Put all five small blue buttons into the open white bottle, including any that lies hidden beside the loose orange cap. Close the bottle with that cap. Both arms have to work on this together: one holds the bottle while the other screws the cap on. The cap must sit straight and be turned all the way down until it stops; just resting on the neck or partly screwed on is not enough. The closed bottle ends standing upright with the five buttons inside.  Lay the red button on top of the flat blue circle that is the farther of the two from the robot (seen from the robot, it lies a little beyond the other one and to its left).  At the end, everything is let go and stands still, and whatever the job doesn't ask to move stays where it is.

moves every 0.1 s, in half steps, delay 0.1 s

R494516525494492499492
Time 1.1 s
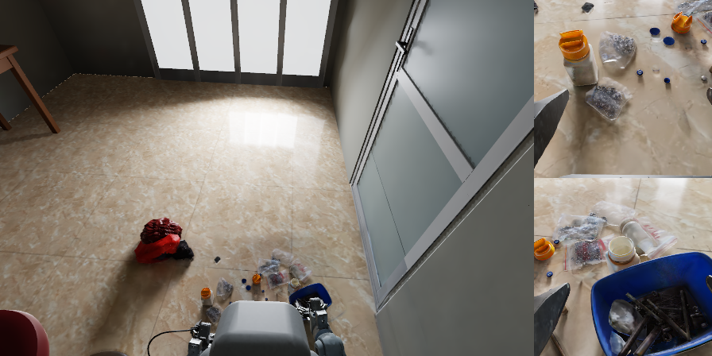C545 R545818372488561578599502514102e578759226 L442819346515561578598498482101e417740203

R488532550491484496492
R495522541493490497494
R493528538492490498488
R485538547489484497489e543510584
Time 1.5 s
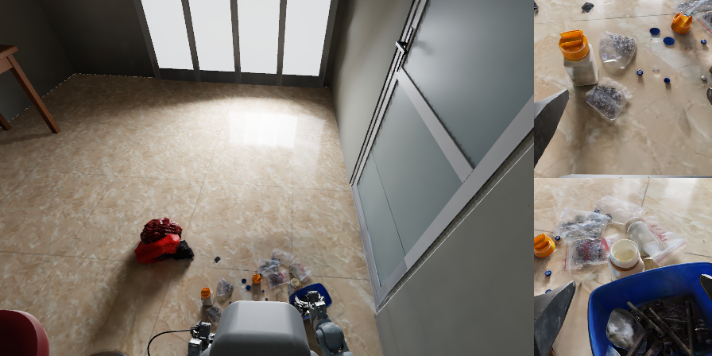C545 R543823379482565574598502522092e582762237 L442819346515561578598498482101e417740203

R492532552491484496492e547506586
R494534551490484495488
R486538549489484497490
R493532549491486496492
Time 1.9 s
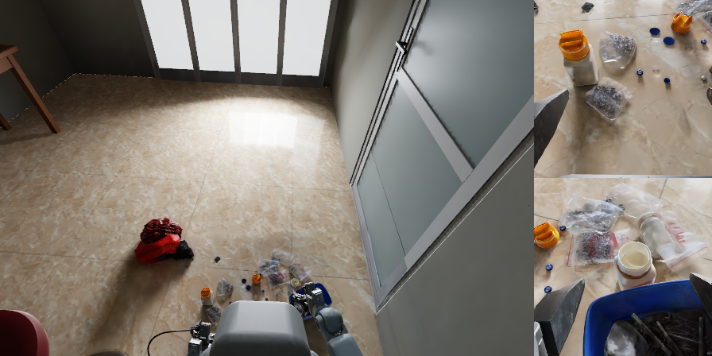C545 R540829390475570567594502533077e588763251 L442819346515561578598498482101e417740203

R498524527495492496500e527492554
R500524519495494496491e527488544
R497528514493494497492
R497522518494494499494
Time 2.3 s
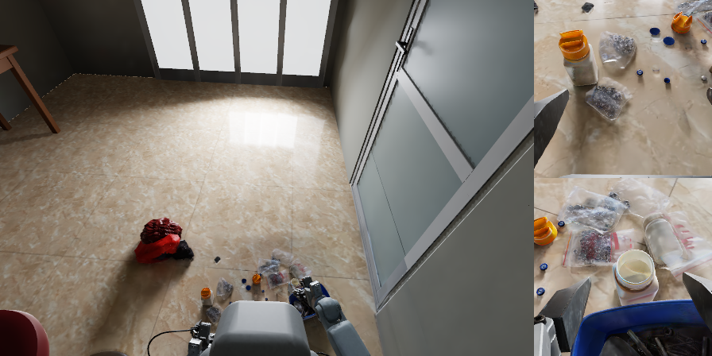C545 R539833395473573563592502538068e592763262 L442819346515561578598498482101e417740203

R497520514497496499500
R497518511497496499500e519488531
R498518508e523486530
R504514510498496497500
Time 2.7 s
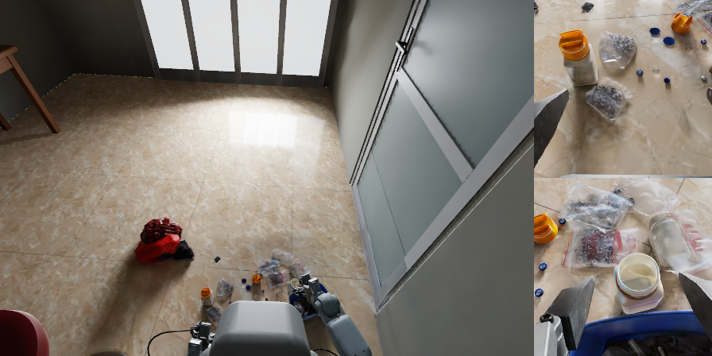C545 R538836398471574561591503540067e593762267 L442819346515561578598498482101e417740203

R500516507
R498514508496496498500
R499510506e510492520
R499504503e509492511
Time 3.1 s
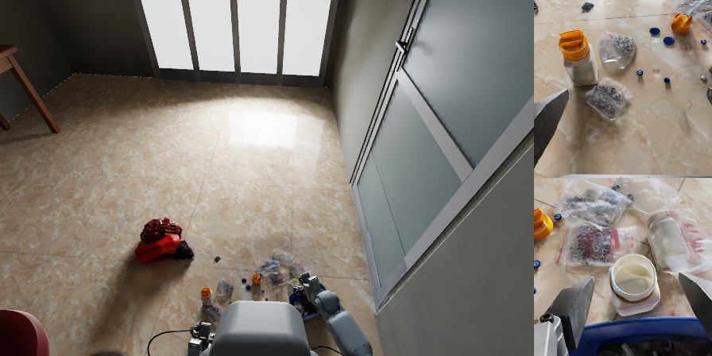C545 R538838399470575559591503542067e595761271 L442819346515561578598498482101e417740203

R502504499
R502504499
hold
hold
hold
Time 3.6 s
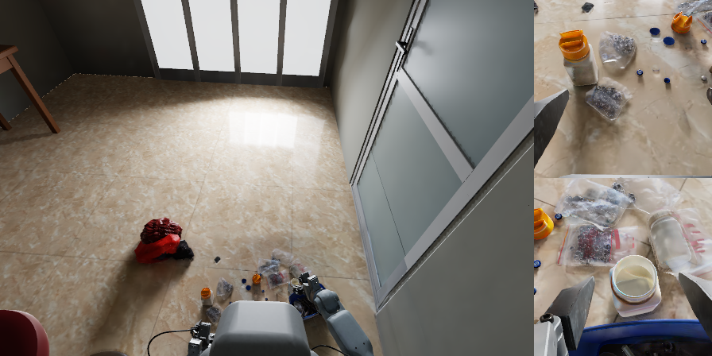C545 R538838399471576558590502543067e595761272 L442819346515561578598498482101e417740203

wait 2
R495518508
R492538514
R490546514
R495544510
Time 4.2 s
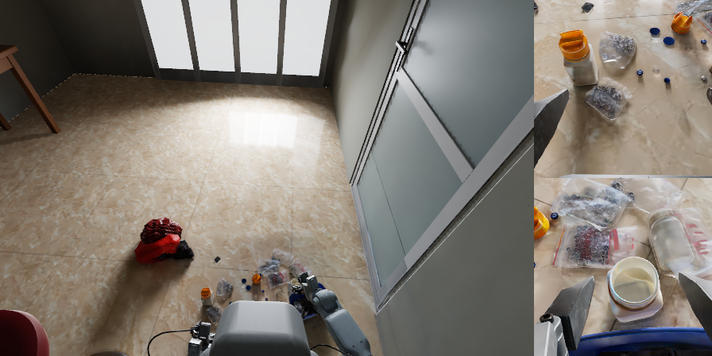C545 R537844402471575559590502543067e594761274 L442819346515561578598498482101e417740203

R497530507e502496518
R498520501e508492514
R502510499500500500464
R502504499500500500464
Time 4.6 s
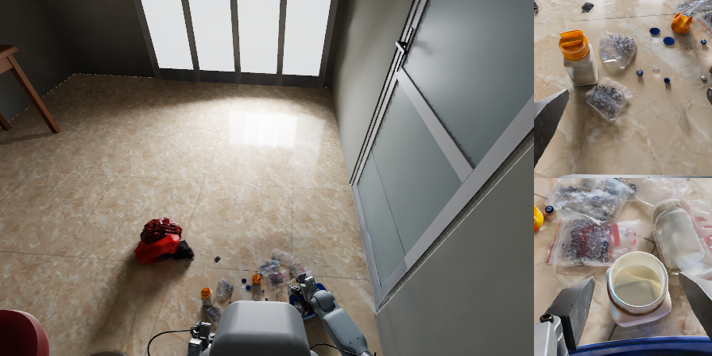C545 R536848403471575559590502543058e593761277 L442819346515561578598498482101e417740203

R502502499500500500473
R502502499500500500490
R502502499500500500490
R501502497500500500490
R498480497
R495460496
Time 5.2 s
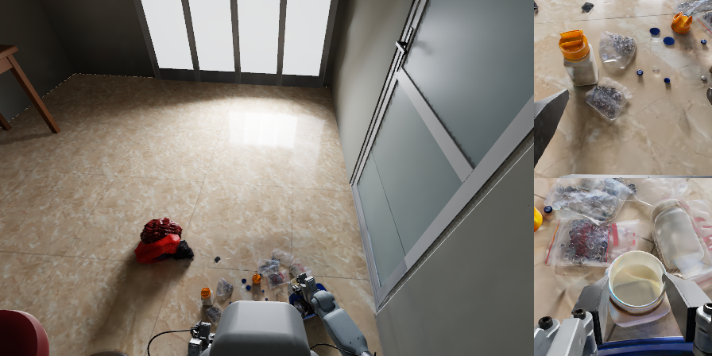C545 R537848402471576558590502543042e593761277 L442819346515561578598498482101e417740203

R475456497
R460468497
R460484492e504496507
R464492492e507494512
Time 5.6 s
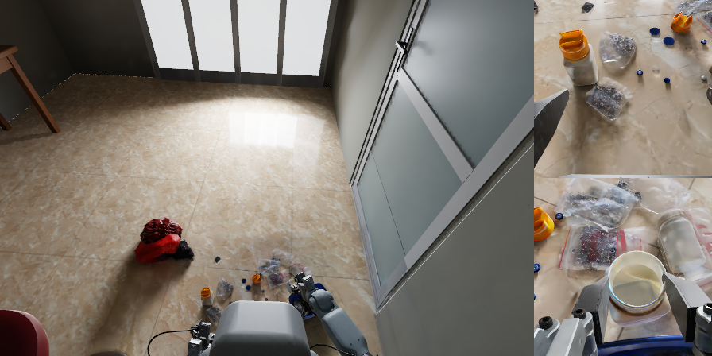C545 R532842400471576558591503542042e594761276 L442819346515561578598498482101e417740203

R474498495
R472498496
R475498497
R479498497
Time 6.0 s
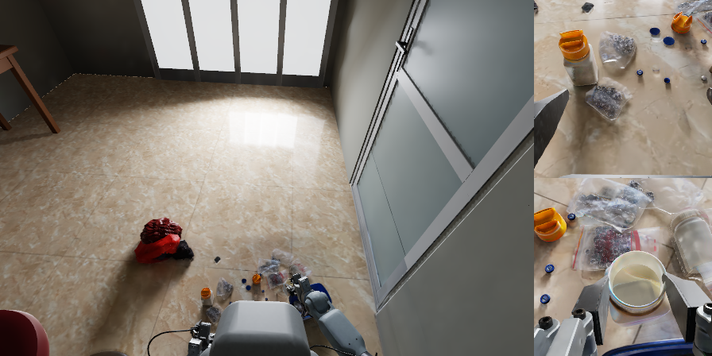C545 R528842400471575559591502542042e594761278 L442819346515561578598498482101e417740203

R479500497e508492514
R478500495e511490517
R482498497
R487496498
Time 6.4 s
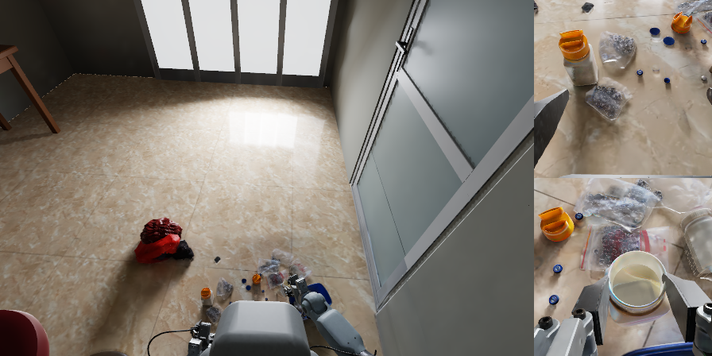C545 R525844398471576559591502542042e595760279 L442819346515561578598498482101e417740203

R491496501
R492494503e503496508
R492496503e503496508
R497496502
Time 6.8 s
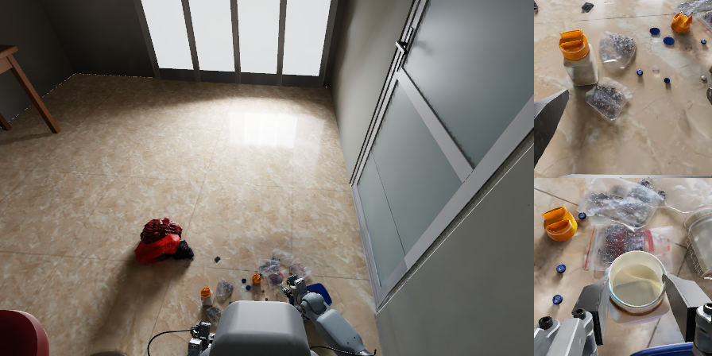C545 R524843398471576559590502543042e595760279 L442819346515561578598498482101e417740203

R498496504
R498496504
R498496501
hold
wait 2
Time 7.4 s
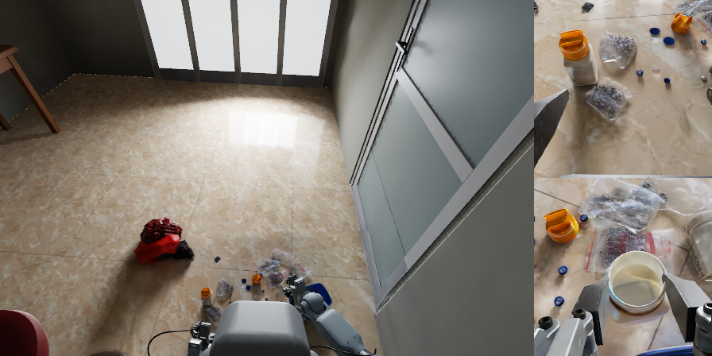C545 R524843398470575559590502543042e595760280 L442819346515561578598498482101e417740203

hold
R497512499
R492526498
R492530495 Le472496508
R494526494 Le466494509
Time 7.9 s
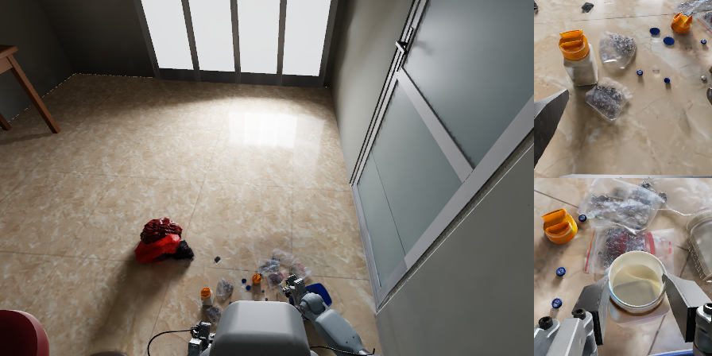C545 R523846399470575559590502543042e594760281 L442819346515561578598498483101e416740203

R502516499e507492515
R499512498e511490517
R503508498499500498522
R502506496499500498522 Le480496505
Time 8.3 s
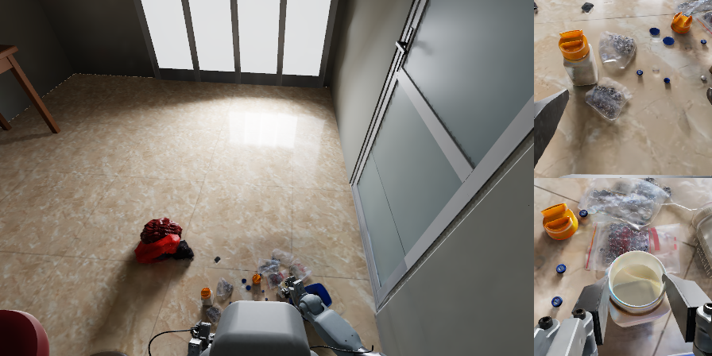C545 R522847399470575559591502542045e595759282 L442819346515561578598498482101e413740204

R501504497499500498518 Le480496505
R501504497499500498506
R501504497
R499504498
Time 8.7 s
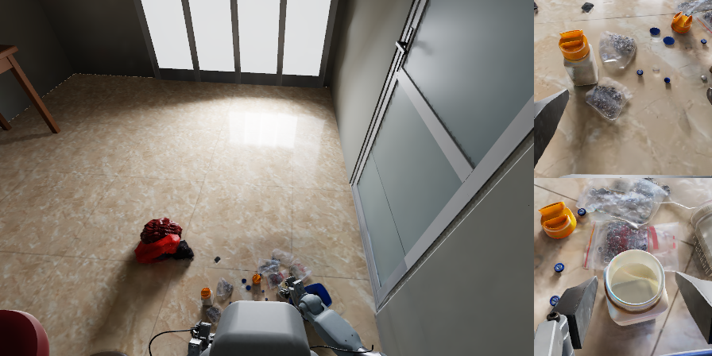C545 R523848399471575559591502542063e595759282 L442819346515561578598498482101e411739205

hold
hold
R502476496
R504452491
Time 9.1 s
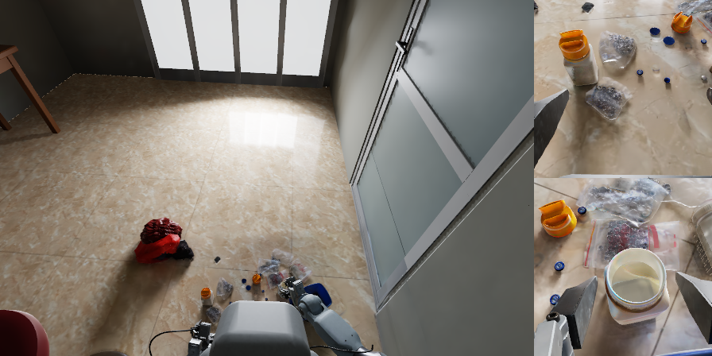C545 R523847398471576558591502542063e595759283 L442819346515561578598498482101e411739205

R482450504498498501500 L490528492489500502486
R458464516496498500500 L482556483479502504486
R459476518e492496540 L482548486482502504489e478512521
R452494521497498499500e484496550 L480546487482500504480e478512521
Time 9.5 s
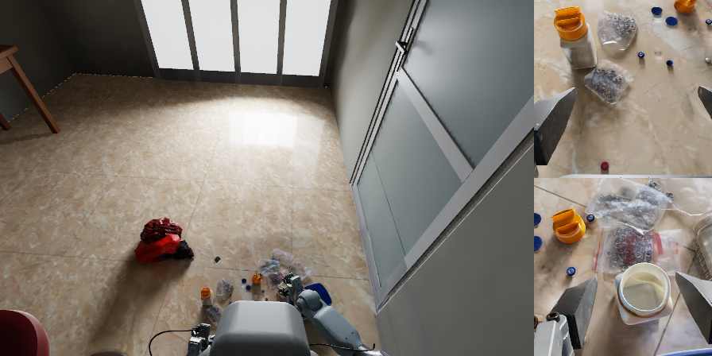C545 R517840399471577556590503543063e593759286 L440826343515569571598498482088e409741208

R447516524494498494500 L479558482477502505482
R438520522493498497500 L479560482477502505487
R438520522493498497505 L478560483477502505479
R445524525492500495505e456498562 L478564480477502505482
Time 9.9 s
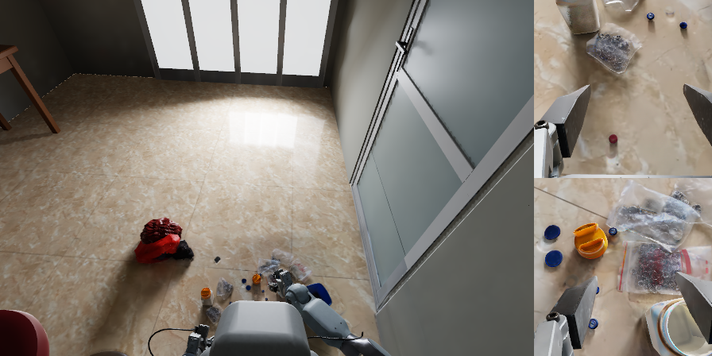C545 R507844403473580553590502544064e586760295 L436838339513580559598498481068e405745213

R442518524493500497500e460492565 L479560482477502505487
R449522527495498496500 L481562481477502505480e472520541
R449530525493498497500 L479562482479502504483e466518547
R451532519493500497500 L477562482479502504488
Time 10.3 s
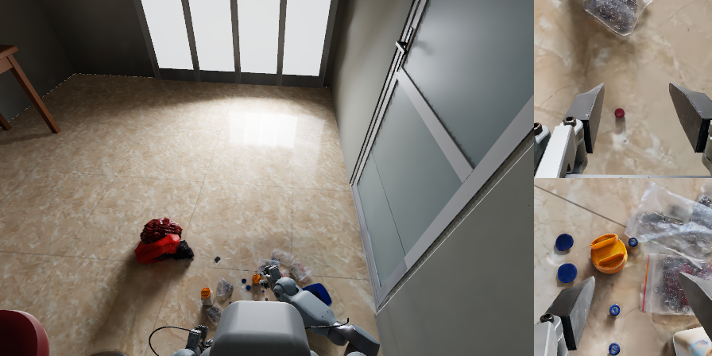C545 R496847408473583549590502544067e579760305 L433848336512588547598497480047e403748218

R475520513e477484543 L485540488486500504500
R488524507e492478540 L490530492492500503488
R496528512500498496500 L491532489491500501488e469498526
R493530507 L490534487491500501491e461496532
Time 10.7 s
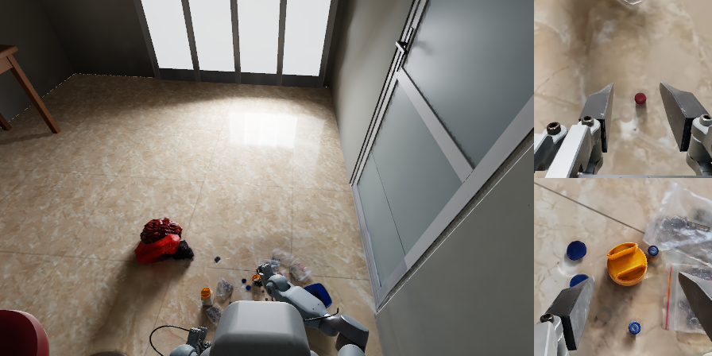C545 R490853410475584547590502545067e572758313 L430857333511592537598496481031e399751224

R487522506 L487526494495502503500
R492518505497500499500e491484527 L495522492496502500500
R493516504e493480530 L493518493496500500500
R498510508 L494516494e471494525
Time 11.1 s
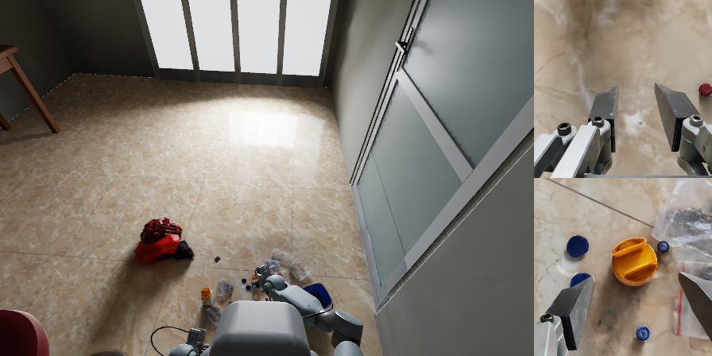C545 R487856411474585546589503545067e569757316 L428862332510593534598497480028e394750229

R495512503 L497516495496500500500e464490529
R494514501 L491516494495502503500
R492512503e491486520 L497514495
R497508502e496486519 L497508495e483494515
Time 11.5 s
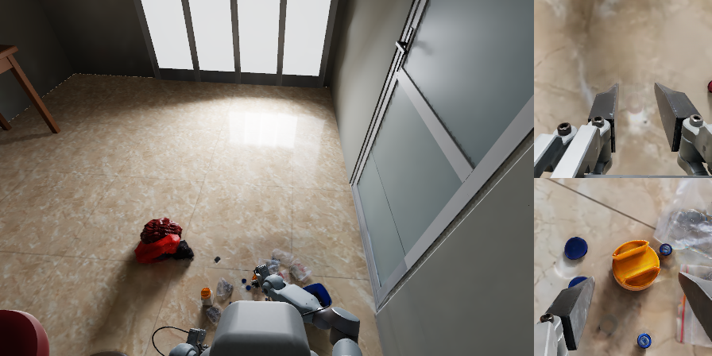C545 R486859411474585545589503545067e567755319 L427864331509594532598497480028e390750232

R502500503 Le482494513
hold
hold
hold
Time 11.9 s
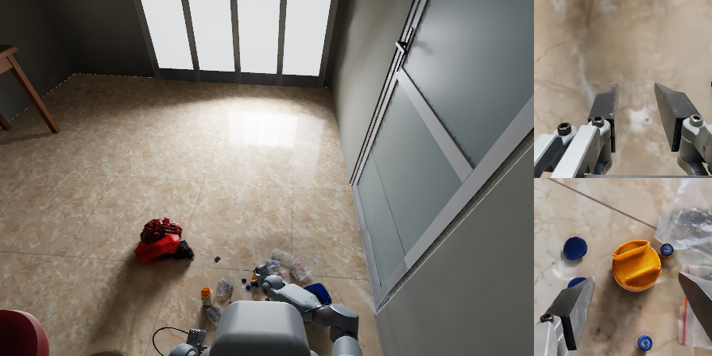C545 R486859411475585546589502545067e567754320 L427865330509594532598497480028e389749233

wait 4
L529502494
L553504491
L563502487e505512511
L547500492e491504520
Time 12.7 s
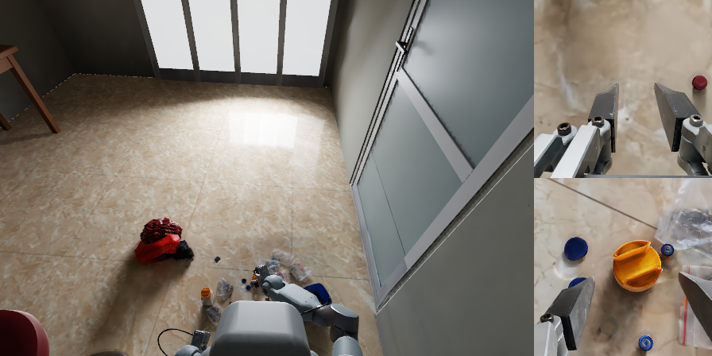C545 R486859411475585546589502545067e567754320 L433865329509594532598497481028e392751233

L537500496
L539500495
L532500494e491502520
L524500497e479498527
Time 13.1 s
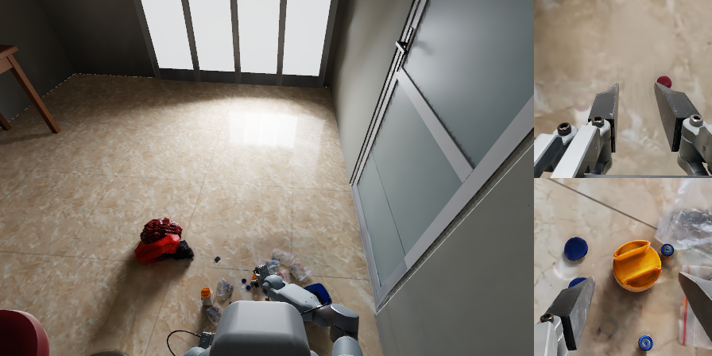C545 R486859411475585546589502545067e567754320 L441866327509594532598497481028e391752236

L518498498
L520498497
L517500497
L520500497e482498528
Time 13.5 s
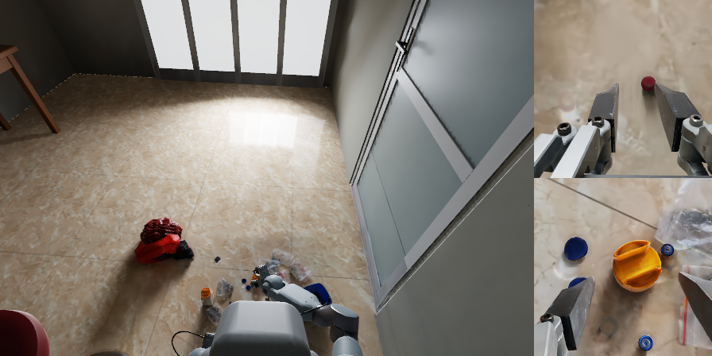C545 R486859411475585546589502545067e567754320 L444866327509594532598497480028e389752239

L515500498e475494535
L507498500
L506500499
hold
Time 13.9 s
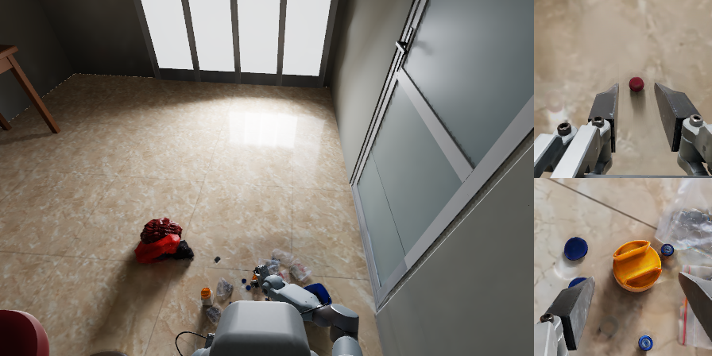C545 R486859411475585546589502545067e567754320 L445866327509594532598497480028e387752242

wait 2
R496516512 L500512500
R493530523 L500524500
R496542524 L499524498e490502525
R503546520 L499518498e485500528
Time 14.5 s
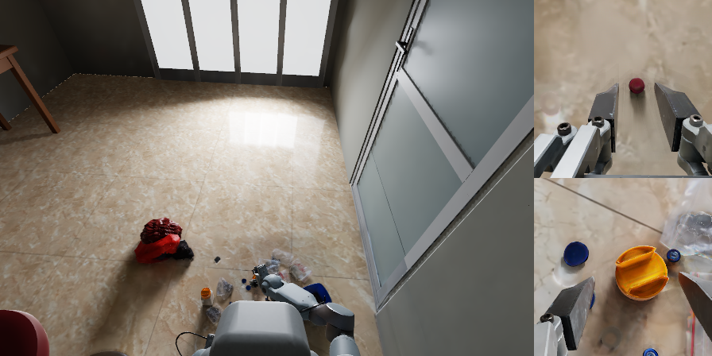C545 R484862414474585546589503545067e563754322 L446868327509594532598497480028e387753243

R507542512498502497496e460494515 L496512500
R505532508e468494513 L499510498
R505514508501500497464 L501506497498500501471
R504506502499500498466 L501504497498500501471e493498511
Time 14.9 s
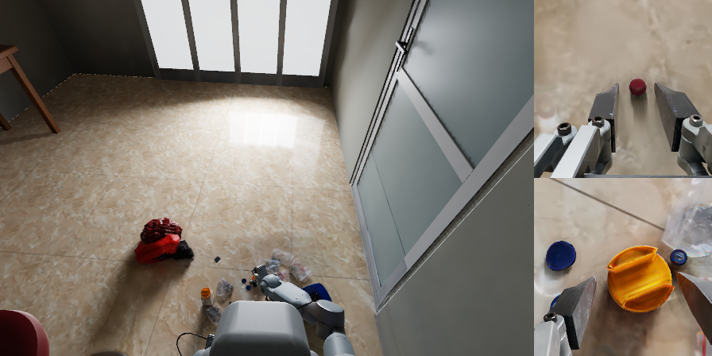C545 R484869416475586545589503545055e556754324 L446870327509594532598497480019e385752247

R503502501500500500476 L498504497498500501481e492496510
R501502502500500500483 L499502498500502500489
R500502500500500500483 L499502498500502500489
R502502499499500498483 L498502497500500500489
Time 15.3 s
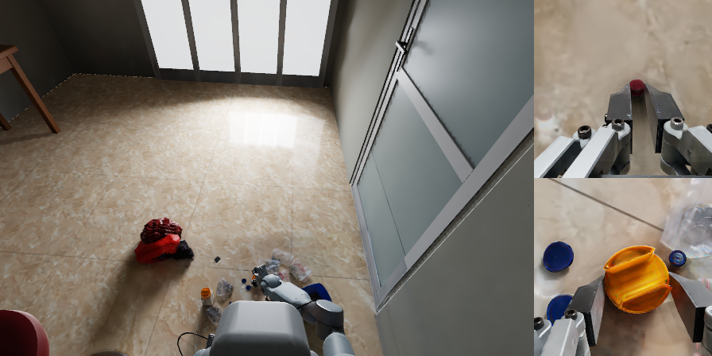C545 R484869416475586545589503545049e556753324 L446871327509594532598497480012e385752248

R509468499500498500490 L500468507
R516436499 L503434520
R526406505501496502490 L519422561
R520394502502494503490 L532430589e495514557
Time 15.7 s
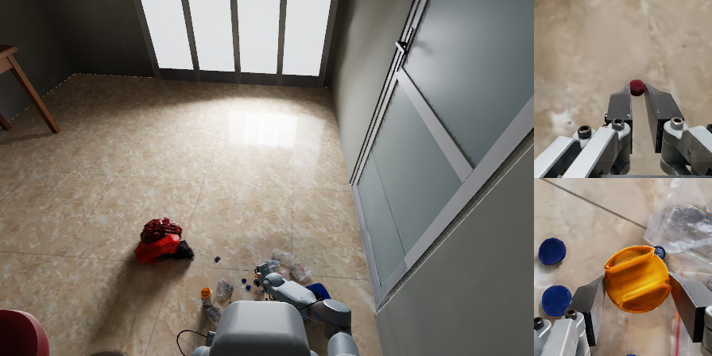C545 R490861415476586544589502545049e565751324 L446862330508595530598498480012e384752250

R526408500502494503490 L531456596e502522574
R532428499501494502490e570458506 L527478589
R537442498e563456510 L525496574
R548454498 L525496574e515520569
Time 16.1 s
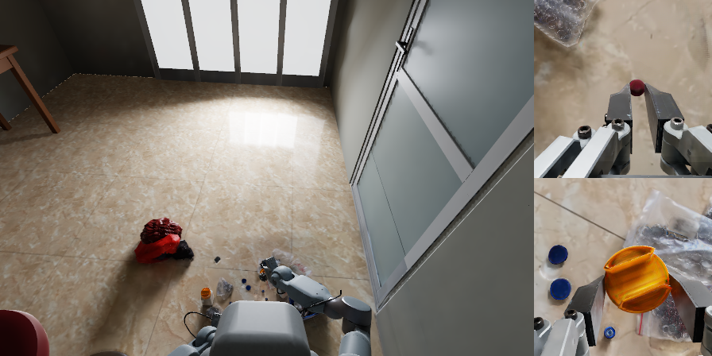C545 R498846416474586544588502548049e580745324 L451857347509594532598497480012e386756262

R555464494501496502490 L521494576e509512579
R559470492501494502490 L518494578
R561476495e554456497 L521496576
R561484495e549454500 L523498575e519508573
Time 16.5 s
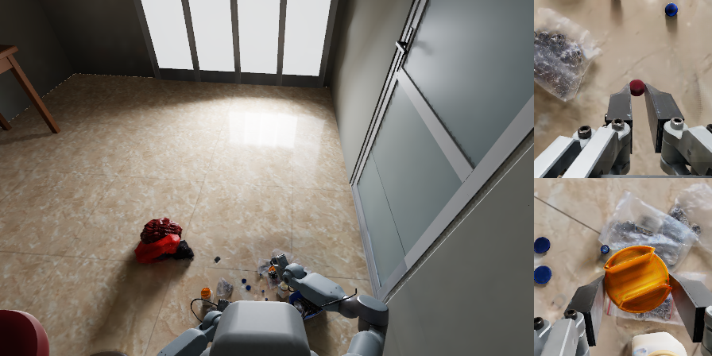C545 R509841415473586544587502550049e590739322 L455857359509594532598498480012e389759273

R563486496500496500490 L521496576e514500579
R568488495 L516494579
R568488495500496500490 L521496576
R565490495 L524498572e522494573
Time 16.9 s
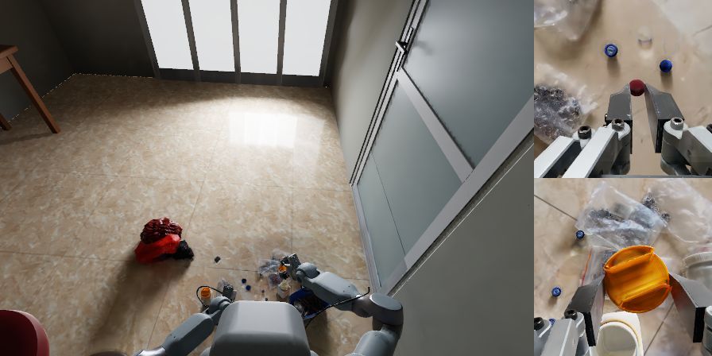C545 R524839413472586543586503552049e600730320 L460856375509594532598497480012e394760287

R566488497 L519496573e518488578
R566488497502496499490e535464488 L516494579
R566488497e533462489 L521496576
R567490498 L520498574e528484572
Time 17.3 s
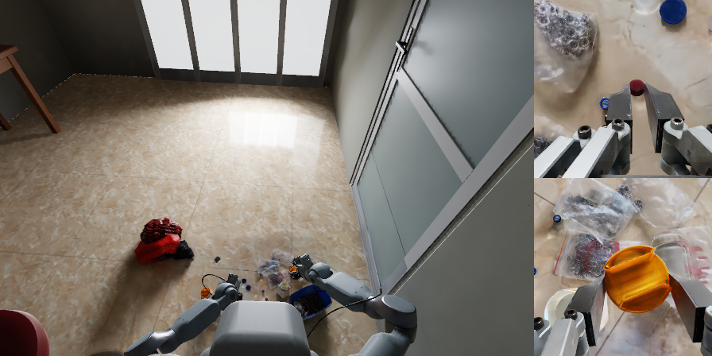C545 R538837412471586542585502553049e607725317 L464856389509594532598497480012e399759301

R566490497500498500490 L517500572e526476576
R562490497 L514498571
R545494500 L510500546
R532502502500498500490 L506512532
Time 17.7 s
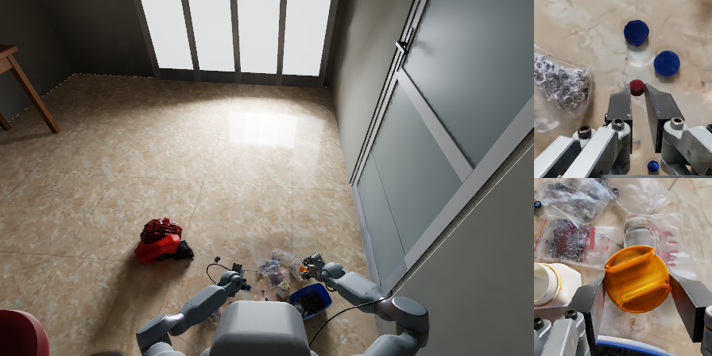C545 R548835411471586542584502554049e612721314 L467856400509594532598497480012e404757311

R525506499 L503524524e510476543
R533508500 L505524523e508472547
R529506501 L498516523
R519506500 L499514517
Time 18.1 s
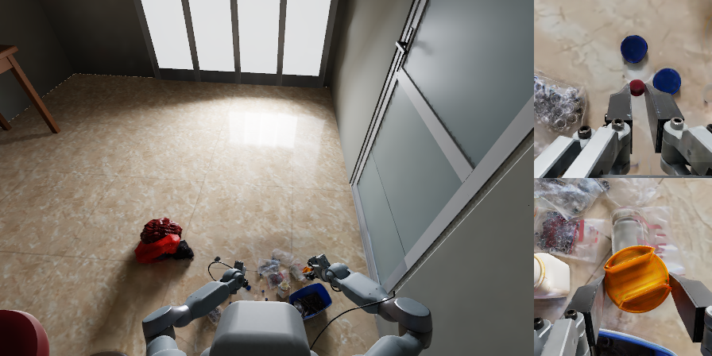C545 R553837411470586542583502555049e613720313 L468861405509594532598497480012e407754318

R516506499500498500490 L506510513
R516506499 L504508514e506478532
R517504501 L502508515e503472536
R517502501 L499506517
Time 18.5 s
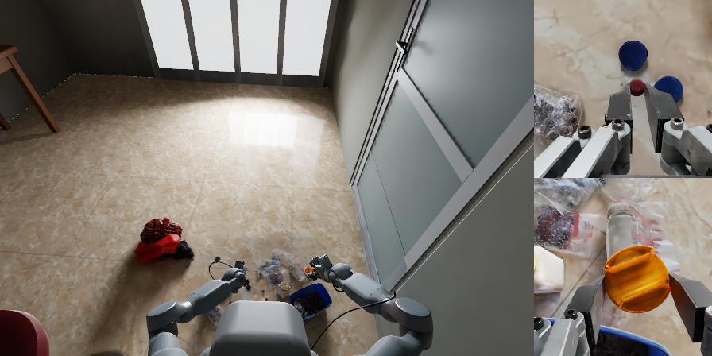C545 R556838411470586541583503556049e613720312 L469863407510594532598497480012e409752322

R513502499 L498508513
R509502499 L504502507
Re500492504 L501498506e500490512
Re499492506 L500496504e497490511
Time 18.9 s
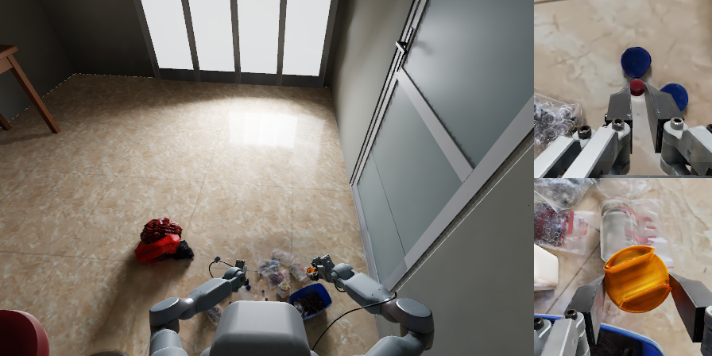C545 R558838411470586541583503556049e614719312 L469865407509594532598497480012e410750324

L497496507
R499498503 L498498504
L500496504
L499498503
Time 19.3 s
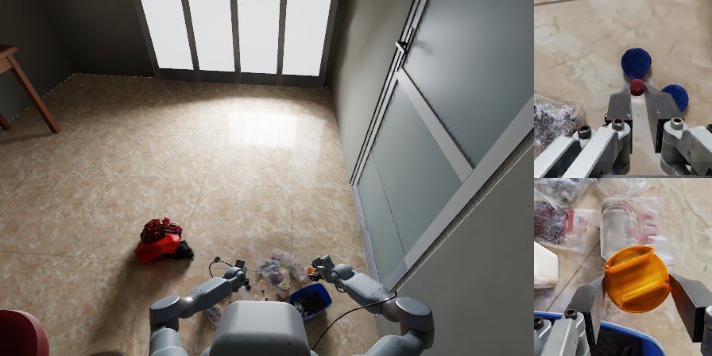C545 R558838411470586541583502556049e614718313 L469865408509594532598497480012e410749325

L499498503
hold
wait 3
L505508508
L508516521
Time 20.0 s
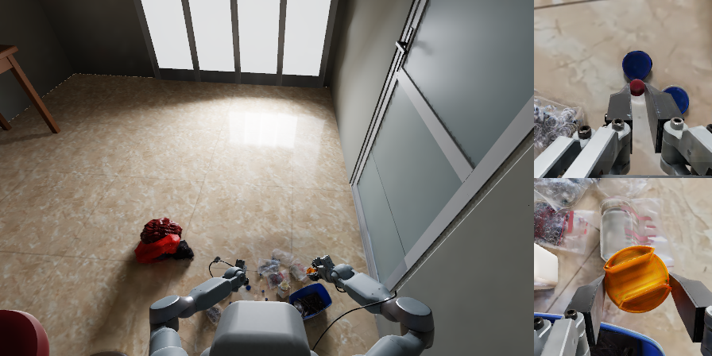C545 R558838411470586541583502556049e614718313 L469865408509594532598497480012e410749325

L505518523
L497518518e524488523
L493516511e515486521
L495512508
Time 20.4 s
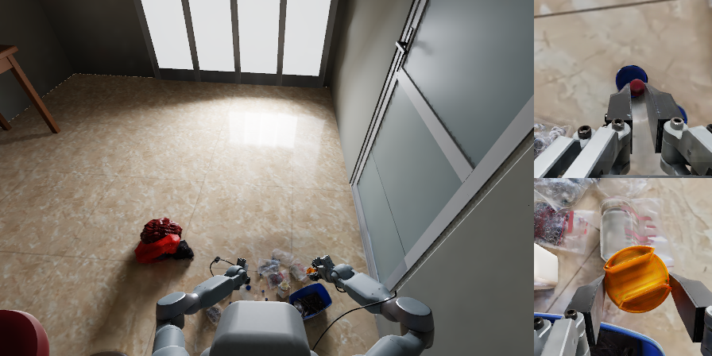C545 R558838411470586541583502556049e614718313 L470868412510594532598497480012e415749328

L498508504
L500506500
L498504501500500500514
L500502500500500500509e503492508
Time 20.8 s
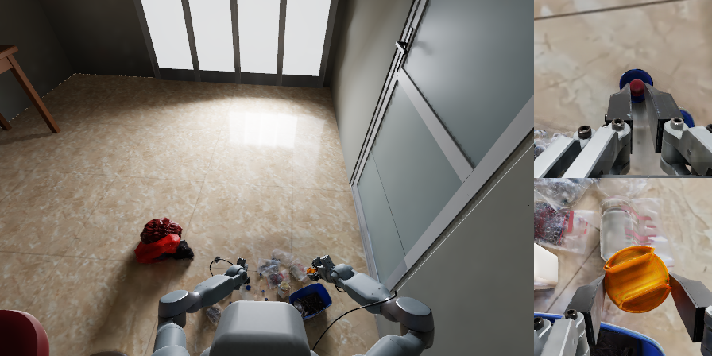C545 R558838411470586541583502556049e614718313 L470869412509594532598497480012e416748330

L500502500500500500507e503492508
hold
hold
hold
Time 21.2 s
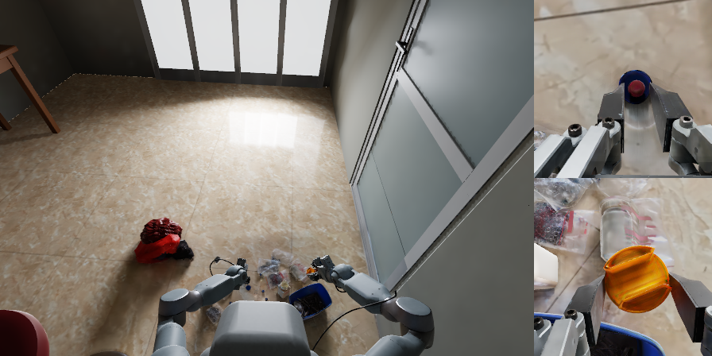C545 R558838411470586541583502556049e614718313 L470869413509594532598497480020e416747331

hold
L509472504503500501500
L519442507506498499500
L551432522510498496500
L574438532511498495500
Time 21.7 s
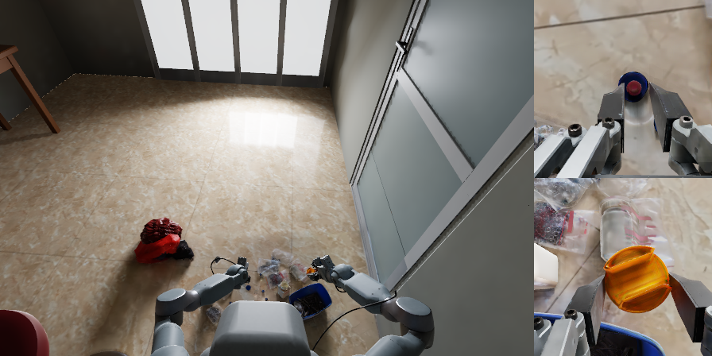C545 R558838411470586541583502556049e614718313 L471863414508593535598498481020e415746331

L586468532511500495506
L572492528510498496506
L548506524506498499505
L521506515
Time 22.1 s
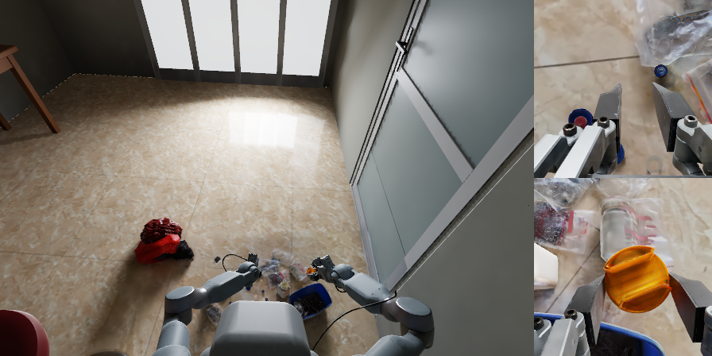C545 R558838411470586541583502556049e614718313 L487858419511591541598496482024e422747333

L509516511503498501500
L509522511
L515526505
L508522505503500501500
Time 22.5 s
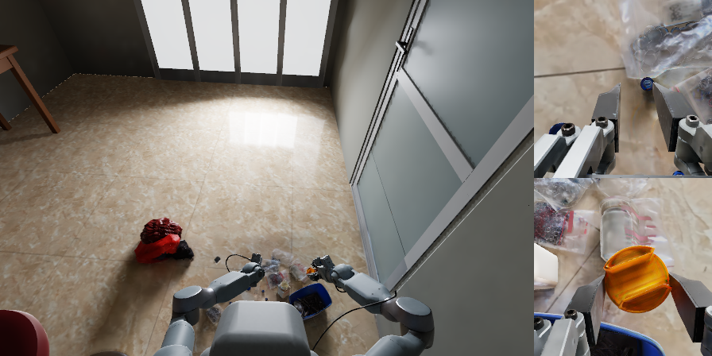C545 R558838411470586541583502556049e614718313 L491861421511590543598496483025e428748333

L500518504
L503516501e518496506
L507514503e520496506
L507510507
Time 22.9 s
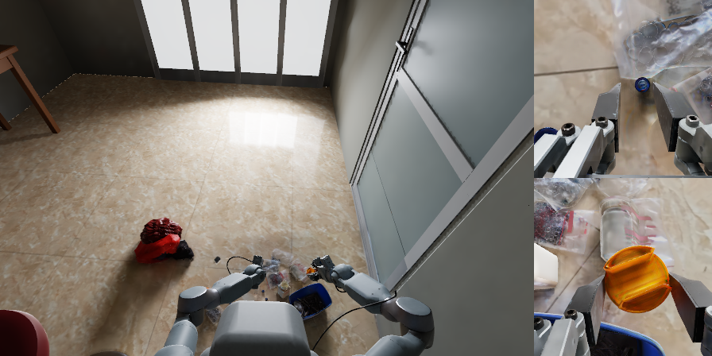C545 R558838411470586541583502556049e614718313 L493865422511590543598496483025e432748334

L503510508
L501508506503498501500
L499504503
hold
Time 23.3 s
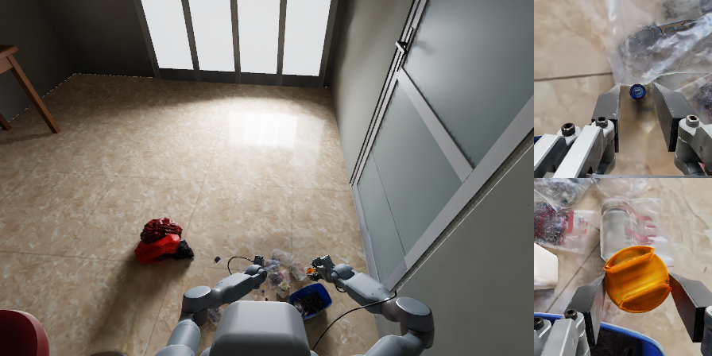C545 R558838411470586541583502556049e614718313 L494866423510589544599497483025e435749334

hold
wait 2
L502510496
L505520492
L503524493
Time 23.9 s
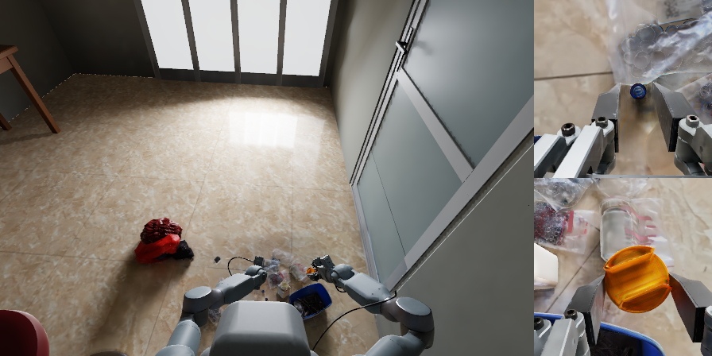C545 R558838411470586541583502556049e614718313 L494868422511589545599497483025e436749333

L498520497
L494512501
L497510499
L500504500500500500474
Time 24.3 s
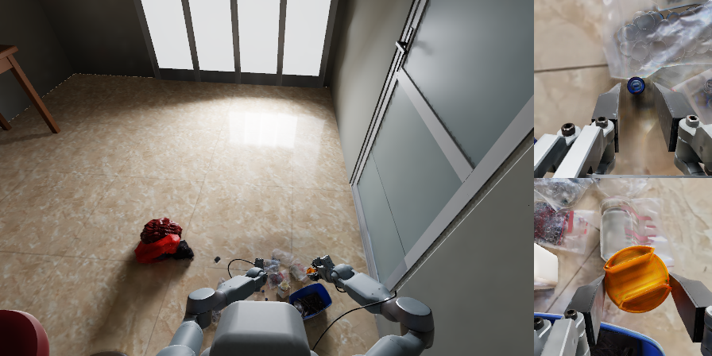C545 R558838411470586541583502556049e614718313 L494870422510589545599497483025e439750333

L499504498500500500474
L496504498498500501483
L497502499498500501488
L497502499500500500488
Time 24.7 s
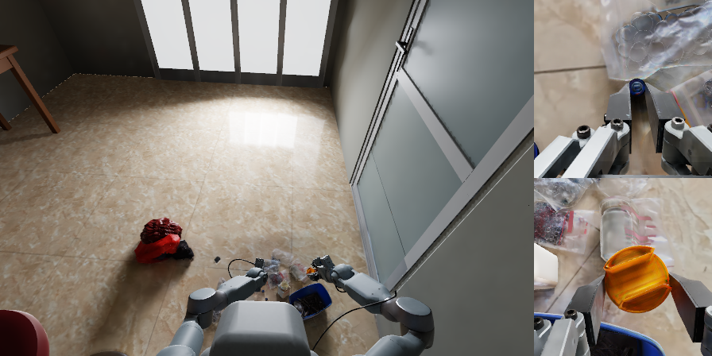C545 R558838411470586541583502556049e614718313 L494870422510589545599497483012e439750333

L497502499500500500488
L504466491497508502490
L513430483492516503490
L540400477493524500490
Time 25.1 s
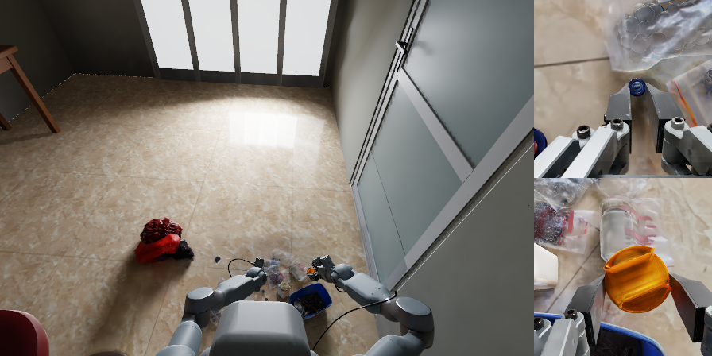C545 R558838411470586541583502556049e614718313 L492866419510591541598499479012e435748334

L566392466493528500490
L574418456494524499490
L568444458496520498490
L558462452494518499490
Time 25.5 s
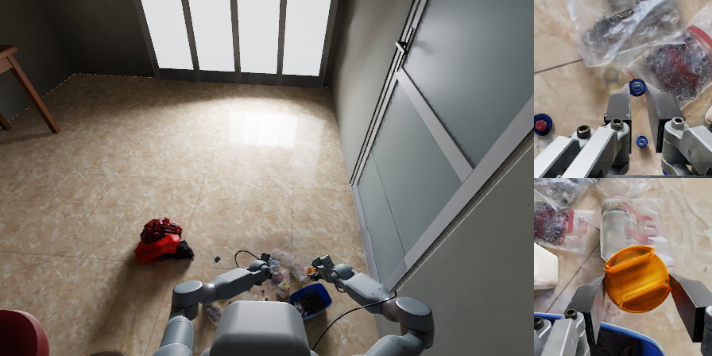C545 R558838411470586541583502556049e614718313 L504851411515593534593498463012e427742338

L535474473496510500490e501472521
L537474472498510501490e507468526
L542470469498514504490
L555470456496516500490
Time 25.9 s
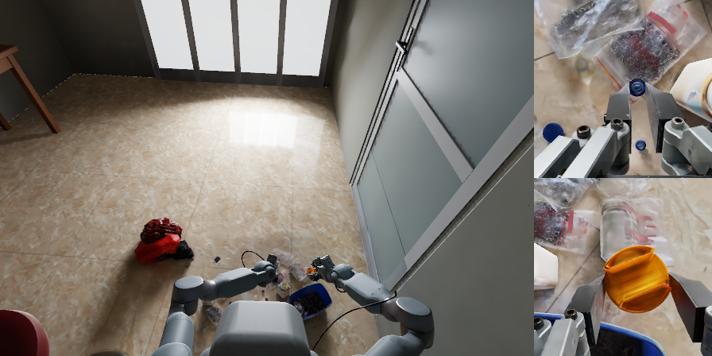C545 R558838411470586541583502556049e614718313 L509847405516594530590498457012e427739340

L543476471497512499490
L546464460496514500490e514464527
L562444445492520503490e522450536
L553450467498518501490
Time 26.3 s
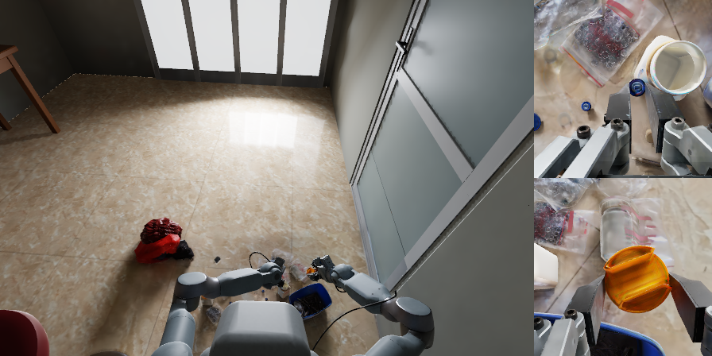C545 R558838411470586541583502556049e614718313 L520840395518596523585497447012e429735343

L524478490502506499490
L496500500
hold
hold
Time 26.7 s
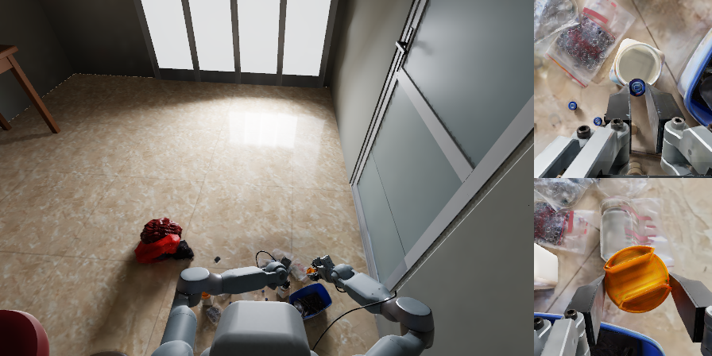C545 R558838411470586541583502556049e614718313 L523837393519595523583497445012e432732345

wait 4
L511522514
L524544527
L516552523e553498505
L500548514e538494505
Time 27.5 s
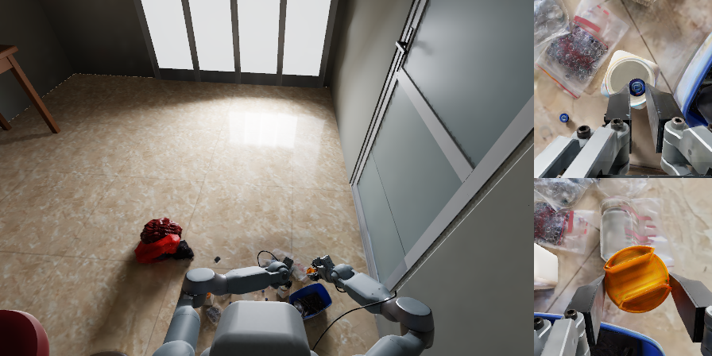C545 R558838411470586541583502556049e614718313 L527843396520595523583496444012e436733345

L491532512
L495520508
L501510502500502500514
L500506500500502500508
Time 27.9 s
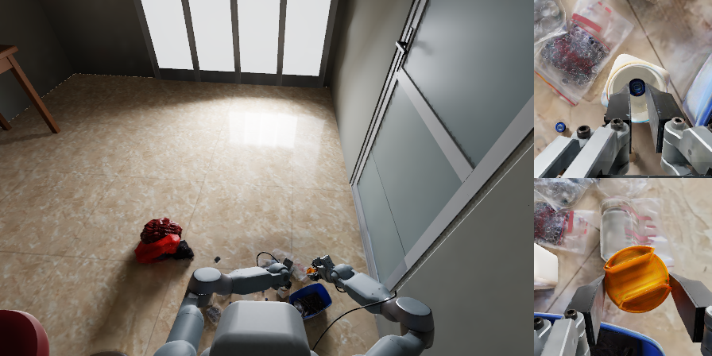C545 R558838411470586541583502556049e614718313 L526848397519595523583496445013e440733346

L498502501501500502506
hold
hold
hold
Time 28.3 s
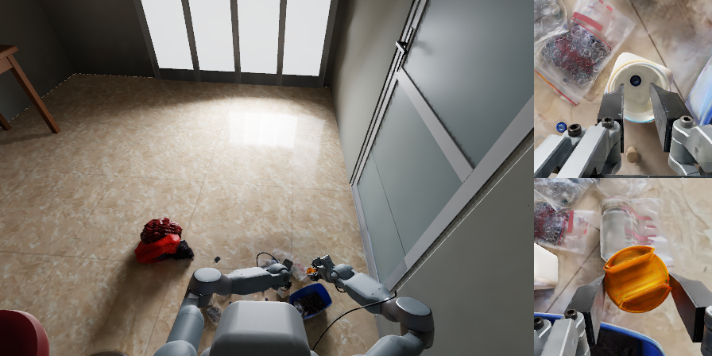C545 R558838411470586541583502556049e614718313 L526848397519595523583497445020e440733346

L501474497
L497448495
L475450490e452462518
L452470480502498496500e435466512
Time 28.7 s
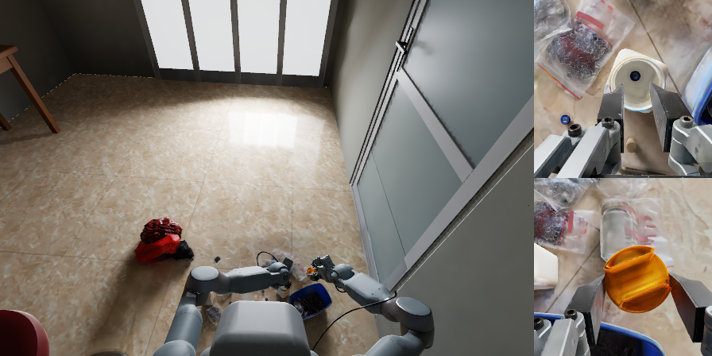C545 R558838411470586541583502556049e614718313 L525843396519596523583497445020e437731347

L434506473
L438528468
L445536468500500500500
L450550472500498500506
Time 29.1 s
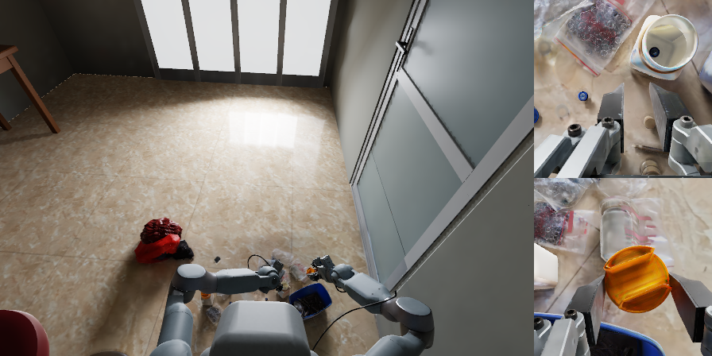C545 R558838411470586541583502556049e614718313 L513844392519595525584497446020e426728347

L460560478502498499506
L467560481502498499505
L470542490
L479534497
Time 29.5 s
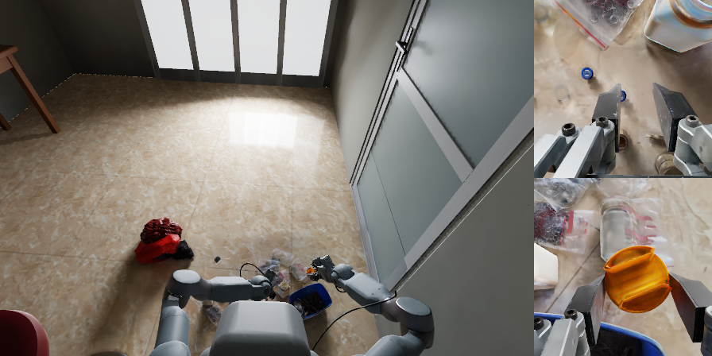C545 R558838411470586541583502556049e614718313 L506855387520595526585496447025e421733343

L487532498
L485534495501498502500
L490528495
L492522498
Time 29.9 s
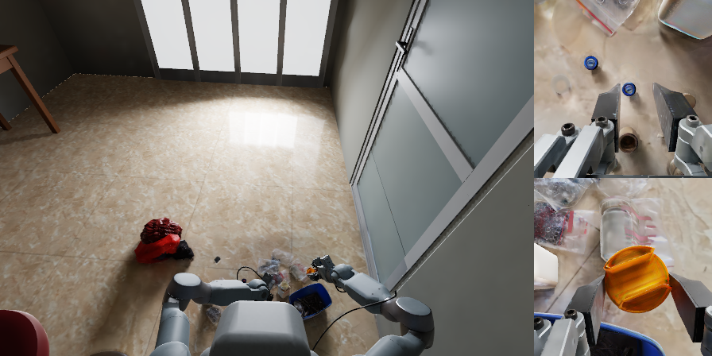C545 R558838411470586541583502556049e614718313 L504860387520594526585497448025e421735342

L493518500
L493516500
L494516499
L494516499
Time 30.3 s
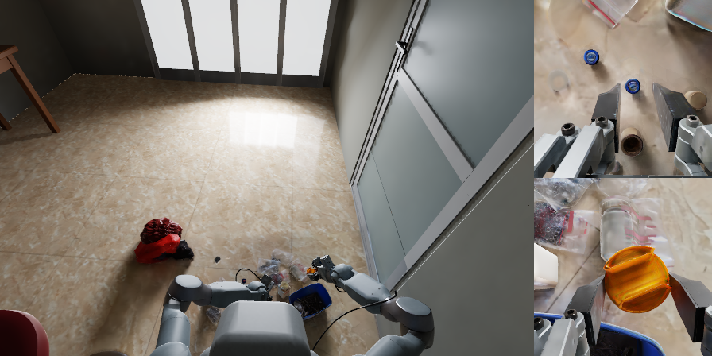C545 R558838411470586541583502556049e614718313 L502864387520594526585497448025e422736341

L494514499
L497508499
hold
hold
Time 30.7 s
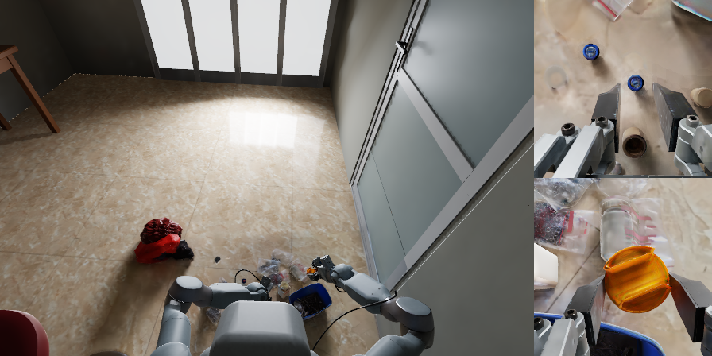C545 R558838411470586541583502556049e614718313 L502866386519595526585497448025e423738340

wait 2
L499510503
L499520503
L497522499
L497518499
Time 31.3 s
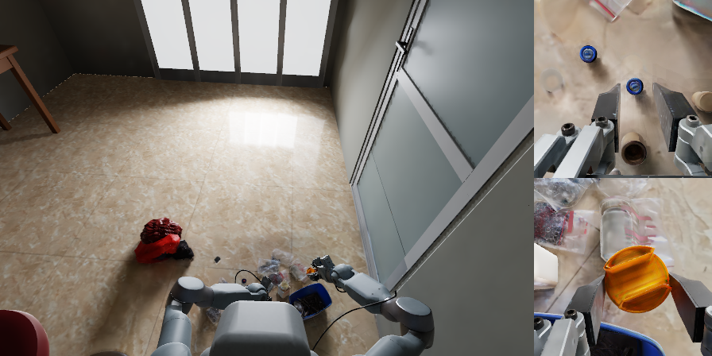C545 R558838411470586541583502556049e614718313 L502868387520594526585497448025e424738340

L498512501
L498508501
L498504501500498500474e496510490
L497502499500498500474e496510490
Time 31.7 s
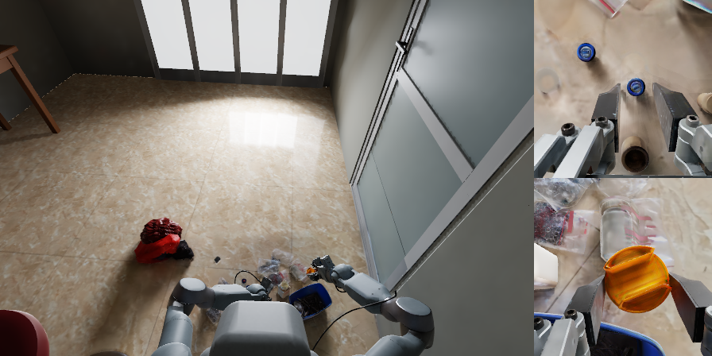C545 R558838411470586541583502556049e614718313 L502870387520594527585497448017e425740339

L496502498500498500483
L494502499500500500488
L496502500500500500488
L496502500498500501488
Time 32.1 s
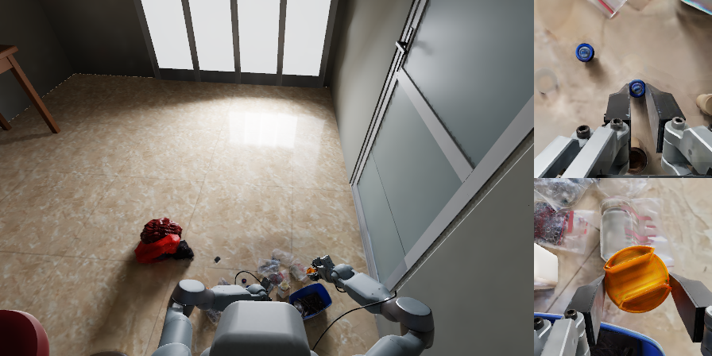C545 R558838411470586541583502556049e614718313 L502870387520594527586497448013e424740339

L506468501
L515432505498502501490
L542402514
L558392518499504498490
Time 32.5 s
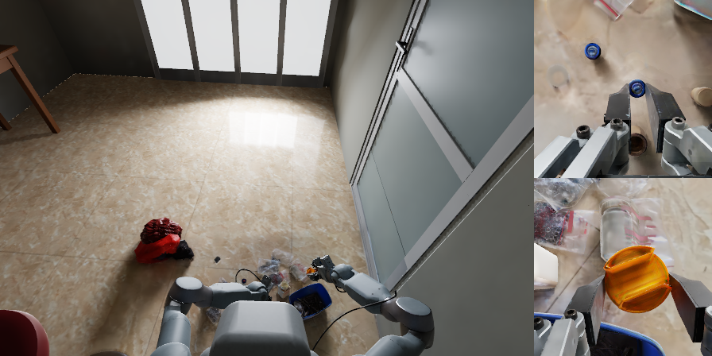C545 R558838411470586541583502556049e614718313 L503861388518595526585498448013e423736341

L568398519499506498490
L576400523499506498490
L586412524
L593422529499504498490
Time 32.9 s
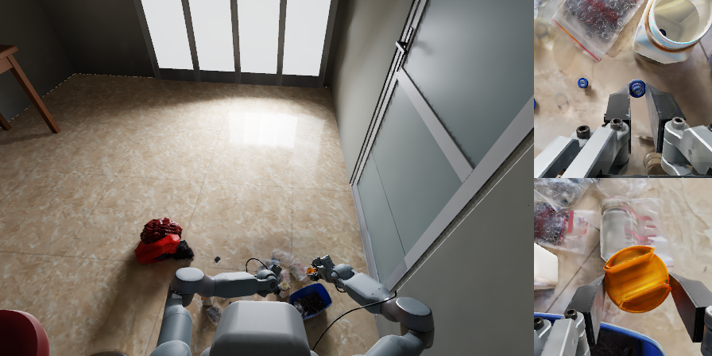C545 R558838411470586541583502556049e614718313 L516843391518596523584497446013e427730346

L559454520
L518480514
L494500506
hold
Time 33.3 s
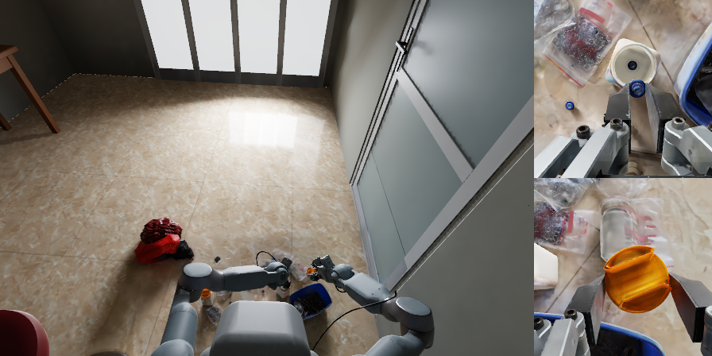C545 R558838411470586541583502556049e614718313 L523837393519596523583497445013e432728348

hold
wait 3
L511520514
L522544528
L513552525
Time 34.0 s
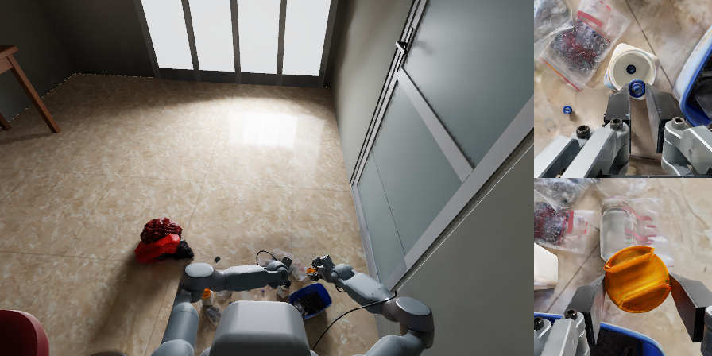C545 R558838411470586541583502556049e614718313 L527841395520595522583496444013e435729348

L498548515
L492534510e519500500
L498522504e514494503
L498508504503500501514
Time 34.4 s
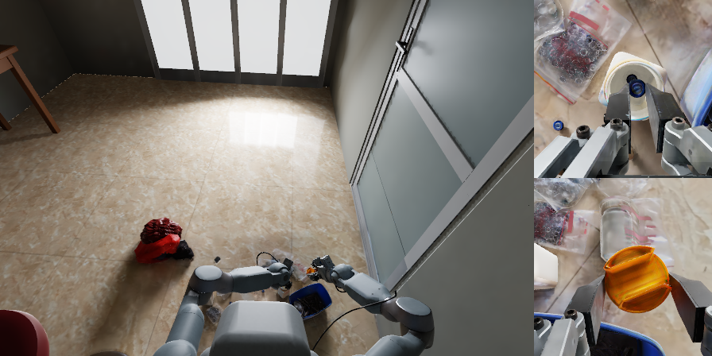C545 R558838411470586541583502556049e614718313 L526848397519596522583496445013e441731347

L498500504503500501508
L498498501501500502506
hold
hold
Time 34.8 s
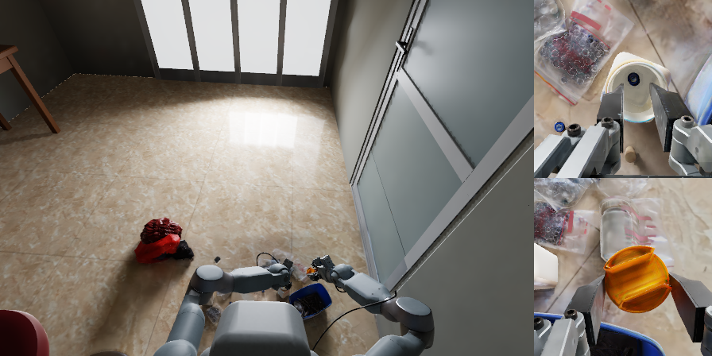C545 R558838411470586541583502556049e614718313 L526848397518596523583497445020e441730347

hold
L500474500
L498448497
L473452498501498497500
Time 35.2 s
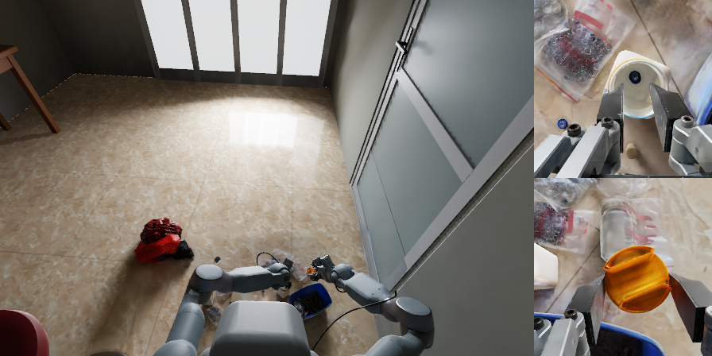C545 R558838411470586541583502556049e614718313 L525844397518596523584498445020e438729348

L445472499
L451492497502498499500
L460510499502498499500
L455526495502498499500e468494498
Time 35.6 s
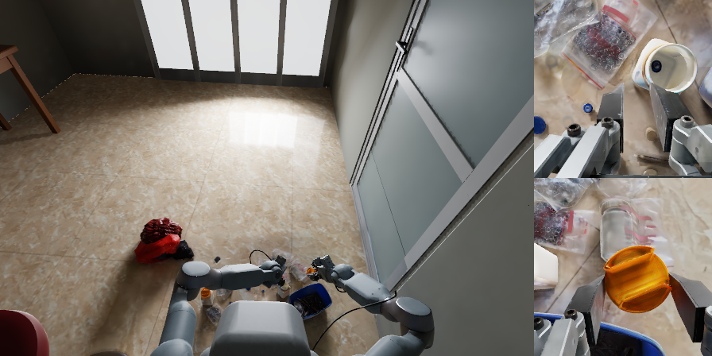C545 R558838411470586541583502556049e614718313 L518840397519595525584497446020e429726348

L426538499501494502500e456496494
L450524498
L468532498502498499506
L469550496501498497506
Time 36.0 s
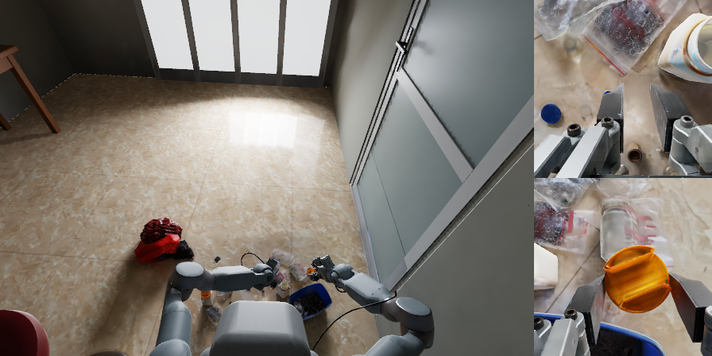C545 R558838411470586541583502556049e614718313 L508846398519594527586497448021e424726347

L450566496
L461546501
L476538503501496502500
L484536501
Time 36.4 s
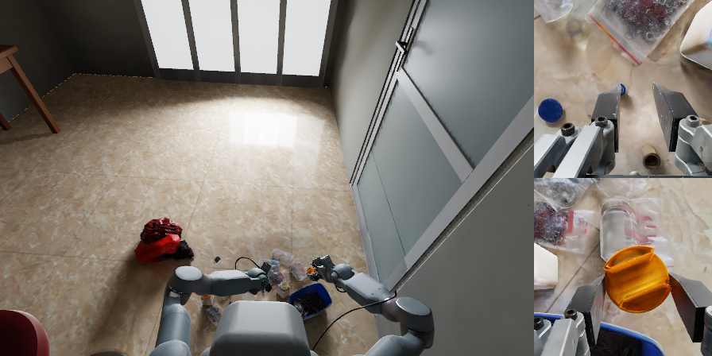C545 R558838411470586541583502556049e614718313 L501855398519595526586497450025e423729345

L486538497
L487532498
L491524501502498499500
L490520499
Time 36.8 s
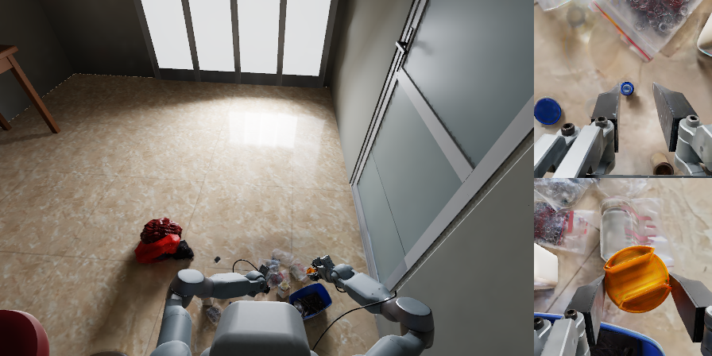C545 R558838411470586541583502556049e614718313 L499862398518594527587497451025e424733344

L492518498
L490518499
L493516500
L494518499
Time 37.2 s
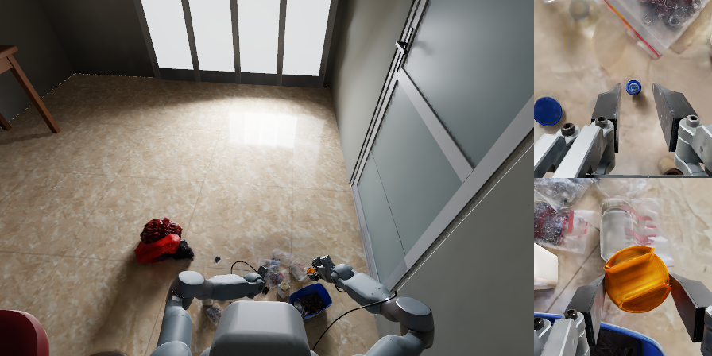C545 R558838411470586541583502556049e614718313 L498865398518594527587497451025e424734343

L497512499
L497506499
hold
hold
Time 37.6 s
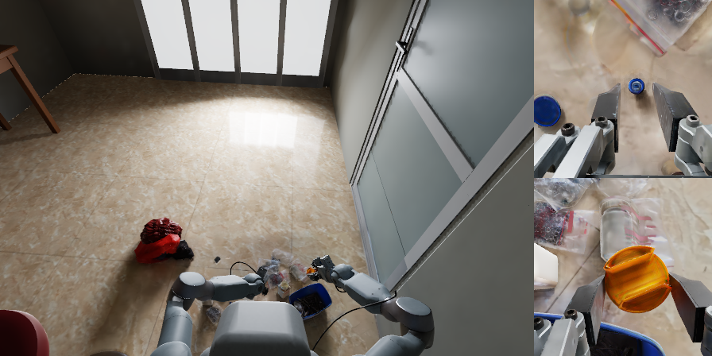C545 R558838411470586541583502556049e614718313 L497866398518594527587497451025e425735343

hold
L501512497
L500520496
L498522497
L497518499
L498512501
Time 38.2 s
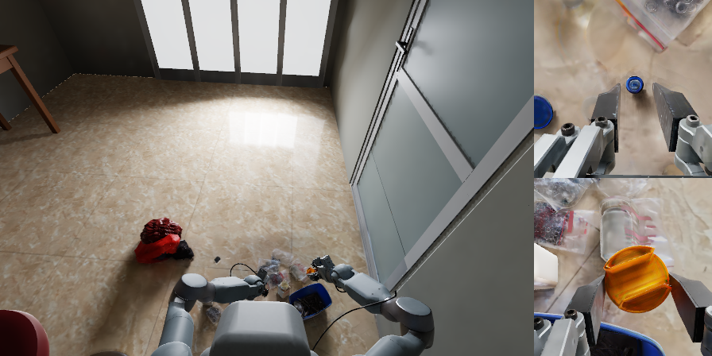C545 R558838411470586541583502556049e614718313 L498870397519594527587497451025e427737342

L497508499
L498504501500500500474
L497502499500500500474e496510493
L497502499500500500482e496508493
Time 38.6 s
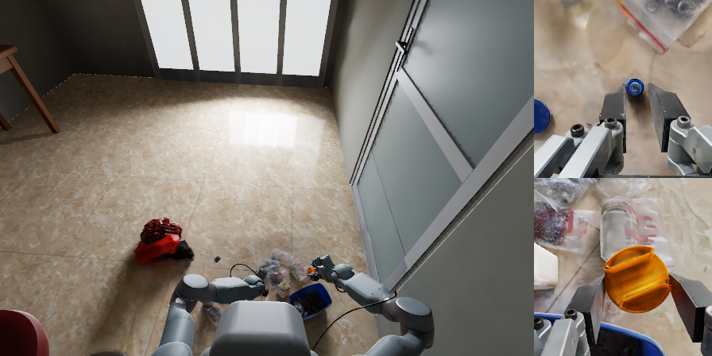C545 R558838411470586541583502556049e614718313 L498870398519594528587497451013e427737342

L496502498500498500488
L496502498498498501488
L496502498498500501488
L510466496
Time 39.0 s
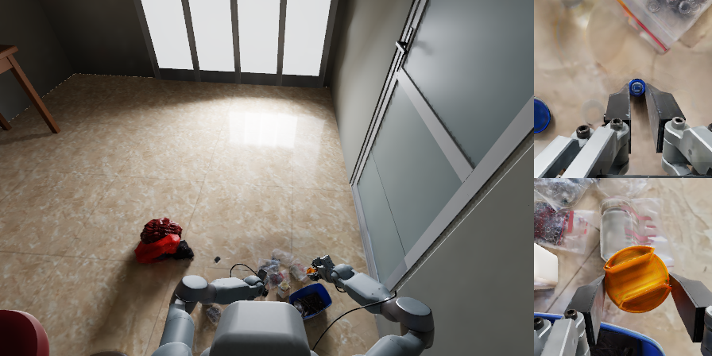C545 R558838411470586541583502556049e614718313 L498870397519594528587497451013e426737342

L520428495498504501490
L553400498499506498490
L572394498499508498490
L584400490499508498490
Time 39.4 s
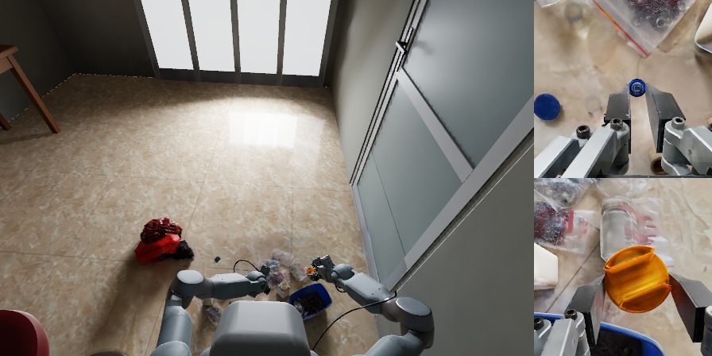C545 R558838411470586541583502556049e614718313 L503856396517595525586498449013e425732345

L589406492499508498490e522476517
L597416489499508498490
L601422489499506498490
L565450495
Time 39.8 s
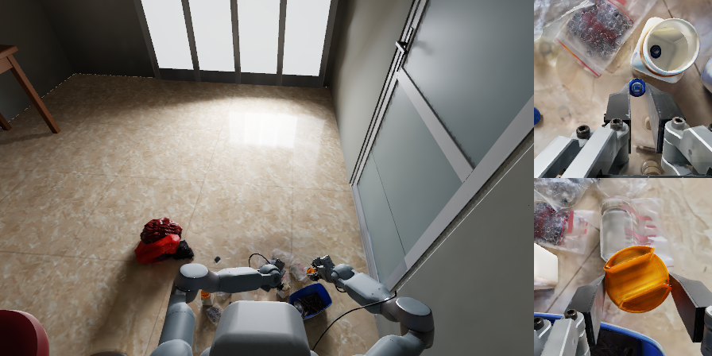C545 R558838411470586541583502556049e614718313 L518841393518596523584498445013e429728348

L525478503
L494498506
L498498504
L500498504
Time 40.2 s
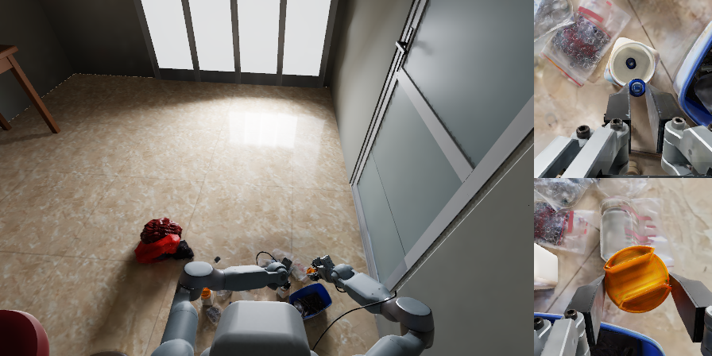C545 R558838411470586541583502556049e614718313 L524837393519596523583497444013e433726349

L500498504
hold
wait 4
L510522515
L519544531
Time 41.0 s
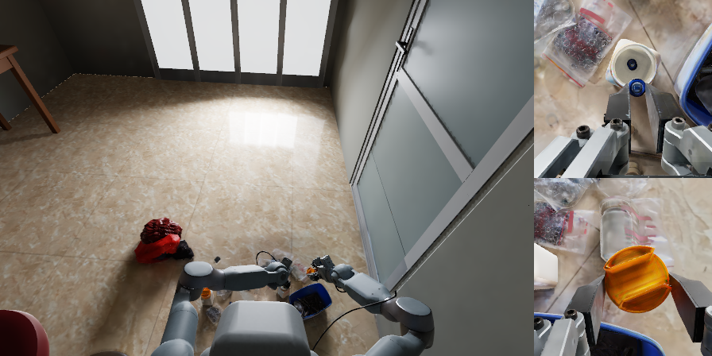C545 R558838411470586541583502556049e614718313 L525838394519595523583497444013e435727348

L510552524
L497548514
L494536506
L498522501
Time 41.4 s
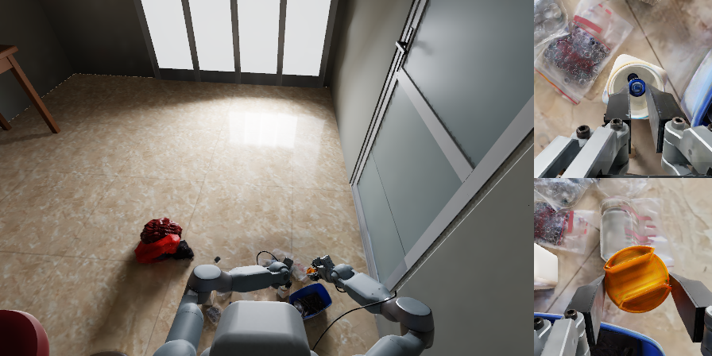C545 R558838411470586541583502556049e614718313 L526847397519596523583497445013e440730347

L500510500500500500514e509492504
L500504500500500500508e506490506
L501500502503500501506
hold
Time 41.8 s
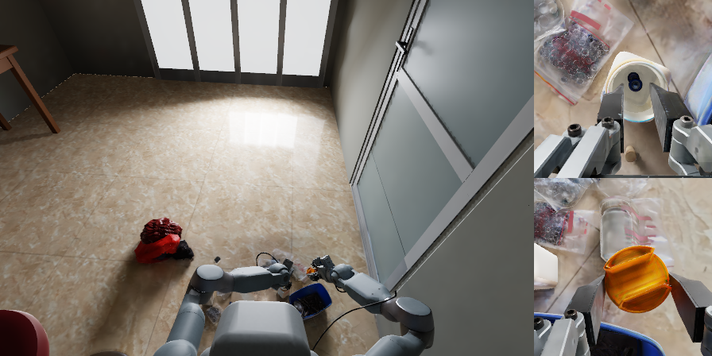C545 R558838411470586541583502556049e614718313 L526848398519595523583497445020e442730347

hold
hold
L500474496
L499446494
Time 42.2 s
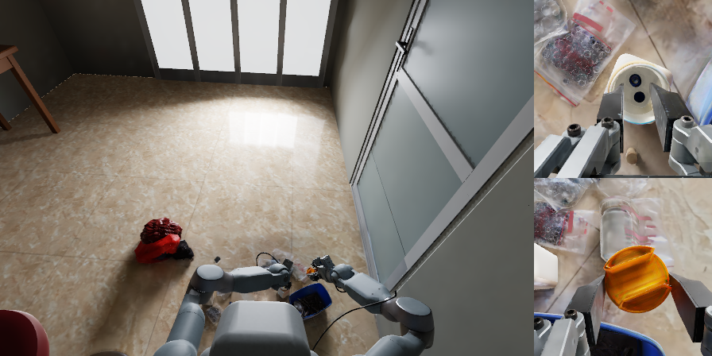C545 R558838411470586541583502556049e614718313 L526847397518596523583498445020e439729348

L475448490
L454468484501496497500
L436500474499494498500
L442512470501494497500
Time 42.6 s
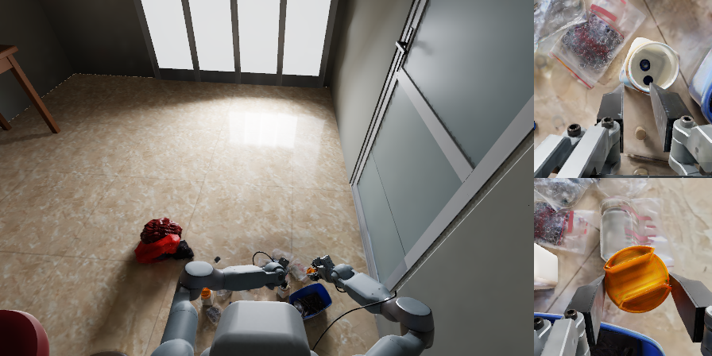C545 R558838411470586541583502556049e614718313 L517841394518595524585497447020e430726348

L442518470
L438524468500496500500e449498490
L437522471
L438522473500496500500
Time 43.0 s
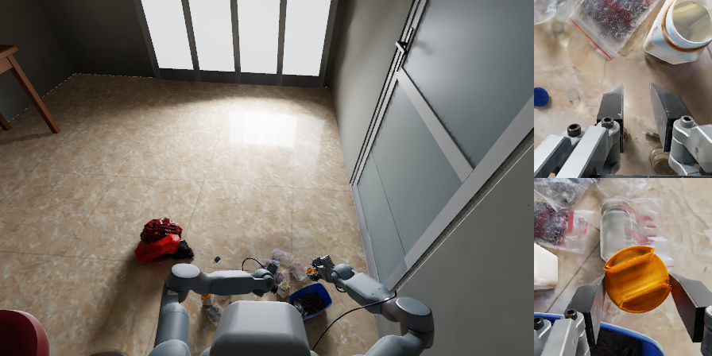C545 R558838411470586541583502556049e614718313 L505845389518595525586497450020e419726346

L438520475501494502500
L436524469
L439522470502496499500
L435524472502494499505
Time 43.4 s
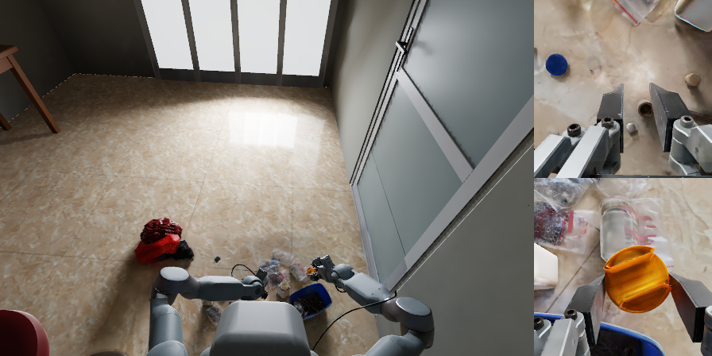C545 R558838411470586541583502556049e614718313 L494848385517595527588498452020e410726343

L436524469499496498505
L439522470500496500500
L436526474e452514464
L443530472500496500500e455518462
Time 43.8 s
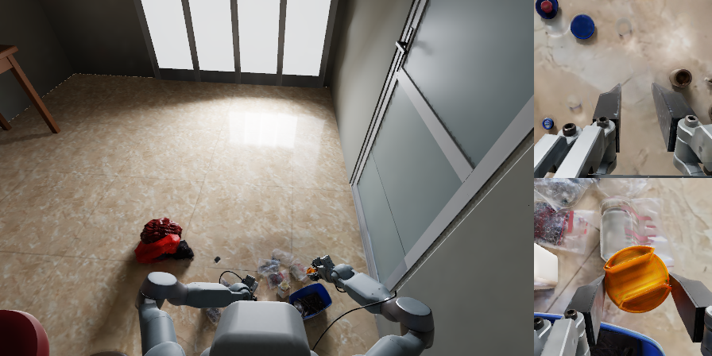C545 R558838411470586541583502556049e614718313 L480853380516594529589498455024e400727337

L445528476499494498500
L468514487
L479520492
L485528491500498500500
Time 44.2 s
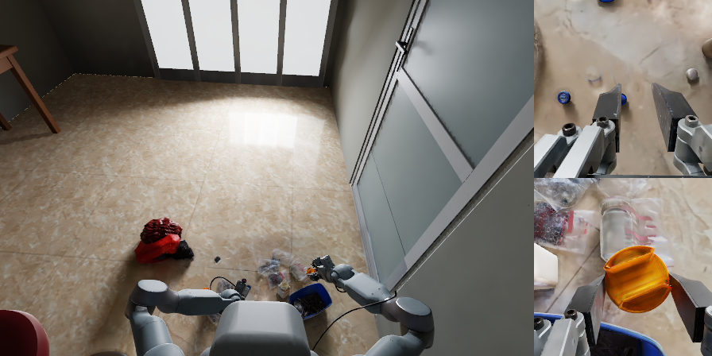C545 R558838411470586541583502556049e614718313 L473858376517594528590497457024e395729333

L479530492
L483524496
L487518498
L489516497
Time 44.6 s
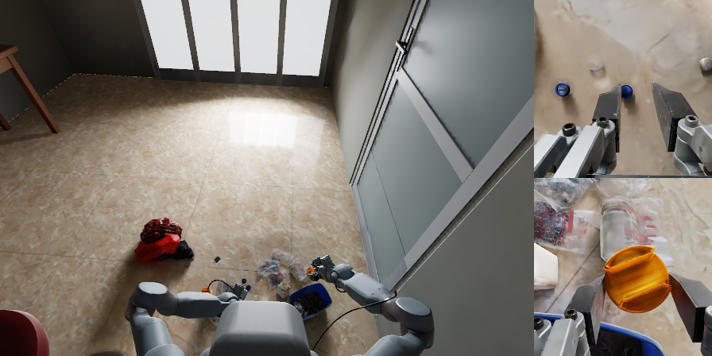C545 R558838411470586541583502556049e614718313 L469863375516595528591497458024e395730332

L491516496502498499500
L490514499
L489514497
L488512500
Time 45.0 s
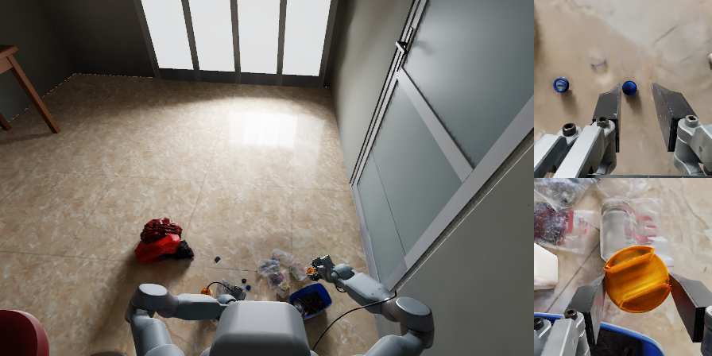C545 R558838411470586541583502556049e614718313 L469865374517594529591497458024e395731331

L491508501
L496504500
hold
hold
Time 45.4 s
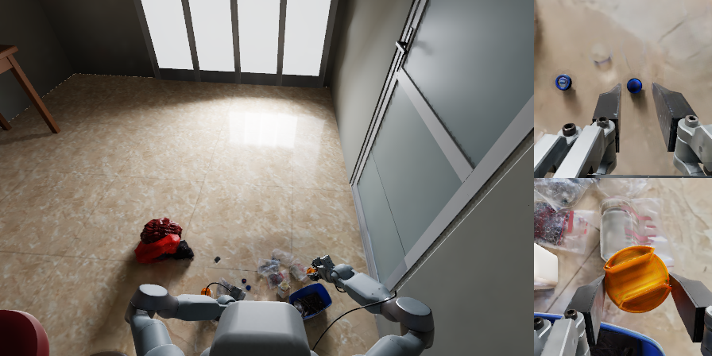C545 R558838411470586541583502556049e614718313 L468866374516594529591497459024e395732330

L497510499
L497520499
L498522497
L499518498
L500512500
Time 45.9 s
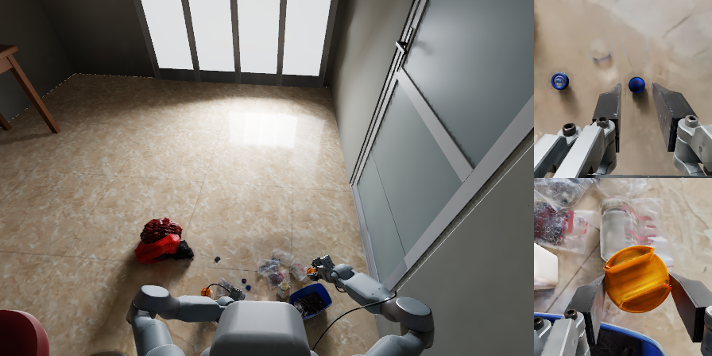C545 R558838411470586541583502556049e614718313 L467870374516594529591497459024e396734330

L500508500
L500504500500500500475
L499504498498500501475
L497504499498500501483
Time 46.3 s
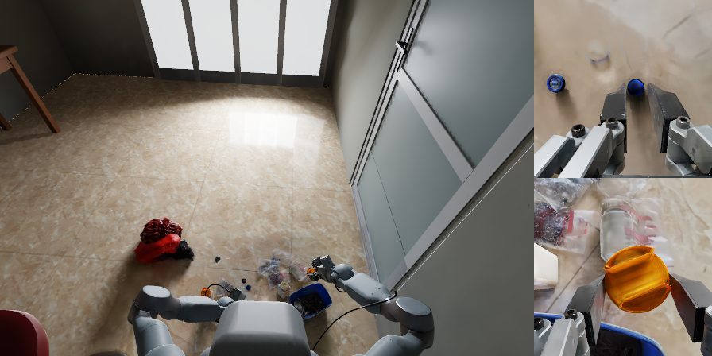C545 R558838411470586541583502556049e614718313 L468870374517594529591497459012e397734330

L497502499498500501488
L497504499500498500488
L496504498500498500488
L507472500498502501490
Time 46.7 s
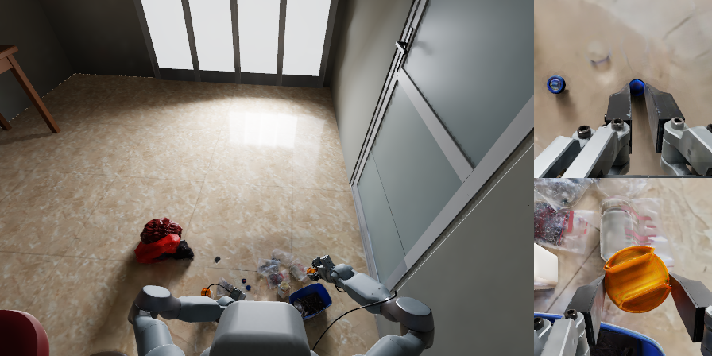C545 R558838411470586541583502556049e614718313 L468870375517594530591497459012e396733331

L518440503
L553422521500506500490
L579426529501508497490
L589444529501508497490e530506519
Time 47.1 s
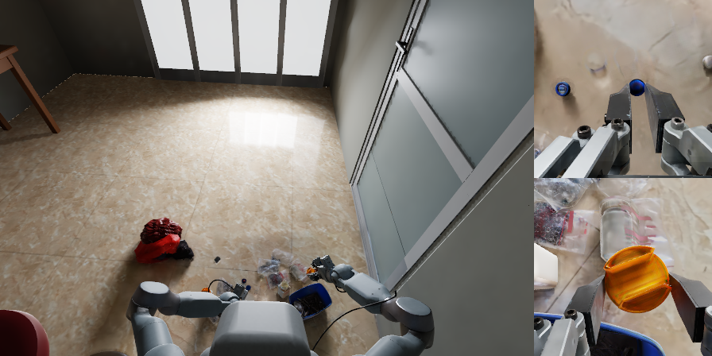C545 R558838411470586541583502556049e614718313 L472861376515595527590498457012e397731333

L578462527500506500490e535514514
L567474524
L565476525499504498490
L565474528
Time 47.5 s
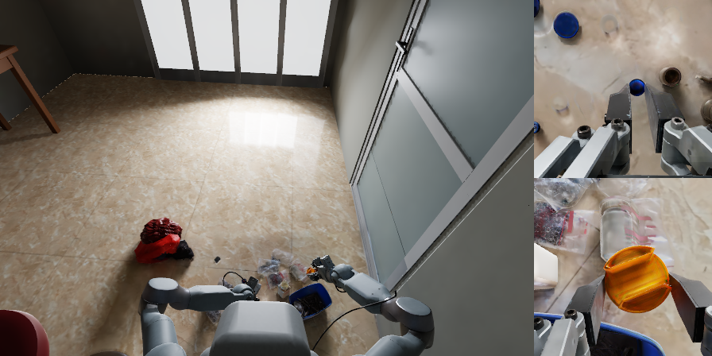C545 R558838411470586541583502556049e614718313 L488854380517595526588497452012e405732337

L564472531502504499490
L565472528
L563472529500504500490
L563474529
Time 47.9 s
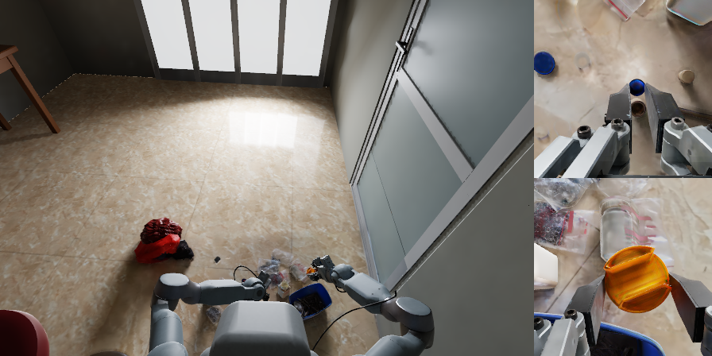C545 R558838411470586541583502556049e614718313 L501849385518595525586497449012e414732341

L561470530500504500490
L559470527e554480526
L557468528502504499490e551478525
L534480521
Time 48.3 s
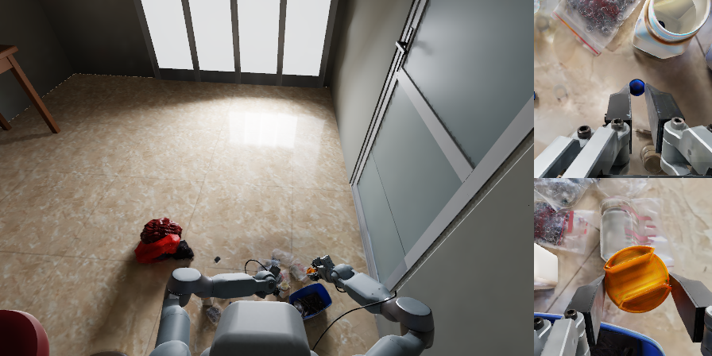C545 R558838411470586541583502556049e614718313 L514844389519595524585497447012e424730345

L543470520501504502490
L565452525498506501490
L557456523
L519480516e517484508
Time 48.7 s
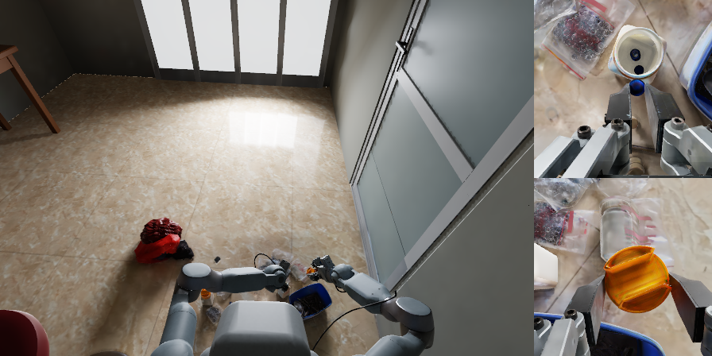C545 R558838411470586541583502556049e614718313 L524837393520595523583497444012e431727348

L493502504e503492505
L498498504
L502496503
L504498502
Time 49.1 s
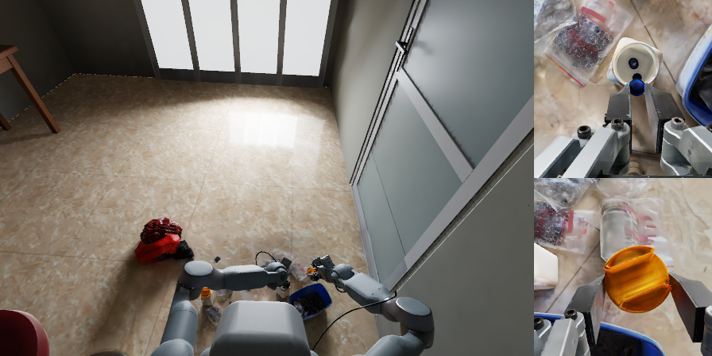C545 R558838411470586541583502556049e614718313 L523837393519595523583497444012e433726349

L503498501
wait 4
L510522515
L520546528
L510554524
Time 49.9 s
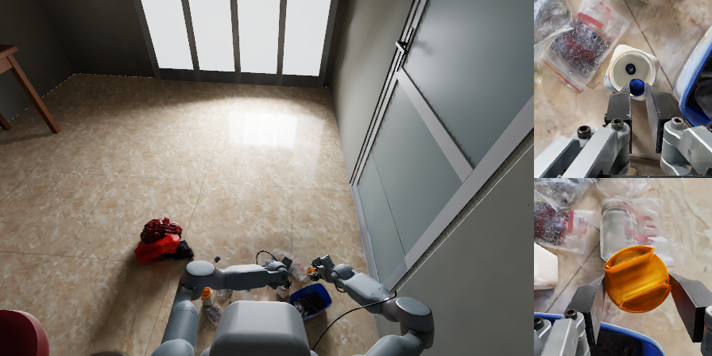C545 R558838411470586541583502556049e614718313 L527840396520595523583496444012e436727349

L497550514
L491534508
L497524502
L498512501501500502514e511496503
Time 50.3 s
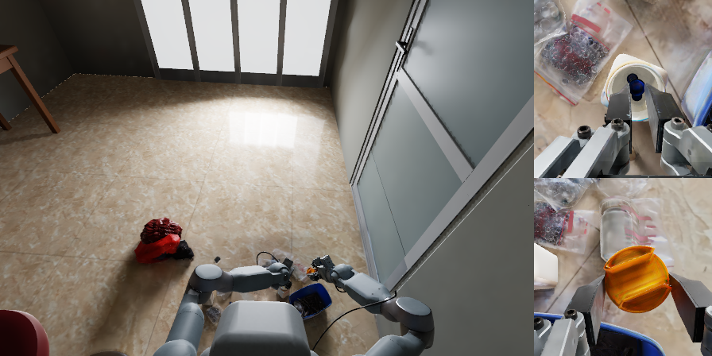C545 R558838411470586541583502556049e614718313 L526847397519595523583497444012e441729348

L499506498501500502509e509494504
L498500501500500500506
hold
hold
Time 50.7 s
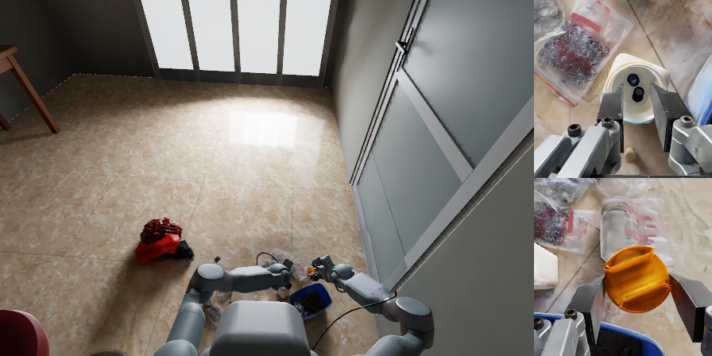C545 R558838411470586541583502556049e614718313 L526848397519595523583497444020e442729348

hold
L497474499
L495448496
L477450493502498499500
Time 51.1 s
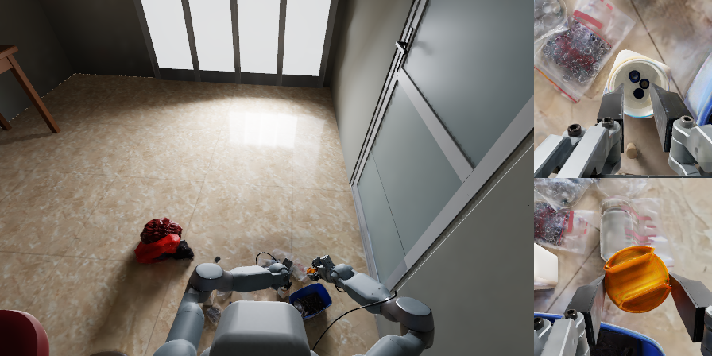C545 R558838411470586541583502556049e614718313 L525844397518596523584498445020e438727348

L456468485502494499500
L435496479500494500500
L438508480499496498500
L441516480499496498500
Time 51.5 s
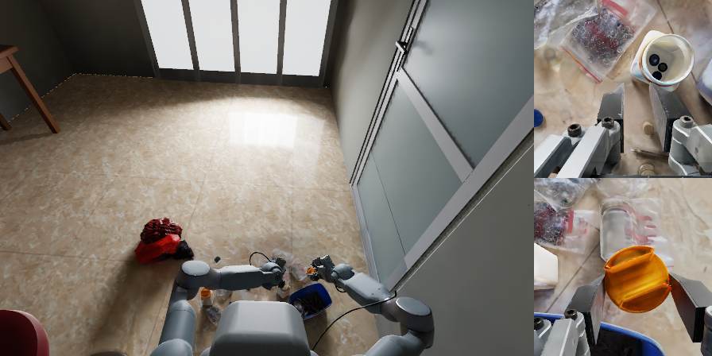C545 R558838411470586541583502556049e614718313 L515841395518595525586498448020e428725349

L435520479500494500500
L434522477
L437520478500496500500
L436520481502494499500
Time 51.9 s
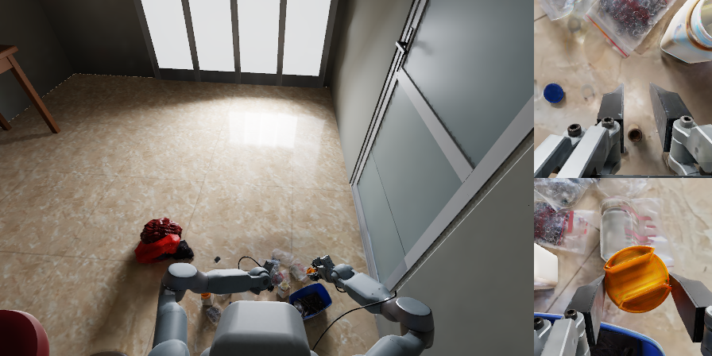C545 R558838411470586541583502556049e614718313 L500844392517595526588498452020e416725346

L435520479
L434522477500496500500
L435520479500494500505
L437520478499494498505
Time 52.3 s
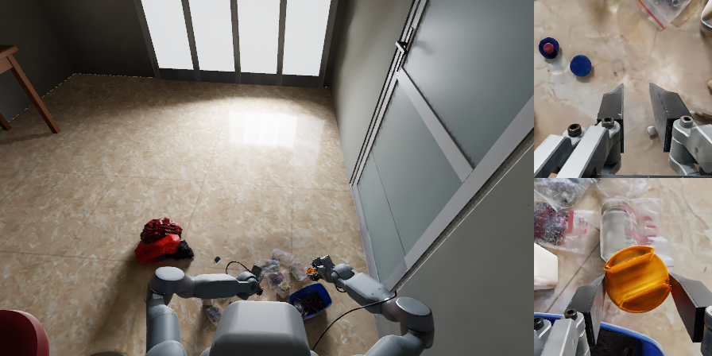C545 R558838411470586541583502556049e614718313 L487848389516595528590498456021e406724342

L435522479
L433522480500496500500
L433520480500494500500
L435520479500494500500
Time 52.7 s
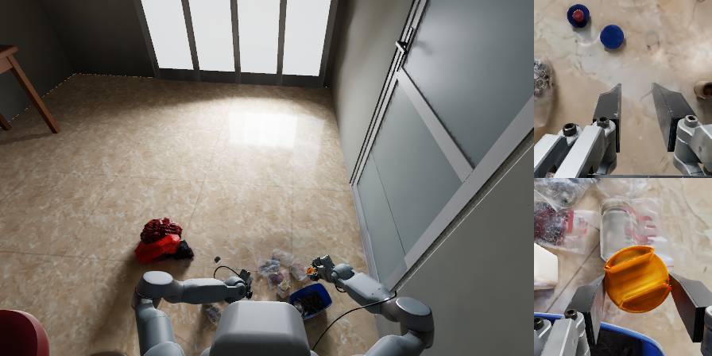C545 R558838411470586541583502556049e614718313 L475851387516595528591497459024e398724338

L436524481500494500500e459512464
L438528480e461514463
L443528481500496500500
L466516491
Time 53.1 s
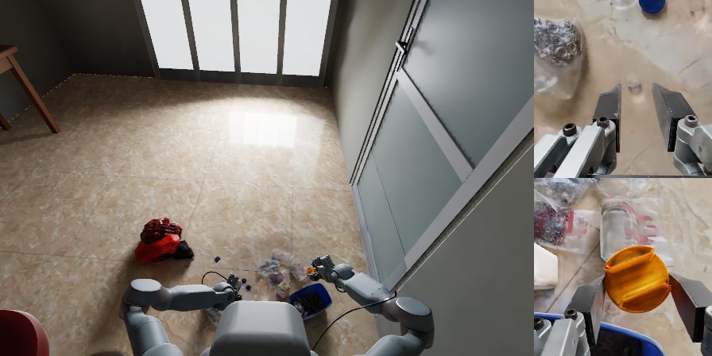C545 R558838411470586541583502556049e614718313 L461856383514595529593498463024e390725331

L480520494500498500500
L482528494
L478532495500498500500
L482526494
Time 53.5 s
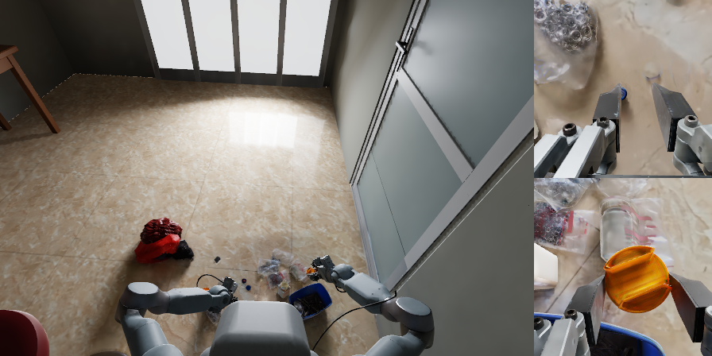C545 R558838411470586541583502556049e614718313 L457861382514594530593497464024e389726329

L486520497
L489518497500498500500
L491516496
L494516494
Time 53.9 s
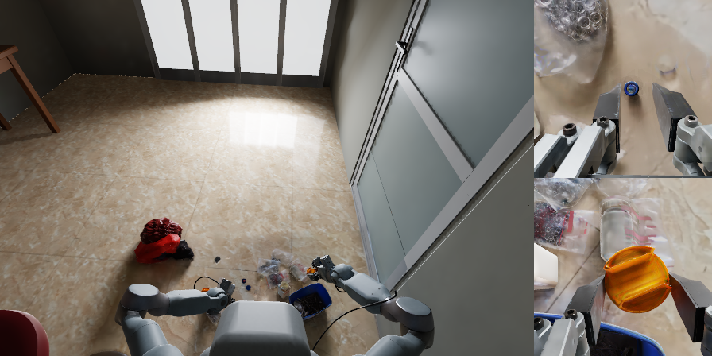C545 R558838411470586541583502556049e614718313 L455864382514594530594497465024e389728329

L495514496
L493514497
L496508498
L499504498
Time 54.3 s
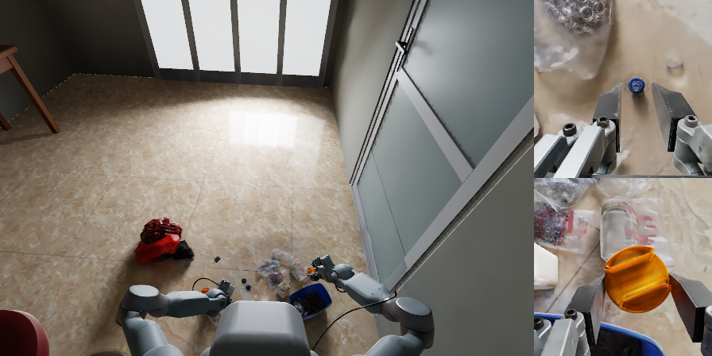C545 R558838411470586541583502556049e614718313 L453866382514594530594497465024e389729328

hold
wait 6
L502510499
L502520499
L499522498
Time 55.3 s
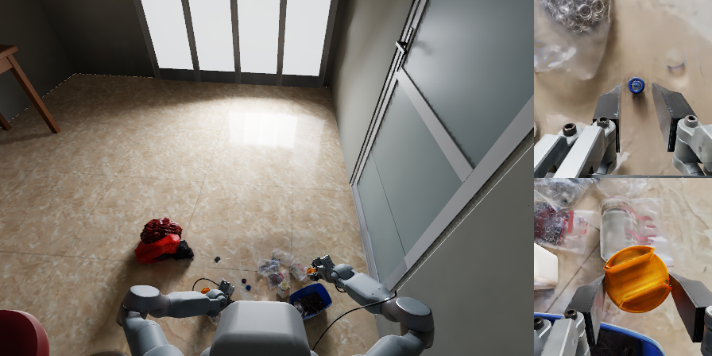C545 R558838411470586541583502556049e614718313 L454867381514594530594497465024e390729328

L497518499
L497512502
L500508500
L498504501501498502475
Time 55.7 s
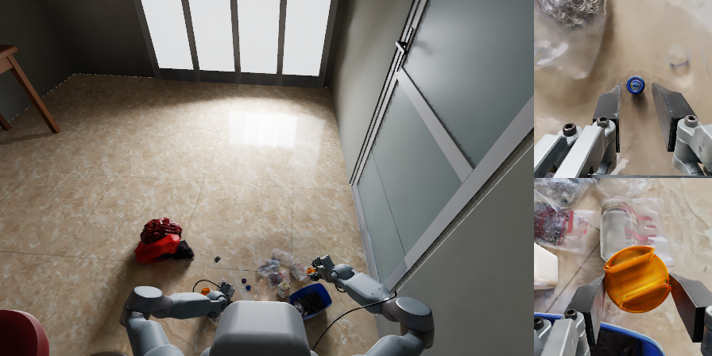C545 R558838411470586541583502556049e614718313 L454870381514594530594497465024e392731328

L497502499501498502475
L496502498498500501484
L496502498498500501488
L496502498500500500488
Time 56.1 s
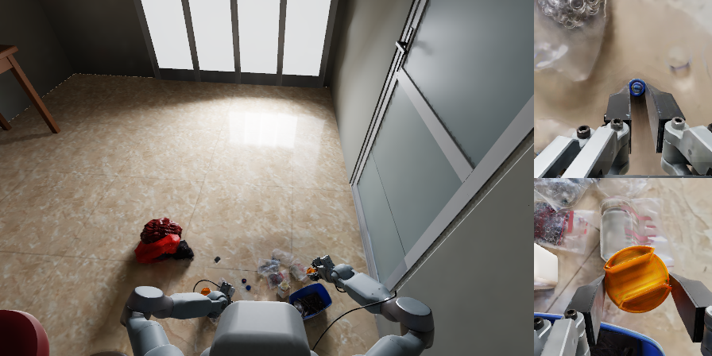C545 R558838411470586541583502556049e614718313 L454870382514594530594497465012e392731329

L496502498500500500488
L509470499498502501490
L520438502498506501490
L559424515501508497490
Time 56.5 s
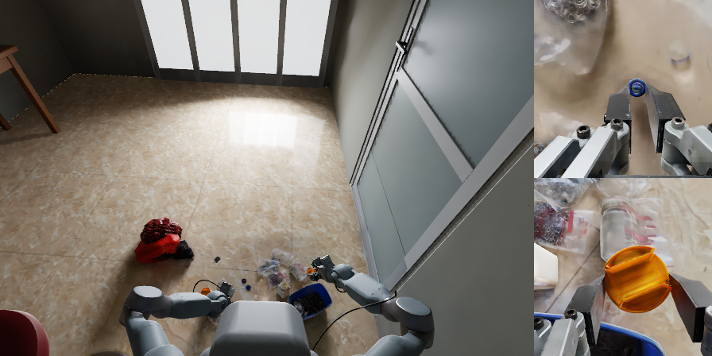C545 R558838411470586541583502556049e614718313 L454866381513595529593499464012e392730329

L585430520501508497490e511494514
L595450516501508497490e527510516
L589466518501508497490
L573478511499506498490
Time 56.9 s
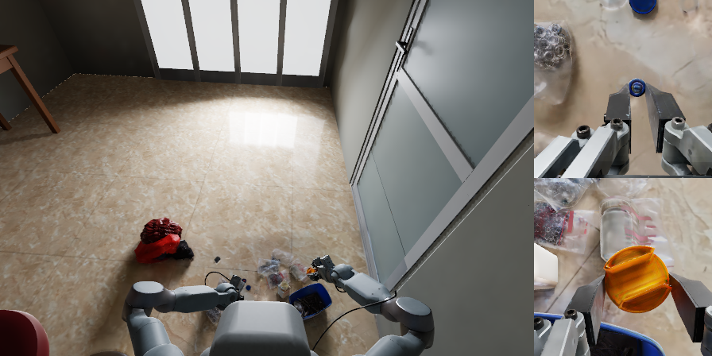C545 R558838411470586541583502556049e614718313 L470857383515595527591498458013e395729332

L569476520500506500490
L570476522
L569476520502504499490
L570476518501506497490
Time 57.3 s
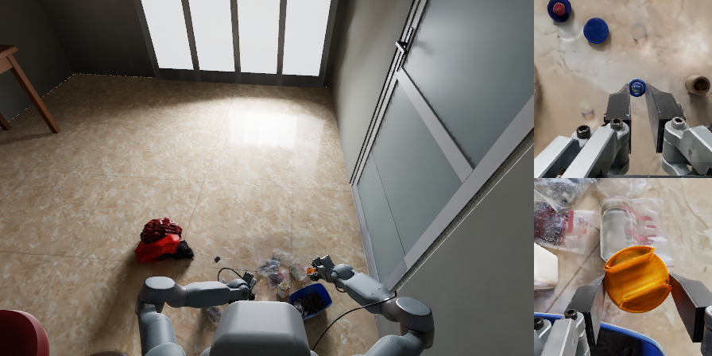C545 R558838411470586541583502556049e614718313 L484853385516595526589498455013e403730337

L569476520500506500490
L569476520
L569476520502504499490
L568478519502506499490
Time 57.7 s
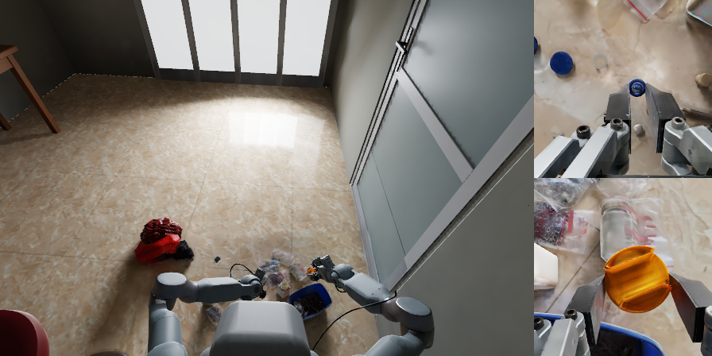C545 R558838411470586541583502556049e614718313 L497850387516595525588498452013e412731341

L568476522502506499490
L569472520500504500490
L565472521500504500490
L564472519e550480523
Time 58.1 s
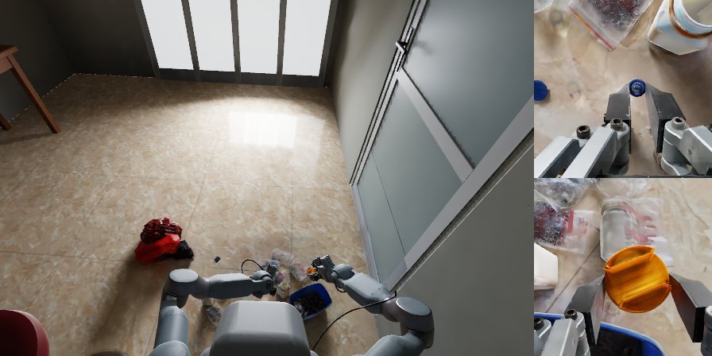C545 R558838411470586541583502556049e614718313 L508846389517596524586498449013e421731344

L537480514502502499490e533478519
L547466518501506502490
L568452519498508501490
L562456516
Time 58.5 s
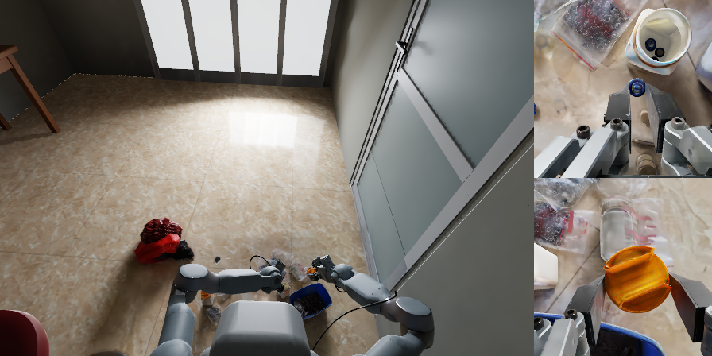C545 R558838411470586541583502556049e614718313 L521840391517596522583498445013e429727348

L523478514
L493500507
L498498504
hold
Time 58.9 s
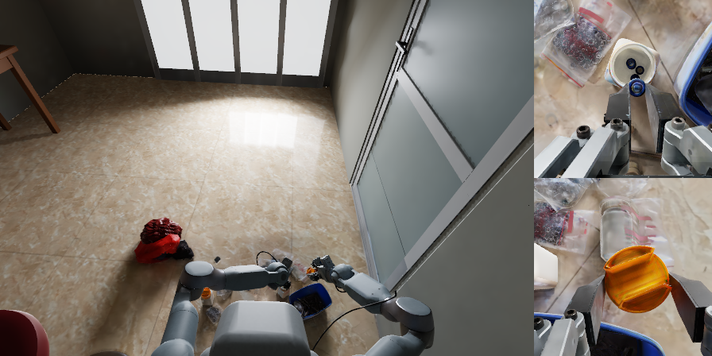C545 R558838411470586541583502556049e614718313 L524837393518596523583497444013e434726349

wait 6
L510522515
L517546532
L510554524
L498550513
L496534505
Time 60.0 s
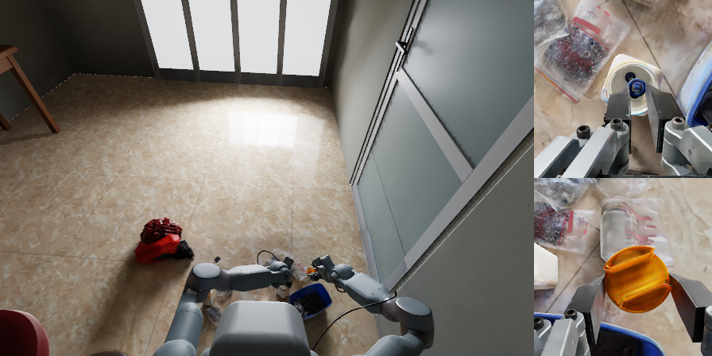C545 R558838411470586541583502556049e614718313 L526845397519596523583497444013e440729348

L498524501
L501512502502500499514
L500506500500500500508e507492503
L501502497500500500506e508490505
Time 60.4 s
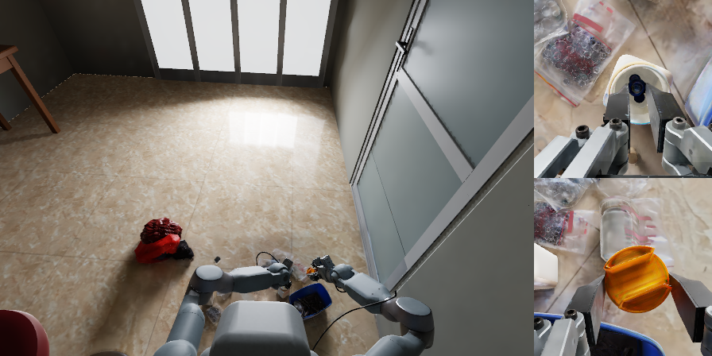C545 R558838411470586541583502556049e614718313 L526848398519596523583497445017e441730347

hold
hold
hold
L500474496
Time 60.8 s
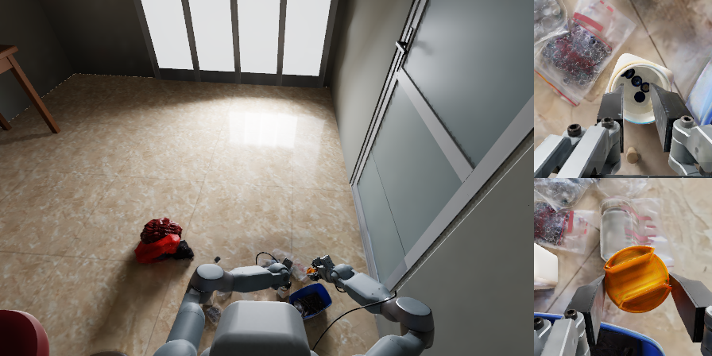C545 R558838411470586541583502556049e614718313 L526848398519595523583497445020e440728348

L499448494
L500446496509506492506
L500462496516512483506
R489500493500486500490 L486488481518514479512
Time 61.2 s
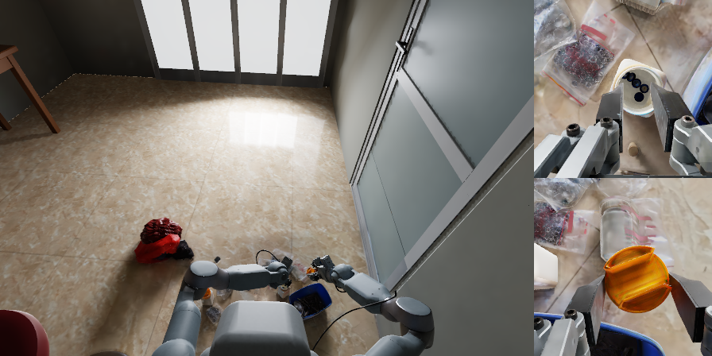C545 R558838411470586541583502556049e614718313 L525840398523594527582497443022e435726349

R479500485500474500490 L476500477521516477509
R475500483500468500490 L474514469521516477514
R474500481500468500490 L473526465520516478510
R474500481500466500490 L478532469520516478514
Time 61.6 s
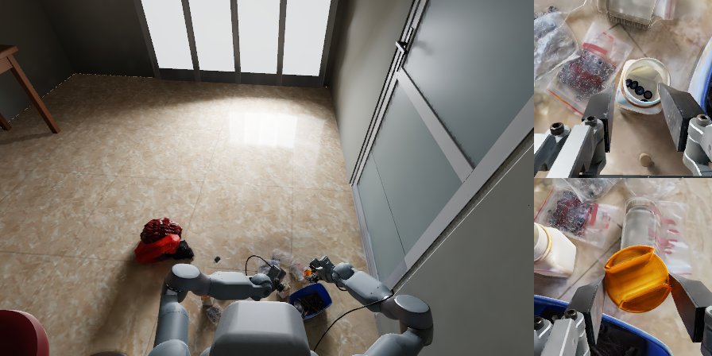C545 R552838407461586534569503572049e613717315 L521840395543581540573494432039e418727345

R474500481502466499490 L478538476520516478510
R477500482502466499490 L479546482521516480514e466546460
R475500478500466500490 L478550488522514479510e478552457
R476500480500466500490 L478554490521512477514
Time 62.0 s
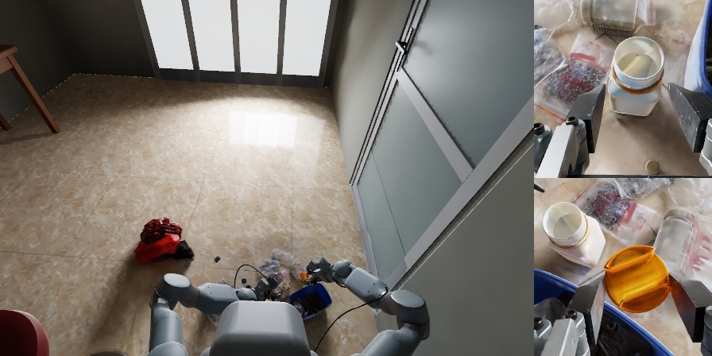C545 R546838401454585523549502587049e610716319 L520846392561565546564494423054e412734339

R478500483500468500490 L479556492521512480510
R488500491499480498490 L480542498511506491506
R491500494501484497490 L487534498510506494510
R489500490502482499490 L497522502514508489508
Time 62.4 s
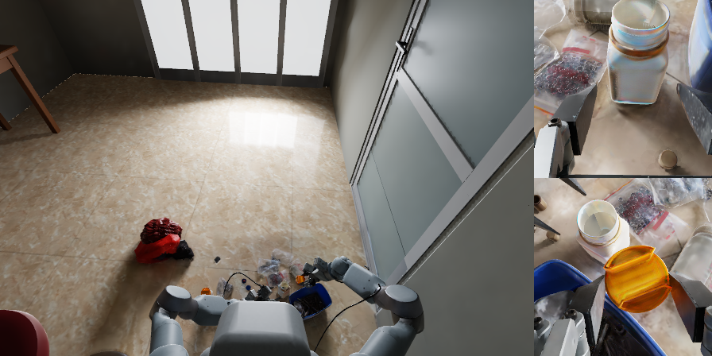C545 R543838398451586515533502594049e608715322 L518853392571552548558497418064e413743332

R485502488500482500490 L490534495513508490506
R490502492500486500490 L487530498509506492500
R492500495500486500490 L490516504505502497500e504526476
R493500493500486500490 L493506504e494514483
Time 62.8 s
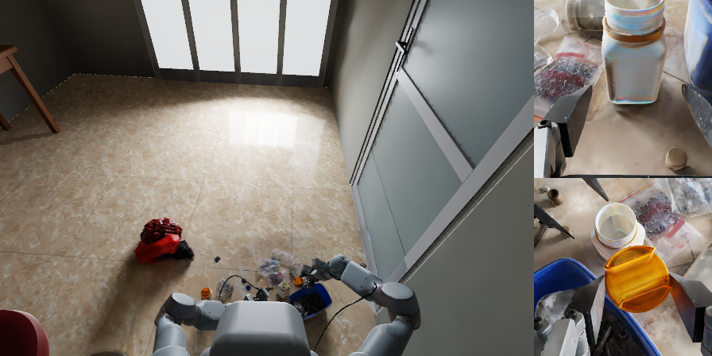C545 R540838396449585509521502598049e606715324 L517858390576545547553499415070e415748329

R491500494500486500490e492508505 L498500504
R490502492500486500490
R487500494500488500490
R493500497500492500490
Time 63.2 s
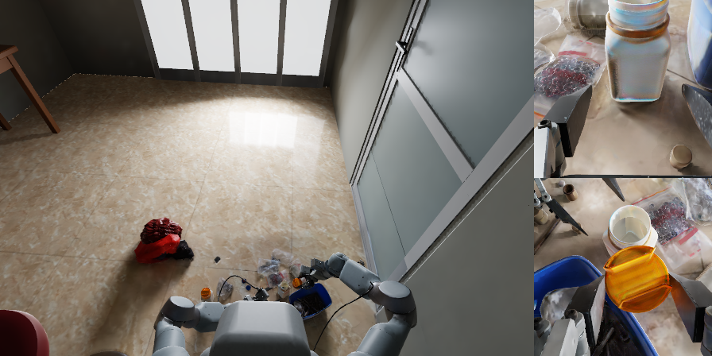C545 R538838394448585504512503599049e604716325 L516858391575545548554499416070e415750327

hold
R506500501
hold
hold
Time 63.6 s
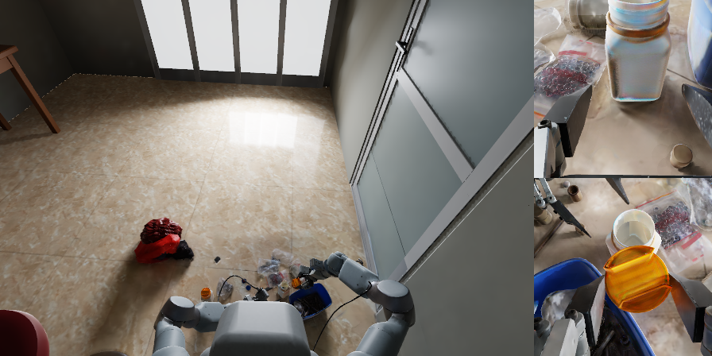C545 R538838394448585503510502599049e603716326 L516858391575545548554499416070e416750327

L515508509
L528514518
L526512519
L514512519
L511514517
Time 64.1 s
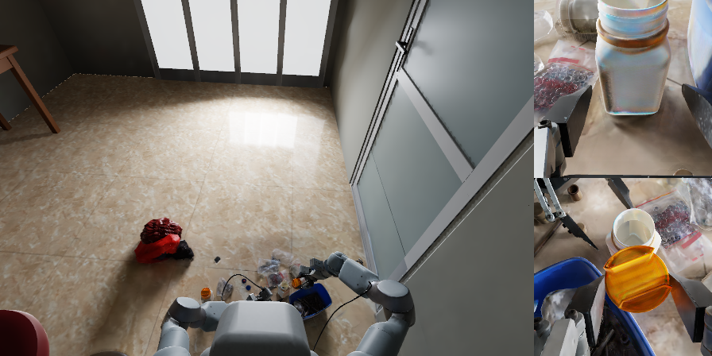C545 R538838394448585503510502599049e603716326 L521861394576545547554499416070e421753327

L514510515e519518486
L512508511e514518484
L506508513
L509506511
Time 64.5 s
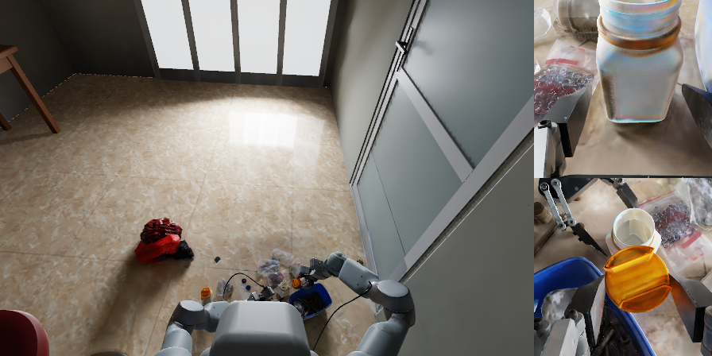C545 R538838394448585503510502599049e603716326 L524862395576545548554499416070e425755325

L511506510
L508506509
L504504507500500500460
L500502504500500500460
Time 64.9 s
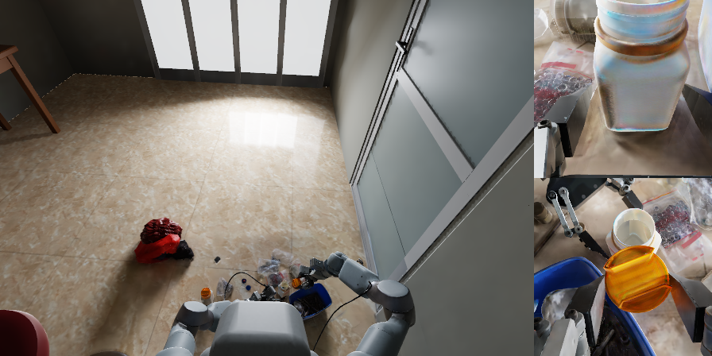C545 R538838394448585503510502599049e603716326 L526863397576545547553499415062e428756325

L499500503500498500469
L500500500499498498478
L502500499499500498478
L500500500500500500478
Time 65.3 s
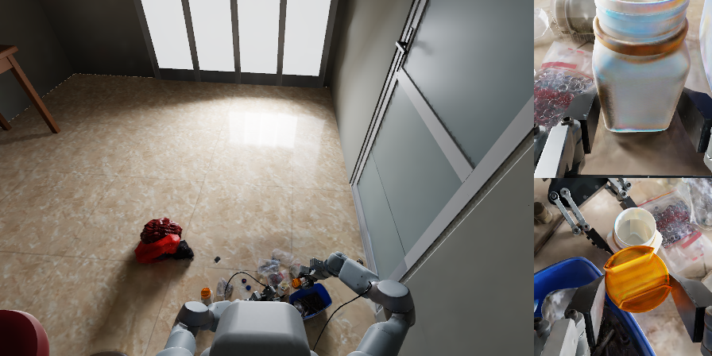C545 R538838394448585503510502599049e603716326 L526863397576545547554499416053e429756325

hold
hold
hold
hold
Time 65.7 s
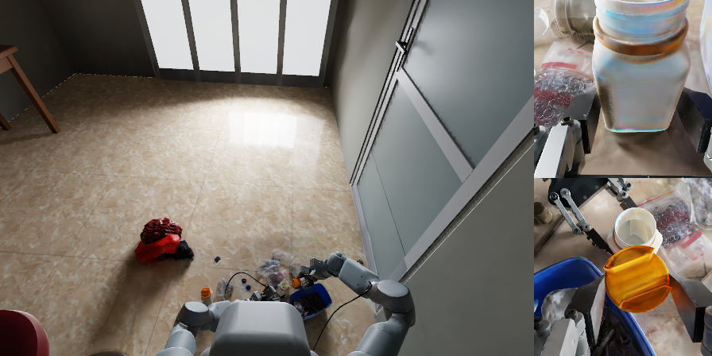C545 R538838394448585503510502599049e603716326 L526863397576545548554499416053e429756324

R471506506
R448510511
R449508508
R464510506
R473514510
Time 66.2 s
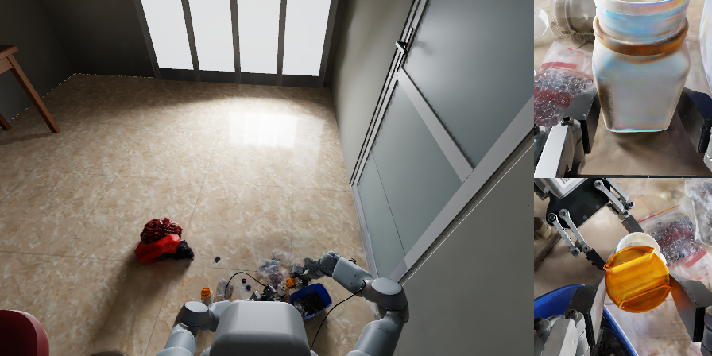C545 R530839395448586503510502599049e599718329 L526863397576545548554499416053e429756325

R468516508
R474512507
R484510508
R484508508
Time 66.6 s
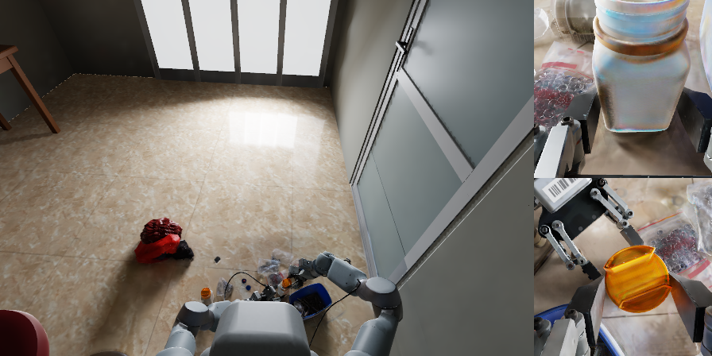C545 R525842396448586503510503600049e596720330 L526863397576545548554499416053e429756325

R484508508
R492504505
R498506504
R499510503
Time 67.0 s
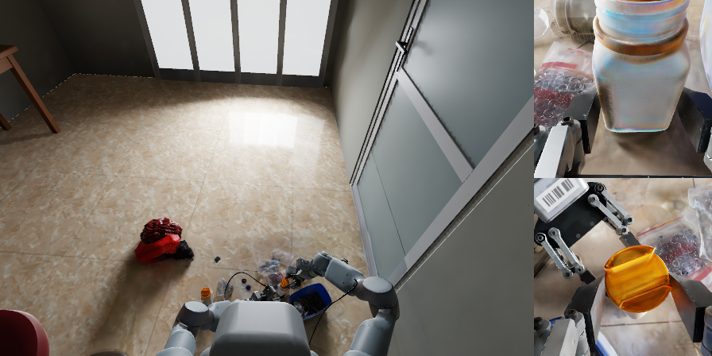C545 R523843396448586503510503600049e594721331 L526863397576545548554499416053e429756325

R498512504
R498510504
R499506503
hold
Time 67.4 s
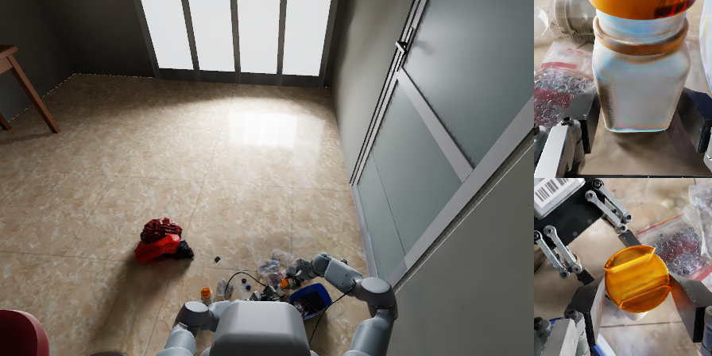C545 R523845396448586503510503599049e593722331 L526863397576545548554499416053e429756325

hold
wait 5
R499500503500502500517
R499500503500500500517
R500498500500500500514
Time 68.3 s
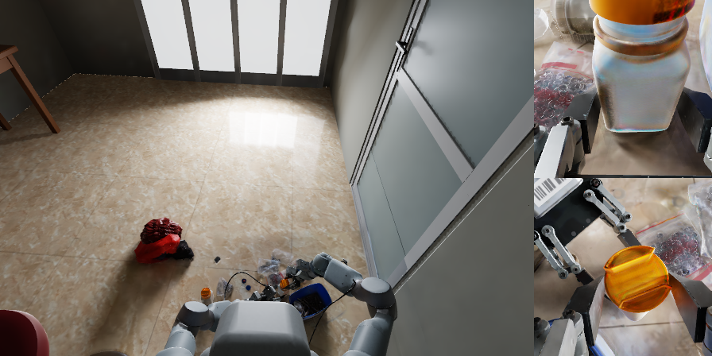C545 R523845397448586503511502599060e593723331 L526863397576545548554499416053e429756325

R499500498500500500505
hold
hold
hold
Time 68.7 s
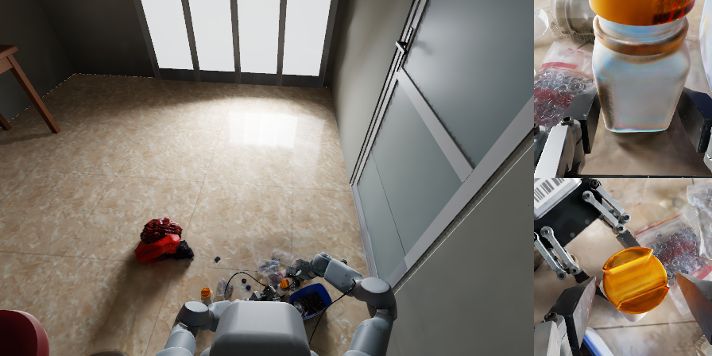C545 R523845397448585503511502599064e593722332 L526863397576545548554499416053e429756325

R502500499502490492500
R502500499506478482500
R496498500506472480500
R493500497505470478500
R501502497505470478500
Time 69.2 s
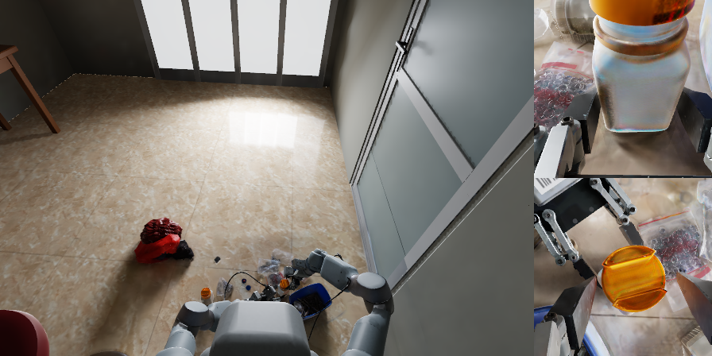C545 R524846397460592499493498600064e589719336 L526863397576545548554499416053e429756325

R499500498505472478500
R499500498505472478500
R496500498505470478500
R499500498507470477500
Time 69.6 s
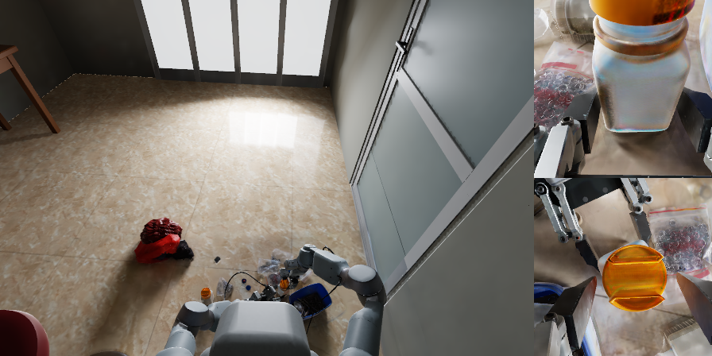C545 R525846397476597496473497596064e582715341 L526863397576545548554499416053e429756325

R501500497507470477500
R500502496505470478500
R498502497505470478500
R499500498504472476500
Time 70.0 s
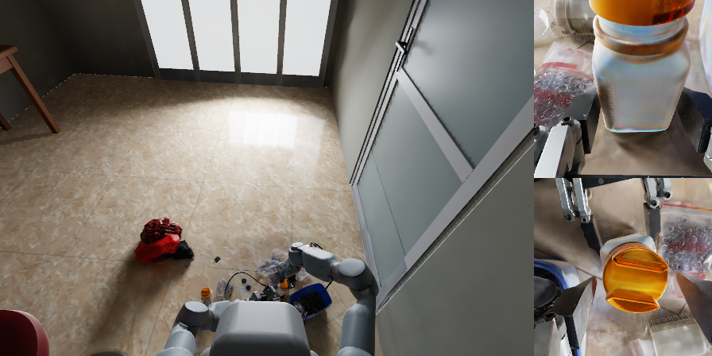C545 R526846397492600498453498588064e575712345 L526863397576545548554499416053e429756325

R499500498504472476500e467498511
R500500500504438488500e479498508
R495502496502406499500
R502502496499394498500
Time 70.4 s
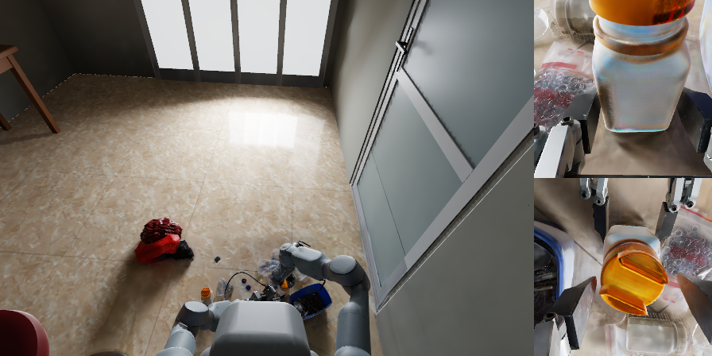C545 R526846398502600501426501567064e570710347 L526863397576545548554499416053e429756325

R502500496499394498500
R502500499499394498500e487488506
R509500499501394497500e492488505
R500500496498396501500
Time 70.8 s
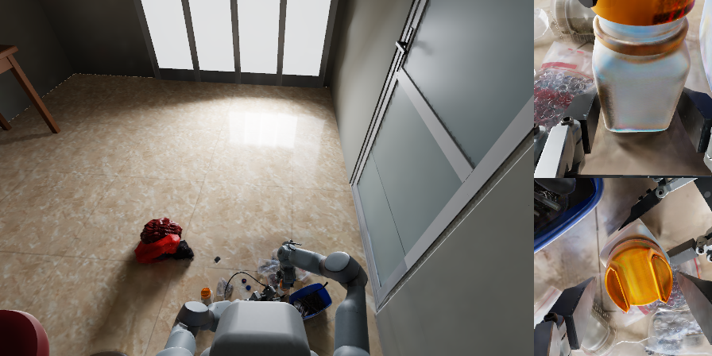C545 R527846400502600504401502484064e566705350 L526863397576545548554499416053e429756325

R500500493497396499500
R503500493498396497500
R503500493498394497500
R504500495499394498500
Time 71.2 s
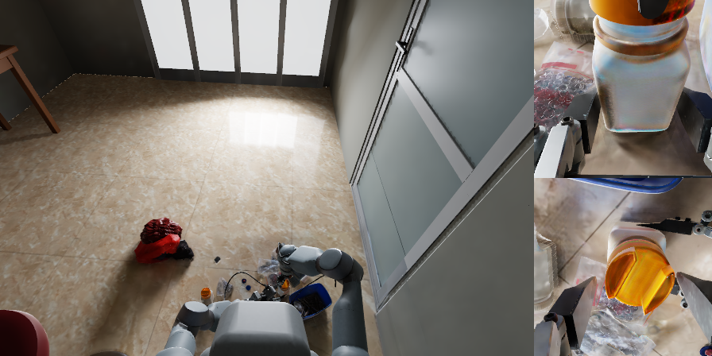C545 R525846401499600504441502419064e560701351 L526863397576545548554499416053e429756325

R507500496499394498500
R511500495498440497500
R510500496498484497500e500498500
R504500500e511504498
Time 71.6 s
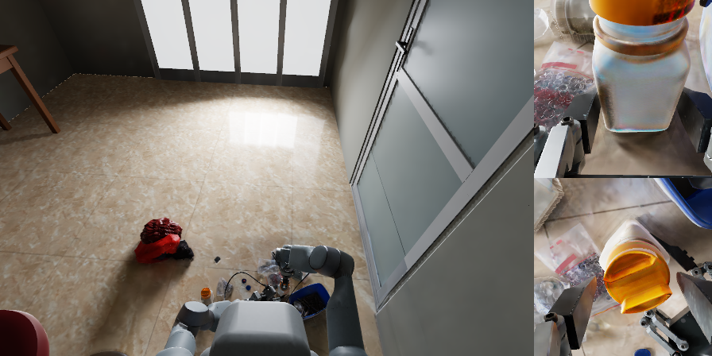C545 R525846401499600502484502401064e554697353 L526863397576545548554499416053e429756325

hold
hold
hold
hold
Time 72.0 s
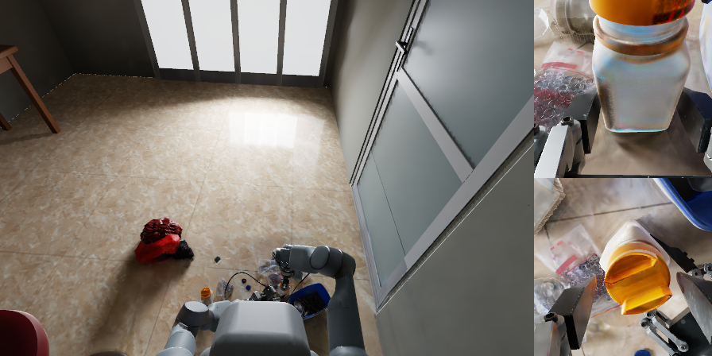C545 R525846401498600502483502401064e555697353 L526863397576545548554499416053e429756325

R503498501500500500491
R503500498500500500491
R503504498500500500468
R502502499500500500473e513508499
R500502500500500500481e512508497
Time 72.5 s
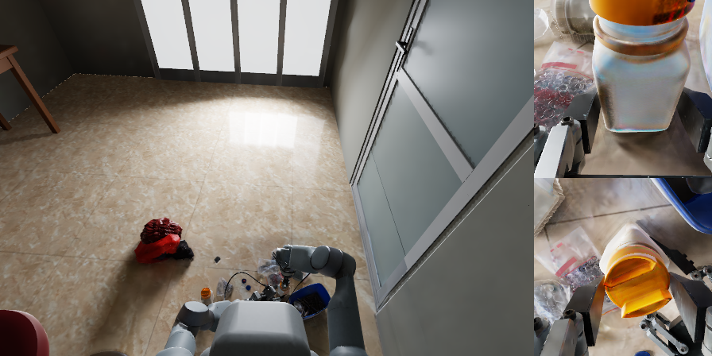C545 R525846400499600502483502401049e556697353 L526863397576545548554499416053e429756325

R500502500501500502483
R500502500500500500483
R500500500500500500483
R500502500502538499490
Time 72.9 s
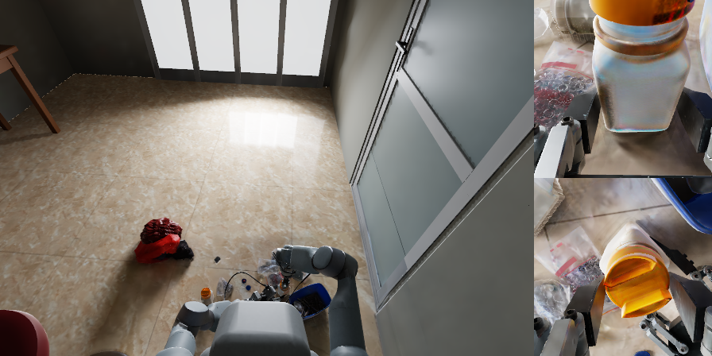C545 R525846400498600502483502402049e558698352 L526863397576545548554499416053e429756325

R500504500502578499490
R500506500501592502490
R498504501501592502490
R498502501500592500490
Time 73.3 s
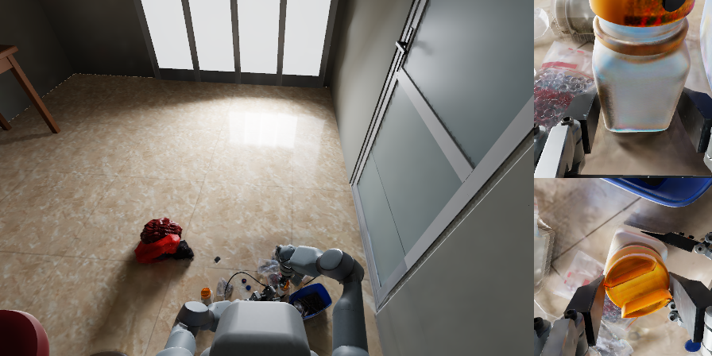C545 R526846400500600503435502424049e564703350 L526864397576545548554499416053e429756325

R500500500500592500490e523526488
R501498502501592502490
R499502503501592502490
R499506503500592500490
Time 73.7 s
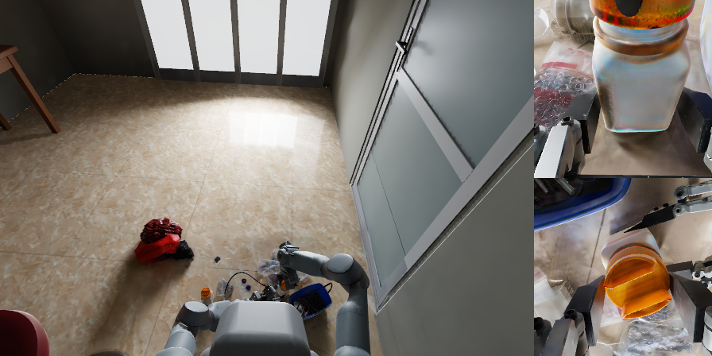C545 R527847398502600502400502491049e570710347 L526863397576545548554499416053e429756325

R500506504500594500490
R500506504500594500490
R502504503502594499490
R503506505502594499490
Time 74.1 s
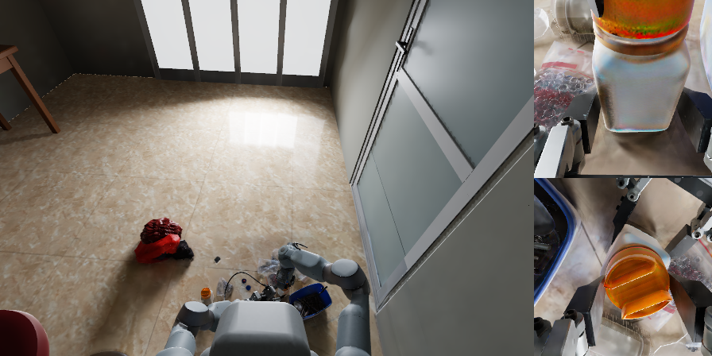C545 R526847397503600500417502556049e573717344 L526863397575545548554499416053e429756325

R504500502500594500490e523540476
R506498501501594502490e524542474
R506500501501596502490
R504502502500594500490
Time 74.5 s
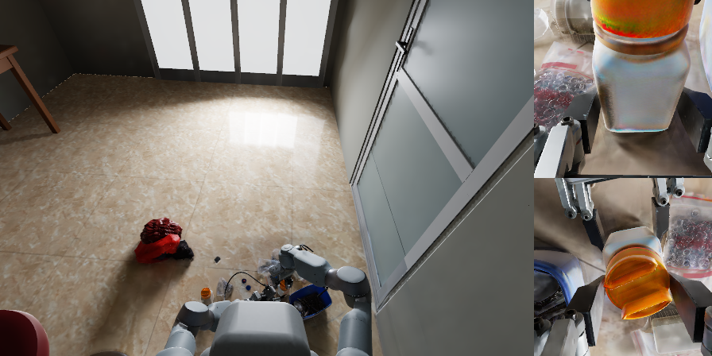C545 R525847396502600499463502593049e575722341 L526863397576545547554499416053e429756325

R500500500500500500490
R500500500500500500490
R503500498499518498490
R500500500500514500490
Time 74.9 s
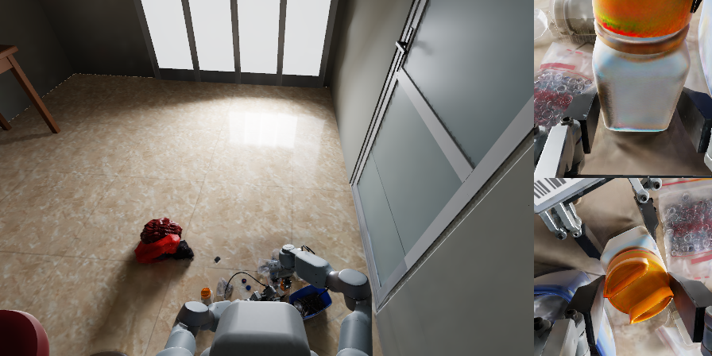C545 R525847396502600498487502599049e576725340 L526863397576545547554499416053e429756325

hold
hold
R501500502500500500514 L498500501500500500515
R501500502500500500513 L498500501500500500515
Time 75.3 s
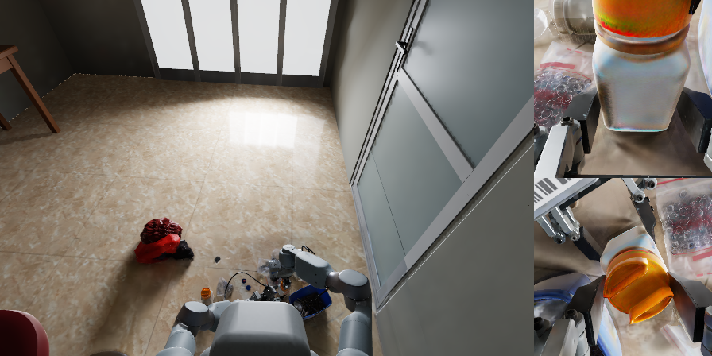C545 R525847396502600498487502599050e576725339 L526863397576545547554499416054e429756325

R501500502500500500511 L498500501500500500513
L500500500500500500505
hold
hold
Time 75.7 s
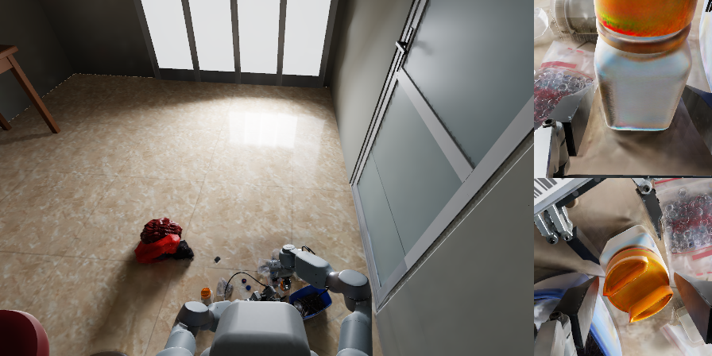C545 R525848396502600498487502599060e577725340 L526864397576545548554499416066e427756325

hold
R500476500 L483484487
R500454500 L463470474
R502430503 L452454464
R501422502 L462440458
R507418500 L474424458e404458494
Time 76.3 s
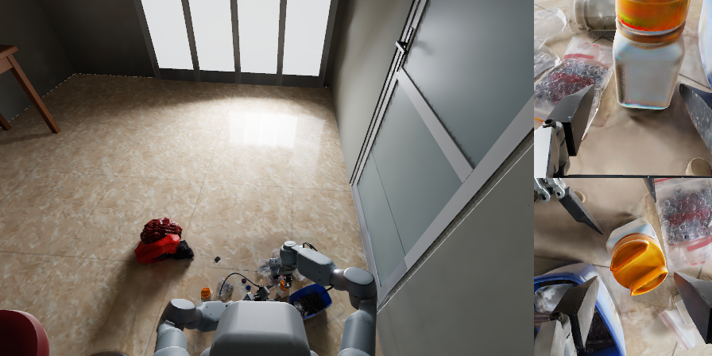C545 R526836396502600497488503599060e581719340 L515856393575545549555500416067e413750325

R512420500 L476420461e410458488
R507450500 L493444478
R498482501 L510474489
R496500498 L511494495
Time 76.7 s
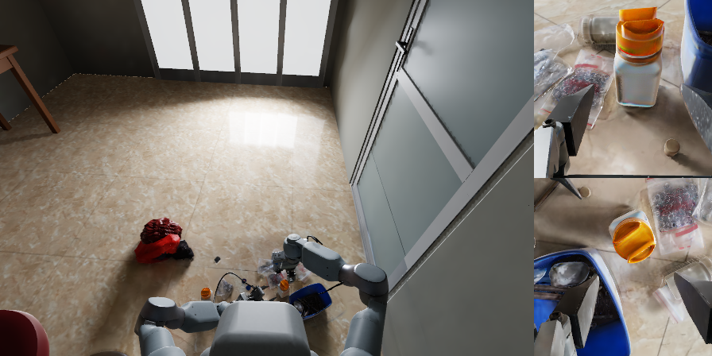C545 R528826396502600498487502599060e586713340 L511846388575545548554499416067e401744324

L505498497
L503500498
L503500498
hold
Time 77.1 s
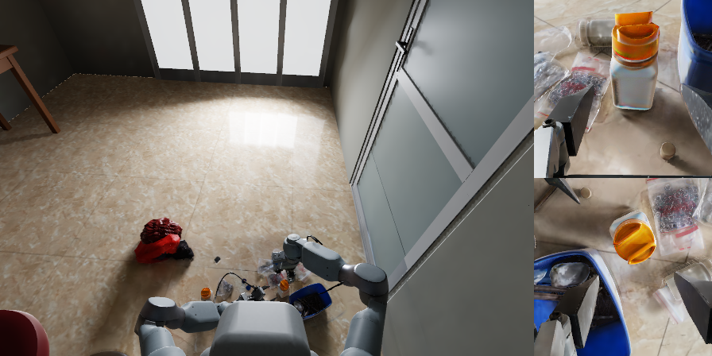C545 R528826396502600498487502599060e586713340 L512846388576545548554499416067e401744325

hold
hold
hold
hold
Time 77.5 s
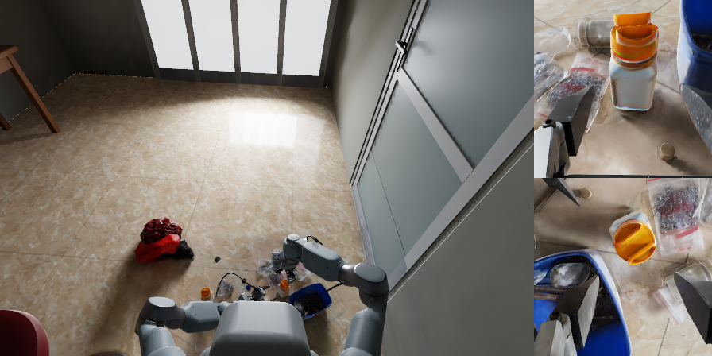C545 R528826396502600498487502599060e586713340 L512846388576545548554499416067e401744325

hold
hold
hold
hold
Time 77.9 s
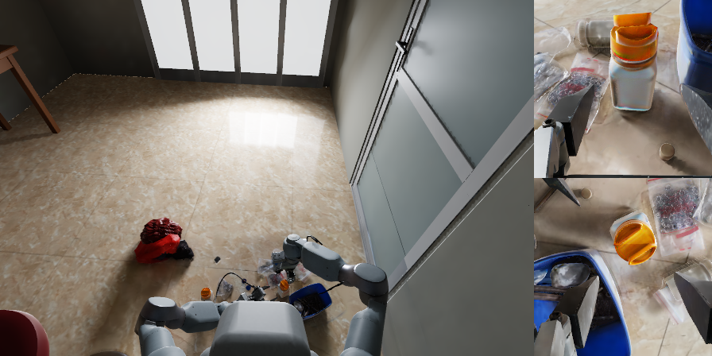C545 R528826396502600498487502599060e586713340 L512846388576545548554499416067e401744325

done
